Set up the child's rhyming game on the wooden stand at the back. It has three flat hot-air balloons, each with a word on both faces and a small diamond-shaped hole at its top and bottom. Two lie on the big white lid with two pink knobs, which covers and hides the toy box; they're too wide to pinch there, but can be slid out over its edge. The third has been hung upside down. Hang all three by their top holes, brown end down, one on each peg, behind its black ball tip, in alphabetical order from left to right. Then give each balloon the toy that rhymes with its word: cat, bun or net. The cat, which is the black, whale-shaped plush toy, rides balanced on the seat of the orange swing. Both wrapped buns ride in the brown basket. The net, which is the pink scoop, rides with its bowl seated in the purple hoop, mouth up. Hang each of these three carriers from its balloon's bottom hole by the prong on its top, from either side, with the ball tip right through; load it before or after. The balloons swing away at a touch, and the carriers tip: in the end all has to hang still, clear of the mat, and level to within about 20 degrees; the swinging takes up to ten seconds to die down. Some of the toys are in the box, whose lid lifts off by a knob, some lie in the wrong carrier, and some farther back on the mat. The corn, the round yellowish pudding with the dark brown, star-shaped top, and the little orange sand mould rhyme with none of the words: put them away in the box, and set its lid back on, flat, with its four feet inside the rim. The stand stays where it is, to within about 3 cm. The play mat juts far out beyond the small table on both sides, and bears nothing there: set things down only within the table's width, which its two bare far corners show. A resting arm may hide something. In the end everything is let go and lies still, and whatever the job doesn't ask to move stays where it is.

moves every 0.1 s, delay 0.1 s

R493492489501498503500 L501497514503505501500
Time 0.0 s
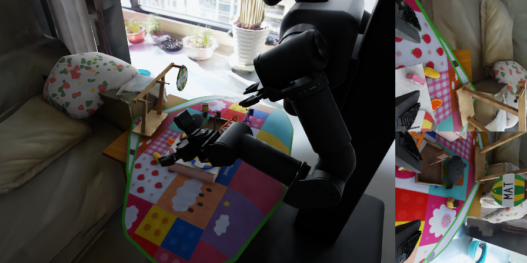C540 R546685530424559528535500594082e667612481 L471686445437560550561497579082e578634368

R486485478501495505500 L502494528506509503500
R484484474501494506500e509494522 L502493530506510503500e479500484
R484483474501494506500e510495530 L503494530506511502493e475500482
R484483471501493506500 L502493531506512503493
R484483473501494506500 L503494530506510503494
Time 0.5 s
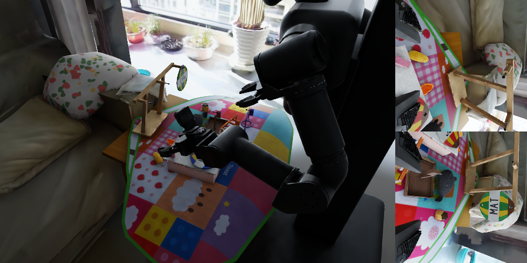C540 R538677518417550522526500597082e669610487 L472682460445550567574492567079e571635364

R484483474501495506500e501501517 L503494530506510503491
R483482472501494506500e500503521 L503494532506511503494e476504497
R483482473501494506500 L501493529505510503500e475504498
R490489485500497504500 L502493531506511503492
R496496495 L503492535507512504494
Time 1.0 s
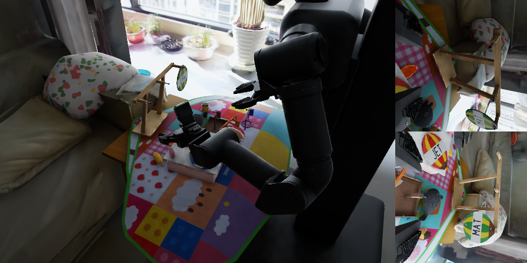C540 R531669507411542516518500598082e669611493 L473679475457540581585490551070e561637365

L502494529506510503495
Re500501509 L501494529506510503492
Re500500510 L502493533506511503494
L501493529505509503495
L501492530506510503492
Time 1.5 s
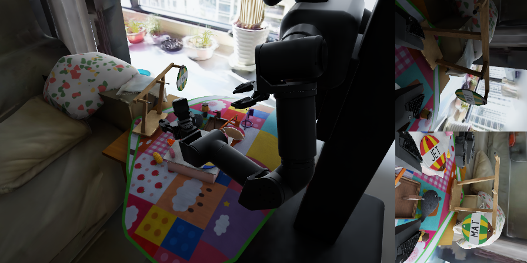C540 R531669507411542516518500598082e669611495 L475675490471528591594490533061e551641371

L503492534507512503494
L501493530506510503495
L501492530506509503493
L502492534507511503494
L502492530506510503495e473500520
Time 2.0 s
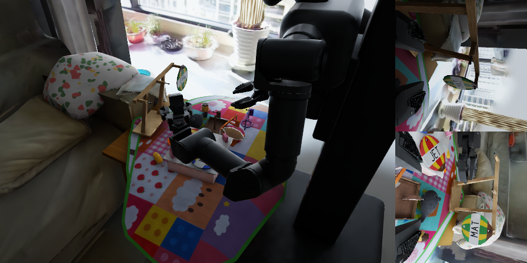C540 R531669507411542516518500598082e669611495 L477672506488516598599492513052e541643381

L501492530506509503494e471499521
L502493530506510503500
L502493529505510503500
L500495518503506502500
L499496514503504502500
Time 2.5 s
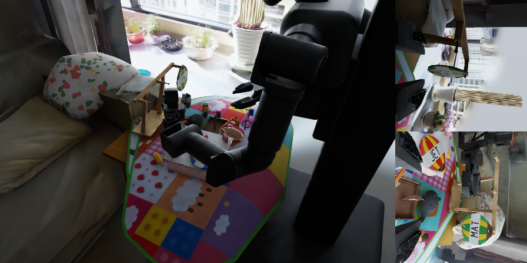C540 R531669507411542516518500598082e669611495 L477669518503507600600496497047e530642392

L502497514503505501500e483495512
L502496515503505501500e481494512
L500497512502504502500
L500499509501503501500
Re500500505 L501498509501503501500
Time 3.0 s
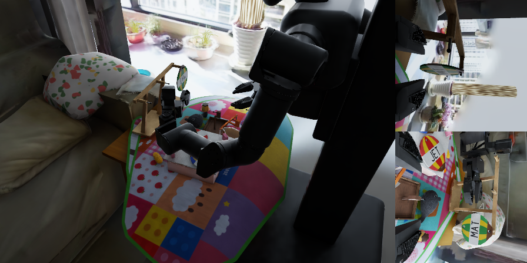C540 R531669507411542516518500598082e669611495 L478668524509503600600498491047e524640398

Re500500505 L501498508502503501500
L501497509502503501500e488494507
L501498509e487494506
L500499505
hold
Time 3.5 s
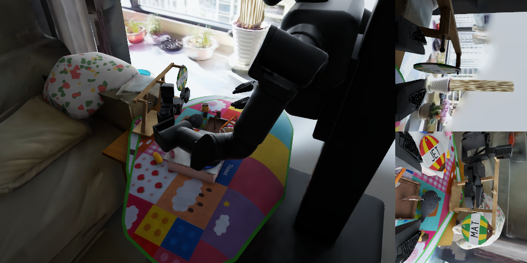C540 R531669507411542516518500598082e669611496 L479666528513500599599500487047e520639402

hold
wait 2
L501500509
L503500516
L505498517
L503498514
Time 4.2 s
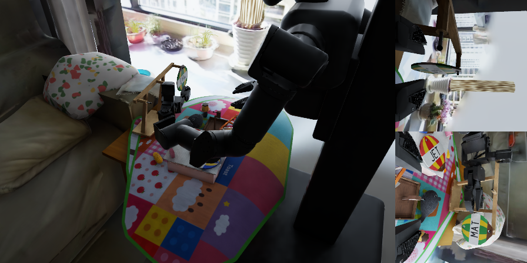C540 R531669507411542516518500598082e669611496 L479667532513501599599500487047e519638405

L502499512e491494509
L503498511e490494508
L503500509
L502501508
L503499508
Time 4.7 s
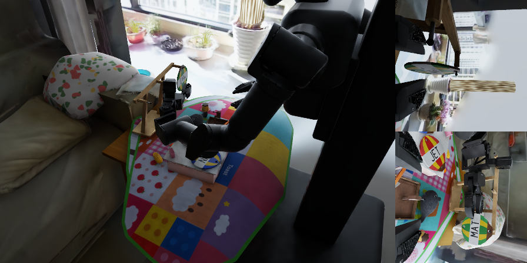C540 R531669507411542516518500598082e669611496 L480667536513501599599500487047e517636408

L505499505501501500479
L506499502501501500479e494497497
L505499501500501500460e494497496
L503501499499501501467
L502499500500500500479
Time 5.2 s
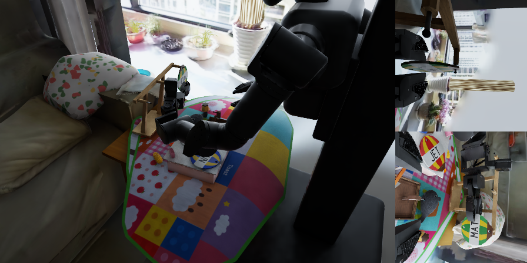C540 R531669507411542516518500598082e669611496 L481666538514500599599500486013e516636409

hold
hold
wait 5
L501499498
L503498496
L506499496
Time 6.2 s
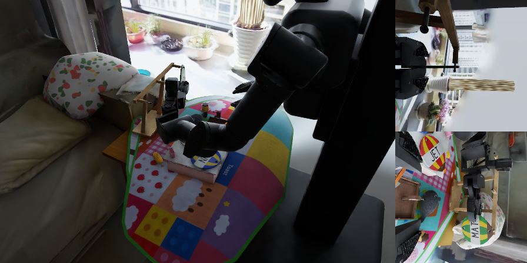C540 R531669507411542516518500598082e669611496 L482666537514500599599500486005e516636408

L508500498
L517500498
L525500497e502502483
L525500484498500503496e500501466
L521499471496500505496
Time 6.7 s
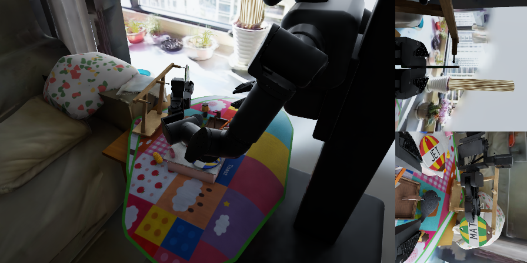C540 R531669507411542516518500598082e669611496 L489665534512501599599501488005e517637399

L513500476496500504496
L506500475496499504496
L501497469495498506496
L498499464494498507496
L497497465494498507496
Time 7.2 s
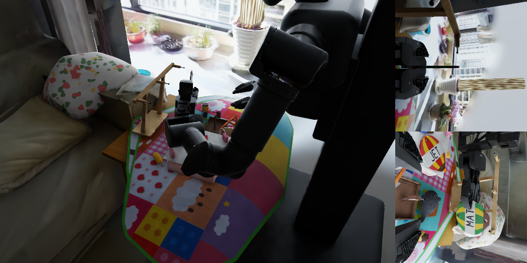C540 R531669507411542516518500598082e669611496 L491664519509511599599510490005e516634379

L497497464494498506496
L497497465495498506496
L497498465495498507496e504484466
L497498464494498507496e505482466
L496497464494497506496
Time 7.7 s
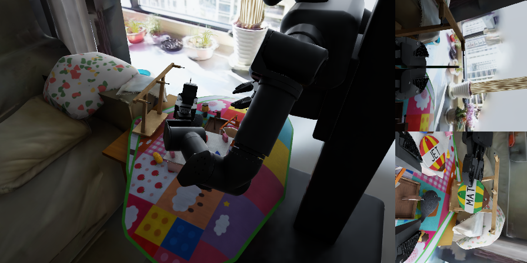C540 R531669507411542516518500598082e669611496 L490663503504520598598519492005e516627364

L498498479497503526496
L501500494499511545496
L503501501499514551496
L499501500499513551496
L500500500500513551496
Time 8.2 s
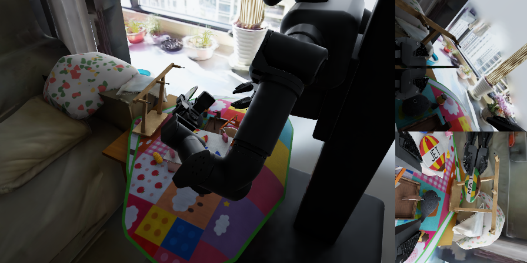C540 R531669507411542516518500598082e669611496 L488663496500524597557580480005e513620357

L501501500500513551496
L501501500499514551496
L501500500499514552496
L500499501500513552496e500498499
L502500501500513551496e502500498
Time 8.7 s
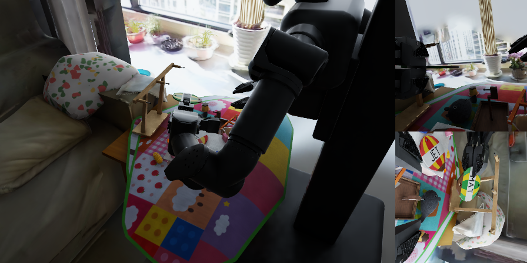C540 R531669507411542516518500598082e669611496 L488663495500525597463590477005e510617356

L501499501500513551496
L501499501500513551496
L501500500500513551496
L502500500500513551496
L491499502502512532496
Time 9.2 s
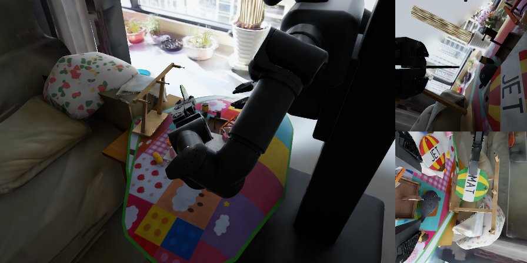C540 R531669507411542516518500598082e669611496 L488662496500524597402520495005e509616357

L479499504503511513496
L480498504502506505496
L482496505503504504496
L484497505504506504496
L481498505504505504496
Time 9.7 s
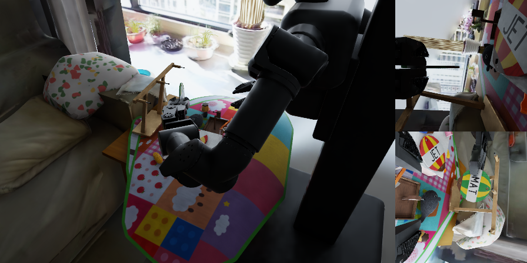C540 R531669507411542516518500598082e669611496 L481662497512519597401506511005e507618361

L486498504503503503496
L490499504503502502496
L491500503504502502496
L491500503504501502496
L491501503504501502496
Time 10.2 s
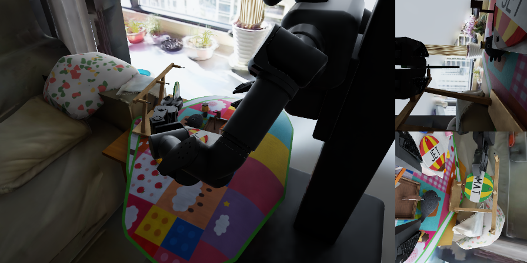C540 R531669507411542516518500598082e669611496 L476662498515514598401502515005e506621367

L492500503504502502496
L491501503504502501496
L493500503
L496499503
L499498502
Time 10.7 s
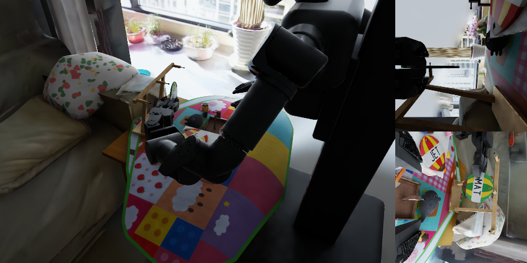C540 R531669507411542516518500598082e669611496 L473662499518510598402500518005e506623372

L499498502
L499498501
L499498501
L499499501
L499499501
L499499501
L500498502
L500498502
L500499501
L499499501
hold
L496499502
L492499503
L491498503
L491498503
L492499503
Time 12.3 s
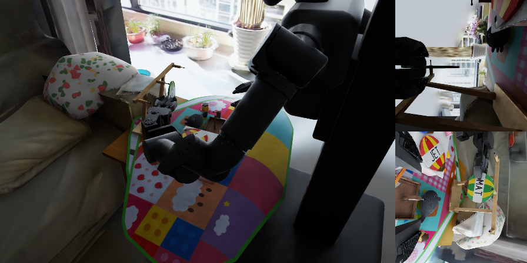C540 R531669507411542516518500598082e669611496 L470662500518509598402499518005e505624373

L493499502
L494499502
L494499502
L494499503
L493500504
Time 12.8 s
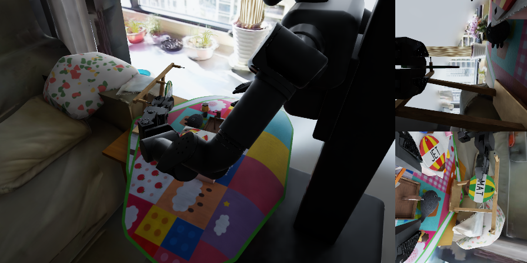C540 R531669507411542516518500598082e669611496 L468662500518509598402499518005e504624375

L494500504
L497499502
L499499501
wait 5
L499499501500500500514
L499499500500500500511
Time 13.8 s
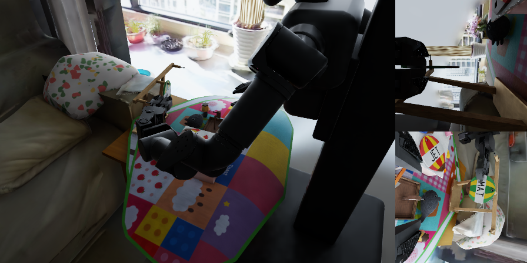C540 R531669507411542516518500598082e669611496 L466662501518509598402499518006e504624377

L500500500500500500509
hold
hold
hold
hold
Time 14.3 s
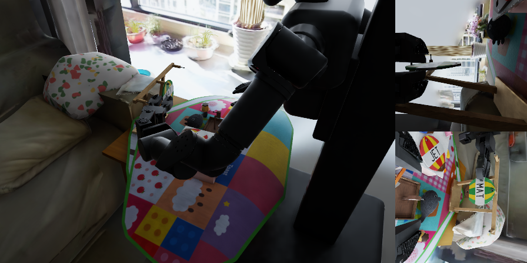C540 R531669507411542516518500598082e669611496 L466662501518509598402499518014e504624376

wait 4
L498499485
L496498470499499500500
L494499472
L509502481494494498500
L523504485489490496500
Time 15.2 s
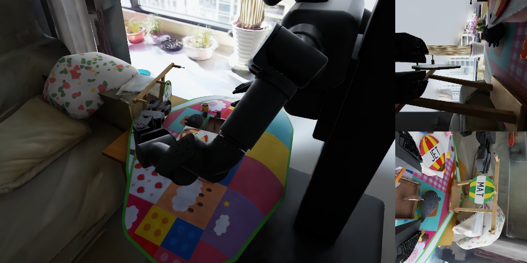C540 R531669507411542516518500598082e669611496 L465661492513512598401501513014e505619367

L532508483486490495500
L534508485485491494500
L534507485486491494500
L533506485486490495500
L522505491492486474500
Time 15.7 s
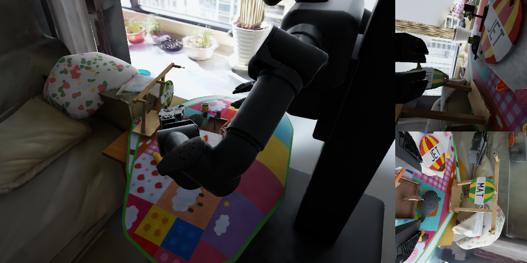C540 R531669507411542516518500598082e669611496 L479666484495537593401510491014e507609352

L510500497500482455500
L499499499503478450500
L498499500503478449500
L500501500503478448500
L499500500503478449500
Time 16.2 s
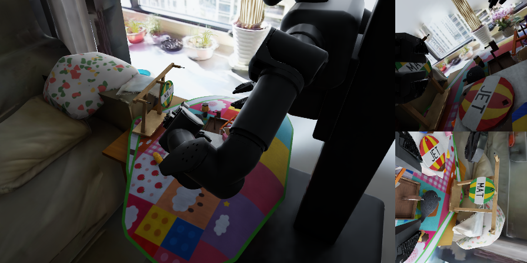C540 R531669507411542516518500598082e669611496 L481666484495539592455581463014e509609349

L500500500503478449500
L500500500503478449500
L500501500503478449500e514513500
L500501500503479449500e516514500
L500500500503478449500
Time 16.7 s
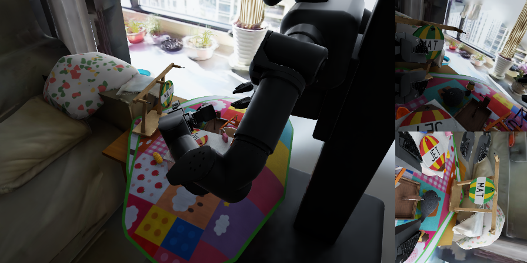C540 R531669507411542516518500598082e669611496 L482666484496540592554578469014e514613349

L500499500503478449500
L503499500504479449500
L502499500503478448500
L506507495496484468507
L511513490489490489507
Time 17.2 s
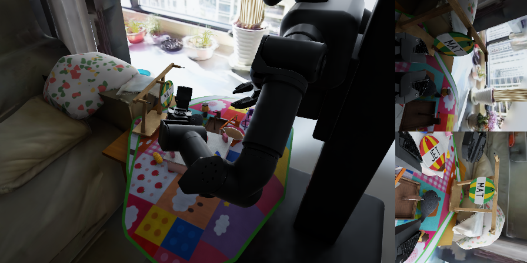C540 R531669507411542516518500598082e669611496 L482668483494543590600509502016e519617349

L514518487485493495518
L515517487485493495515
L513516487485493495523
L514515488486493495517
L513515489486493495524e503518517
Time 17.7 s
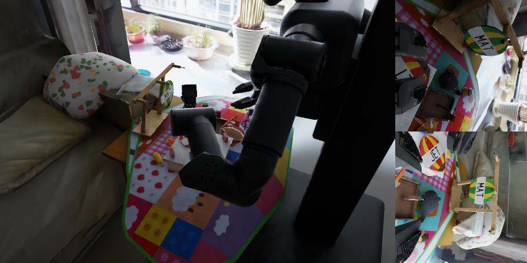C540 R531669507411542516518500598082e669611496 L489679475487567573599503515041e519619351

L513515490486493495517e505523522
L512514491486492495524
L512514490486493495517
L512513492488494495521
L508511493490494496515
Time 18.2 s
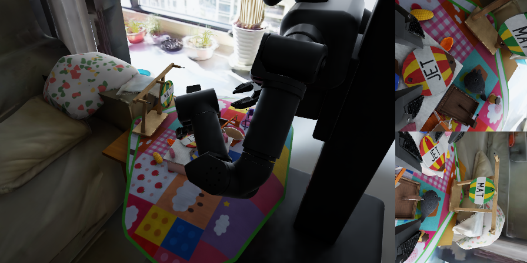C540 R531669507411542516518500598082e669611496 L496688467486585550596500527071e521629363

L507509495492495497509
L504504498496497498500e496503511
L504504498496498498500e493500506
L501506494495498499500
L505505498496498498500
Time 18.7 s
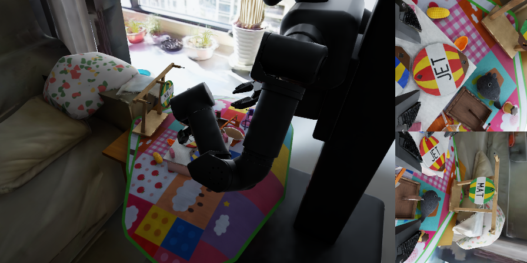C540 R531669507411542516518500598082e669611496 L498692465486591539594500533081e523635372

L504505497496497498500e492498505
L504505498496498498500
L504506497496499498500
L504504498497499498500e492497503
L502502499e492496500
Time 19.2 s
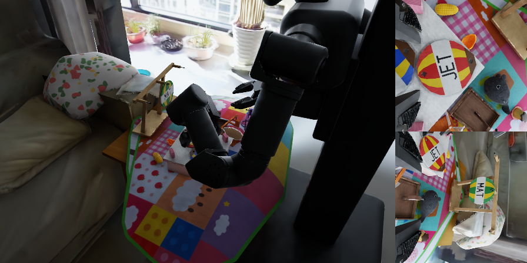C540 R531669507411542516518500598082e669611496 L500694463488594533593499537081e521635375

hold
hold
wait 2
L500507500
L500513500
L501513499
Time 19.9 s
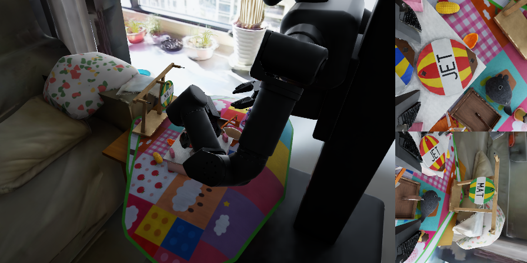C540 R531669507411542516518500598082e669611496 L500697463488594532593499537081e519634373

L502510499e487489491
L504506494e484485486
L504502488499502501500
L507502484499504500500
L509502483499506500500e490482480
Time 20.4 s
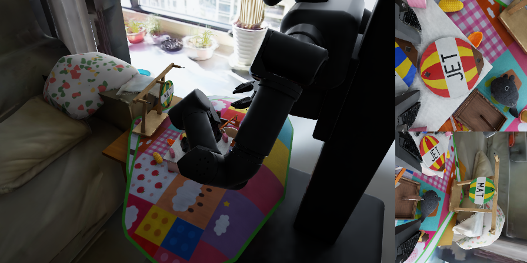C540 R531669507411542516518500598082e669611496 L502699460488594533594499535081e515628367

L509502479499510500500e484475477
L511502477499514500500
L506502484499509500500
L506501486499508500500
L507501486499509500500
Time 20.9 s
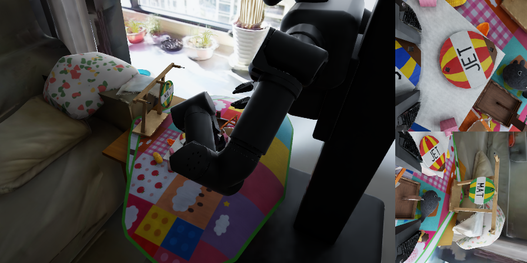C540 R531669507411542516518500598082e669611496 L505699453494594534598499519081e510619359

L507502485499509500500
L505501490499506500500e492485492
L503493495499503500500e492490497
L502485499
L499488503
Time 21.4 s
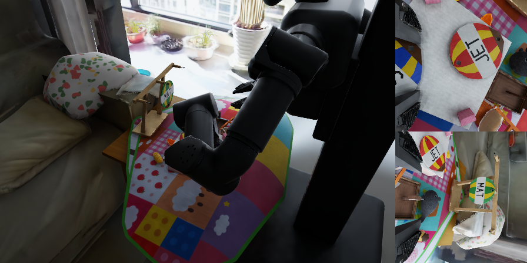C540 R531669507411542516518500598082e669611496 L508697449497594533599499510081e507613355

L497495502
hold
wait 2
L496494493505505505500
L493488485510509510500
L495489475511511511500
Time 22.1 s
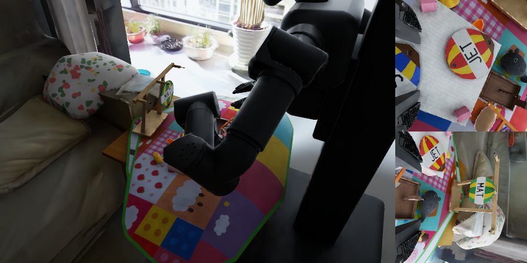C540 R531669507411542516518500598082e669611496 L504693448492590542600507505081e508605350

L499490474511511510500
L498491472510511510491
L499492473510511510491
L498494473510510510488
L498496473509510510491
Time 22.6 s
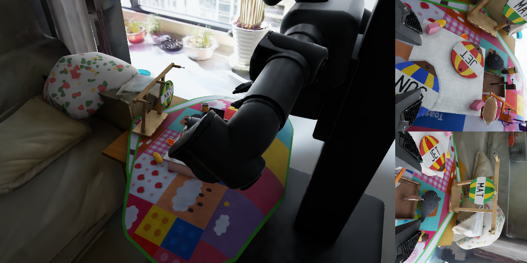C540 R531669507411542516518500598082e669611496 L500686438485576564595528489073e512580335

L497497475509510511490
L497498477510510511493
L499500478509510511491
L499502479509510512493
L500503482509511513491
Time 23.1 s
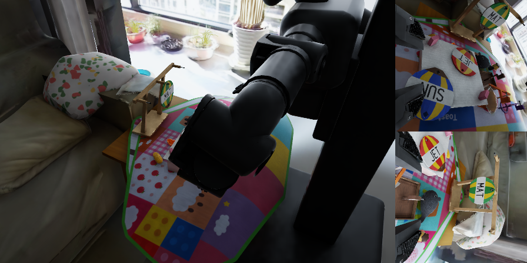C540 R531669507411542516518500598082e669611496 L498683428484558580583552480060e514574333

L501505484509511513494
L502505487509510512491
L503506488508510512494
L504507490508510513491
L504508491508510514494
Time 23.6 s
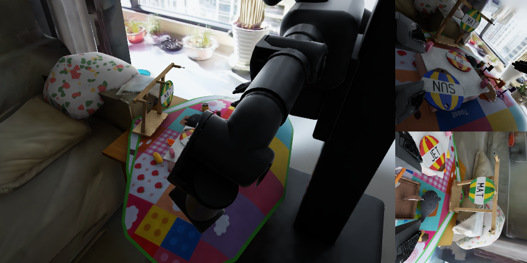C540 R531669507411542516518500598082e669611496 L498684422488540591564573476050e515582334

L505509493508510514492
L505509494508510515494
L505508495508510515493
L505509496508510515495
L506509497507510515495
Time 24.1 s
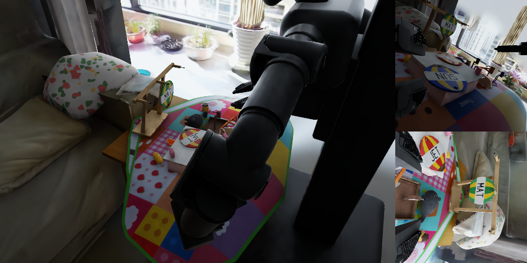C540 R531669507411542516518500598082e669611496 L501688418497524597537591479040e516592336

L507509498507510515500
L503505499504505509500
L503505500503504508500
L506504499505506509500
L507505499505507509500
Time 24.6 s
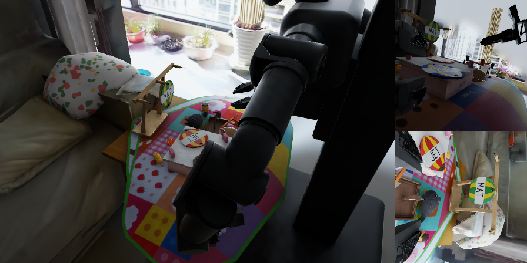C540 R531669507411542516518500598082e669611496 L504691417506514599516598485038e516599338

L506505499504506509500
L506505499504506510500
L508506499504506510500
L505504500503504506500
L503502500
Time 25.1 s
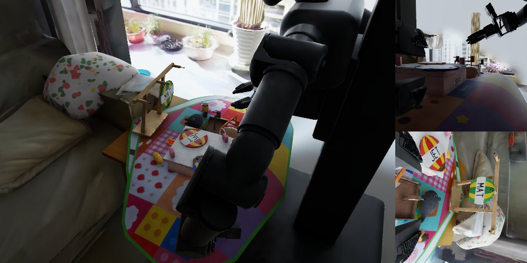C540 R531669507411542516518500598082e669611496 L506693416514509599499600491038e517604340

Le504503499
hold
hold
hold
hold
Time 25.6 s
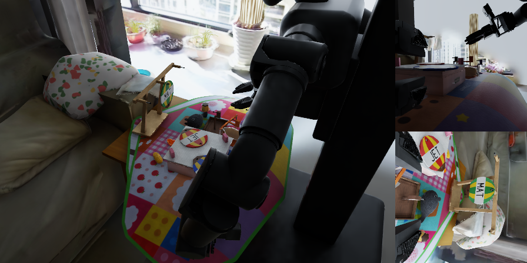C540 R531669507411542516518500598082e669611496 L506693416514509599499600491038e518605341

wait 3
L501501509
L502501515
L502499518
L499499510
L499499509500500500493
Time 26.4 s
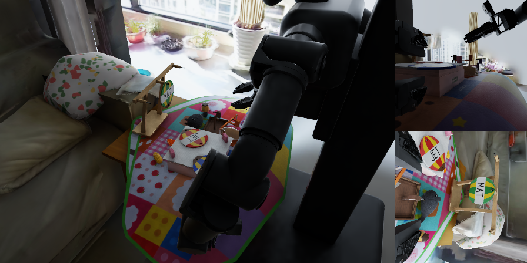C540 R531669507411542516518500598082e669611496 L508694421514509599499600491038e518606341

L499499509500500500493
L500498510501500500494
L500499509
L500499509
L499499508
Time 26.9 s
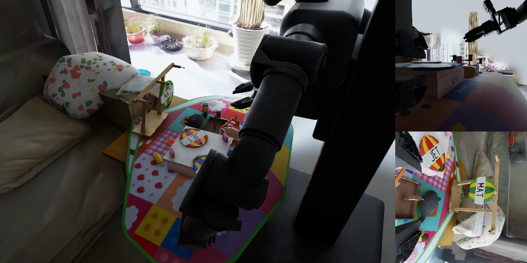C540 R531669507411542516518500598082e669611496 L508694425515510598499600490031e518607342

L499499507
L499499504501499501469
L499499502501499500469
L500499501500500500478
L500500501500500500495
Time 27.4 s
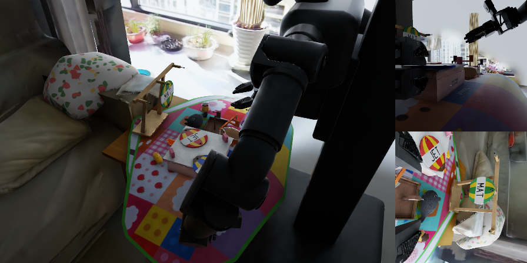C540 R531669507411542516518500598082e669611496 L508693427514508599499600492005e518607342

hold
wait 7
L498488501499500499496
L497476503499499497496
L493473515499497492496
L492477528499495488496
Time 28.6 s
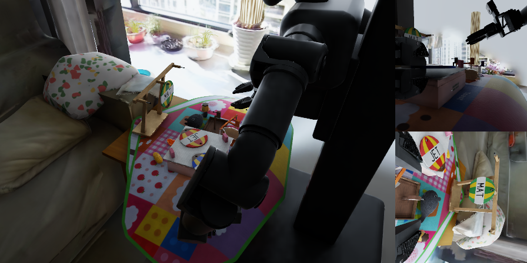C540 R531669507411542516518500598082e669611496 L507688429512511599505599488005e517603340

L492480528500496490496
L492481528500496490496
L491483531499495488496
L492483529500496489496
L493484530500496490496
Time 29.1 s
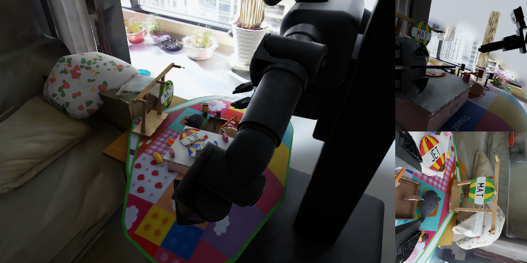C540 R531669507411542516518500598082e669611496 L503682443506514599526595485005e515602340

L493485535499495488496
L494485532500496489496
L494486533499496490496
L494488535498496489496
L495486534499496490496
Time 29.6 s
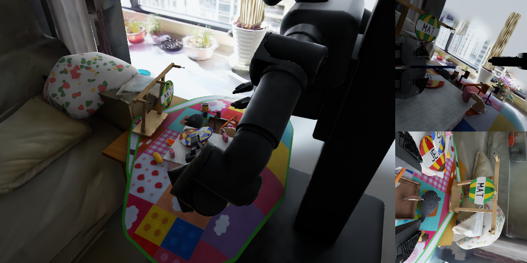C540 R531669507411542516518500598082e669611496 L500679458502520598546587481005e514604342

L494488533499496490496
L494488536498496488496
L495488535499497490496
L495487535498497490496
L495488537497496489496
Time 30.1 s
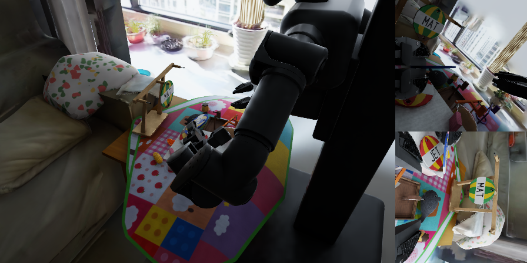C540 R531669507411542516518500598082e669611496 L498678472500527596561576479005e513609346

L496485535499496490496e502515511
L496485534498497490496e501516512
L495487536496496489496
L495485534498497490496
L496483534498497490496
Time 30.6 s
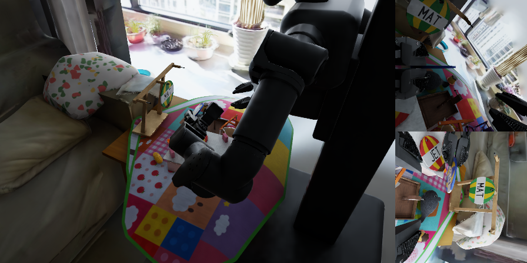C540 R531669507411542516518500598082e669611496 L496675490501536593577559476005e513617354

L493485536496496489496
L496482534498497491496
L495481533498498491496
L494483535496497489496
L493480534497497491496
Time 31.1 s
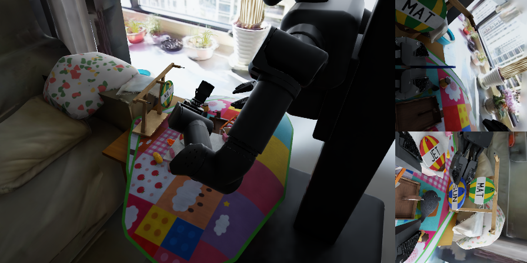C540 R531669507411542516518500598082e669611496 L494671505504546589589540476005e509623366

L494480534497498491496
L493482535496497490496
L493481532497497491496
L492481532497497491496
L491484532496497490496e493504542
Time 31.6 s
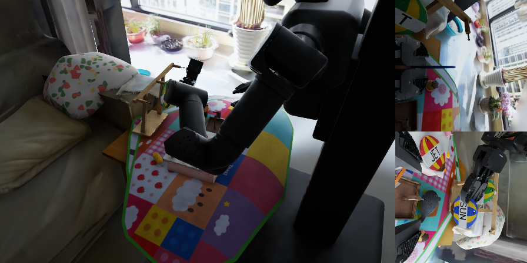C540 R531669507411542516518500598082e669611496 L492666520509553584595521477005e505627384

L492483531497497491496e495502540
L494487519500498495496
L494489515500499496496
L495492515498498496496
L495489517499498496496
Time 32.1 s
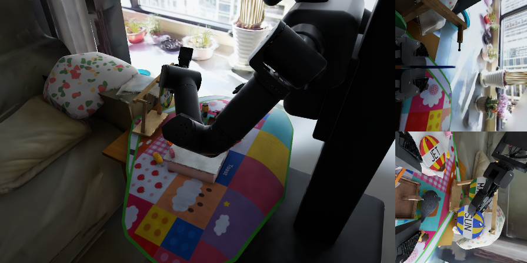C540 R531669507411542516518500598082e669611496 L489663530513557581597508479005e503627398

L496490514500499497496
L495493510500499497496
L497493509500499498496
L497493509500499498496
L497492510500499498496
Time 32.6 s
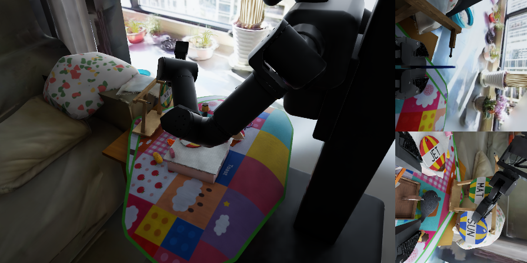C540 R531669507411542516518500598082e669611496 L488661535515558580598502480005e501626405

L497493509500499498496
L498493507
L498495504
L499495502
L499495502
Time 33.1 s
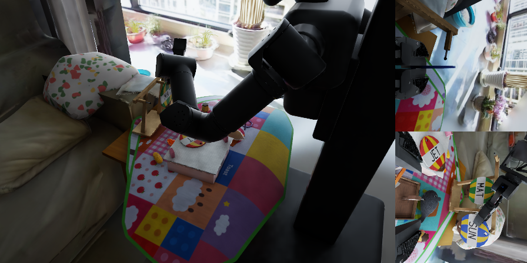C540 R531669507411542516518500598082e669611496 L488661537516558580598499481005e501625408

L499495502
L499495502
L499496502
L499496502
L499496501
L499496501
L499497501
L499497501
L499497501
L499497501
L499497501
L499497501
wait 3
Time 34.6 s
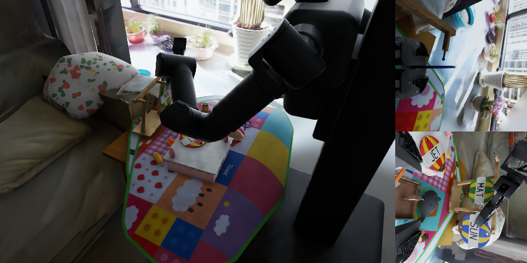C540 R531669507411542516518500598082e669611496 L488659537516558580598500481005e501625408

hold
L495499499
L491498497
L492500497
L494501499
L494501500
L493501500
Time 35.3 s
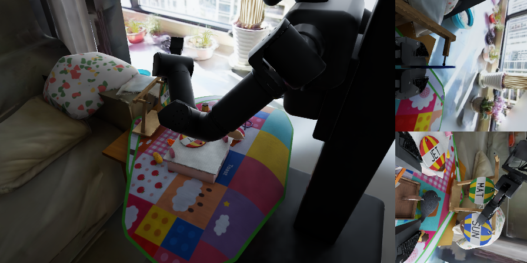C540 R531669507411542516518500598082e669611496 L484659537516558580598500481005e500624408

L493501501
L493501502
L494501503e494493503
L497501503e494493503
L498502500
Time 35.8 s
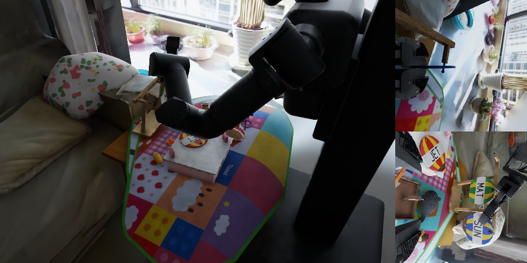C540 R531669507411542516518500598082e669611496 L481658538516557581598500481005e498622409

L500502500
L500503499
L500503499
L500502499
L501502499
L501503499
L501503499
L501502499
L501502499
L501503499
L500503499
L500502499
L501502499499500500514
L501502499499500500511
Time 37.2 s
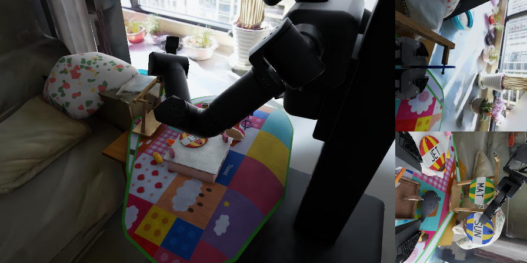C540 R531669507411542516518500598082e669611496 L481658538515558580598500481006e497621409

L501502500499500500509
L501502500
L502502500
L502503500
L502503500
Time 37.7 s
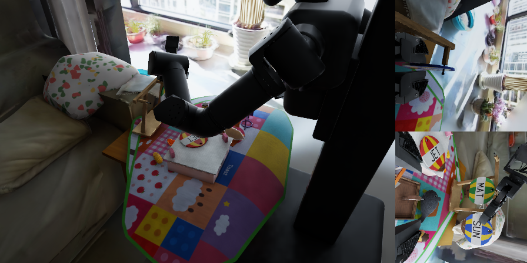C540 R531669507411542516518500598082e669611496 L481658538515558580598500481014e497621409

L502502500
L502502500
L502502500
L502502500
L502502500
L501502500
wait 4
L500490485
L500480471499499500500
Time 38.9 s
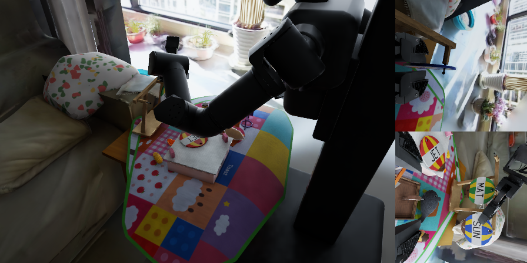C540 R531669507411542516518500598082e669611496 L482658536516558580598500481014e498622408

L507485471495492501508
L520494479491486503508
L528508481490487501521
L523517480491487500517
L512516485494491499512
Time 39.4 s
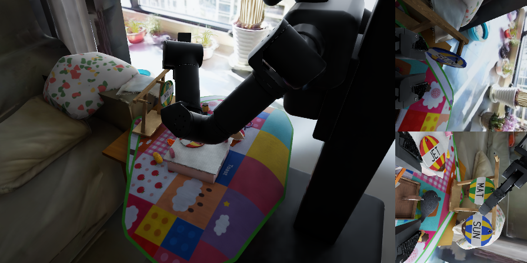C540 R531669507411542516518500598082e669611496 L488658523497570571600503502032e503627406

L511517486495494498520
L502524481493491498517e511509499
L505530477491491497513e514510499
L503518486495495498506
L502517487496496498516
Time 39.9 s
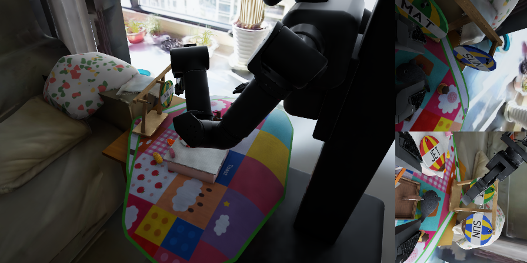C540 R531669507411542516518500598082e669611496 L492669515492578562599500514051e510632407

L498523481493494498515
L499530475491493497512e499500493
L499519483494496497506
L496519481494496498515
L496523477492495498514
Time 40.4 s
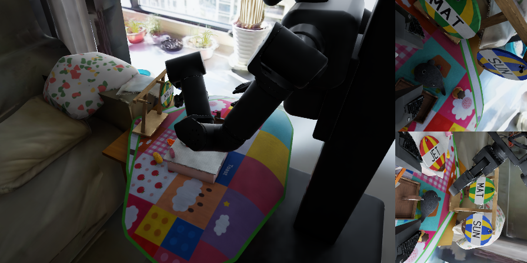C540 R531669507411542516518500598082e669611496 L491679507489584553598499522068e511633405

L497528473490495497511
L497519481493496497505
L498514485495497498500
L498513485495497499500
L498514485494497499500
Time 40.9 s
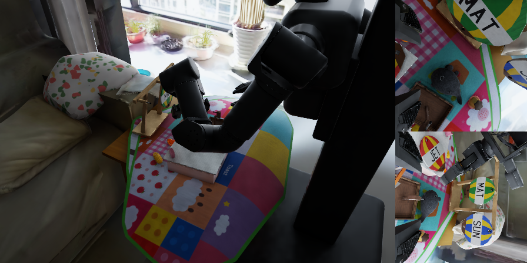C540 R531669507411542516518500598082e669611496 L490688498489591541596498529079e510633403

L500512487495498499500
L499509490497498500500
L498507491497498500500
L500507492497498499500e490493493
L499506493e487491492
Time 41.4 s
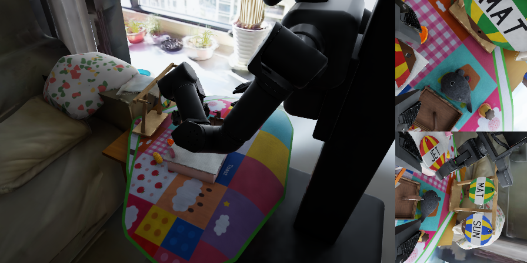C540 R531669507411542516518500598082e669611496 L491693493489593535595499533079e509632402

L497506491497499500500
L498506492497499500500
L499503497e490493495
Le490492494
L497501497
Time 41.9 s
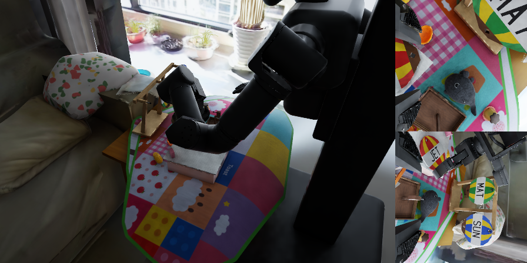C540 R531669507411542516518500598082e669611496 L490695491489594532594499534079e506630400

L499500498
L499500498
hold
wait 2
L499506499
L499511500
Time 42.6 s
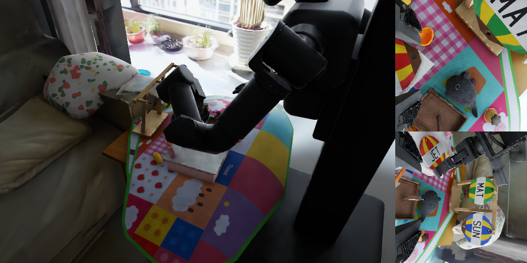C540 R531669507411542516518500598082e669611496 L490695491489594532594500534079e504629399

L499512499
L500510499e489490494
L501505493e487488488
L501502485499501501500
L504501481500503500500
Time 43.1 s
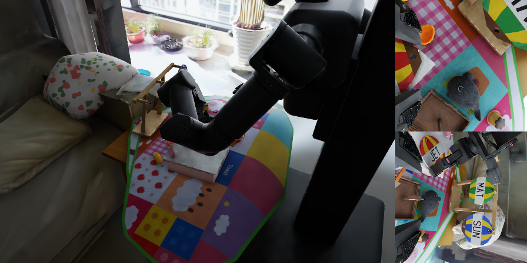C540 R531669507411542516518500598082e669611496 L490699488489594532594500534079e502626395

L506501480500503500500
L505502473499504500500
L507503470499505500500e492486469
L505503467499506500500e491483467
L506502466499507500500
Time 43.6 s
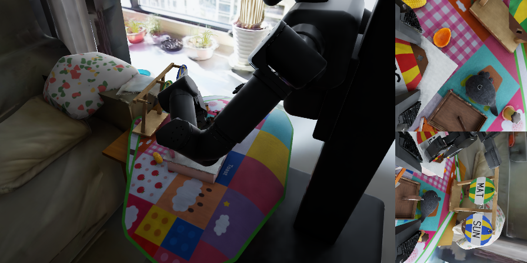C540 R531669507411542516518500598082e669611496 L493699476492594534597499526080e500622382

L505502466499506501500
L506502467500506500500
L507502468500506500500
L506502468499505500500
L506502480499503500500
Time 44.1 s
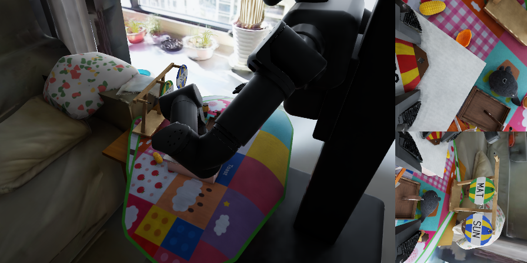C540 R531669507411542516518500598082e669611496 L496699461495594535599499516080e499615368

L504502483499503500500
L505502483500504500500
L504502482499503500500
L504502485
L503502490499501500500
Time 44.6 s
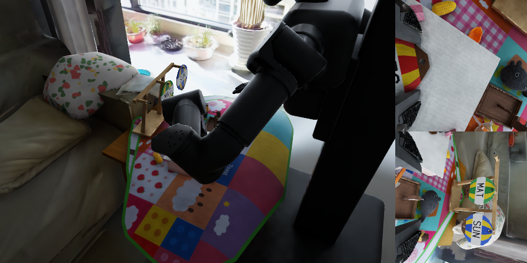C540 R531669507411542516518500598082e669611496 L497699454496594534599500511080e500610361

L502494496
L501487500
L498489503
L496495503
hold
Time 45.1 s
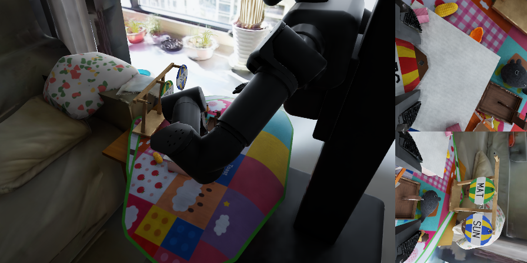C540 R531669507411542516518500598082e669611496 L498696453497594533599500510080e500607358

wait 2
L498494495505506505500
L497489488508511509500
L500490479508512510500
L502491481509512510500
L502492480508513511495
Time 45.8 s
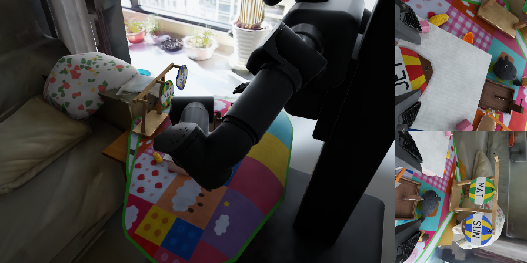C540 R531669507411542516518500598082e669611496 L495690449489587548599515495080e504597347

L503493479508513511495
L503494480508512510492
L503495478508512510494
L501496479508512510492
L501498478507512510494
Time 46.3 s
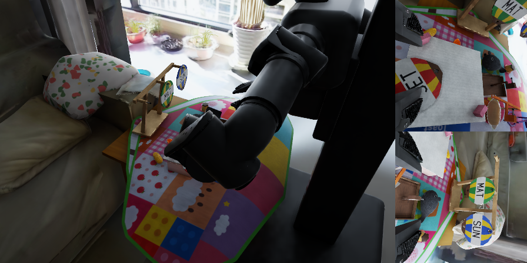C540 R531669507411542516518500598082e669611496 L494685441485574565590537478071e511582336

L501498480508512510492
L501499481508511510494
L500501481508511511492
L500501482508512511494
L500502483508512510492
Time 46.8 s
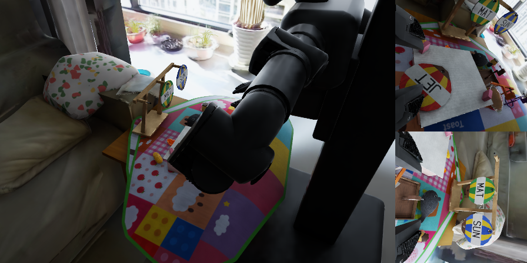C540 R531669507411542516518500598082e669611496 L493683434487559580574559468061e514577334

L500502485508512510494
L501503487508512511491
L501504487509512511494
L502506488509512510492
L501506489509512511494
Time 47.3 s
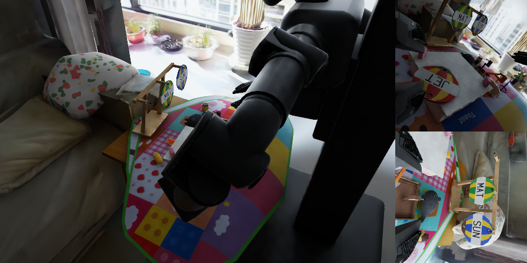C540 R531669507411542516518500598082e669611496 L493683428496542590553578466051e513583335

L499506492509512512492
L499507493509512511494
L500507495509512511492
L499508495509512512494
L499509496509512511494
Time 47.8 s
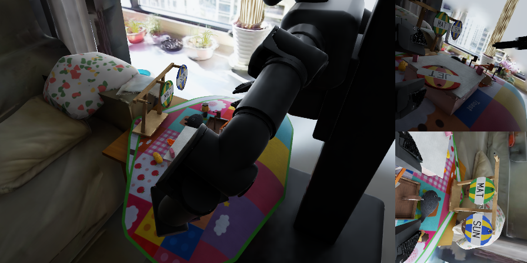C540 R531669507411542516518500598082e669611496 L493686424509526596528592473041e510594340

L500510497509511511500
L500510499509511511500
L501510499507509509500
L501509499505507507500e500519512
L502509499505507506500e501518512
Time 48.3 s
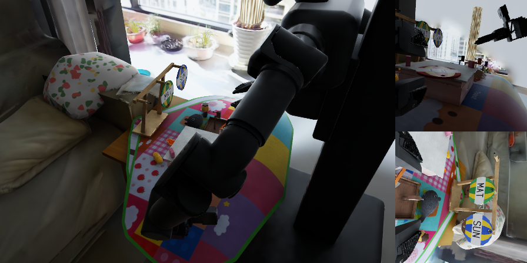C540 R531669507411542516518500598082e669611496 L493690423523515596507598483038e508605348

L501508500506507506500
L501509500506507507500
L500506500504505505500
L502504500501502502500
L501502500
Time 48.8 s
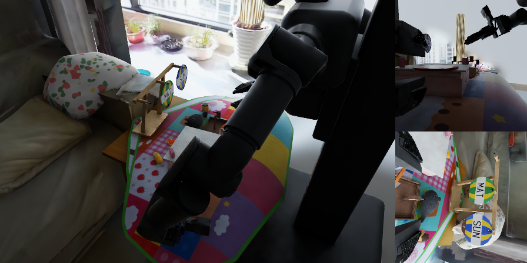C540 R531669507411542516518500598082e669611496 L493693423531509595497600492038e508611353

L501501499
L501501499
L501501499
L501501499
L502501499
L501501499
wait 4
L503501506500500500495
L505502512500500500495
L505501515
L503500510
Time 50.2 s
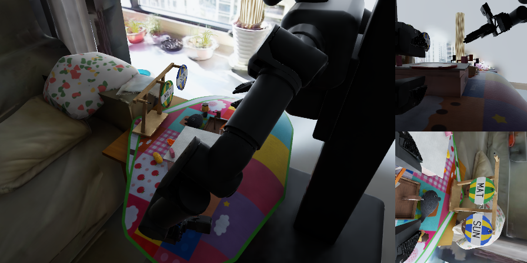C540 R531669507411542516518500598082e669611496 L495694426531510595498600491034e508611353

L502499508
L502500508
L501499509
L502500509
L502500509
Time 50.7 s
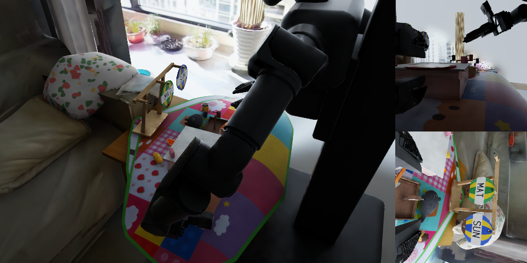C540 R531669507411542516518500598082e669611496 L496694430531509595497600491034e508612354

L502500509
L501499506
L500499504500500500466
L500500502500500500466
L499499501501500500475
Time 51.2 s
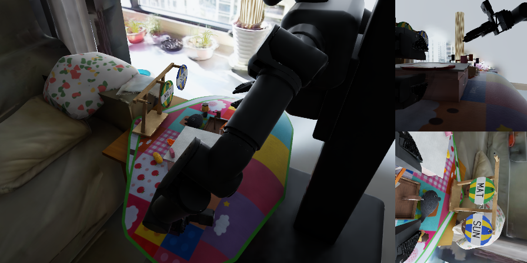C540 R531669507411542516518500598082e669611496 L497694432531509595498600491007e508612354

L499499501501500500493
L499502500499500501495
hold
hold
hold
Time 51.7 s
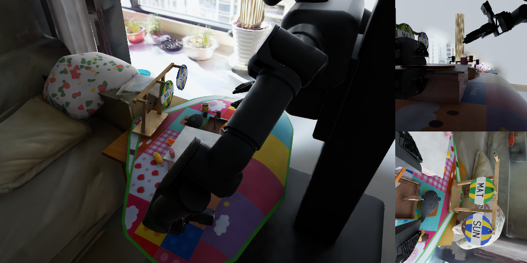C540 R531669507411542516518500598082e669611496 L497693432531508595498600492005e508611353

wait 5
L498488500499499499496
L497474500497498498496
L492468507494495494496
L490468516492492490496
L489468521492491488496
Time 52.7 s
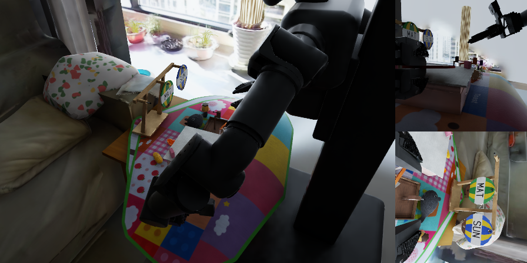C540 R531669507411542516518500598082e669611496 L494685435525518595506598480005e508603347

L488469520492490488496
L487470519492490488496
L487470518492491488496
L487471518492491489496
L487471518492490489496
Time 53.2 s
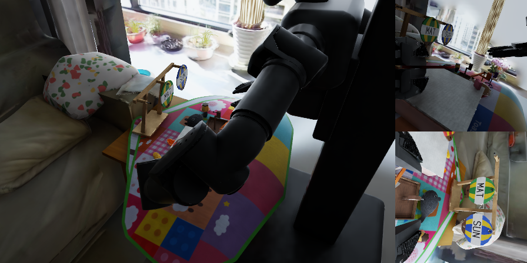C540 R531669507411542516518500598082e669611496 L488673443514533594531588465005e508591341

L486473518492490488496
L485474518492490488496
L485476518492490489496
L486477517492490489496
L486478517492490488496
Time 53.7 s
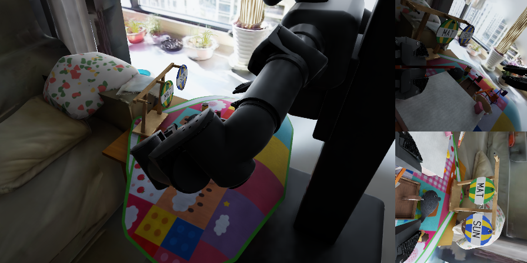C540 R531669507411542516518500598082e669611496 L481664450506549587556571457005e509583338

L485479517492490488496
L484481517493490489496
L484482517493490489496
L484485518492490489496
L484485520492491489496
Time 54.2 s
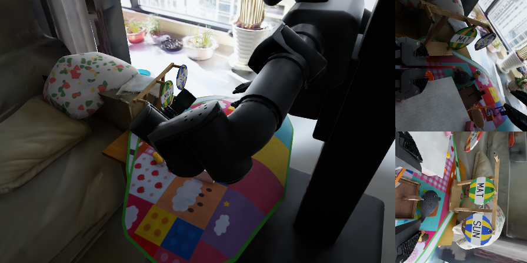C540 R531669507411542516518500598082e669611496 L474659456503563577578547458005e507581339

L484487520493490489496
L483488519493490490496
L485492519492491489496
L484493520493490489496
L484495519493491490496
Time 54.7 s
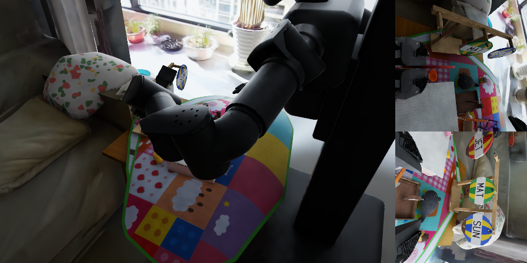C540 R531669507411542516518500598082e669611496 L467657463506575566592521468005e500588347

L486496516494492492496e484520526
L488496514496493494496e488517523
L493497509499497497496
L494499507499498498496
L493500508498496497496
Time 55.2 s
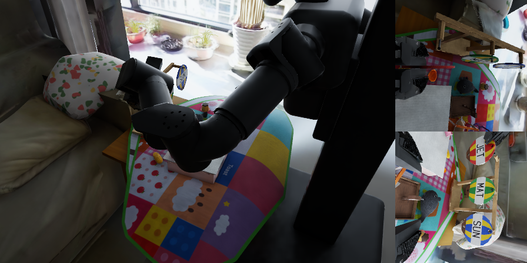C540 R531669507411542516518500598082e669611496 L462657466509580559597508475005e494595357

L494500509497496497496
L495500508497497496496
L494500508497497496496
L494501508498497497496
L497499506
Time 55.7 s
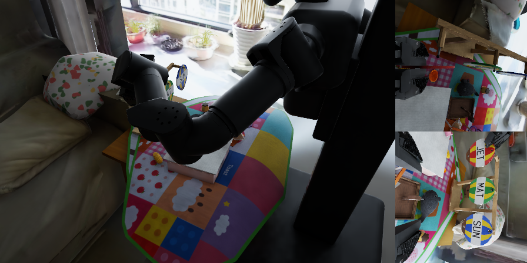C540 R531669507411542516518500598082e669611496 L459658469511583555598499481005e491596363

L499499503
L500499502
L500499502
L499499502
L499499502
L499499502
L499499502
L499499502
L499500502
hold
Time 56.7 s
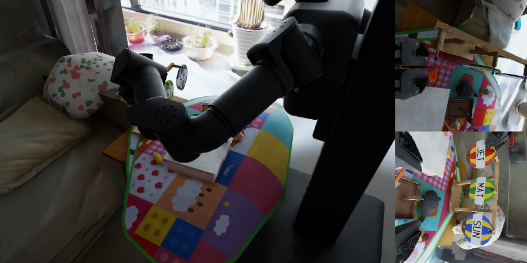C540 R531669507411542516518500598082e669611496 L459658470511583555598499481005e490596364

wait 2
L496498502
L492496502
L493497501
L494499501
L495500501
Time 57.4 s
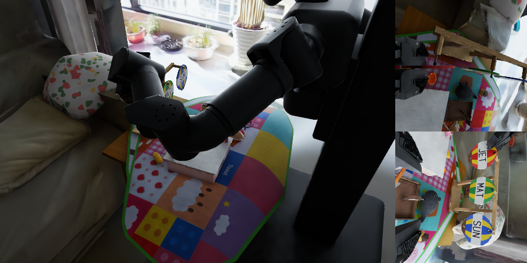C540 R531669507411542516518500598082e669611496 L457657470511583555598499481005e489596365

L493499502
L493500502
L493500502
L494501503
L495500503
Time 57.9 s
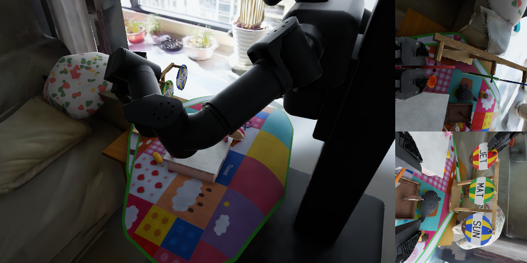C540 R531669507411542516518500598082e669611496 L453657471511583555598499481005e488596367

L498500502
hold
hold
hold
L500500500500500500514
L500500500500500500511
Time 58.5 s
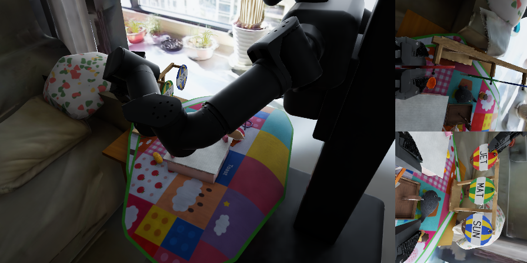C540 R531669507411542516518500598082e669611496 L453657472511583555598499481006e488596368

L500500500500500500509
hold
hold
hold
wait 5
R503508496498503494500 L499488490
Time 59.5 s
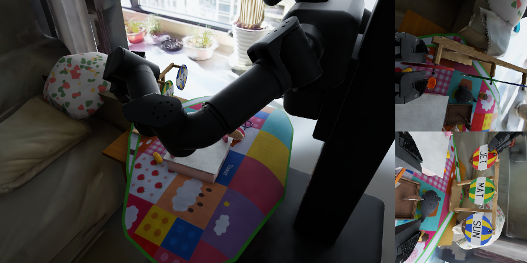C540 R531669507411542516518500598082e669612495 L453657472511583555598499481015e489596366

R506516492495506489500 L498477481501499501500
R503510491495504492500 L495477482
R502511491495504492500 L503495480505493501507
R504516491494506489500 L511510474509488500507
R502510492495505493500e491511499 L510513475505491499505
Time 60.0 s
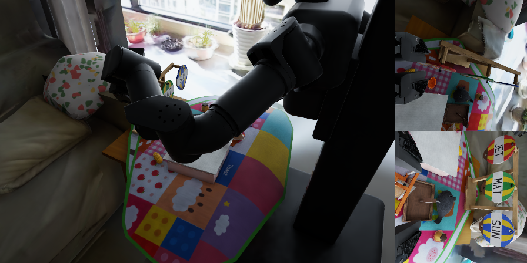C540 R534678503423560519528504596082e666615490 L454652463504578563600502490019e494592357

R502509493496505493495e490512501 L511517478505491500511
R506517492495505489495 L512520480509488501510
R503510492495504493500 L511521479505491499508
R504510494496505493495 L513522480505491499513
R509517491494507489500e484515490 L512522481509488501510
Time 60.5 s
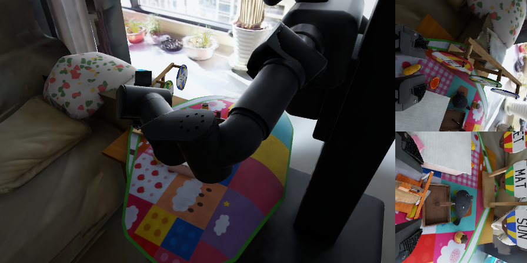C540 R537685500434572521537507593077e660621484 L457658455491569572600504508031e505586342

R505512492495505492500e488513501 L513523480504491498508
R506512496498504493500 L515524482504492498512
R510516494497506492500 L510518485507491500510
R510516491496506492500 L514525480505491498507
R506509495498503495500e495506505 L508516487502494499500
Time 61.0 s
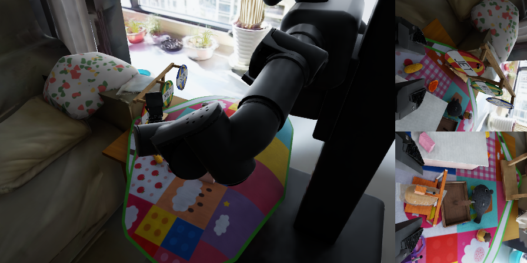C540 R541692496447582521547508588076e655625479 L462667448480560577597503523045e510580337

R505507496499503496500e499505512 L507513490502496499500
R506509499500504496500 L504509491503495500500
R505509494499503497500 L506513489502495500500
R505508494499503497500e499502506 L505510491502496500500
R505507495499503497500e500503511 L504509492501497500500
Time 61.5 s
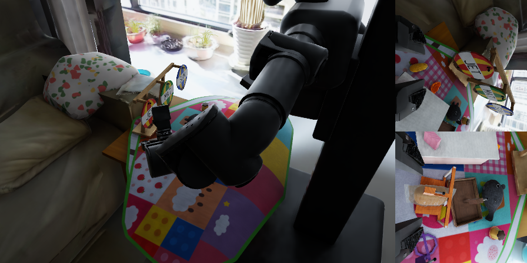C540 R545696493455587522553506584076e652627479 L464672444473555579595501532047e511581336

R503506497500502498500 L503508493501497500500
R503506496499502498500 L503508494502497499500
R504506496499502498500 L504508495502497499500
R504505497e500504515 L503506496
R503503498e500504517 L503504497
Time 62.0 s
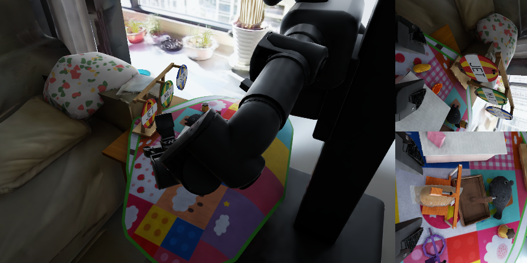C540 R547699491459588522557506582076e652628481 L466675441469553579593500536047e512582335

L501502498
L501502499
L500501499
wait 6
R494510502501500498490
R490518504502499498490
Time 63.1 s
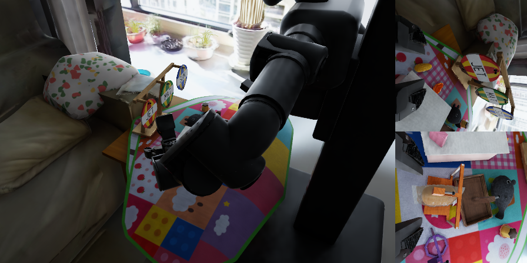C540 R546701492460589523556504582074e651629485 L466676441469553579593499537047e512582335

R490516503502499498491e487513517
R493513503501499499490e490511521
R492512504501499499494
R494511502
R495509501501499499500e493506515
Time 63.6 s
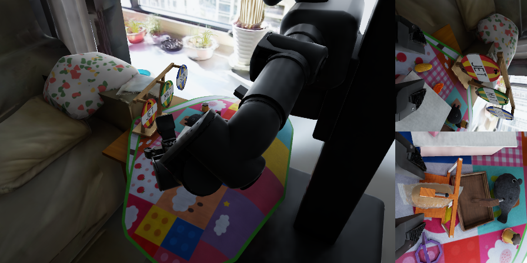C540 R542708493462589525555501583061e646634491 L466676441469553579593499537047e512582335

R496507501e494505520
R496507502
R496506500
R497507501
R497506502e496503514
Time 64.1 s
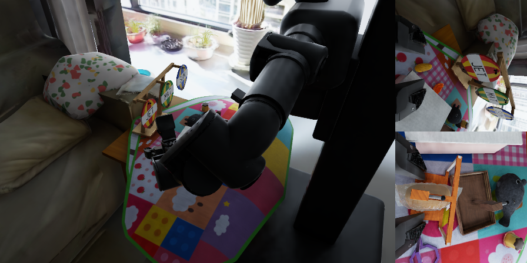C540 R541711494462589525555500584061e643636495 L466676441469553579593499537047e512582335

R498503501500500500460e497502513
R499501501501500500460
R499500498500500501460
R501501498499500500462
R502501499499500499463
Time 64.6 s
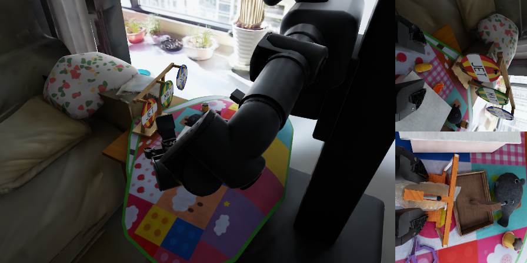C540 R539711495461588526555500583038e642636498 L466676441469553579593499537047e512582335

R502501499500500499463
R502502499
R501502499
R501501499
R501501499
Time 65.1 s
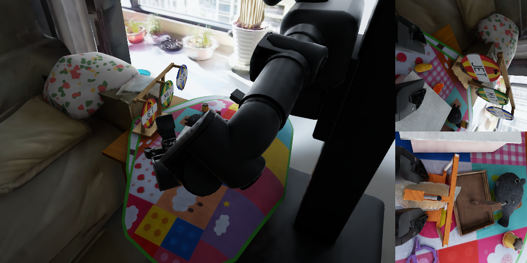C540 R540711495462589526555500583038e643636499 L466676441469553579593499537047e512582335

R501501499
R501501499
R501501499
R501501499
R501501499
R501501499
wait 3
R503495498
R504489497
R511490493500494501490
R516494489500489501490e516489525
R520497487500484500490e515488533
R515496487500481501490
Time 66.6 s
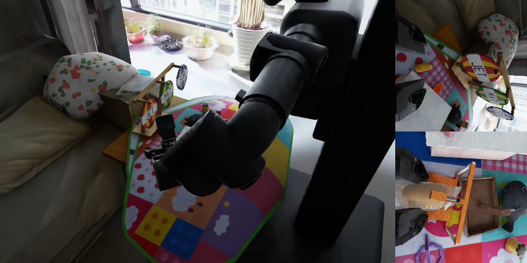C540 R547710490459589519542500591038e648632506 L466676441469553579593499537047e512582335

R522491495500483502490
R529487500499485502490
R521489502500491502490
R520478514499497503490
R527466523498499503490
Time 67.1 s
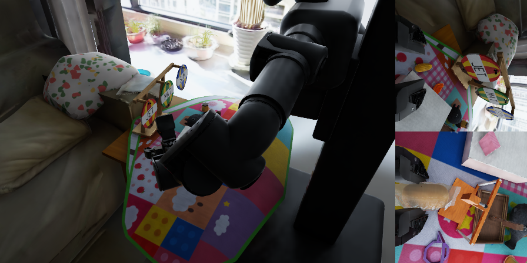C540 R559705489455589508522502598038e656620523 L466676441469553579593499537047e512582335

R514459536498498503490
R495456539497498504490
R477466541500500505490e497476527
R473478532500500504490e493495514
R471484528500501504490
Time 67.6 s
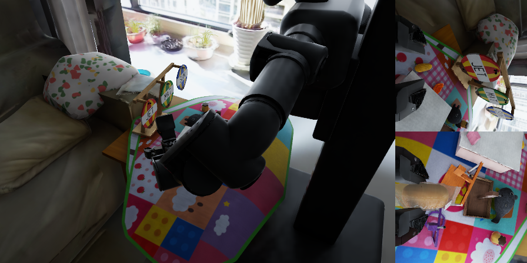C540 R560690505452588503520508598038e659604539 L466676441469553579593499537047e512582335

R477488523501500503490
R476494521501500502490
R471498522500500502490
R465499527501501504490
R475499519501501503490
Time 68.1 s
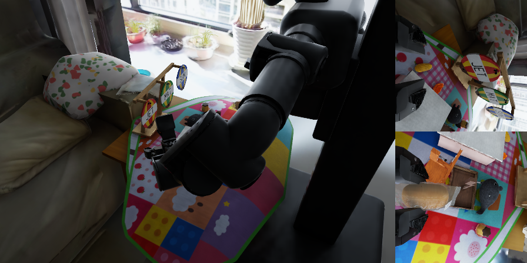C540 R548689517449586503520508598037e653608543 L466676441469553579593499537047e512582335

R477505515
R473511515500501502490
R470513518
R478509512
R482509509500500502490
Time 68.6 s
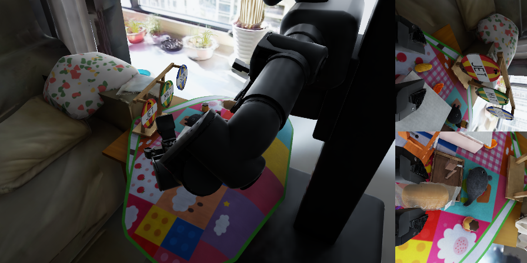C540 R537694524448586504522508597037e645616543 L466676441469553579593499537047e512582335

R484511506
R486511505
R488508504
R490506504500501502490
R491505503
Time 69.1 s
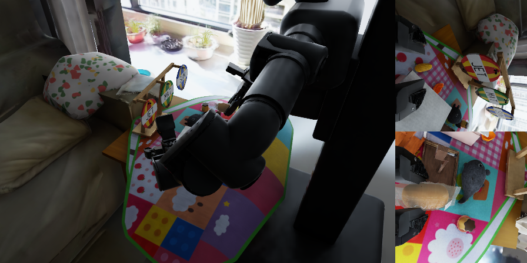C540 R532700527447585504522509597037e641620543 L466676441469553579593499537047e512582335

R492503502
R492502502
R492502502
R492502502
R493500501
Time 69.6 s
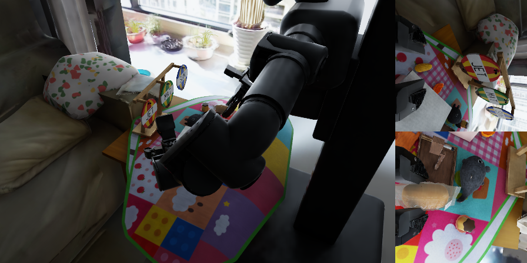C540 R530704528447585504522509597037e639622542 L466676441469553579593499537047e512582335

R495498501
R496497500
R497497500
R497497500
R497497500
R497497500
R497497500
R497497500
R497498500
R498499500
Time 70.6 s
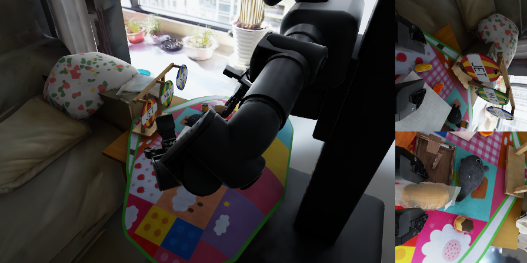C540 R529703528446584504522509597037e638623541 L466676441469553579593499537047e512582335

hold
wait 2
R496504492
R493507485
R494508482
R498505491
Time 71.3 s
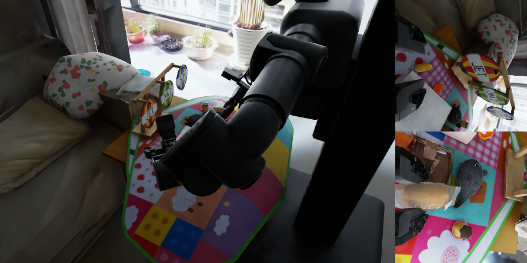C540 R526705523446584504522510597037e637625539 L466676441469553579593499537047e512582335

R498504494
R497505494
R497505491
R498504494
R498503495
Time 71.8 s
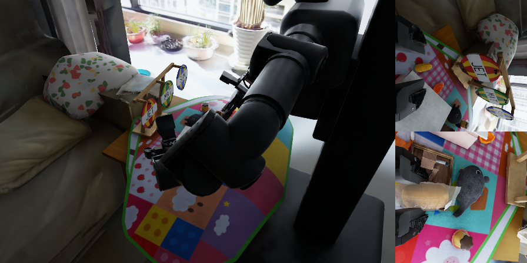C540 R524707519446584504522510597037e635628537 L466676441469553579593499537047e512582335

R497504496
R497504495
R498504496
R499502498501500500514
R501502500501500500510
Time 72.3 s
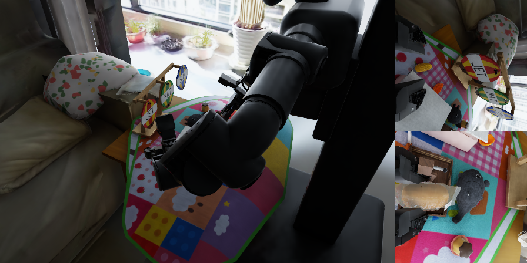C540 R523708517446584504522509597038e633630535 L466676441469553579593499537047e512582335

R501501500500500500508
hold
hold
R502501500
R502501500
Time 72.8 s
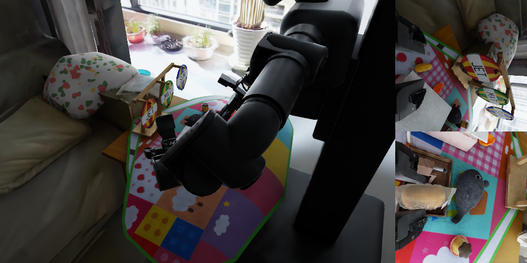C540 R523708517445584504522509597046e633630535 L466676441469553579593499537047e512582335

hold
hold
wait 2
R509489509
R518477518
R511477523500493501500
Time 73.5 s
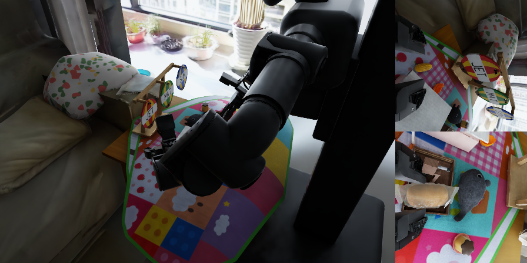C540 R527704520446584504522510597046e635626539 L466676441469553579593499537047e512582335

R501482519499486503500
R493489515500483503506
R488492509500481504506
R486496505499481503509
R486497505499481503507
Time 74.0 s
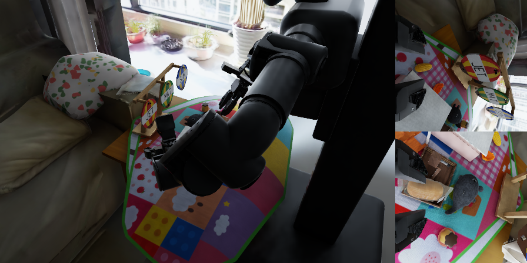C540 R524699525444581484490513599051e634616551 L466676441469553579593499537047e512582335

R484497504499481503509
R484498503499482503507
R483498502499482503509
R483498501499481503507
R482498499499481503509
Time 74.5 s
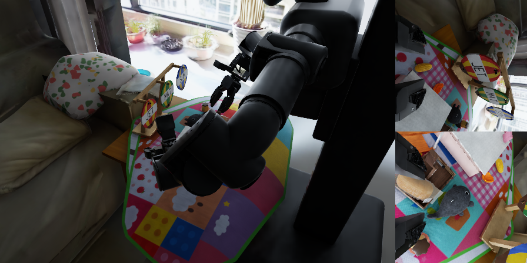C540 R517697526449577462456514589063e625613557 L466676441469553579593499537047e512582335

R481499497499482503507
R481500495498482503509
R481501495498481504507
R480502494499481504509
R480503492499482503507
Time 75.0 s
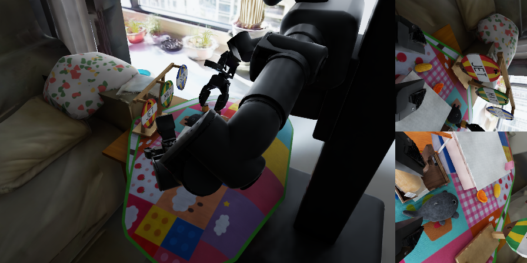C540 R508697523461573444427513567075e612616557 L466676441469553579593499537047e512582335

R480502490499483503507
R482502492500485503505
R486502494500489502500
R489502495500491501500
R491502495500493501500
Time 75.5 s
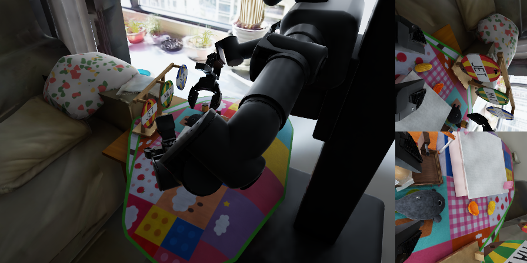C540 R501698518473571435412510547082e599620555 L466676441469553579593499537047e512582335

R491500495500494501500
R493501496500494501500
R492500496500495502500
R493501496500495501500
R494501496500495501500
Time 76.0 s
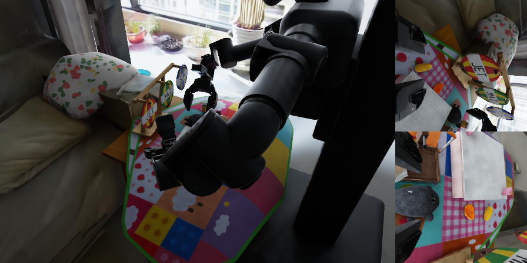C540 R498699516479570432408509538082e592621553 L466676441469553579593499537047e512582335

R496500498
hold
hold
hold
R500509501502499498500
R500516503504498496500
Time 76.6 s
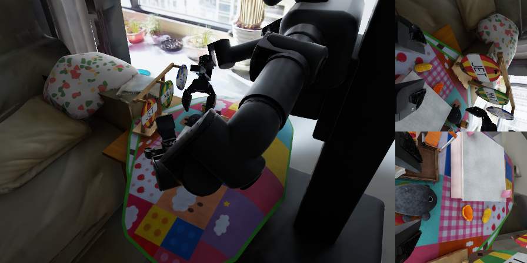C540 R497700516481571432407509536082e589621551 L466676441469553579593499537047e512582335

R500517502504498496500
R499513502504499497500
R500511502503499497500
R499505500
R499504499
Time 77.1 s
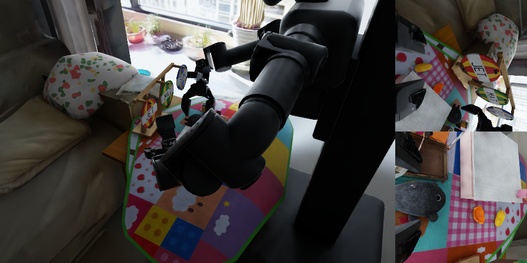C540 R498706516486575436407512534082e585621549 L466676441469553579593499537047e512582335

R499505497
R498507496
R498508496
R499507497
R499504498501500500460
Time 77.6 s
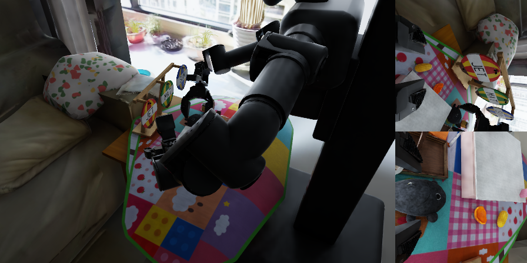C540 R497709515486575436407512534082e583622548 L466676441469553579593499537047e512582335

R500502499501500500460
R500500498500500500460
R500500499500500500460
R500501500500500500460
R500501500500500500460
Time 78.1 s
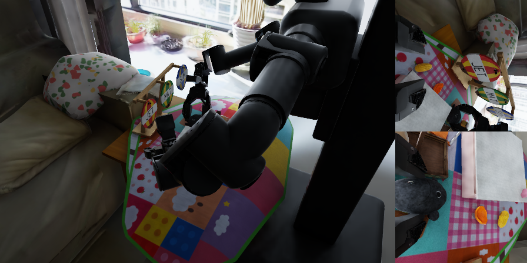C540 R497709515486576436407512534059e583622548 L466676441469553579593499537047e512582335

R500501499500500499460
hold
hold
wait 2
R500496500
R500491500
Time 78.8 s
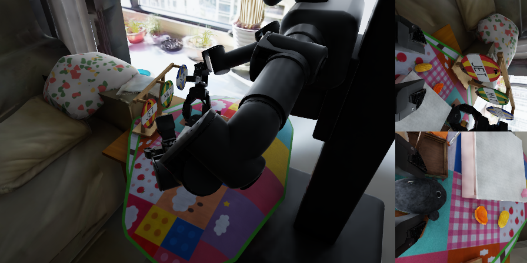C540 R497709515487576436407513534059e584622549 L466676441469553579593499537047e512582335

R500474500
R499459500
R505451497500506502490
R514450492500512502490
R528458487500515502490
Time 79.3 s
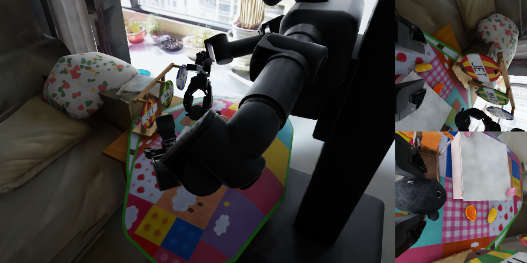C540 R500692515481577439411513544059e594617555 L466676441469553579593499537047e512582335

R532464484500517502490
R535473485500516501490
R533477486500514501490e546494501
R526483489500511501490e536497498
R527486490499512501490
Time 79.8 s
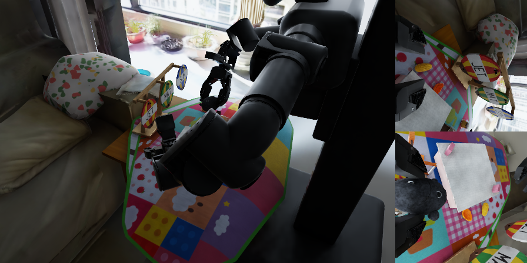C540 R515679509464576447426512567059e618612559 L466676441469553579593499537047e512582335

R530487491500514501490
R528491492500511500490
R529493491500512501490
R532496492501515501490
R529497490500511500490
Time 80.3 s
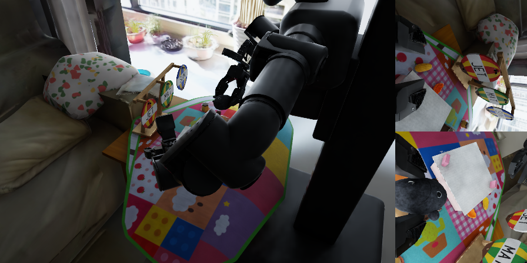C540 R529676506450576458446510583059e635608556 L466676441469553579593499537047e512582335

R528499491499511500490
R531502492500515501490
R528503490500512500490e533491481
R527506488499512499490e533494475
R528510490500516500490
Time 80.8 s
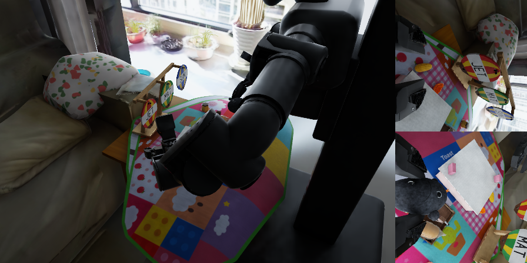C540 R541677502442576470464509593059e651602549 L466676441469553579593499537047e512582335

R524508489498511500490
R523511488498512500490
R523517492500517500490
R521514487497511498490
R516517488498512499490
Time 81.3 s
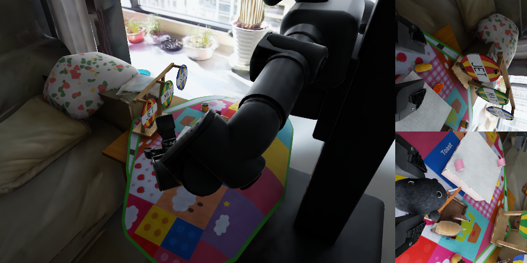C540 R554684498437576485489511599059e665601532 L466676441469553579593499537047e512582335

R513521492500517501490
R516530484498519499490e512514458
R509531486499520499490
R497529487499519499490
R491524489498516500490
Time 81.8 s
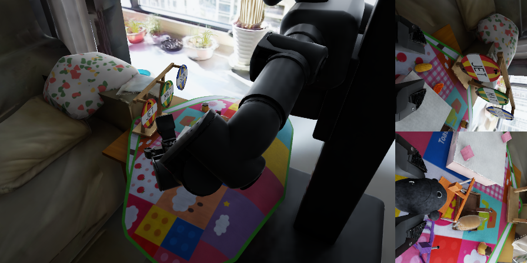C540 R557697494435576508522509597058e670606514 L466676441469553579593499537047e512582335

R490517494499512501490
R491513497500509500490
R490510498500507500490
R489507499500506500490
R492507499501505500490
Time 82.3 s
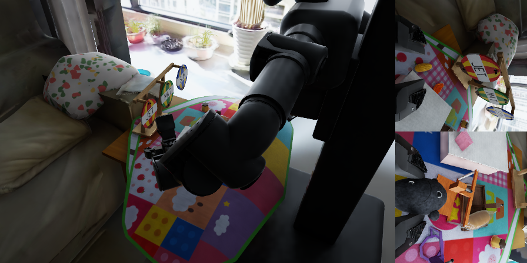C540 R553703492437576517537510592058e667615501 L466676441469553579593499537047e512582335

R493505499501504500490
R494505499500504500490
R493504500500504501490
R494504500500504501490
R495503500500503500490
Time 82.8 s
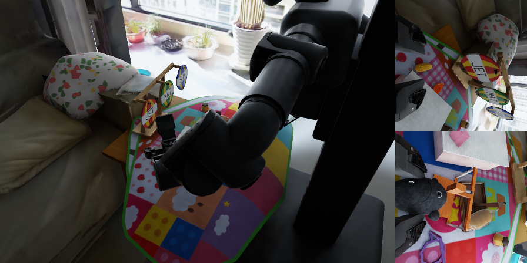C540 R549707491438576522544510589058e664619495 L466676441469553579593499537047e512582335

R497501501
R499500502
hold
hold
R489500505
R481501509
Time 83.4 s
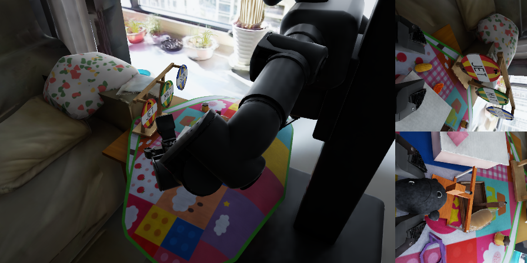C540 R548707491439576522545510589058e662621494 L466676441469553579593499537047e512582335

R481499510
R486500509
R488500507
R488500507e491509510
R489500506e492508511
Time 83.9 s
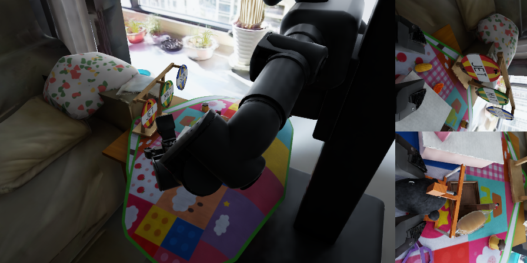C540 R540708494439576523546510588058e657626494 L466676441469553579593499537047e512582335

R491499504
R493500503
R493501503
R493501504
R494500504e495505509
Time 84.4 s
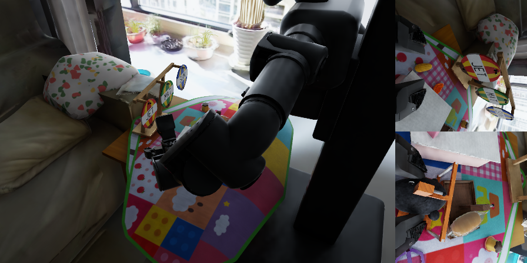C540 R537708496439576523545510589058e654628496 L466676441469553579593499537047e512582335

R497500502500500500515e497503508
R498500502501500500515
R500500500500500500513
R500500500500500500507
hold
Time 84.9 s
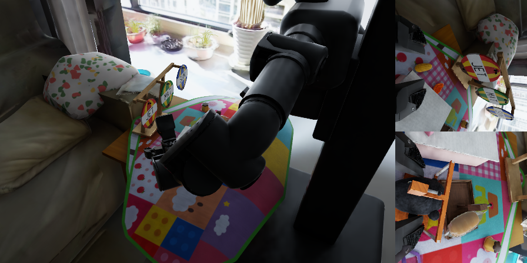C540 R536708496439576523545510589072e653629498 L466676441469553579593499537047e512582335

hold
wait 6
R500483500
R500466500
R502456501499496504500
R507456502499492506500
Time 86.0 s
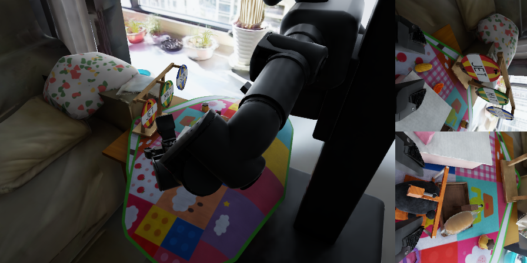C540 R536697496437575521543511590072e657626500 L466676441469553579593499537047e512582335

R514469497503491509486
R515479491505491513486
R518494483506494511479
R515501486507498509485
R512504487505500507491
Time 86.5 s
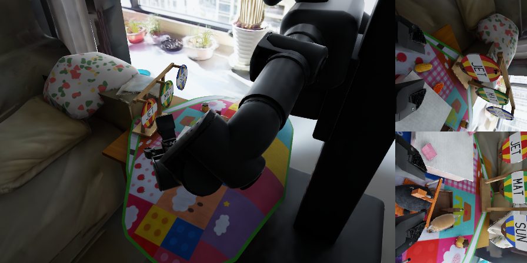C540 R542687493421558521531508595052e666615509 L466676441469553579593499537047e512582335

R509504492503500504500
R507503494504500504495
R506500496505501505500
R508502494505501505500
R508502494505500506500
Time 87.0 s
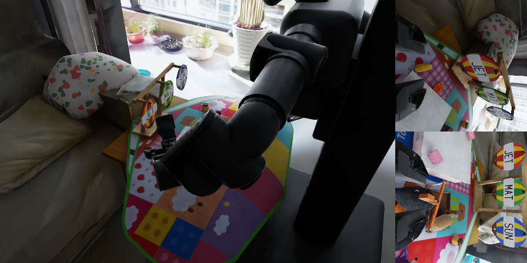C540 R545686491416548526531502595046e667614507 L466676441469553579593499537047e512582335

R507503495504500504500
R504503497
hold
hold
hold
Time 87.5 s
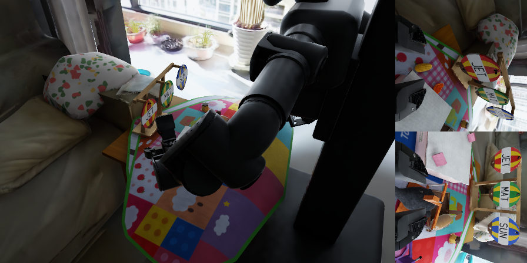C540 R547687490415544528531500595046e667614504 L466676441469553579593499537047e512582335

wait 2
R496502502500506501492
R492504504500512501492
R491505502499512500486
R492505502500510499489
R496503502500505499493e493508494 Le500500500
R496502501500504500500
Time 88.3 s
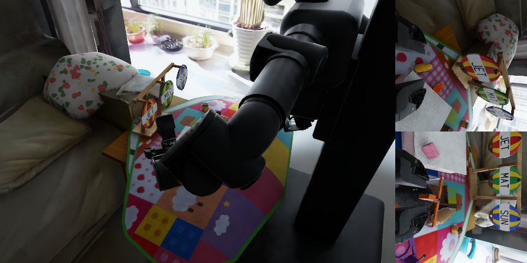C540 R543689491421544542547500588031e663619494 L466676441469553579593499537047e512582335

R495503502500502500491
R494504501499501500491
R495504504500501500493
R495504504
R497503503500500500477
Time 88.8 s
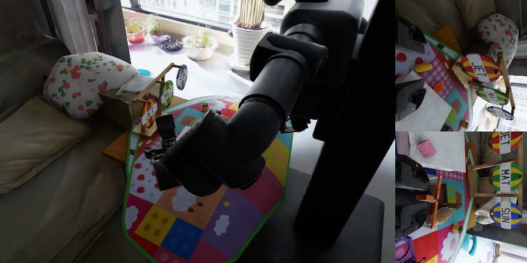C540 R541690493422544545550500587023e661621493 L466676441469553579593499537047e512582335

R499502502500500500478
R500501501500500499485
R500501500500500499490
R501501500500500499490
R501502500500500500491
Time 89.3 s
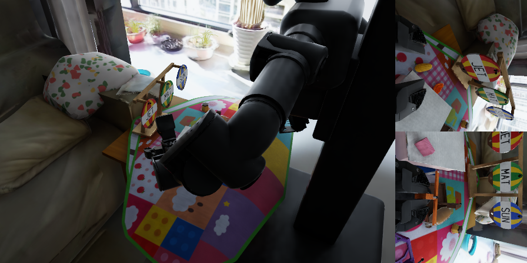C540 R540690493422544545550500587010e661622493 L466676441469553579593499537047e512582335

R501502500
R501502500
hold
hold
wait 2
R503489502500497499491
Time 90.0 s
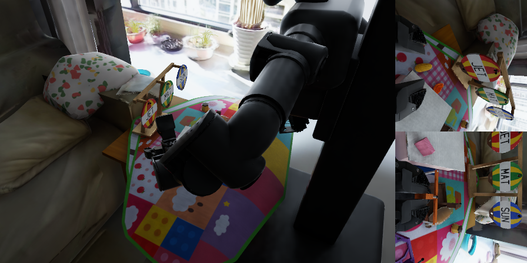C540 R540690493422543545550500587010e662620496 L466676441469553579593499537047e512582335

R505477503500494499491
R505461508500489501491
R504455511500486502491
R497452514501487502491
R490451513500490501491
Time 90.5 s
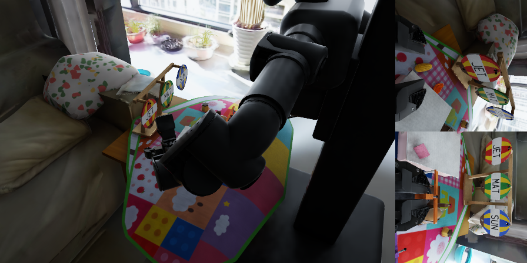C540 R543675496415545529532500595010e667612509 L466676441469553579593499537047e512582335

R481453515500493502491
R475455515500495502491
R470465514501498502491e493511501
R465470513501499503491e487523492
R473480510
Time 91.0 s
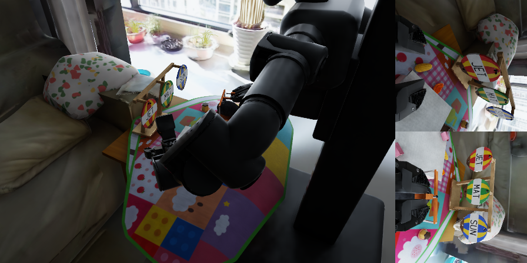C540 R531660502413546521524500597010e665612517 L466676441469553579593499537047e512582335

R471486510501502502491
R466494509
R469494507500502502491
R470500507501502502491
R468508506500503502491
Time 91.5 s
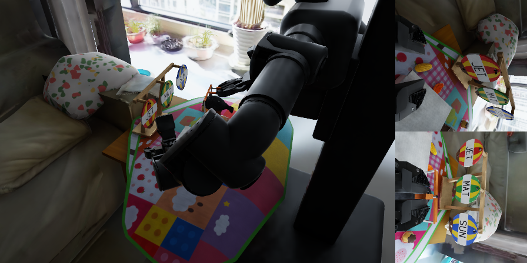C540 R517658506414545524526500596010e654626512 L466676441469553579593499537047e512582335

R473507505500503501491
R474510504500502501491
R471514505501503501491
R476513505
R476514504500502501491
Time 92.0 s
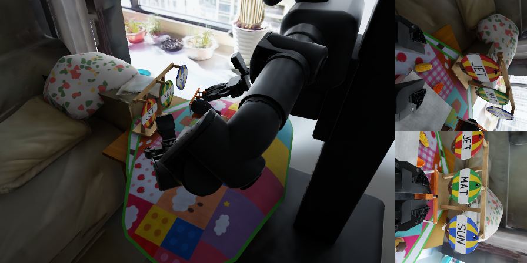C540 R504665509415544528531500595010e641636507 L466676441469553579593499537047e512582335

R473518505500503501491
R477515504
R478516504500502501491
R475519506
R479517505501502501491e478507508
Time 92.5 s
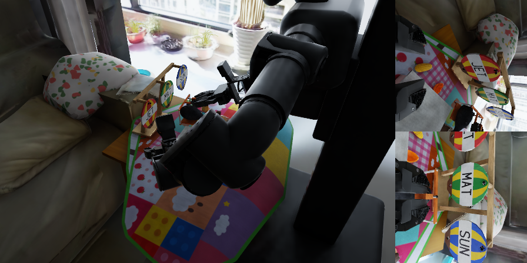C540 R493674511415544530534501594010e631641505 L466676441469553579593499537047e512582335

R478513504e476506509
R477510500501501500491
R478508499
R486504499
R489500497e487501510
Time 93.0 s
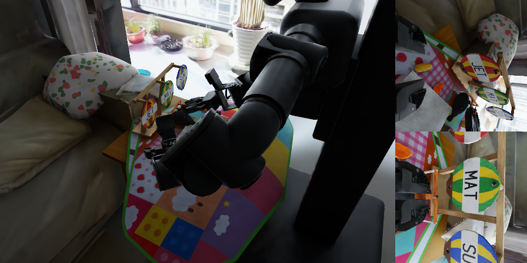C540 R483682512417544533536500593010e620644506 L466676441469553579593499537047e512582335

R489496494500501502491e486501512
R488493495
R491495495
R492495495
R493496495e489500509
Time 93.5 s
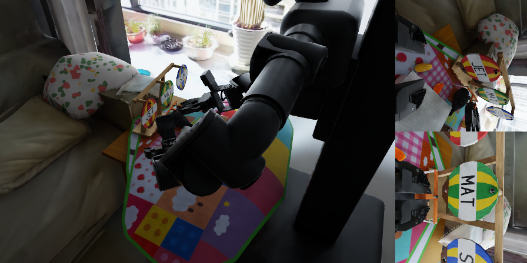C540 R479682509416544533537500593010e615645509 L466676441469553579593499537047e512582335

R493496496e488499512
R492495497
R494495497
R497496499
R499497500e497499505
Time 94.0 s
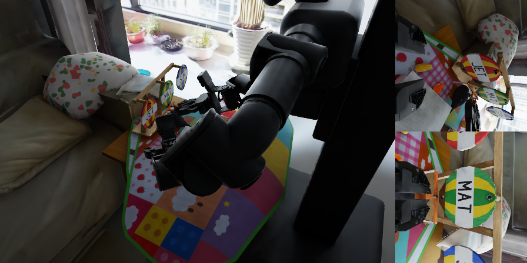C540 R476681508416544533537500593010e611645511 L466676441469553579593499537047e512582335

R500497500e498499505
R499496501
R499496500
R499496500
R499497500
R499497500
R500497500
R500497500
R500497500
R500498500
hold
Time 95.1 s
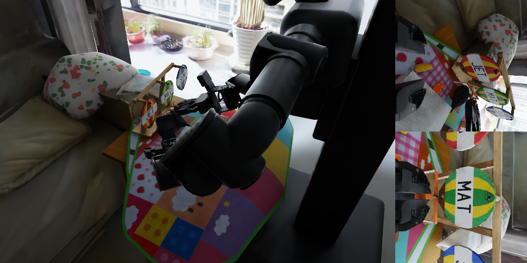C540 R476681508416543533537500593010e611644512 L466676441469553579593499537047e512582335

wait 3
R496498502
R493497503
R491497504
R492498504e489499509
R493500504e489498511
R492500504
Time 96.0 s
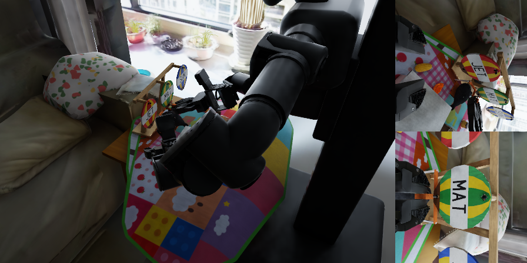C540 R473680509416543533537500593010e608644514 L466676441469553579593499537047e512582335

R492500502
R492500502
R494499501
R497500501e494498508
Re496498508
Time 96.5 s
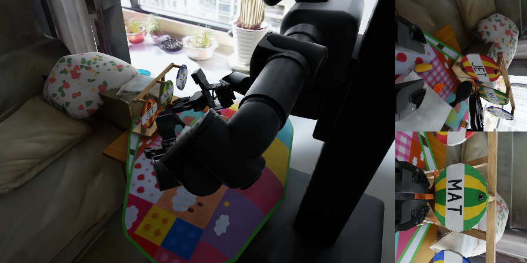C540 R470680510416543533537501593010e605644515 L466676441469553579593499537047e512582335

hold
hold
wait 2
R500502501
R500504500
R500504500500500499523
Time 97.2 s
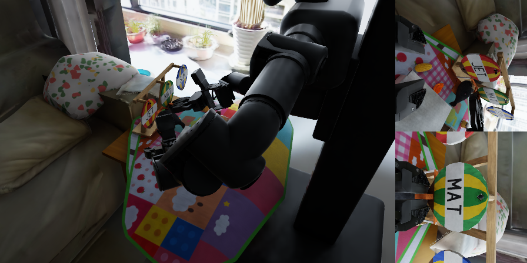C540 R470681511416543533537500593010e604643517 L466676441469553579593499537047e512582335

R500502500500500499523
R500500499500500500520
R500500500500500500509
hold
hold
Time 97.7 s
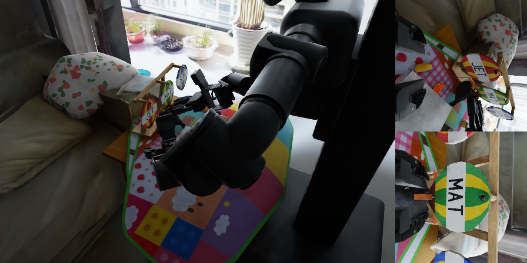C540 R470681510416543533537500593031e605643517 L466676441469553579593499537047e512582335

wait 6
R511494495
R522488491
R530491486500496499500
R532497482500492498500
R530499483500491497500
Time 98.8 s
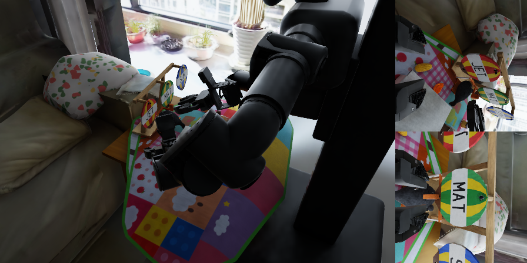C540 R480678506415544530533499595032e613642520 L466676441469553579593499537047e512582335

R530500482500490497505
R531501481500488497505
R534504480500487496500
R521502488500493498500
R521502487500493498500
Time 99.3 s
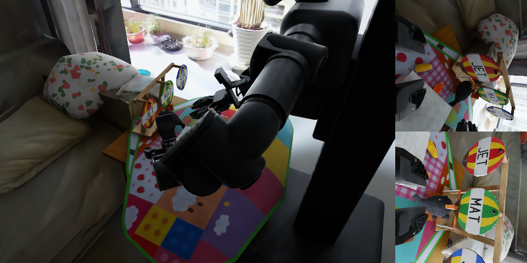C540 R494679498414549514515498599036e624636529 L466676441469553579593499537047e512582335

R527503483499489497500
R534504481500487496500
R521502488500493498500e514491507
R521502487500493498506e514491506
R527503484500490497506
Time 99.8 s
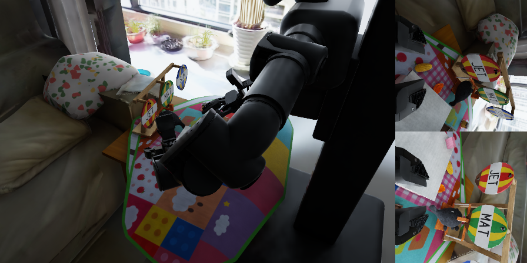C540 R506680491415553500499498600037e631630536 L466676441469553579593499537047e512582335

R533505482500487496505
R520503488500492498500
R520503488500493498500
R526505482500490497500
R530507481500489496500
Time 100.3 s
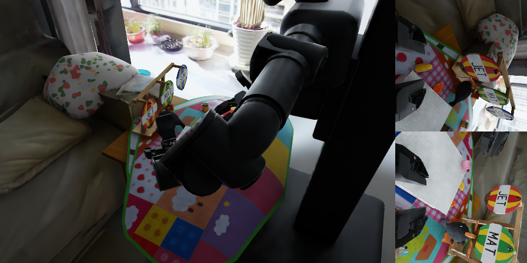C540 R519682483419557485481498598042e636624542 L466676441469553579593499537047e512582335

R520504488500493498500
R515504490500494498500
R514505489500493498500
R514506490500494498500e505496501
R511504492500496499500e505497499
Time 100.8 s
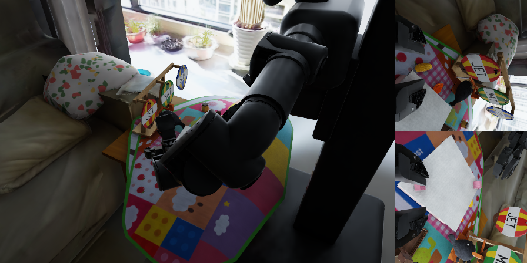C540 R527684477424560475469499595042e638620545 L466676441469553579593499537047e512582335

R510504493500497499500
R508503495500497499500
R507503495500497499500
R506502495500497499500
R507502495500497499500
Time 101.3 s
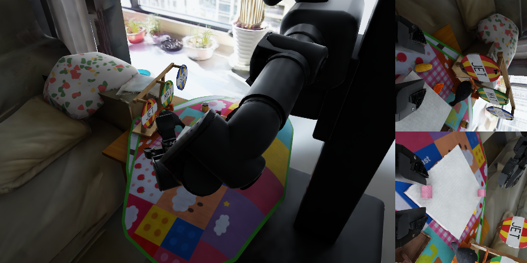C540 R531686474426561472464500593042e639619545 L466676441469553579593499537047e512582335

R506502496
R503502498
R502501499
hold
hold
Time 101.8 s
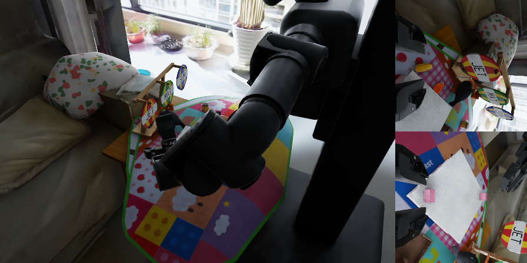C540 R532686473427562471463500593042e639620545 L466676441469553579593499537047e512582335

R496505498
R491509496
R489509496
R491508497
R495505498
R496504499
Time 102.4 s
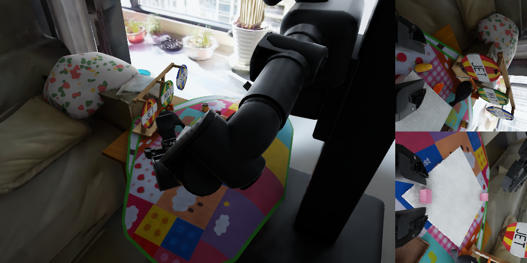C540 R528690472427562470463500593042e637623542 L466676441469553579593499537047e512582335

R495504499
R494505498
R494505498
R495505498
R497503499500499500460
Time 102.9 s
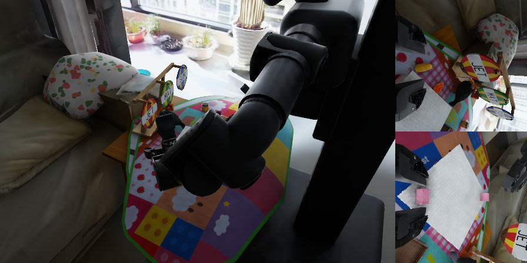C540 R526692471427562470463500593042e635625541 L466676441469553579593499537047e512582335

R499501500500499500460
R499500501501500500467
R500500501501500500474
R500500500500500500474
R500500500500500500474
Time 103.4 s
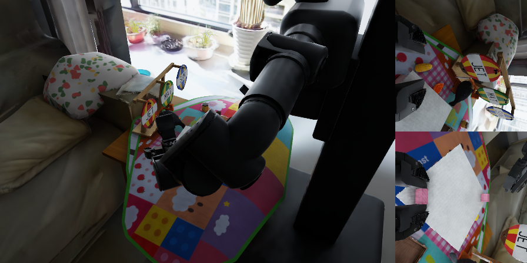C540 R525692471427562470462500593028e635625541 L466676441469553579593499537047e512582335

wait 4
R500490500
R500481500
R499473504
R501471508500501501490
R508477519500504501490
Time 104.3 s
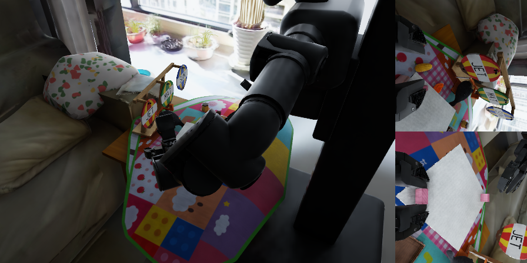C540 R526685471428562470462501593028e636623543 L466676441469553579593499537047e512582335

R515484526500505501490
R518489530500506500490
R510492518500503500490
R511492518500503501490
R515490525500505501490e512468514
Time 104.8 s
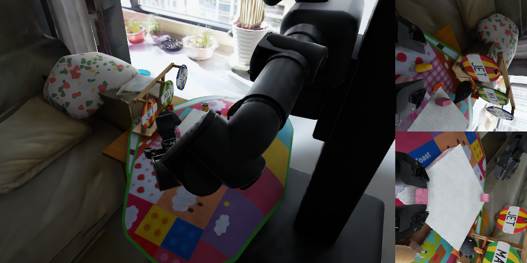C540 R533678484425561476470500595028e642609551 L466676441469553579593499537047e512582335

R519492530500506500490e510460518
R511494517500504500490
R512496518500503500490
R516493525499505500490
R519494532501506500490
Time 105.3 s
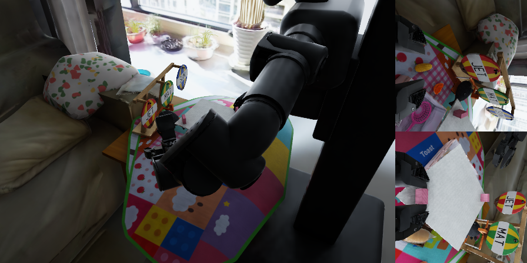C540 R541675496423561483479500598028e643593559 L466676441469553579593499537047e512582335

R512497518
R513499518500503499490
R516497526499505500490
R520498531500505499490
R515501519500503499490
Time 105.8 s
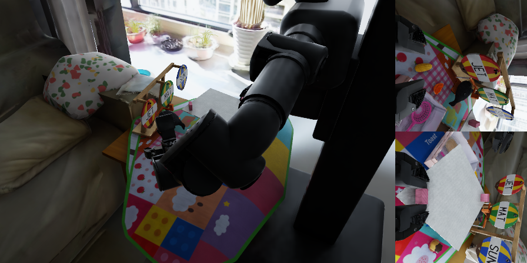C540 R547673508421561489486500599028e638578566 L466676441469553579593499537047e512582335

R514500519500503499490 L511502500498497499505
R517499526500505500490 L522503501496494497505
R521500532501506499490 L531504502495494495500
R515502519500504499490 L519503501497497497500
R514501519500504499490 L519503501497497497500
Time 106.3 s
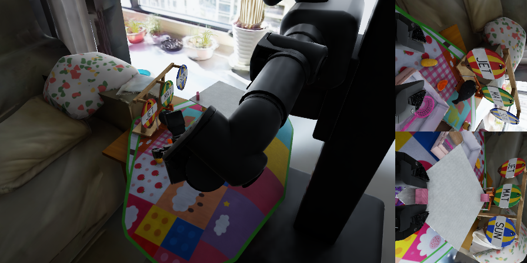C540 R555672521421561496494500600028e631567569 L474677442466558574590498543051e512580335

R516500526500505500490 L523504500495495497500
R520502532501506499490 L530503503495494496500
R514502520500503499490 L519502502497496497500
R514502520500503500490 L520503502497497497505
R517501526500505500490 L523504501496495496505
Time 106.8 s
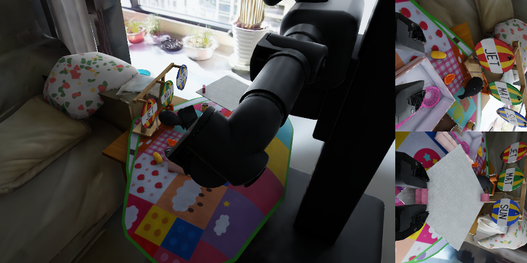C540 R562672532421561502502501600028e628562570 L483678441461565565586499552052e513580335

R522503532501506499490 L531503504496494495500
R514502520500504499490 L520502503497496497500
R514502520500504499490 L521502503498497497500
R516501526500505500490 L523503501496495497500
R520503533501506500490 L531504503495494495500
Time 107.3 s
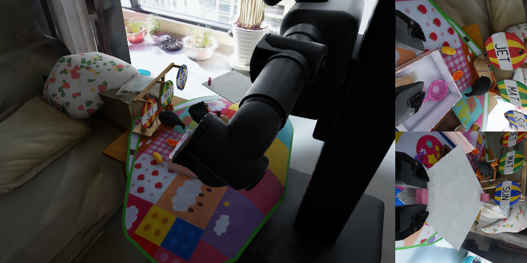C540 R570672546422561509512500599028e628561570 L494679441459572556580499560055e513584335

R513502520500503500490 L520502504498496496500
R513502519500503499490e496501501 L520502504498497497505
R516501526500505500490 L523503501496495497505
R519502530500505500490 L530503504496495495500
R514502519500504500490 L520502503497496496500
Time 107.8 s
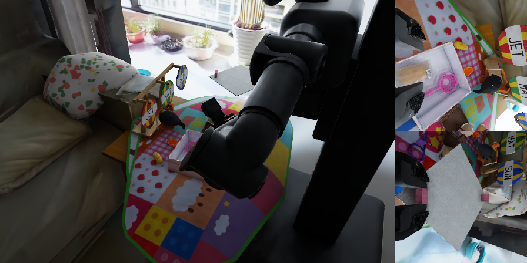C540 R577673557422561515519500598028e627561570 L503681442459577548575499566059e514591336

R511502515500503499490 L516502503498497497500
R510501515500503500490 L515502502498497498500
R510501515500502500490 L516502503498498498500
R508501511500502500490 L513501502498498498500
R506501509 L511501502
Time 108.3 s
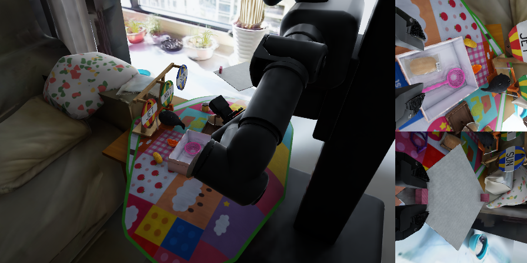C540 R582673566424561520525500597028e628562570 L511681443459581541571500571060e516599338

R505501507500502500490 L509501502499499498500
R505500506 L508501501
R505500506 L507500502500498499500
R505501506500501500490 L507500501
R505501506500502500490 L508501501499499499500
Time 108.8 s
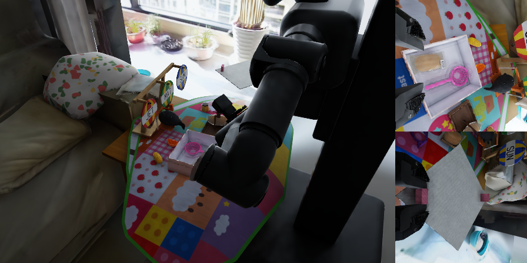C540 R585673570424561521527500596028e629562570 L514682443459582539569499572060e517602339

R503500503 L504500501
L503500502
hold
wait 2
L499509513500496499494
L497518524500491499494
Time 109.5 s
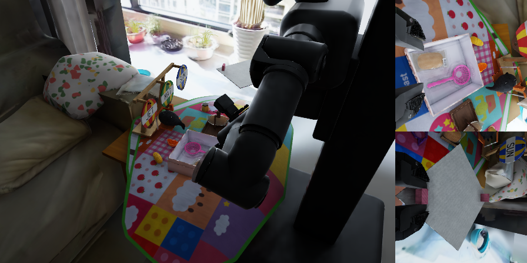C540 R585674571424561522528500596028e629563570 L515683444459583537567500574059e518607342

L498515523501493499495
L498514521500494499487
L496516521499493500489
L498515523500493500491
L499509513500496500500
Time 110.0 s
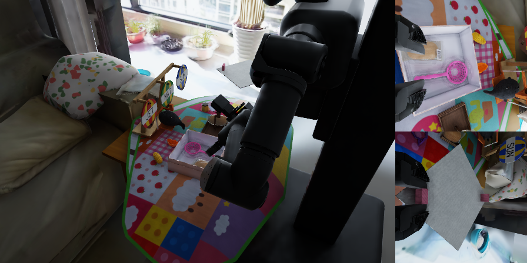C540 R585673571424561522528500596028e629563570 L514692455455584531556500583045e523622352

L499507510501497499493
L497508510500496500494e512513510
L498508511500496500495e514515511
L499506508500497499500
L498505506500497500500
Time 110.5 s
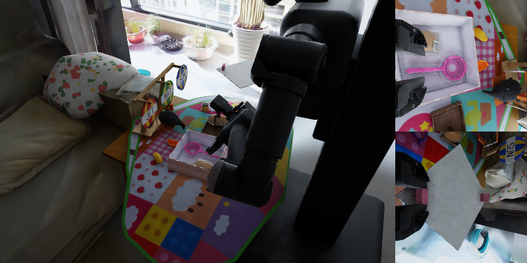C540 R585673571424561522528500596028e629563570 L513695460454584529552499585039e527629358

L498505506
L499504506500498500500
L499505506500498499500
L499504506
L499502503e509505503
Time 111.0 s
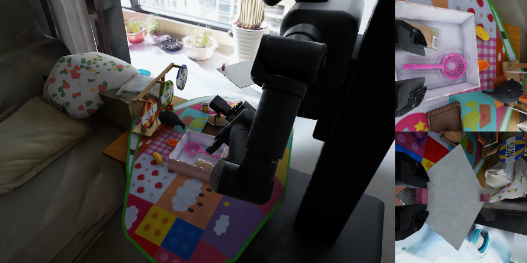C540 R585673571424561522528500596028e629563570 L513698463453584527549500587039e529632361

Le508504501
hold
hold
hold
L497508502500499500493
L494516503500499500493
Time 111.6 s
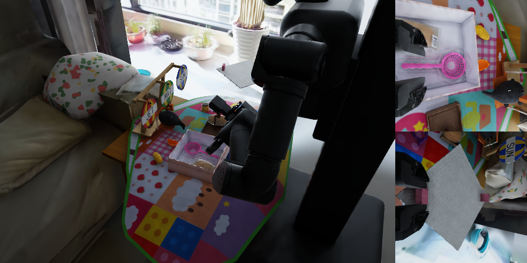C540 R585673571424561522528500596028e629563570 L513699464453584527549499587038e531633362

L494516501500499500495
L495513501500500501494
L496511501500500501495
L497510501e507503502
L498508501e508503502
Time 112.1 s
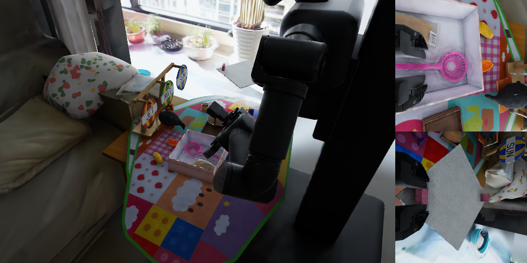C540 R585673571424561522528500596028e629563570 L510705465452584527549500587029e532634363

L498507500
L498507500
L498507500
L498507500
L499505500
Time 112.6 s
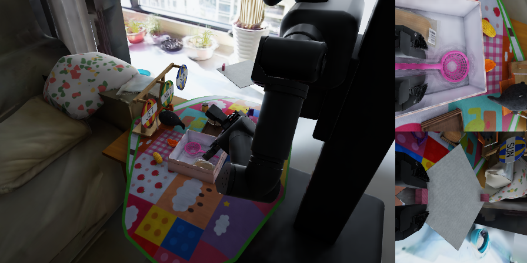C540 R585673571424561522528500596028e629563570 L509709465452584527548500588029e534635364

L500502500500500499471
L500501501500500499471
L499500500500500500480
L499500500500500500489
L499500500500500500489
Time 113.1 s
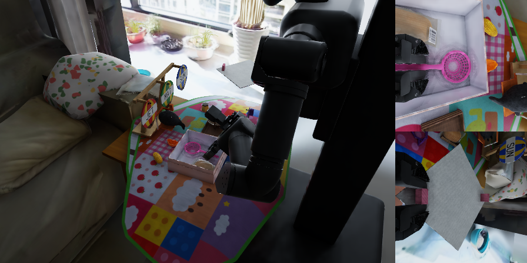C540 R585673571424561522528500596028e629563570 L509709465453584527548499588012e533635364

L499500500500500500489
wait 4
L500484500
L500468500
L505461502501506501490
L511463502500513501490
L517471502500517500490
L519478504501518500490e493492492
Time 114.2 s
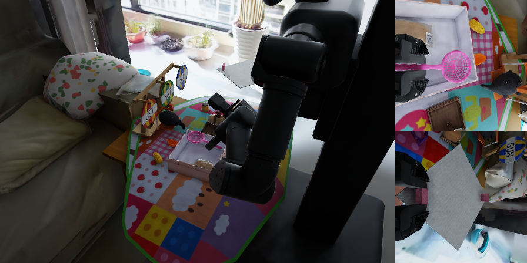C540 R585673571424561522528500596028e629563570 L514693466458584534561499579012e528632361

L521486504500518500490e495494494
L520489505500518500490
L519492507500518501490
L520494508500518501490
L520497510500518500490
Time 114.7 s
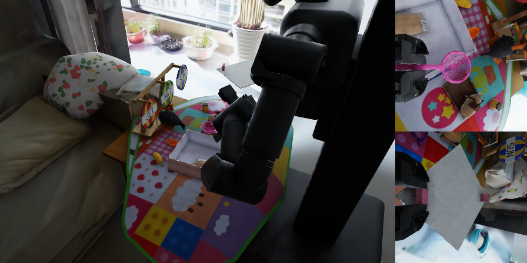C540 R585673571424561522528500596028e629563570 L525688469471584546584499555012e523629360

L518499510500518500490
L516502513500519500490
L514503515500519500490
L511505518500518501490
L510506519500518501490e490505521
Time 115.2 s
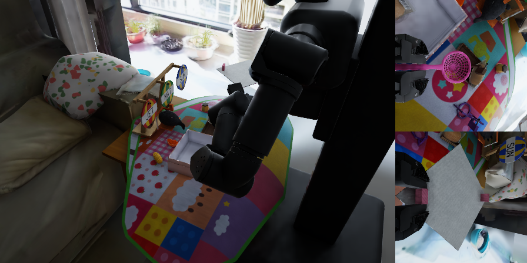C540 R585673571424561522528500596028e629563570 L533689475488584553597499524012e516628367

L509508522500518500490
L506510524500517500490
L503512527501518501490
L503514528501518501490
L501516529500517502490
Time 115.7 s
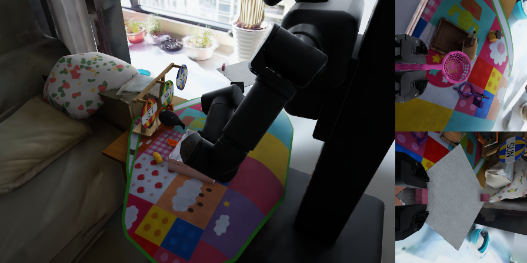C540 R585673571424561522528500596028e629563570 L537695487507584554600498491012e508629380

L501515527500515502490
L501512522500512501490
L500511517500509501490
L501509515500507501490
L502508512500506500490
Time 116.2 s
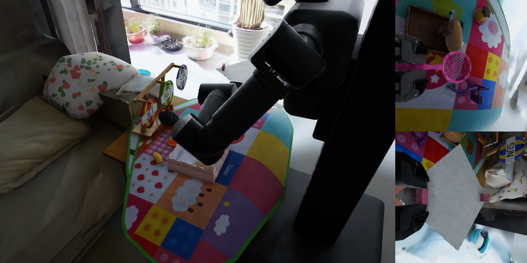C540 R585673571424561522528500596028e629563570 L537701498516584552596499472012e502626392

L502507510500505500490
L500506508500504501490
L501504507500503500490
L502504506500503500490
L501505506500503500490
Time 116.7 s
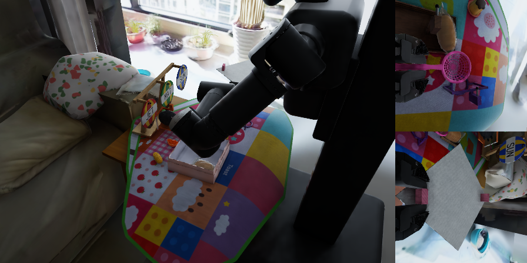C540 R585673571424561522528500596028e629563570 L537704501520584550594499465011e500625398

L502504507500503500490
L501503505
L502501502
hold
hold
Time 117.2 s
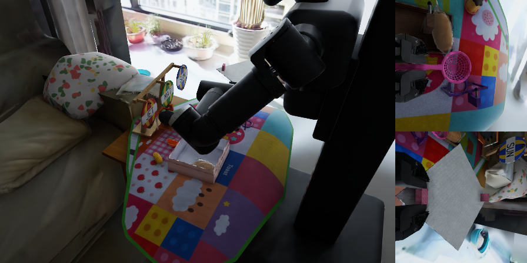C540 R585673571424561522528500596028e629563570 L538705503521584550593499463011e500625401

hold
L507503508501505500490
L510504515501509500490
L508503514500508501490
L507503507500510501490
L510504503500515500490
L508504501500515501490
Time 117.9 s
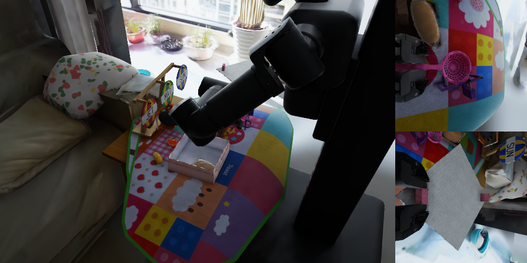C540 R585673571424561522528500596028e629563570 L543707508531584545584498446011e498622408

L505503500500512501490
L506503499500511501490
L503502500500507501490
L503504501500504500490
L502506500500503500490
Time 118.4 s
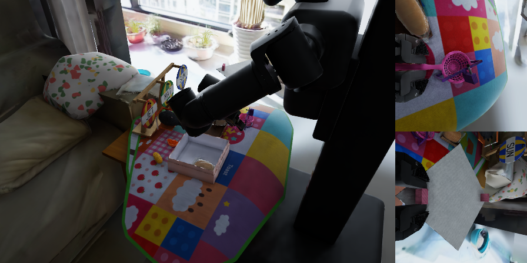C540 R585673571424561522528500596028e629563570 L546708508537584540575499434011e496619412

L503507499500503500490
L502504500500502500514
L501502500500501501511
L500500501500500501509e503504499
Le503504498
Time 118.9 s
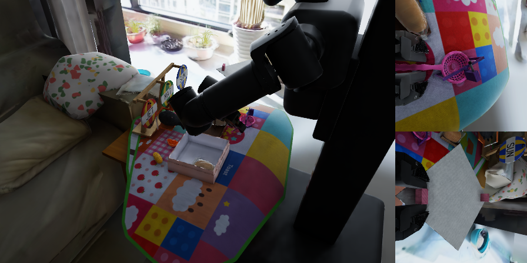C540 R585673571424561522528500596028e629563570 L546710507537584539573500431020e496619413

L502499501
hold
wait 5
L498485497
L496469495
L494460508503495500505
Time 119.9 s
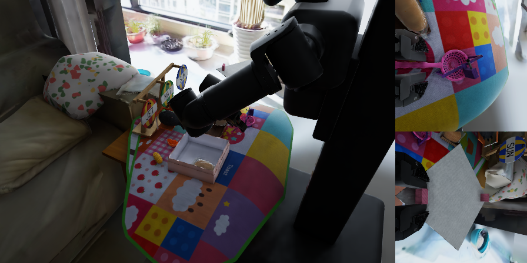C540 R585673571424561522528500596028e629563570 L547704506538584538573499431021e496619412

L494459521506490501505
L490472527507489499514
L484484529507489498512
L478492527506489499509e509511498
L477495525506491498513e508510498
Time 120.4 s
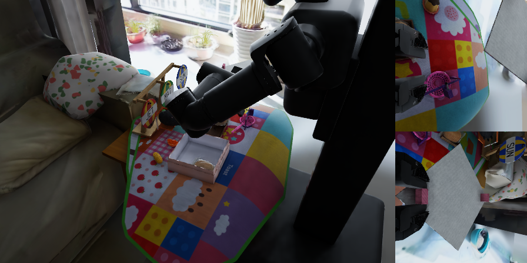C540 R585673571424561522528500596028e629563570 L540692517530580552583505444033e496619410

L475499524505491498511
L471501523505491498508
L482500516504495499500
L481503514503495499510
L476504518504493498509
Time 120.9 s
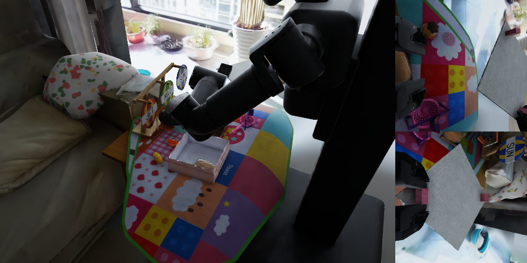C540 R585673571424561522528500596028e629563570 L528692529525574563590507457046e499622410

L469505521505491498508
L481504513503495498500
L481506512504495498510
L475509516506493498509
L472513514505491499507
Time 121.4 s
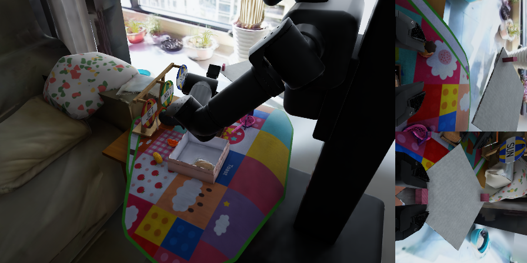C540 R585673571424561522528500596028e629563570 L516694537519567572595507469059e501624411

L482509510503494499500
L487508508504495499500
L487510506505495499500
L488513503503495499500
L491510503502496499500
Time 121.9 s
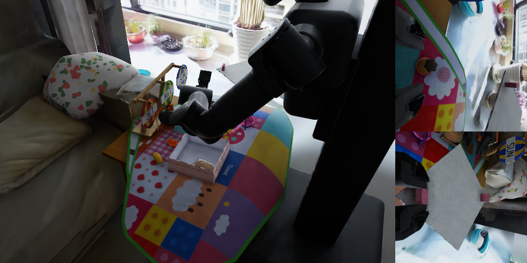C540 R585673571424561522528500596028e629563570 L508700541513562578597507479062e505627412

L493505504503497499500
L493505503502498500500
L494506502502498500500
L495504503
L495505502501498499500
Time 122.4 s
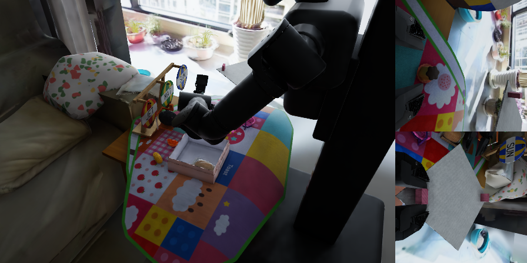C540 R585673571424561522528500596028e629563570 L505702542510559580598507482062e507629413

L495503503502498500500
L498502502
hold
hold
hold
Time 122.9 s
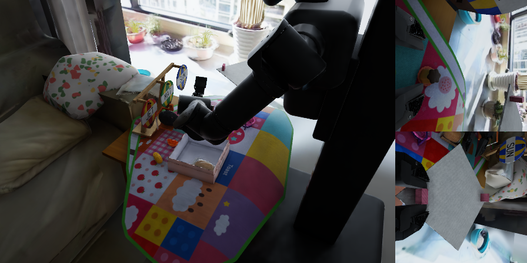C540 R585673571424561522528500596028e629563570 L503703543509557581598507484062e509630415

L506506506500499499500
L512510511500499498500
L516511512500499497500
L509507506
L505507505
L503507506
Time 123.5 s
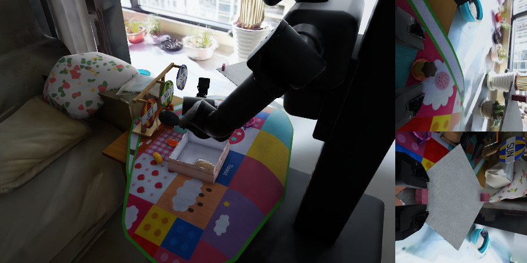C540 R585673571424561522528500596028e629563570 L507707547509557582599504486062e512631419

L506506507
L506506505
L504506504
L503506504
L503506505
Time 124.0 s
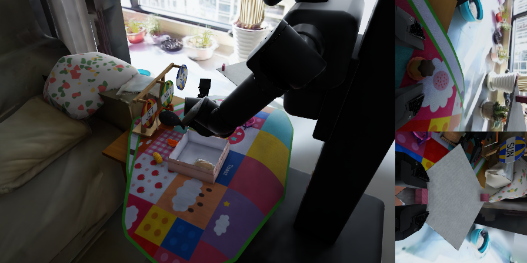C540 R585673571424561522528500596028e629563570 L509710550509557582599504486062e515631423

L504505505
L503503503499500500492e499496507
L502502501499500500492e497497503
L499500500500501500484
L499500500500501500484
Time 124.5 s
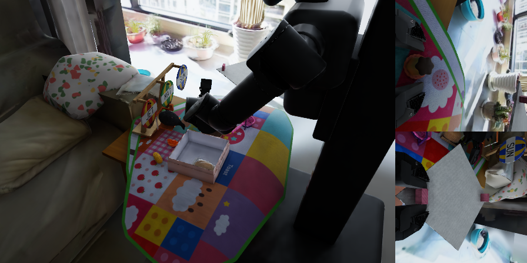C540 R585673571424561522528500596028e629563570 L510711551510557581599504486053e515630426

L500500500500500500484
L501500500500500500484
L501500500500500500484
L501500500500500500492
L501500500500500500492
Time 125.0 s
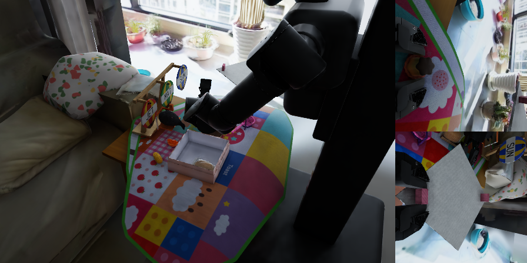C540 R585673571424561522528500596028e629563570 L510711552509557582599504486043e515630426

L501501499500500500492
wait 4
L499497498
L498492497
L489484486
L480476476
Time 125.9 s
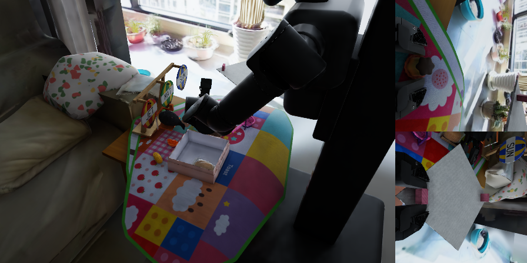C540 R585673571424561522528500596028e629563570 L510708549510557581599503485043e512630421

L476478470
L480480471500498501490
L484483471500497500490
L490489482
L492491480499498500490
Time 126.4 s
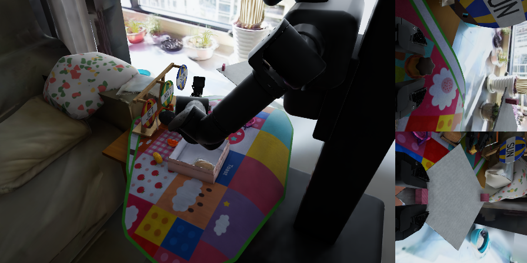C540 R585673571424561522528500596028e629563570 L500699535507557582599504488043e504628404

L494488473499497500490
L490487466500496501490
L493492475500497500490
L496493475500497500490
L496489471500496501490
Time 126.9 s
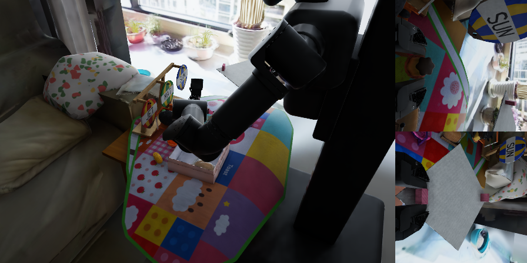C540 R585673571424561522528500596028e629563570 L498694523503558582600505493043e502626391

L495490464499495501490
L497492475499497500490
L498494475500497500490e506497475
L498493470500496500490e509496469
L498495462499495500490
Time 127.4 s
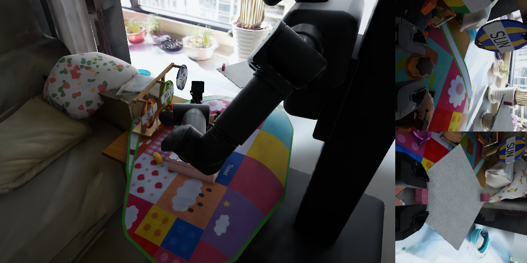C540 R585673571424561522528500596028e629563570 L497690507497559581600506500043e502622376

L498496474500497500490
L499499474500497501490
L500501468500496501490
L501503464499495501490
L501502473499496500490
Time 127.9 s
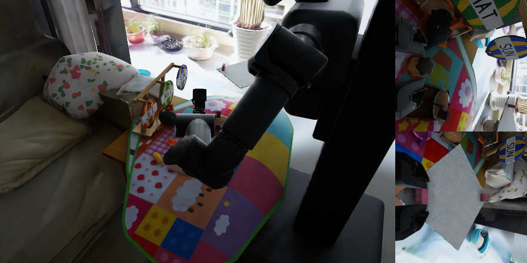C540 R585673571424561522528500596028e629563570 L496690491490559580599507508043e506618363

L501504480500497500490
L499506482
L500509482499498500490
L501508485
L502506488499498500490
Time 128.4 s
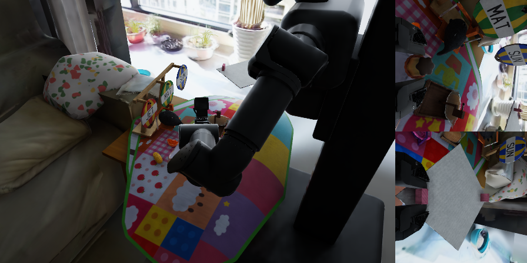C540 R585673571424561522528500596028e629563570 L496692483486559580599507512043e508615356

L501505490
L502504492
L500504493500499501490
L500504492
L501505492
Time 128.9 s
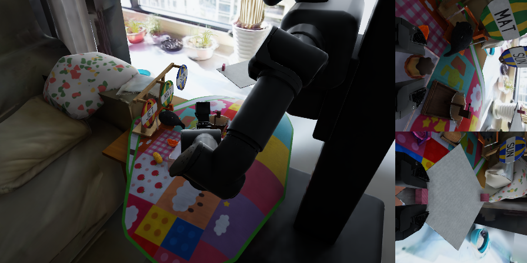C540 R585673571424561522528500596028e629563570 L497694479484559579599508514043e509614353

L500504494
L500502497
hold
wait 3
L500512500
L499521501
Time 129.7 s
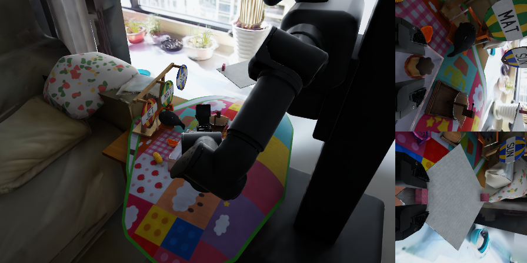C540 R585673571424561522528500596028e629563570 L496696477484559579599509514043e510614353

L501524501
L501518502
L501515501
L501512501
L501510501
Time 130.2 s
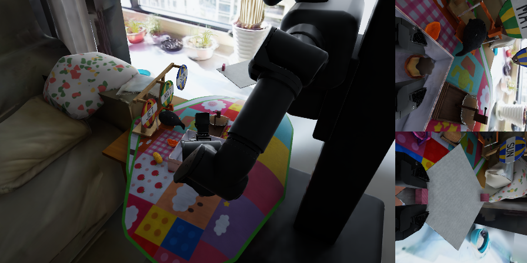C540 R585673571424561522528500596028e629563570 L496705477484559579599508514043e512618356

L501506501
L501505501
L501506501
L502508501
L502508501
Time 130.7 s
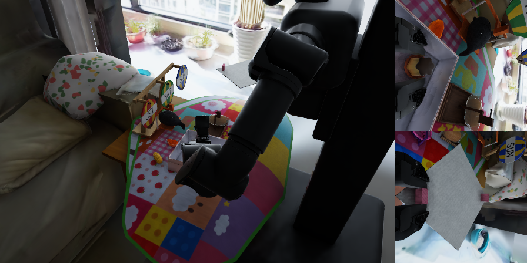C540 R585673571424561522528500596028e629563570 L496708477484559579599509514043e512619357

L502505501
L501502501500500500514
L501501502500500500508
L501500502500500500506
hold
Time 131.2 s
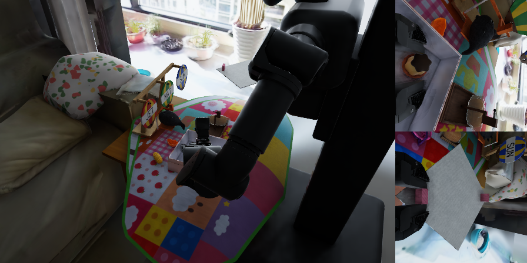C540 R585673571424561522528500596028e629563570 L496710478484559579599508514050e513620357

hold
hold
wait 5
L502485492
L503470484499499499500
L502476481494493497500
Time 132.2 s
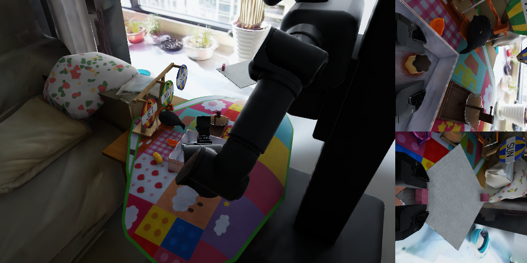C540 R585673571424561522528500596028e629563570 L497704475484560578599508514050e512618356

L501487485490488496500
L505492490489487495500
L503495491488486496500
L502496493488486495500
L503495494489487495500
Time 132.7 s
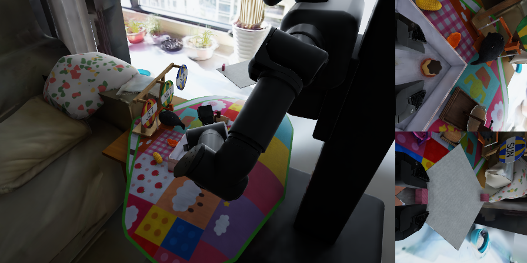C540 R585673571424561522528500596028e629563570 L499702467472577557593506537050e511616355

L501495493489487495500
L503497493489486495500
L502497494489486495500e507521521
L503498493489486495500e508521522
L503498493489486495500
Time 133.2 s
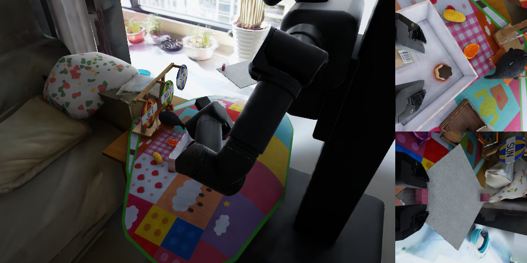C540 R585673571424561522528500596028e629563570 L500700462468589531581509557050e512624364

L504499492488486494500
L503499492488486494500
L502498493488486495500
L502499493488486495500
L503499493489486495500
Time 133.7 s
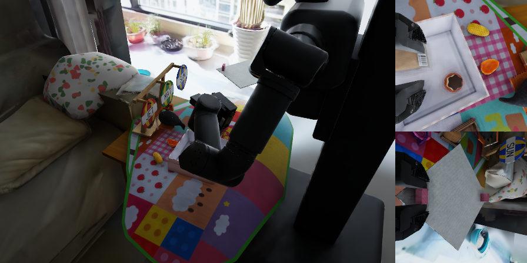C540 R585673571424561522528500596028e629563570 L504700459474596504566515574050e509627376

L496499485487487497500e434444530
L495499485487489498500e453454531
L494498490490492499500
L498498493492493499500
L500499492491491498500
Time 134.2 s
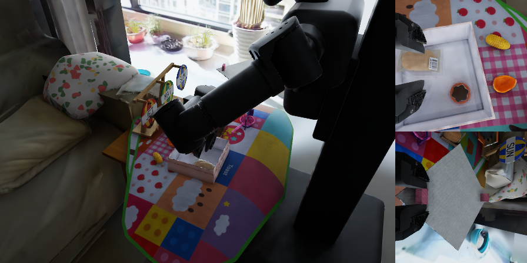C540 R585673571424561522528500596028e629563570 L504699453481596481552526581050e489610389

L500499493492491497500
L497499497496495499500
L498500499e496493506
Le497495504
hold
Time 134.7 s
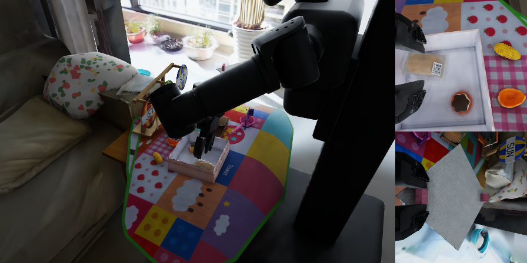C540 R585673571424561522528500596028e629563570 L504699452485595473546531583050e485605395

hold
hold
L498509497
L496516495
L496516493
L497514493e495491508
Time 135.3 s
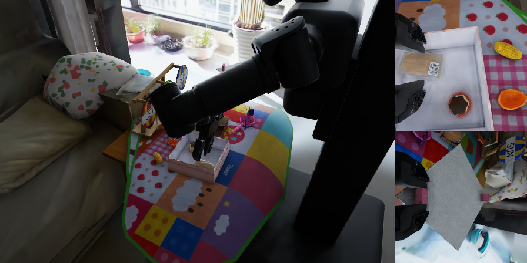C540 R585673571424561522528500596028e629563570 L503703451485595473546531583050e485605395

L498512495e493488511
L495508495
L496507496
L498506498
L499506498e496491510
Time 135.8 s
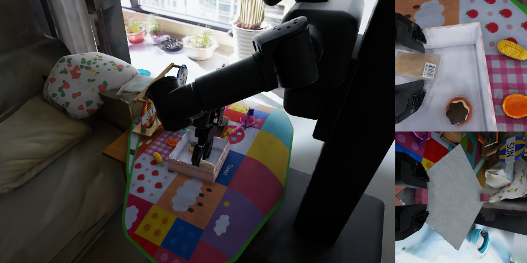C540 R585673571424561522528500596028e629563570 L502708449485595473546531583050e484602398

L499507498e495490512
L497507497
L498506497
L499503498500500500460
L500501499500500500460e499496504
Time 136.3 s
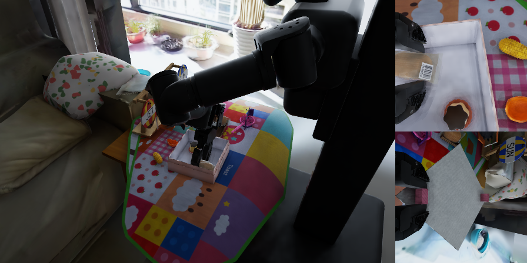C540 R585674571424561522528500596028e629563570 L502710448485595473546531583044e483600400

L499501499500500500460e499496504
L499500499499500500460
L499500499499500500460
L500501499500500500460
L500501499
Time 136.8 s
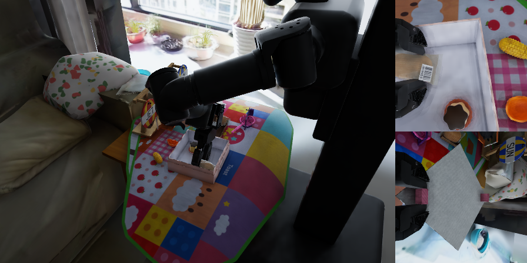C540 R585673571424561522528500596028e629563570 L502710448485595473546531583041e482598401

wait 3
L500486504
L501471510
L497469519507500501490
L493475521514499501490e493479484
L493484516517498501490e495482476
L493489514518499501490
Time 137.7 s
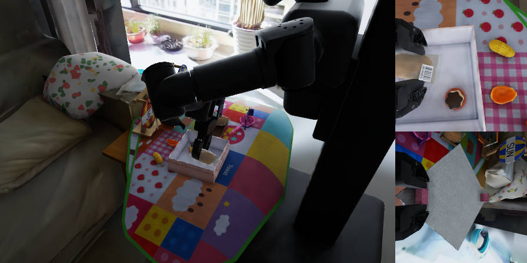C540 R585673571424561522528500596028e629563570 L502700455485598485545520587041e481594397

L498491513518499500490
L500489514517498499490
L503487517517497498490
L504486519518496498490
L506483525518496497490
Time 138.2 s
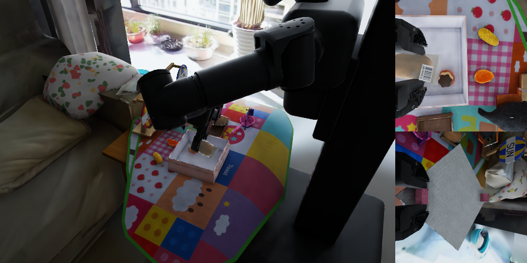C540 R585673571424561522528500596028e629563570 L502693465487597520542487590041e482592382

L508483527516495496490
L508485532513494494490e506512493
L509488533511494493490e505515501
L507490531509495493490
L507497531505495492490
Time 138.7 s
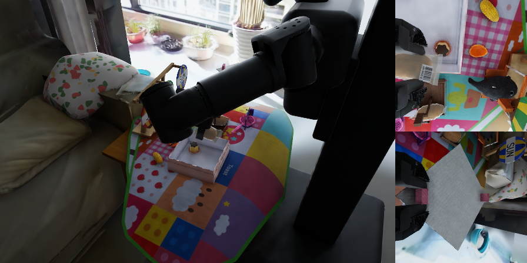C540 R585673571424561522528500596028e629563570 L506687480494591541530463588041e484596379

L506502535502494491490
L507504535501495491490
L504502524501497495490
L502505517500497496490e503512512
L502509516500497495490e504513511
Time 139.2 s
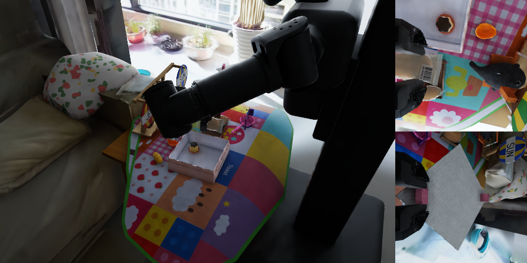C540 R585673571424561522528500596028e629563570 L508689493502591542518458589041e484600388

L503509515500498495490
L502507513499499496490
L502505511499499497490
L501503510
L502503508500499498490
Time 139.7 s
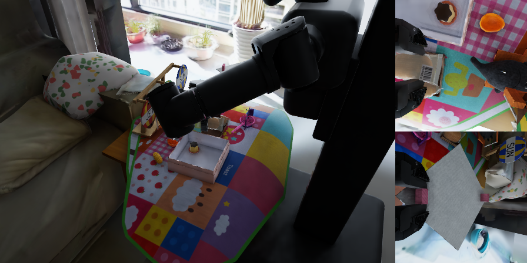C540 R585673571424561522528500596028e629563570 L509693498506591541513459590041e485604393

L501503508
L501503507500499498490
L502503507500499497490
L501501505
L501499504
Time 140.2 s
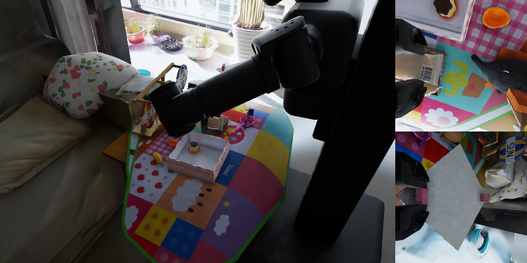C540 R585673571424561522528500596028e629563570 L510695500509591540510459591041e485605396

L501498503
L501499502
hold
L500499502
L500498502
L500498502
L501498502
L501498502
L500498502
L500498502
L501498502
L503507505
L504514508
L505516507
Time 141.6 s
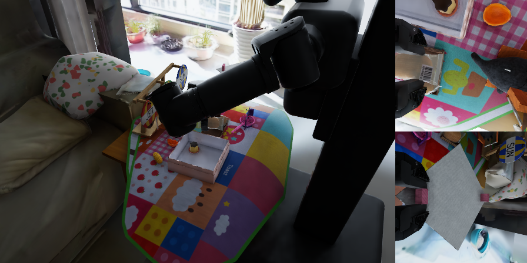C540 R585673571424561522528500596028e629563570 L510698502509591541510458590041e486607398

L505513505
L504510504
L504509504
L503508504
L503507503
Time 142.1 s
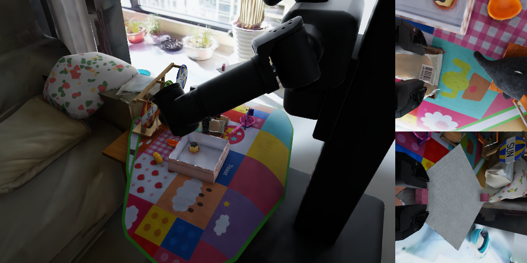C540 R585674571424561522528500596028e629563570 L511703504509591541510458590041e488609401

L503506503
L503506503
L502504503
L501502502500500500514
L501500501500500500510
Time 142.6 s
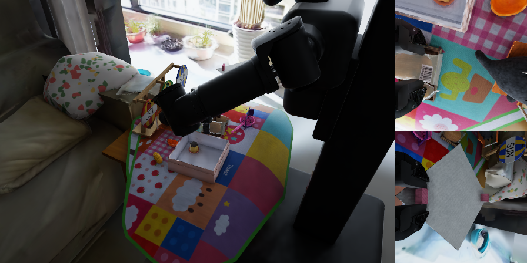C540 R585673571424561522528500596028e629563570 L512706505509591541510459590041e488611403

L502500501500500500508
hold
L502500501
hold
hold
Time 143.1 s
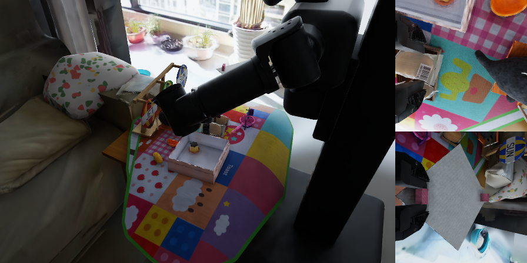C540 R585673571424561522528500596028e629563570 L512706505508591541510458590049e488611402

hold
hold
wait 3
L498484493
L497469486
L483463486502501506500
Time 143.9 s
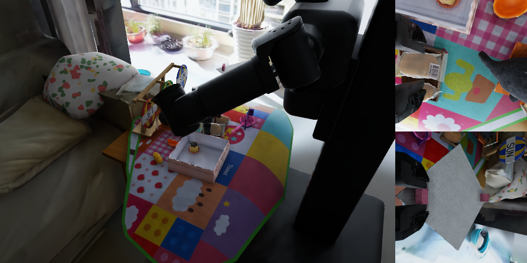C540 R585673571424561522528500596028e629563570 L513700502509591540510459591049e487609400

L474465488503502512500
L468476488502503516500
L466486488500504517500e497491485
L474494490499503511500e499496489
L474497490498502510505
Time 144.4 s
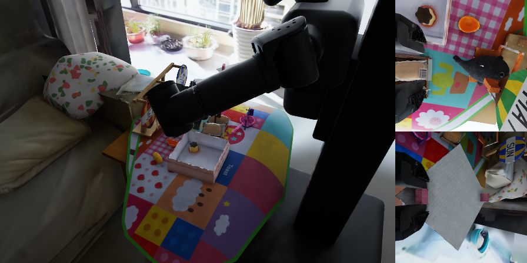C540 R585673571424561522528500596028e629563570 L500690497491590542524461589049e484602392

L468499488496502512505
L470500488496502511500
L470505487494502511500
L469509486492502511500
L471509488492502510500
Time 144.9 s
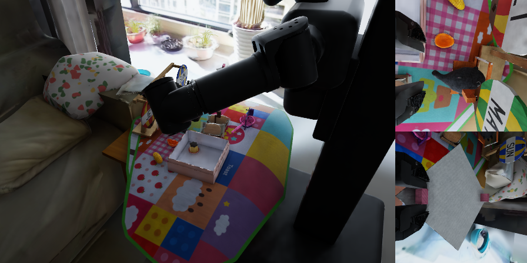C540 R585673571424561522528500596028e629563570 L484692490474590534535476591054e483600392

L484504494496501505500
L488505495496500504500e501504501
L487507494496501505500e502505502
L487507495497501504500
L489505496497500503500
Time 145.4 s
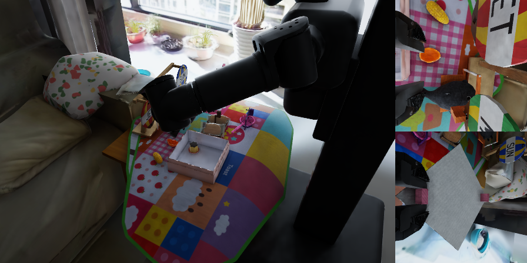C540 R585673571424561522528500596028e629563570 L477696487466590527538487591054e483600394

L491504497497500503500
L493503498498500503500
L493503497498500503500
L493503497498500502500
L493503497498501502500
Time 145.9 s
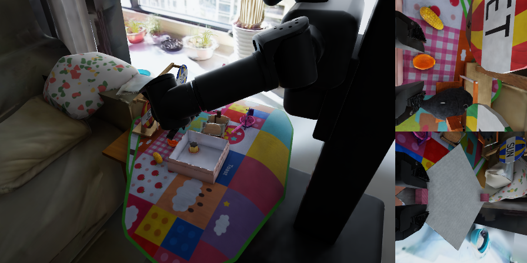C540 R585673571424561522528500596028e629563570 L473698485462590523539492592054e483600395

L494502498
L497500499
hold
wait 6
L499511500
L499520500
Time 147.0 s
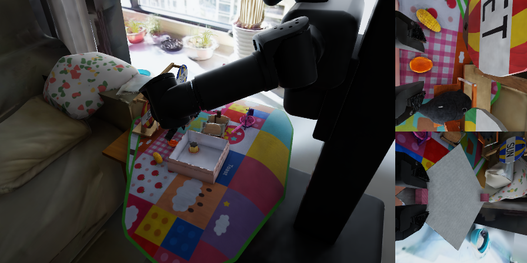C540 R585673571424561522528500596028e629563570 L471699485461589523540493592054e483600396

L502521499
L503517500499500500495
L501514500500500500495
L501513500500500500495
L501511499
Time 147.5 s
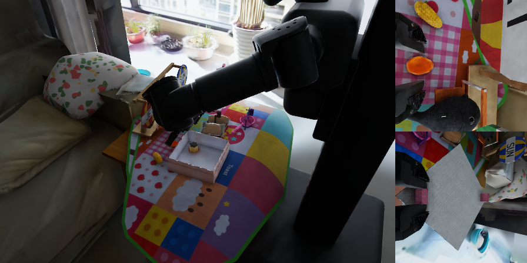C540 R585673571424561522528500596028e629563570 L471708484461589523540494592050e484604398

L502508501
L501508501
L501508501
L502508500
L502507500
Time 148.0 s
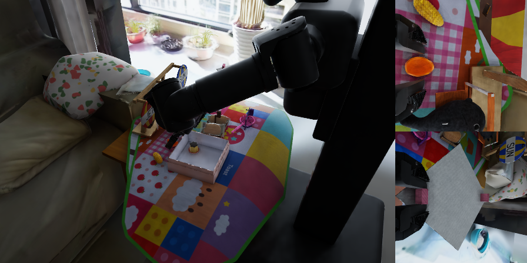C540 R585673571424561522528500596028e629563570 L471711485461589523540494592049e485606399

L501504500500500500492e503506499
L501502501500500500492e503505499
L500501500500499500484
L499500500500499500484
L500500500500499500484
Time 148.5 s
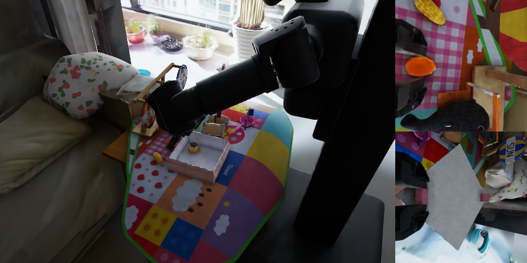C540 R585673571424561522528500596028e629563570 L472712485461589523540494592036e486607399

L500500500500499500484
L500500500500500500484
L500500500500500500492
L500500500500500500492
L500500500500500500492
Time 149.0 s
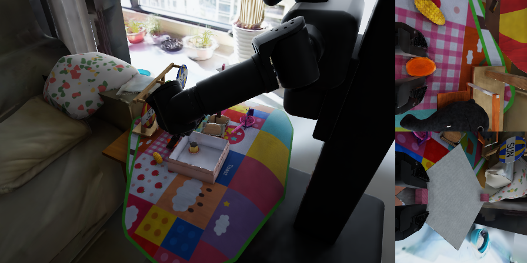C540 R585673571424561522528500596028e629563570 L472712485461589523540494592035e486607399

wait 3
L500492500
L501485500
L503472500
L506463498
L511458492502502500490
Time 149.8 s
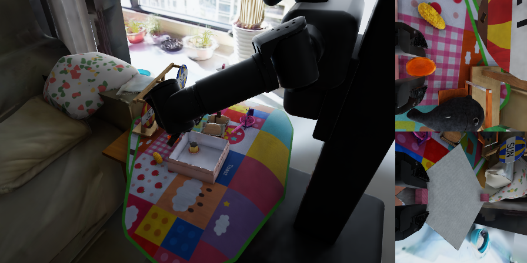C540 R585673571424561522528500596028e629563570 L474703483461589522540495592035e485604394

L515457487503505500490
L522473482503507501490e503494465
L527488481503507501490e508503468
L532499478501506500490
L531503479501506500490
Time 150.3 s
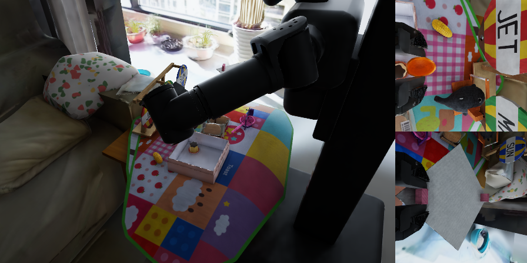C540 R585673571424561522528500596028e629563570 L485691475462587531550491586035e485600381

L532508480500505500490
L530510480500504501490
L521507487e508509489
L517507489499502500490
L515504492
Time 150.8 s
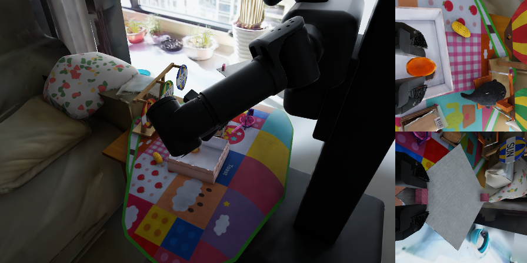C540 R585673571424561522528500596028e629563570 L497694468463586534556492583034e488603374

L515504491500502501490
L513505491
L511504492
L509503495499501500490
L508503495
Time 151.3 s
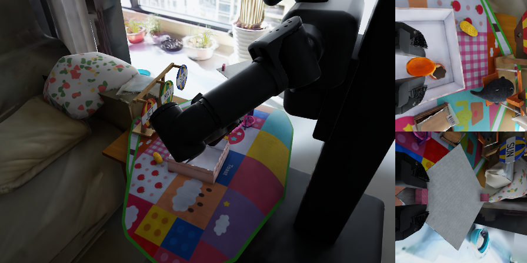C540 R585674571424561522528500596028e629563570 L502695465462586535558492581034e490605372

L508502496
L508502496500501500490
L507502496
L505502497
L502501498
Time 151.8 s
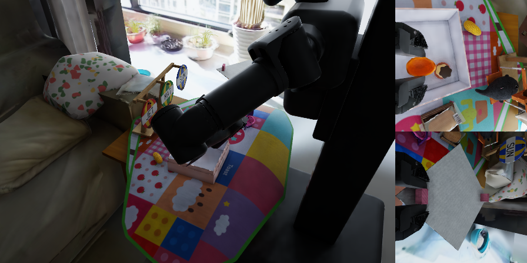C540 R585674571424561522528500596028e629563570 L505696463463586535559493580034e491606372

hold
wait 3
L501513500
L501522500
L502523499
L502518500
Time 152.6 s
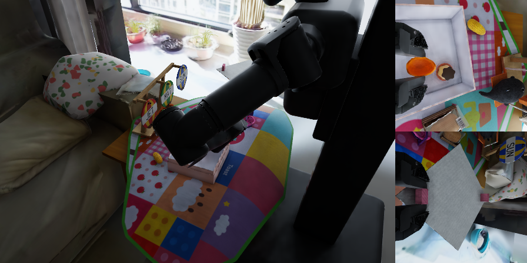C540 R585674571424561522528500596028e629563570 L505702463462586535559493581034e492608373

L501515500
L502513500
L501511500
L502507501
L501506501
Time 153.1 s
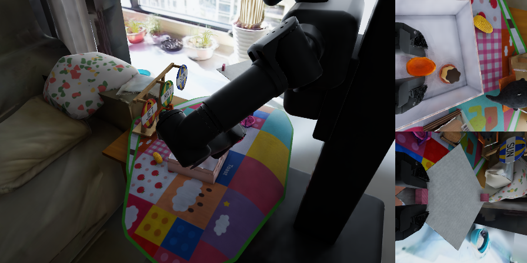C540 R585674571424561522528500596028e629563570 L505707462462586535559493581034e493610374

L501507501
L501508501
L502508501
L502505501e504505499
L501502501500501500514e504504498
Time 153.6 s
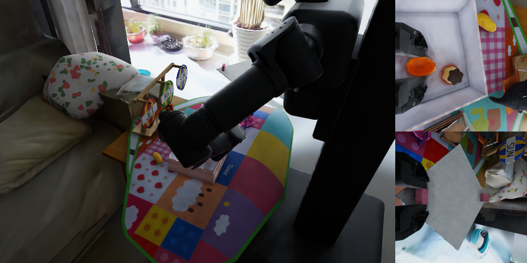C540 R585674571424561522528500596028e629563570 L506711462463586535559493581034e494612375

L499500501500500500509
L498500501500500501506
hold
hold
hold
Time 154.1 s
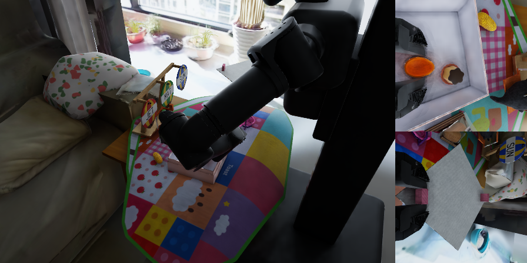C540 R585674571424561522528500596028e629563570 L505711463462586535559493580042e494612374

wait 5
L506486495
L512473489
L504465488500501499500
L492463489500503499500
L476469496501504500500
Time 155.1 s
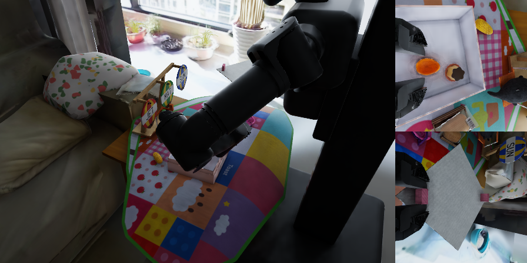C540 R585674571424561522528500596028e629563570 L507698458464586536561493579042e493606368

L468478501501505500500e496475482
L463481503500505501500e497477485
L462482504500504501500
L461484504500505501500
L460485503499505501500
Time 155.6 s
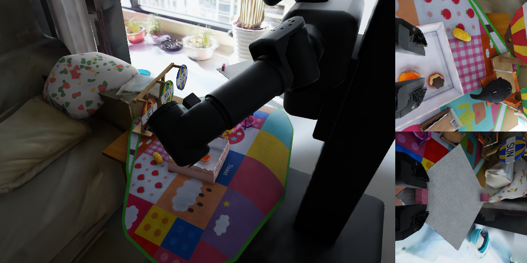C540 R585674571424561522528500596028e629563570 L492690460469587539569492572042e491595362

L460488503499504501500
L459491504500504501500
L460494503499505501500
L460500503499505501500
L462505505499505501500e496501508
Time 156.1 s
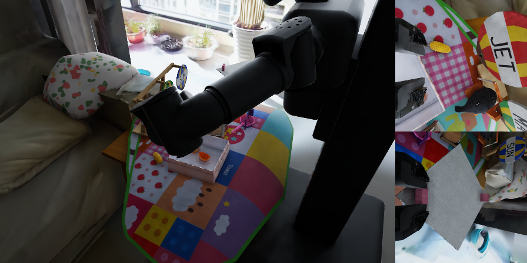C540 R585674571424561522528500596028e629563570 L473688461472587540576494565042e488588362

L466507503499504501500e496504509
L479505503
L487509501499501500500
L489512502499502501500
L490513501
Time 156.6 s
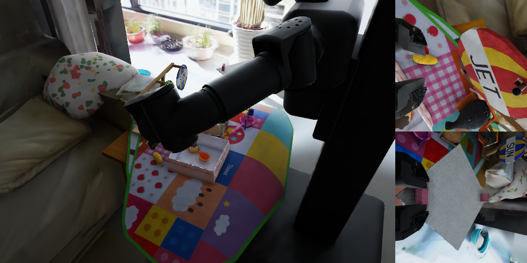C540 R585674571424561522528500596028e629563570 L462692463472587540579496562042e486589366

L494512500
L495510500500501500500
L496508500
L497507500499501500500
L497507500
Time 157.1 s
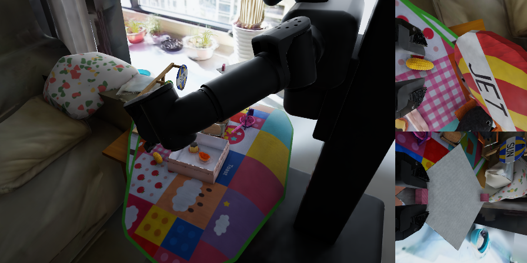C540 R585674571424561522528500596028e629563570 L459696463472587540579497561042e486591369

L497507500
L497507499
L499504500
hold
hold
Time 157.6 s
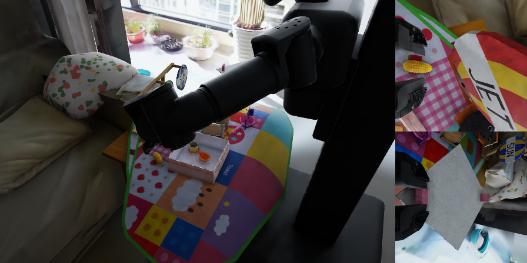C540 R585674571424561522528500596028e629563570 L457698463472587540580498560042e485592371

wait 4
L501511500
L501520500
L503520499
L502516499
L501513500
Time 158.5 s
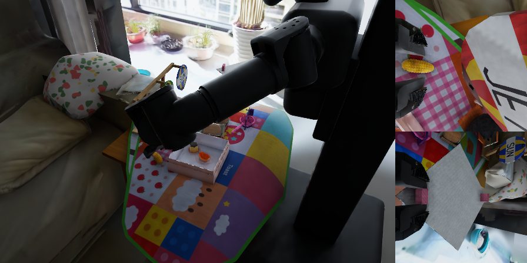C540 R585674571424561522528500596028e629563570 L458705463473587540580497560042e485595373

L501513499
L501511499
L501508500
L501507499
L500507500
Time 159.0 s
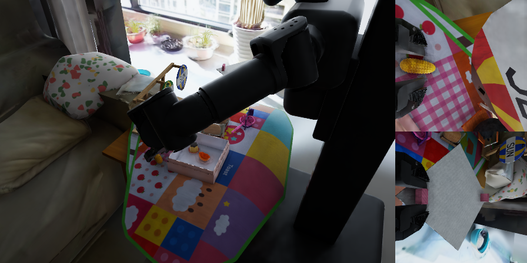C540 R585674571424561522528500596028e629563570 L458710463473587540580497560042e486597375

L500508499
L501507500
L501504499500501500492
L501502499500501500492
L499500499499500500484
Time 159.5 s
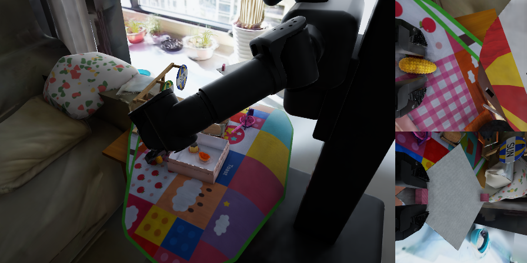C540 R585674571424561522528500596028e629563570 L458712463473587540580497560037e486598375

L499500499499500500484
L499499500500500500484
L499500500500500500484
L499500500500500500485
L499500500500500500485
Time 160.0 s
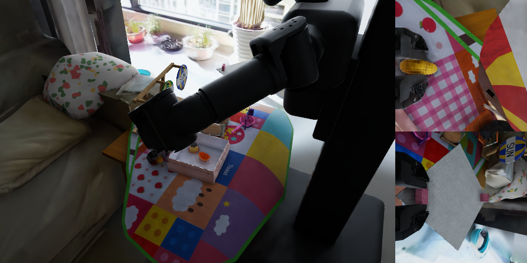C540 R585674571424561522528500596028e629563570 L458712463473588540580497560024e486598376

L500500499500500500492
L500500499500500500492
L500500499500500500492
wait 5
L500492500
L501485499
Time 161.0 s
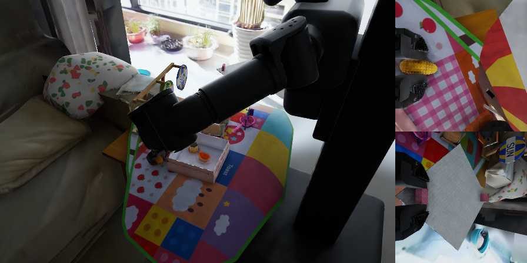C540 R585674571424561522528500596028e629563570 L459712463474588540580497559023e486597374

L503472493
L507463487
L509453491499497500490
L511447498499496499490
L523451514499497499490e501492493
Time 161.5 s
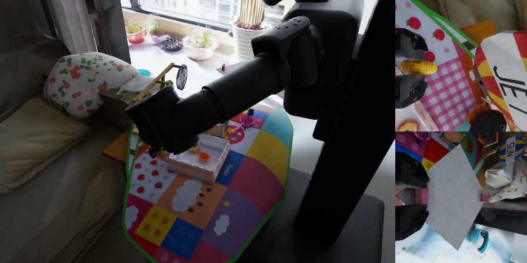C540 R585674571424561522528500596028e629563570 L464693458474589537578497562023e487591367

L534462521497497500490e498502504
L542484518498498499490
L540501510499498498490
L536510501498497498490
L527507501
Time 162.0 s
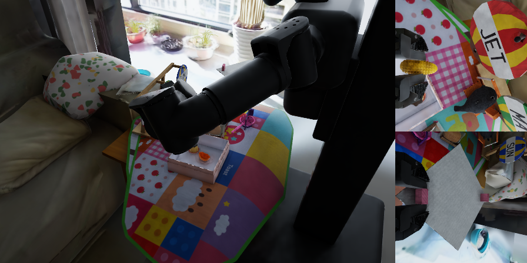C540 R585674571424561522528500596028e629563570 L480686463472591531574500567023e487592367

L518512498499499498490
L510515496
L510516495499499499490
L508513496500499499490
L506511497
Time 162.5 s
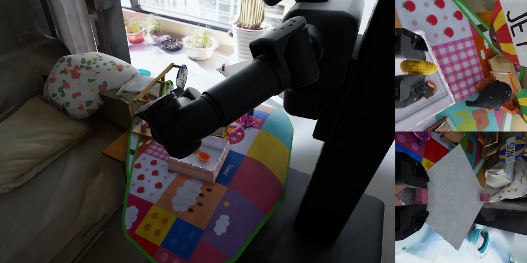C540 R585674571424561522528500596028e629563570 L486692462473591530573499568023e488596367

L505509497500499499490
L504507497
L504507498
L504507498500499499490
L504507498
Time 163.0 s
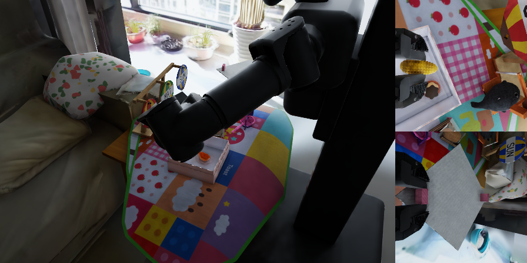C540 R585674571424561522528500596028e629563570 L488696460474592530572498570023e489597367

L503504499
L502502500
hold
hold
hold
hold
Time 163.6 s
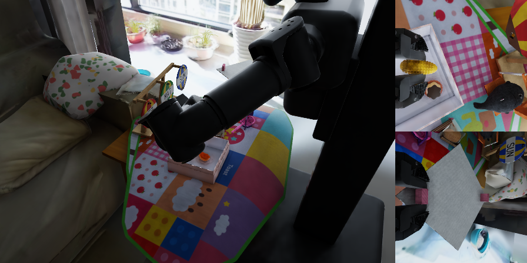C540 R585674571424561522528500596028e629563570 L489697460474592530572497570023e489598367

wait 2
L500511499
L500520499
L502519497
L502515498
L501514499
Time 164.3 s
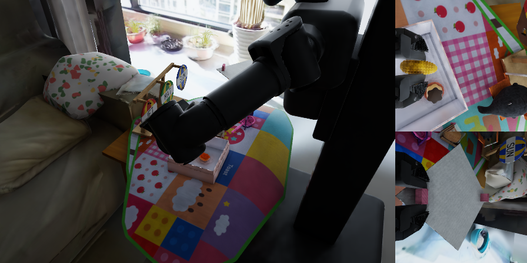C540 R585674571424561522528500596028e629563570 L489703460474592530572497570023e490601368

L501513499
L501510499
L500507500
L500507500
L500507500
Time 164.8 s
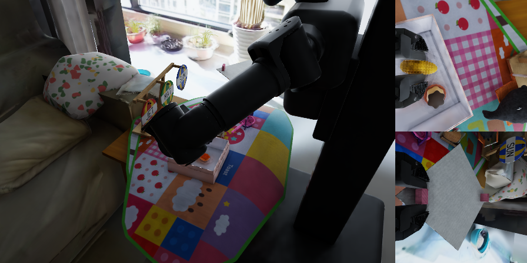C540 R585674571424561522528500596028e629563570 L489708460474592530572497570023e490603370

L501507500
L501506500
L501503500500500500514
L500501500500500500509
L500500500500500500506
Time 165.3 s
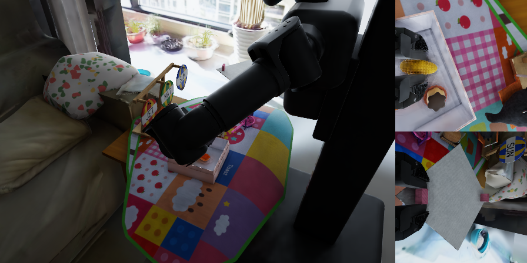C540 R585674571424561522528500596028e629563570 L489710459474592530572498570030e491604370

hold
hold
hold
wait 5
R492500487500498500490 L503491497
R484500474500496500490 L505482494
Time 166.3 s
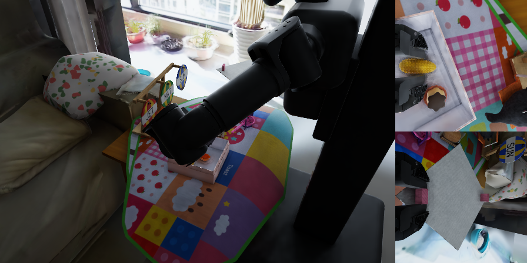C540 R585674570424562522528500596028e629562570 L490710459474592530572498570031e491604370

R478499468499495500490 L505477493
R484499480 L502484496
R484498480500497501490 L501483496502502501500
R483499474500496501490 L501479493503504501500
R478498468500495501490 L500475492504504502500
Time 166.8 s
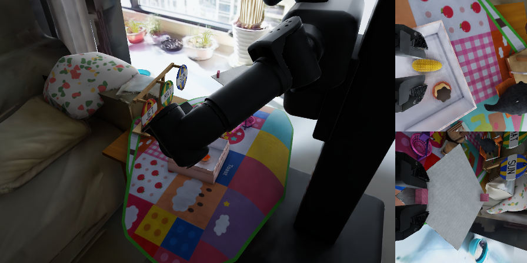C540 R577674556423562516520500598028e628562570 L492700456475591533574496567031e492599363

R485498478500497501490 L499483494503503502500
R484497478499496501490 L498490495504505502507
R482499473500495500490 L496492493506507502507
R477496468500494501490 L494491490507508503506
R484497478499496501490 L496494492504505502500
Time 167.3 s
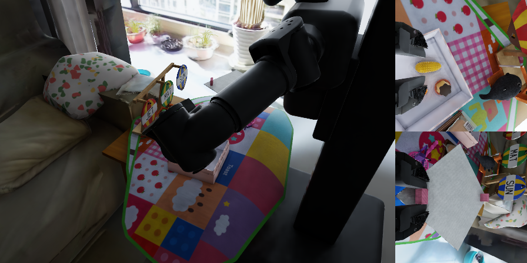C540 R568674542422562509511499599028e628562570 L491693453475586545581493558036e495593354

R484497478499496501490 L496495492504505502509
R482498473500495500490 L496494493506508502509
R478496468500494501490 L493494488506507503507
R484497478500496501490 L495496491504504502500
R484497478499496501490 L496497491505505502509
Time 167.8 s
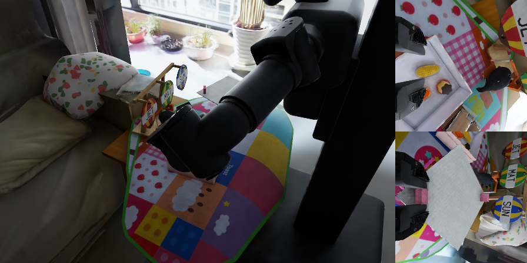C540 R561673530422562502503500600028e629565570 L489691449478581554587491549045e501588346

R481498473500495501490 L496497490507508502508
R477497467499494501490 L492498484506507503507
R484497478499496501490 L494499488503504502500
R484497479500496501490 L496499489504505502509
R482500473500495501490 L495497490506507502509
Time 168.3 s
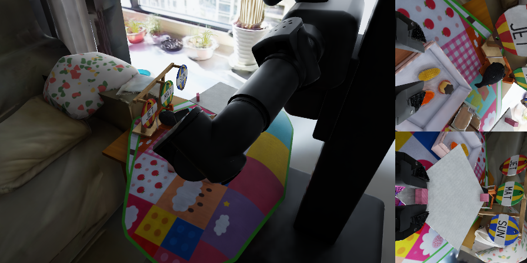C540 R554674518422563496494499600028e633571568 L488688446483573566593490535054e506584340

R478498468499494502490 L493499484506507503507
R484497480500496501490 L495500489504505502500
R484498480500497501490 L496501488504505501509
R481501473500495501490 L495498488506507502508
R478501468500494501490 L492500483506507503507
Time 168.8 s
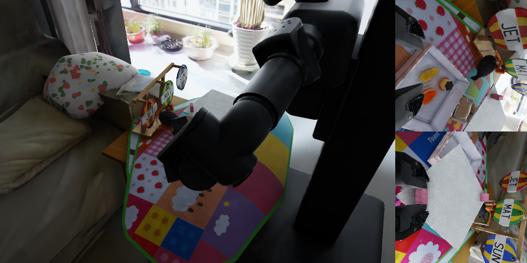C540 R546675504423563488485500599028e640583564 L485687441489565575597490522066e509582337

R483498480500497501490 L495501488504505502500
R484499480499497502490 L495500489504505502509
R482504474500495501490 L495498488506507502508
R480507469500495500490 L493500485506508503507
R485502479500497501490 L496501490504505502500
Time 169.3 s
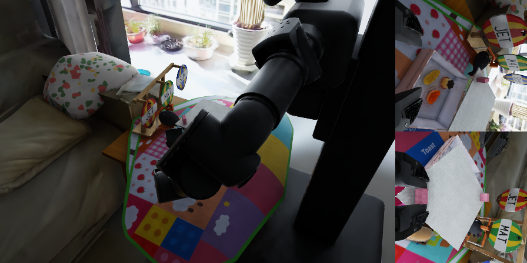C540 R538677492424562483478500597028e646599555 L483686435495557582599492511075e510583337

R486504479499496501490 L497500490504505502506
R485510474500494500490 L497498489506508502505
R484512472500494500490e493536475 L494500486506508502500
R488508480500496500490e495525481 L495501491504505501500
R491509485499498500490 L497501493503504501500
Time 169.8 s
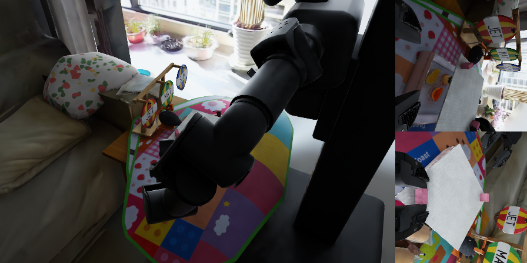C540 R531681479426562475469500595028e643617544 L480685430504548588600496498081e508586339

R491510486500497500490 L498499494504504501500
R493510486500497500490 L497500493503504501500
R494507489500497500490 L498501494502503501500
R495507491 L497500496502502501500
R495505493500498500490 L499501496502502501500
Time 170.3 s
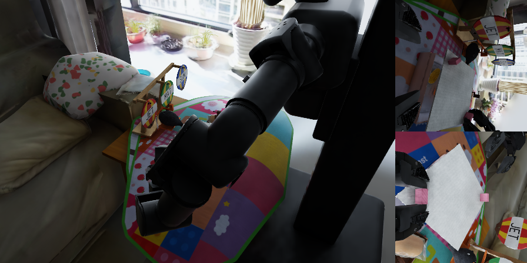C540 R527685474427562472465500594028e640623540 L479684427509544590600498491081e506589341

R497504493 L499501497502502501500
R497504494 L499501497
R497504494500499500490 L499500497501502500500e503505500
R496504494500498500490 L499499497
R497503496 L498499499
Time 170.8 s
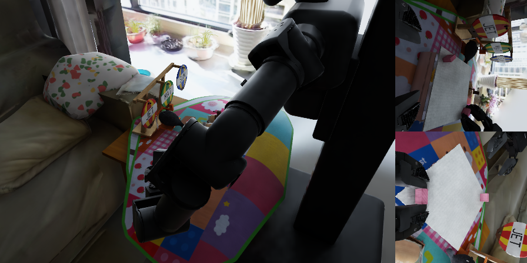C540 R526687471428562470462500593028e638625538 L479684425512541590599499488081e506591342

R499501498
hold
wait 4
R499502500
R498505501
R499507501
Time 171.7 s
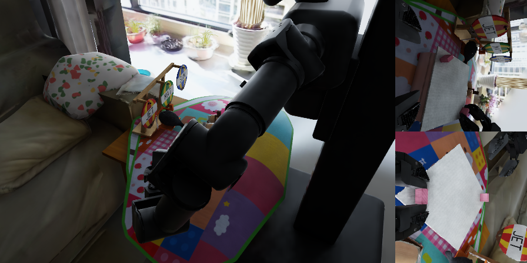C540 R525689470428562470462500592028e637626538 L479684425511541590599499488081e506592342

R500508501
R500505500
R500506500
R500506500
R500506500
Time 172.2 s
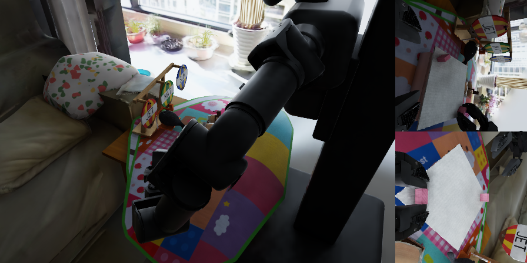C540 R525692470428562470462500592028e637627537 L479684425511541590599499488081e506592342

R500503500500500500514
R501502500500500500514
R501501501500500500512
R501501501500500500506
R501502501
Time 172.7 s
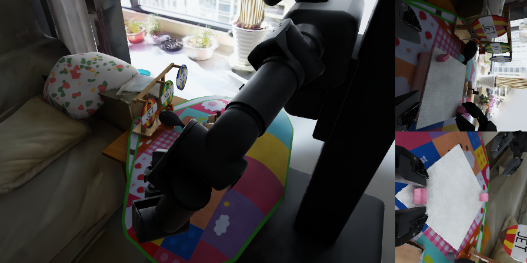C540 R525692470427561470462500592039e638626538 L479684425511541590599499488081e506592342

R502502501
R502502500
R502502500
R502502500
R501501500
R501501500
R502502500
R501501500
hold
R501501500
R501501500
R501501500
R501501500
hold
R511492505
R522483510
R517485519500507501500
R507490525500514502500
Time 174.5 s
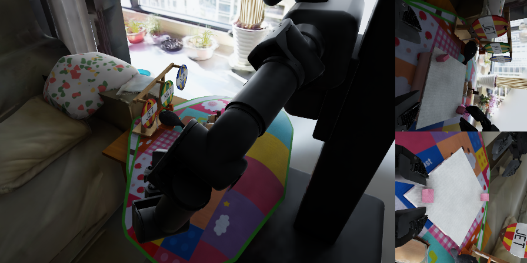C540 R530687475426561473466500594040e642622540 L479684425511541590599499488081e506592342

R503497527500517502500
R501500527500517502500
R500502527500517502500
R499502528500517502500
R499502528499517502500
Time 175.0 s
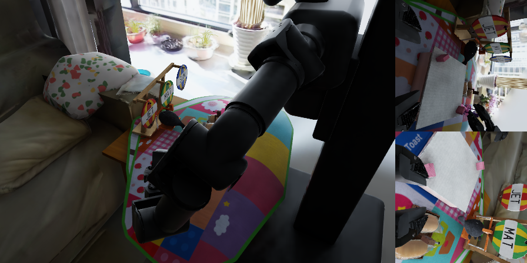C540 R530686489418558497496499600040e649619536 L479684425511541590599499488081e506592342

R499502528500517502500
R500502526500516502500e511504480
R500501521500513502500e509504481
R501501518500510501500
R500501511500506501500
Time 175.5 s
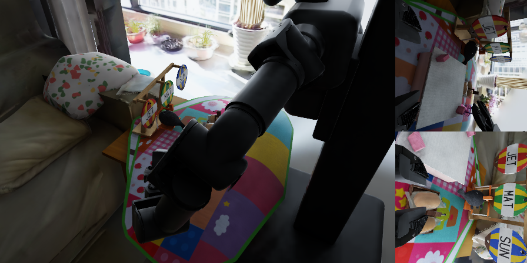C540 R530686500418555518521500598040e653621529 L479684425511541590599499488081e506592342

R500501509500505501500
R500501510500506501500
R500500510500506501500
R500501509501505500500
R500501509501505500500
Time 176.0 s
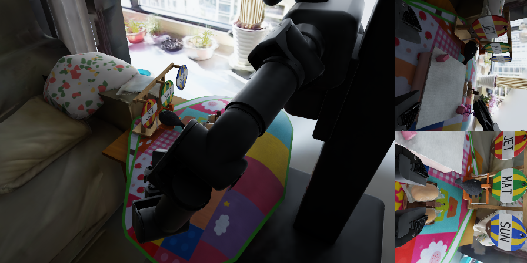C540 R529686504419554525529500596040e653622526 L479684425511541590599499488081e506592342

R500501509500505501500
R500500508500504501500
R500501505
hold
hold
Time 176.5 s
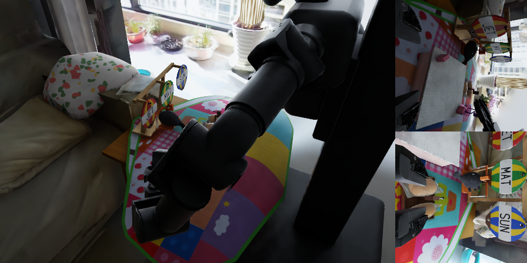C540 R529687507420553529535500594040e653623524 L479684425511541590599499488081e506592342

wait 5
R495503502500500500491
R491506504500500500491
R490507505500500500493
R492506505
R495504502
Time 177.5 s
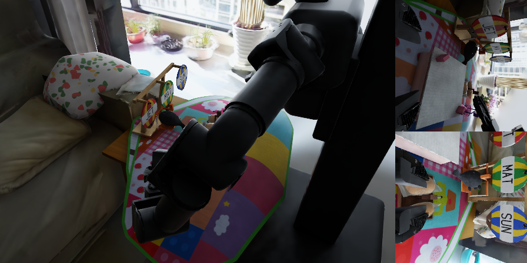C540 R526689509421553530535500594032e651625523 L479684425511541590599499488081e506592342

R496503501500501500490
R495504501500500500490
R494504502500500500493
R494504502
R495504501
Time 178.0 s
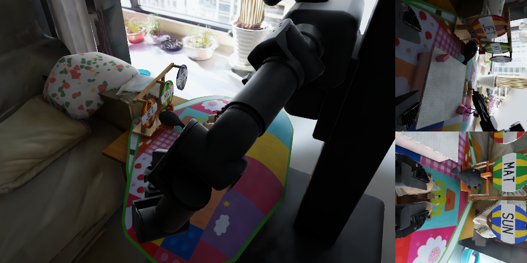C540 R523690510421553530536500593023e649627522 L479684425511541590599499488081e506592342

R498503501500500500477
R499501500500500500477
R499500499500500500485
R500500499500500500492
R500499499500499500491
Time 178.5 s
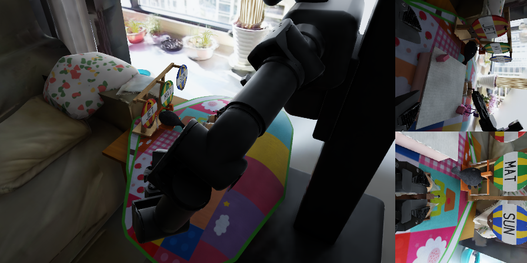C540 R523691510421553531536500593010e648628522 L479684425511541590599499488081e506592342

R500500499500499500492
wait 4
R495492506
R490485512500501500491
R481484523
R476488528
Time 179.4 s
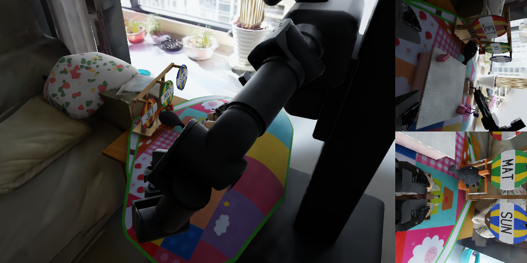C540 R519688514421554530536500593010e647628524 L479684425511541590599499488081e506592342

R482493523
R482494522501502501491
R480496524
R482493521
R481493521
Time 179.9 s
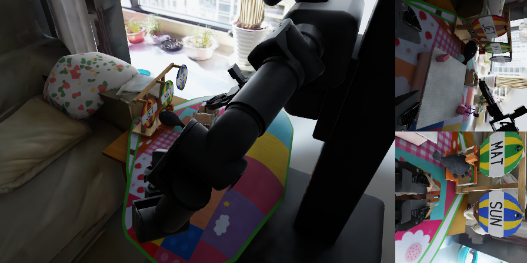C540 R510685526421553532538500593010e640631527 L479684425511541590599499488081e506592342

R477495522500501500491e483509500
R481493521e486508498
R481493519
R481496517500501500491
R479493519
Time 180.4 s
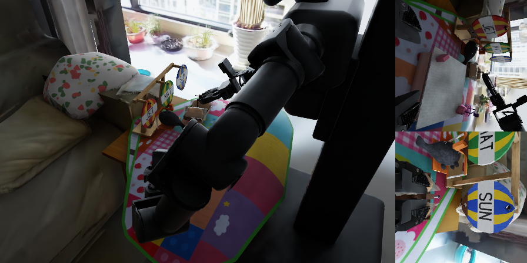C540 R501684535422553533539500592010e634633528 L479684425511541590599499488081e506592342

R488495510
R490497508
R490498508
R489496509
R491497507500501500491
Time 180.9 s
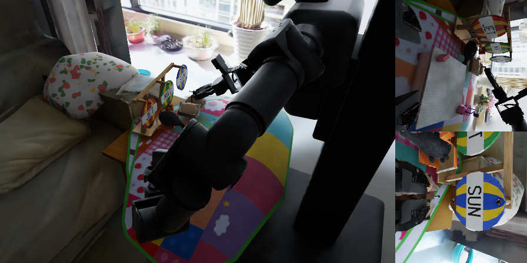C540 R495682539422553533539500592010e628635530 L479684425511541590599499488081e506592342

R492498505
R493498506
R494497506
R494497505
R494498504
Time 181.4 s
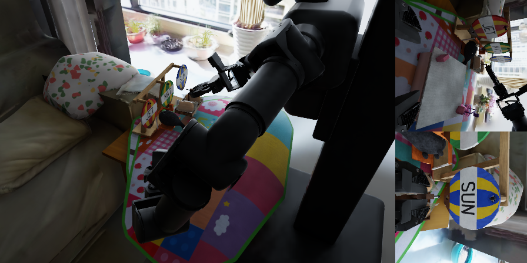C540 R492682541422553534539499592010e625636531 L479684425511541590599499488081e506592342

R496499502
hold
hold
hold
R496497502
R493496504
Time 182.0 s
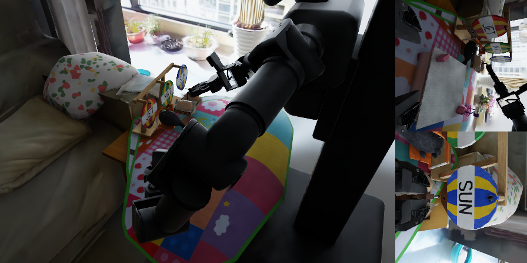C540 R491682542422553533539500592010e624636531 L479684425511541590599499488081e506592342

R492496505
R493498504
R493499503
R493499503
R493500503
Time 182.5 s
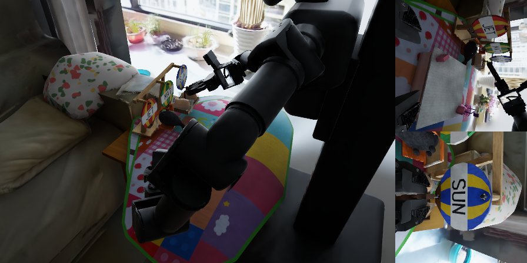C540 R487681544422553534540500592010e621636531 L479684425511541590599499488081e506592342

R493500502
R496500501
hold
hold
hold
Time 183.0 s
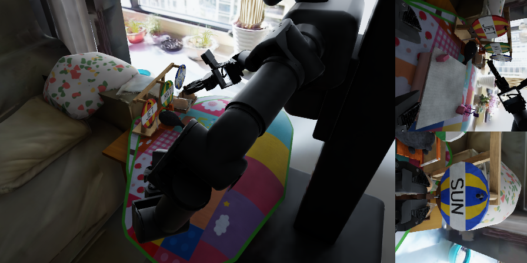C540 R485680545422553534540500592010e619637531 L479684425511541590599499488081e506592342

hold
R499501499
hold
R500502499
hold
R499501500
R498500500
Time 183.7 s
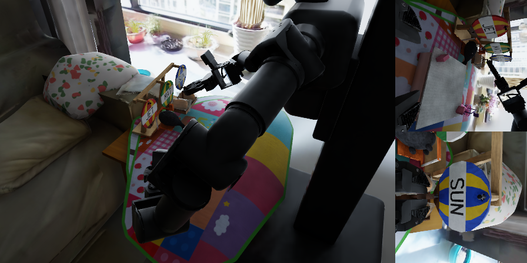C540 R485681545422553534539500592010e618637531 L479684425511541590599499488081e506592342

R497500501
R497499501
hold
hold
hold
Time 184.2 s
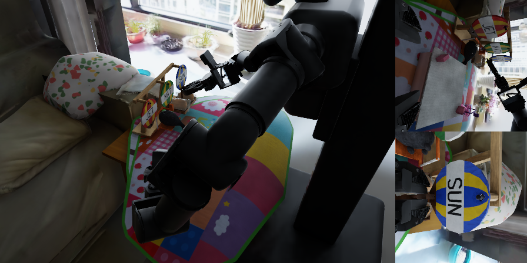C540 R484681545422553534539500592010e618637531 L479684425511541590599499488081e506592342

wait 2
R500502500
R500503500
R500502500500501500523
R500501500500501500523
R500501500500500500520
R500501501500500500509
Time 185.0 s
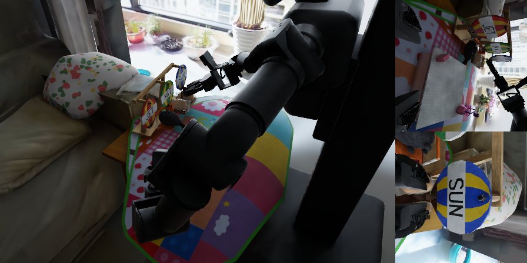C540 R484682545422553534540500592026e618637531 L479684425511541590599499488081e506592342

hold
hold
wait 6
R510494496
R519487491
R529489488
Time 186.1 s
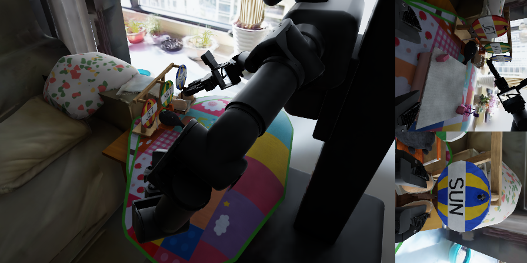C540 R488680544422553535540499592032e621636531 L479684425511541590599499488081e506592342

R533494487500499501500
R530498489
R530501490500499501500
R532502490
R537506487500499500500
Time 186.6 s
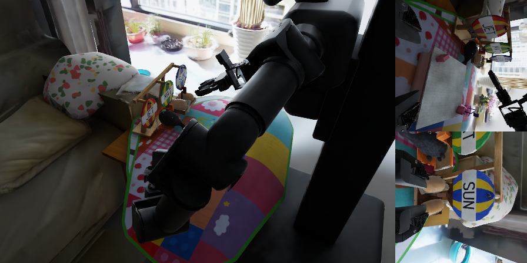C540 R503678539421551534539500592032e636631531 L479684425511541590599499488081e506592342

R523504492
R523504492500499501500e523489493
R529502491e529484492
R538507487499499500500
R523504493
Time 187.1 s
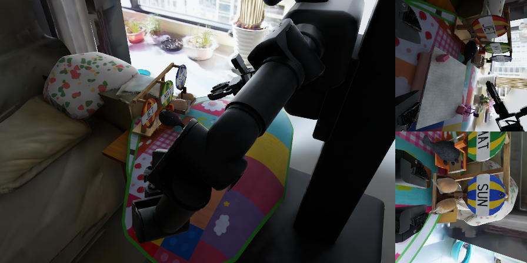C540 R517680534419549533537500593032e649624529 L479684425511541590599499488081e506592342

R523504493500499500505
R529502491501499501505
R537507487500499500500
R523505492
R523505493499499500500
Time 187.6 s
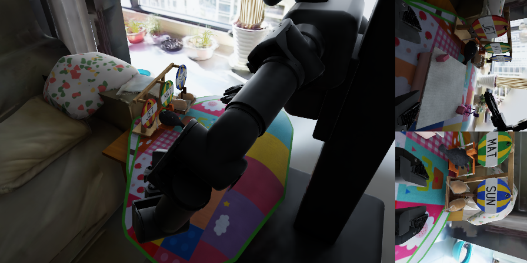C540 R530682529418548531536500593036e659614528 L479684425511541590599499488081e506592342

R529503492
R538508489500499500500e521478490
R524506493e514487491
R525506494
R529503493501499501500
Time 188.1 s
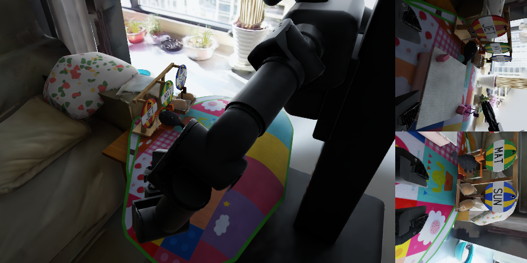C540 R542682525416546530534500594036e666607526 L479684425511541590599499488081e506592342

R538508489
R525507493
R524505493500500500500
R528503492
R533508490499499499500
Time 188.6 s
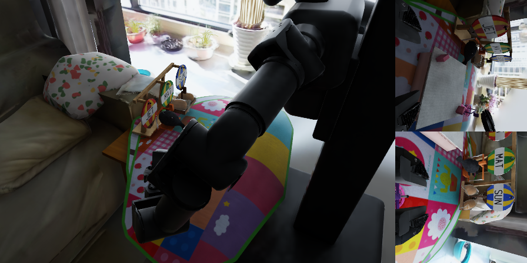C540 R556684521415544529533500595036e670601524 L479684425511541590599499488081e506592342

R525506492
R517509495e505498489
R512512497500500500500e504503486
R510512499
R507510499
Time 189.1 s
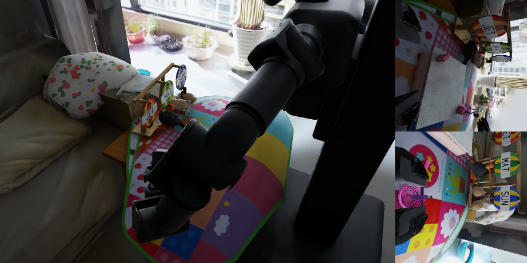C540 R564688518415544528532500595036e672598520 L479684425511541590599499488081e506592342

R505507499
R505506499
R504506499
R504506499
R504506499
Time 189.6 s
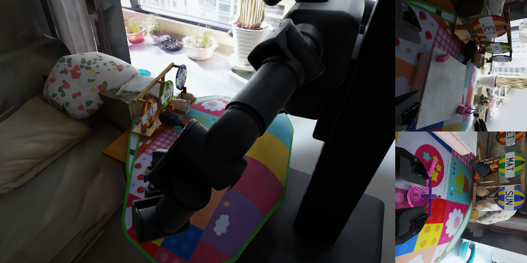C540 R567691518415544528532500595036e672600518 L479684425511541590599499488081e506592342

R503503499
hold
hold
hold
R494503502500500501494
R490505503500500501494
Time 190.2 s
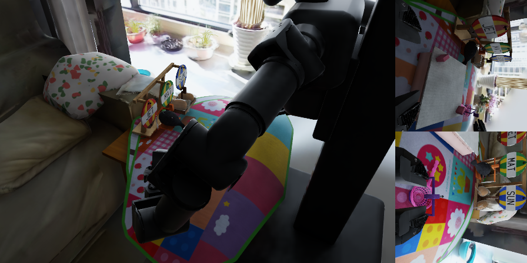C540 R567693517415544528531500595035e672601518 L479684425511541590599499488081e506592342

R489505504501500500495
R491505503
R495502502
R495501501499500500491
R495503501499500500491
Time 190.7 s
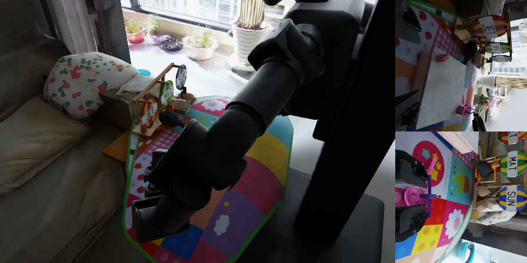C540 R563694519415544528531500595029e671604517 L479684425511541590599499488081e506592342

R493503502500500500493
R493504503
R495503502
R497501501500500500478
R500501500500500500478
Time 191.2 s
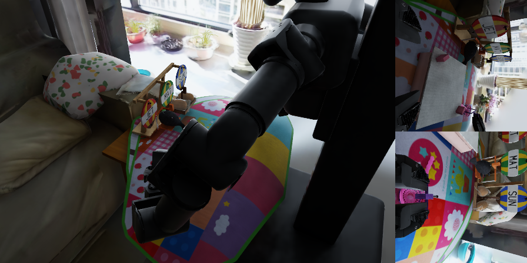C540 R560695520415544528531500595016e670605517 L479684425511541590599499488081e506592342

R500501500500500500485
R500502500500501500492
R500501500500501500492
R501501500500500500492
hold
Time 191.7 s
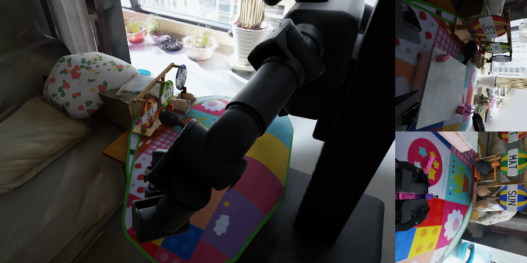C540 R560695520415543529532500595010e670605517 L479684425511541590599499488081e506592342

hold
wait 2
R496491499
R492480498
R477471496500499500491
R466470493
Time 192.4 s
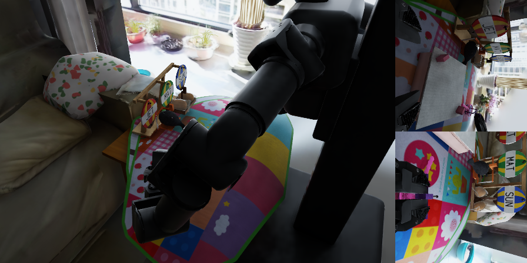C540 R558691519415545528531499595010e670604519 L479684425511541590599499488081e506592342

R459469492500499502491
R457470491
R461475490
R463477490
R471482492
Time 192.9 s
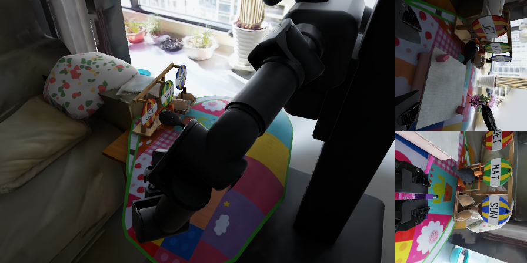C540 R540680515415545527530499596010e667609520 L479684425511541590599499488081e506592342

R471483491
R468485489
R471485491
R470486490
R468488488
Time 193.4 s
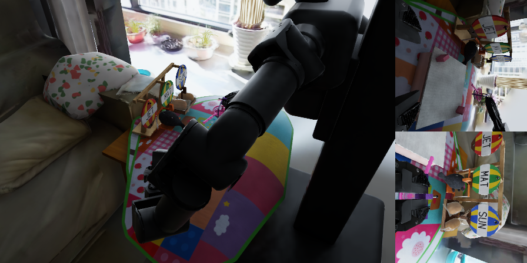C540 R525673510415545527530499595010e659621516 L479684425511541590599499488081e506592342

R470487489
R470489488
R468491486
R471492487
R472494487500499501491e475519483
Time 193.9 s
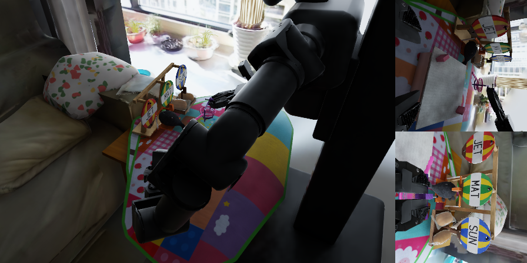C540 R512670504414544527530500595010e648632510 L479684425511541590599499488081e506592342

R469497484e471519482
R472497485
R472499485
R470501484500499500491
R473501485
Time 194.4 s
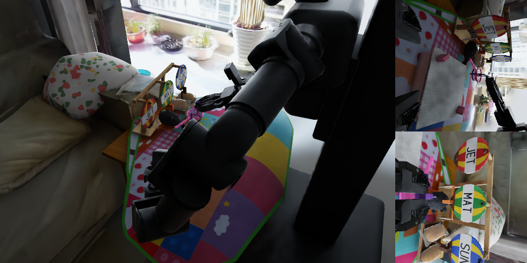C540 R496670495414544526528500596010e633640503 L479684425511541590599499488081e506592342

R473501485e470510501
R471504482500499501491e467509502
R473502484
R474505484
R471507483
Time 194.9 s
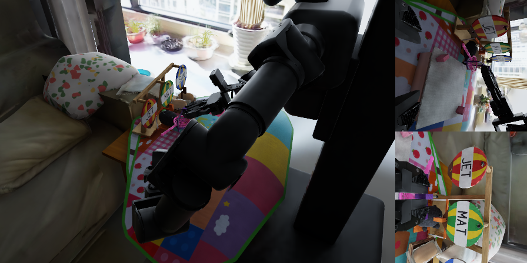C540 R483672488413544524527500596010e618645501 L479684425511541590599499488081e506592342

R475506484e469503505
R475507485500499500491e468502510
R473508485
R475507485
R486504491e481499507
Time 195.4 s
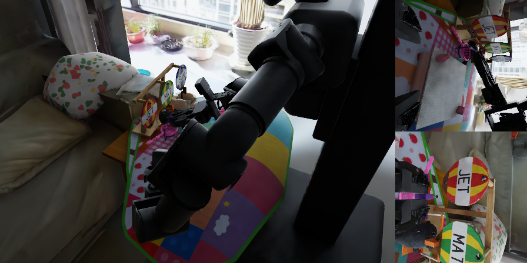C540 R471677479413544523526500597010e604646500 L479684425511541590599499488081e506592342

R489503494e482499513
R487503494
R487503492
R490503493
R492502495e485497512
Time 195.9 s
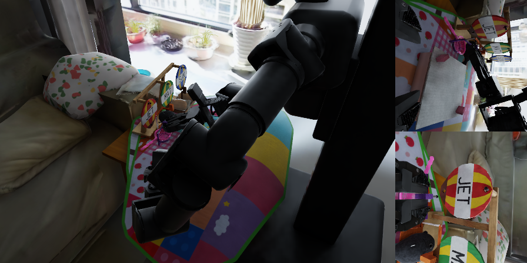C540 R466679476413544524526500597010e597645501 L479684425511541590599499488082e506592342

R493501495e483497516
R491499498
R492500496
R493501495
R495500496e489497510
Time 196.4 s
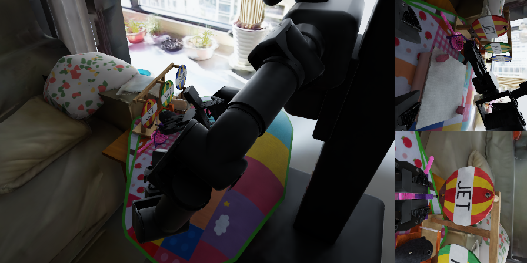C540 R463681474413544524526500597010e591644504 L479684425511541590599499488082e506592342

R497498498e491497512
R498497501
R499498499
hold
hold
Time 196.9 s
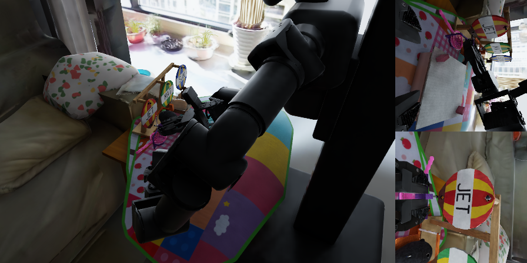C540 R462681474413544524526500597010e588643506 L479684425511541590599499488082e506592342

R499498500
R499498500
hold
R496498501
R493499503
R491499503
R492500504e487495511
R492499503e486494513
R492499504
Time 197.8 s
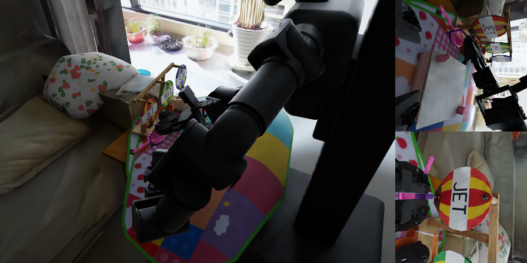C540 R458680475413544524526500596010e585642508 L479684425511541590599499488082e506592342

R493500502
R493500501
R494500501e490495508
R497500501e492496508
hold
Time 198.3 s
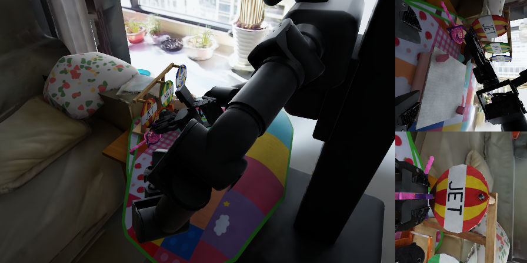C540 R455680476413544524526500596010e581641510 L479684425511541590599499488082e506592342

hold
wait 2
R500503500
R500505500
R500504499500499500523
R500501498500499500523e498498504
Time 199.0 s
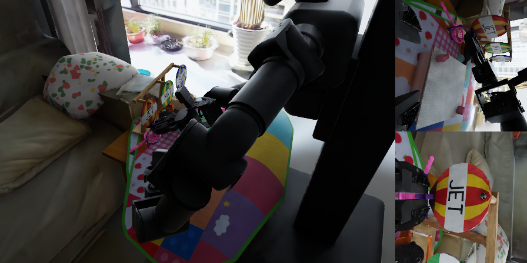C540 R455681476413544523526500597011e580640511 L479684425511541590599499488082e506592342

R501501499500500500520
R500500501500500500509
hold
hold
hold
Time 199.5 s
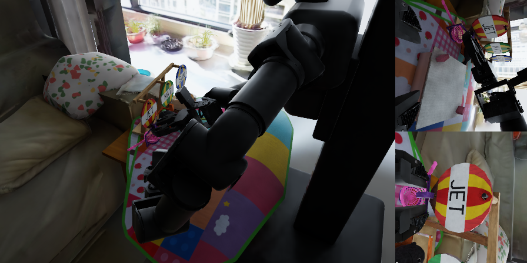C540 R456681476413544523526500597031e581640512 L479684425511541590599499488082e506592342

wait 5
R509494498
R519489495
R529490495500500501500
R535493497
R527497499
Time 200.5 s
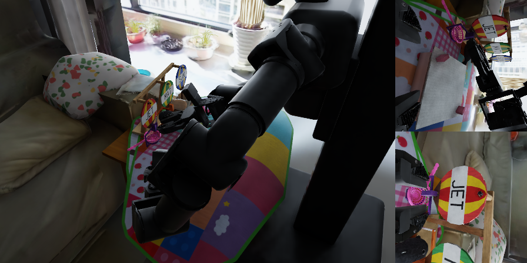C540 R465677476413543524526500596031e586641516 L479684425511541590599499488082e506592342

R526498501500500501507
R532499506500500502507e522499518
R535502507500500502505e525498519
R534500506500500502507
R534499505500500501506
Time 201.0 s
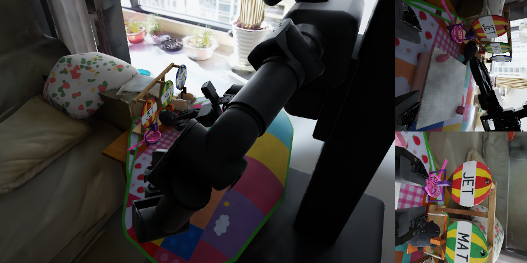C540 R478676480412540525527500596038e596641523 L479684425511541590599499488082e506592342

R532500505500500501500
R520500502
R517501501
R517498502500501501500
R518499502
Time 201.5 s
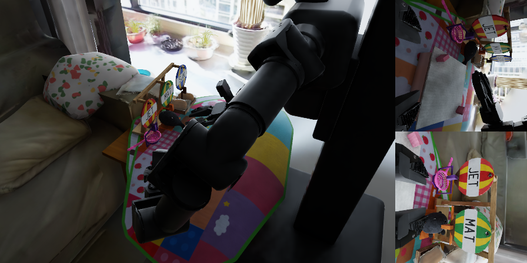C540 R491676483411538526528499596043e606640528 L479684425511541590599499488082e506592342

R515500500
R511500501
R509500500
R509500500
R509500500e510500499
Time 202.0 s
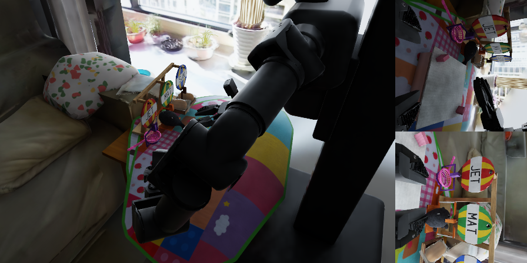C540 R496675483411538526528500596043e611639530 L479684425511541590599499488082e506592342

R509500500e510500498
R508501501
R504501501
hold
hold
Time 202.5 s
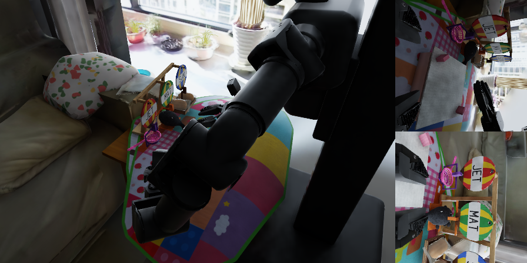C540 R498675484411538526527500596043e613638530 L479684425511541590599499488082e506592342

hold
hold
hold
hold
hold
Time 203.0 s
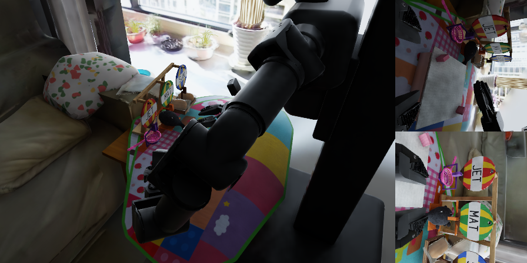C540 R499675484411538526528500596043e613638530 L479684425511541590599499488082e506592342

hold
hold
hold
hold
hold
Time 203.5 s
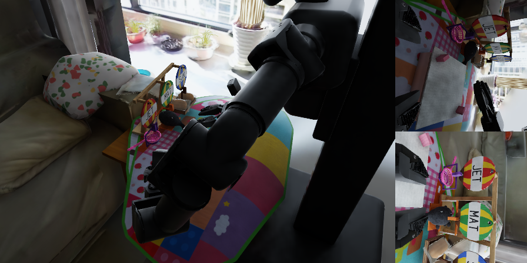C540 R499675484411538526528500596043e613638530 L479684425511541590599499488082e506592342

done
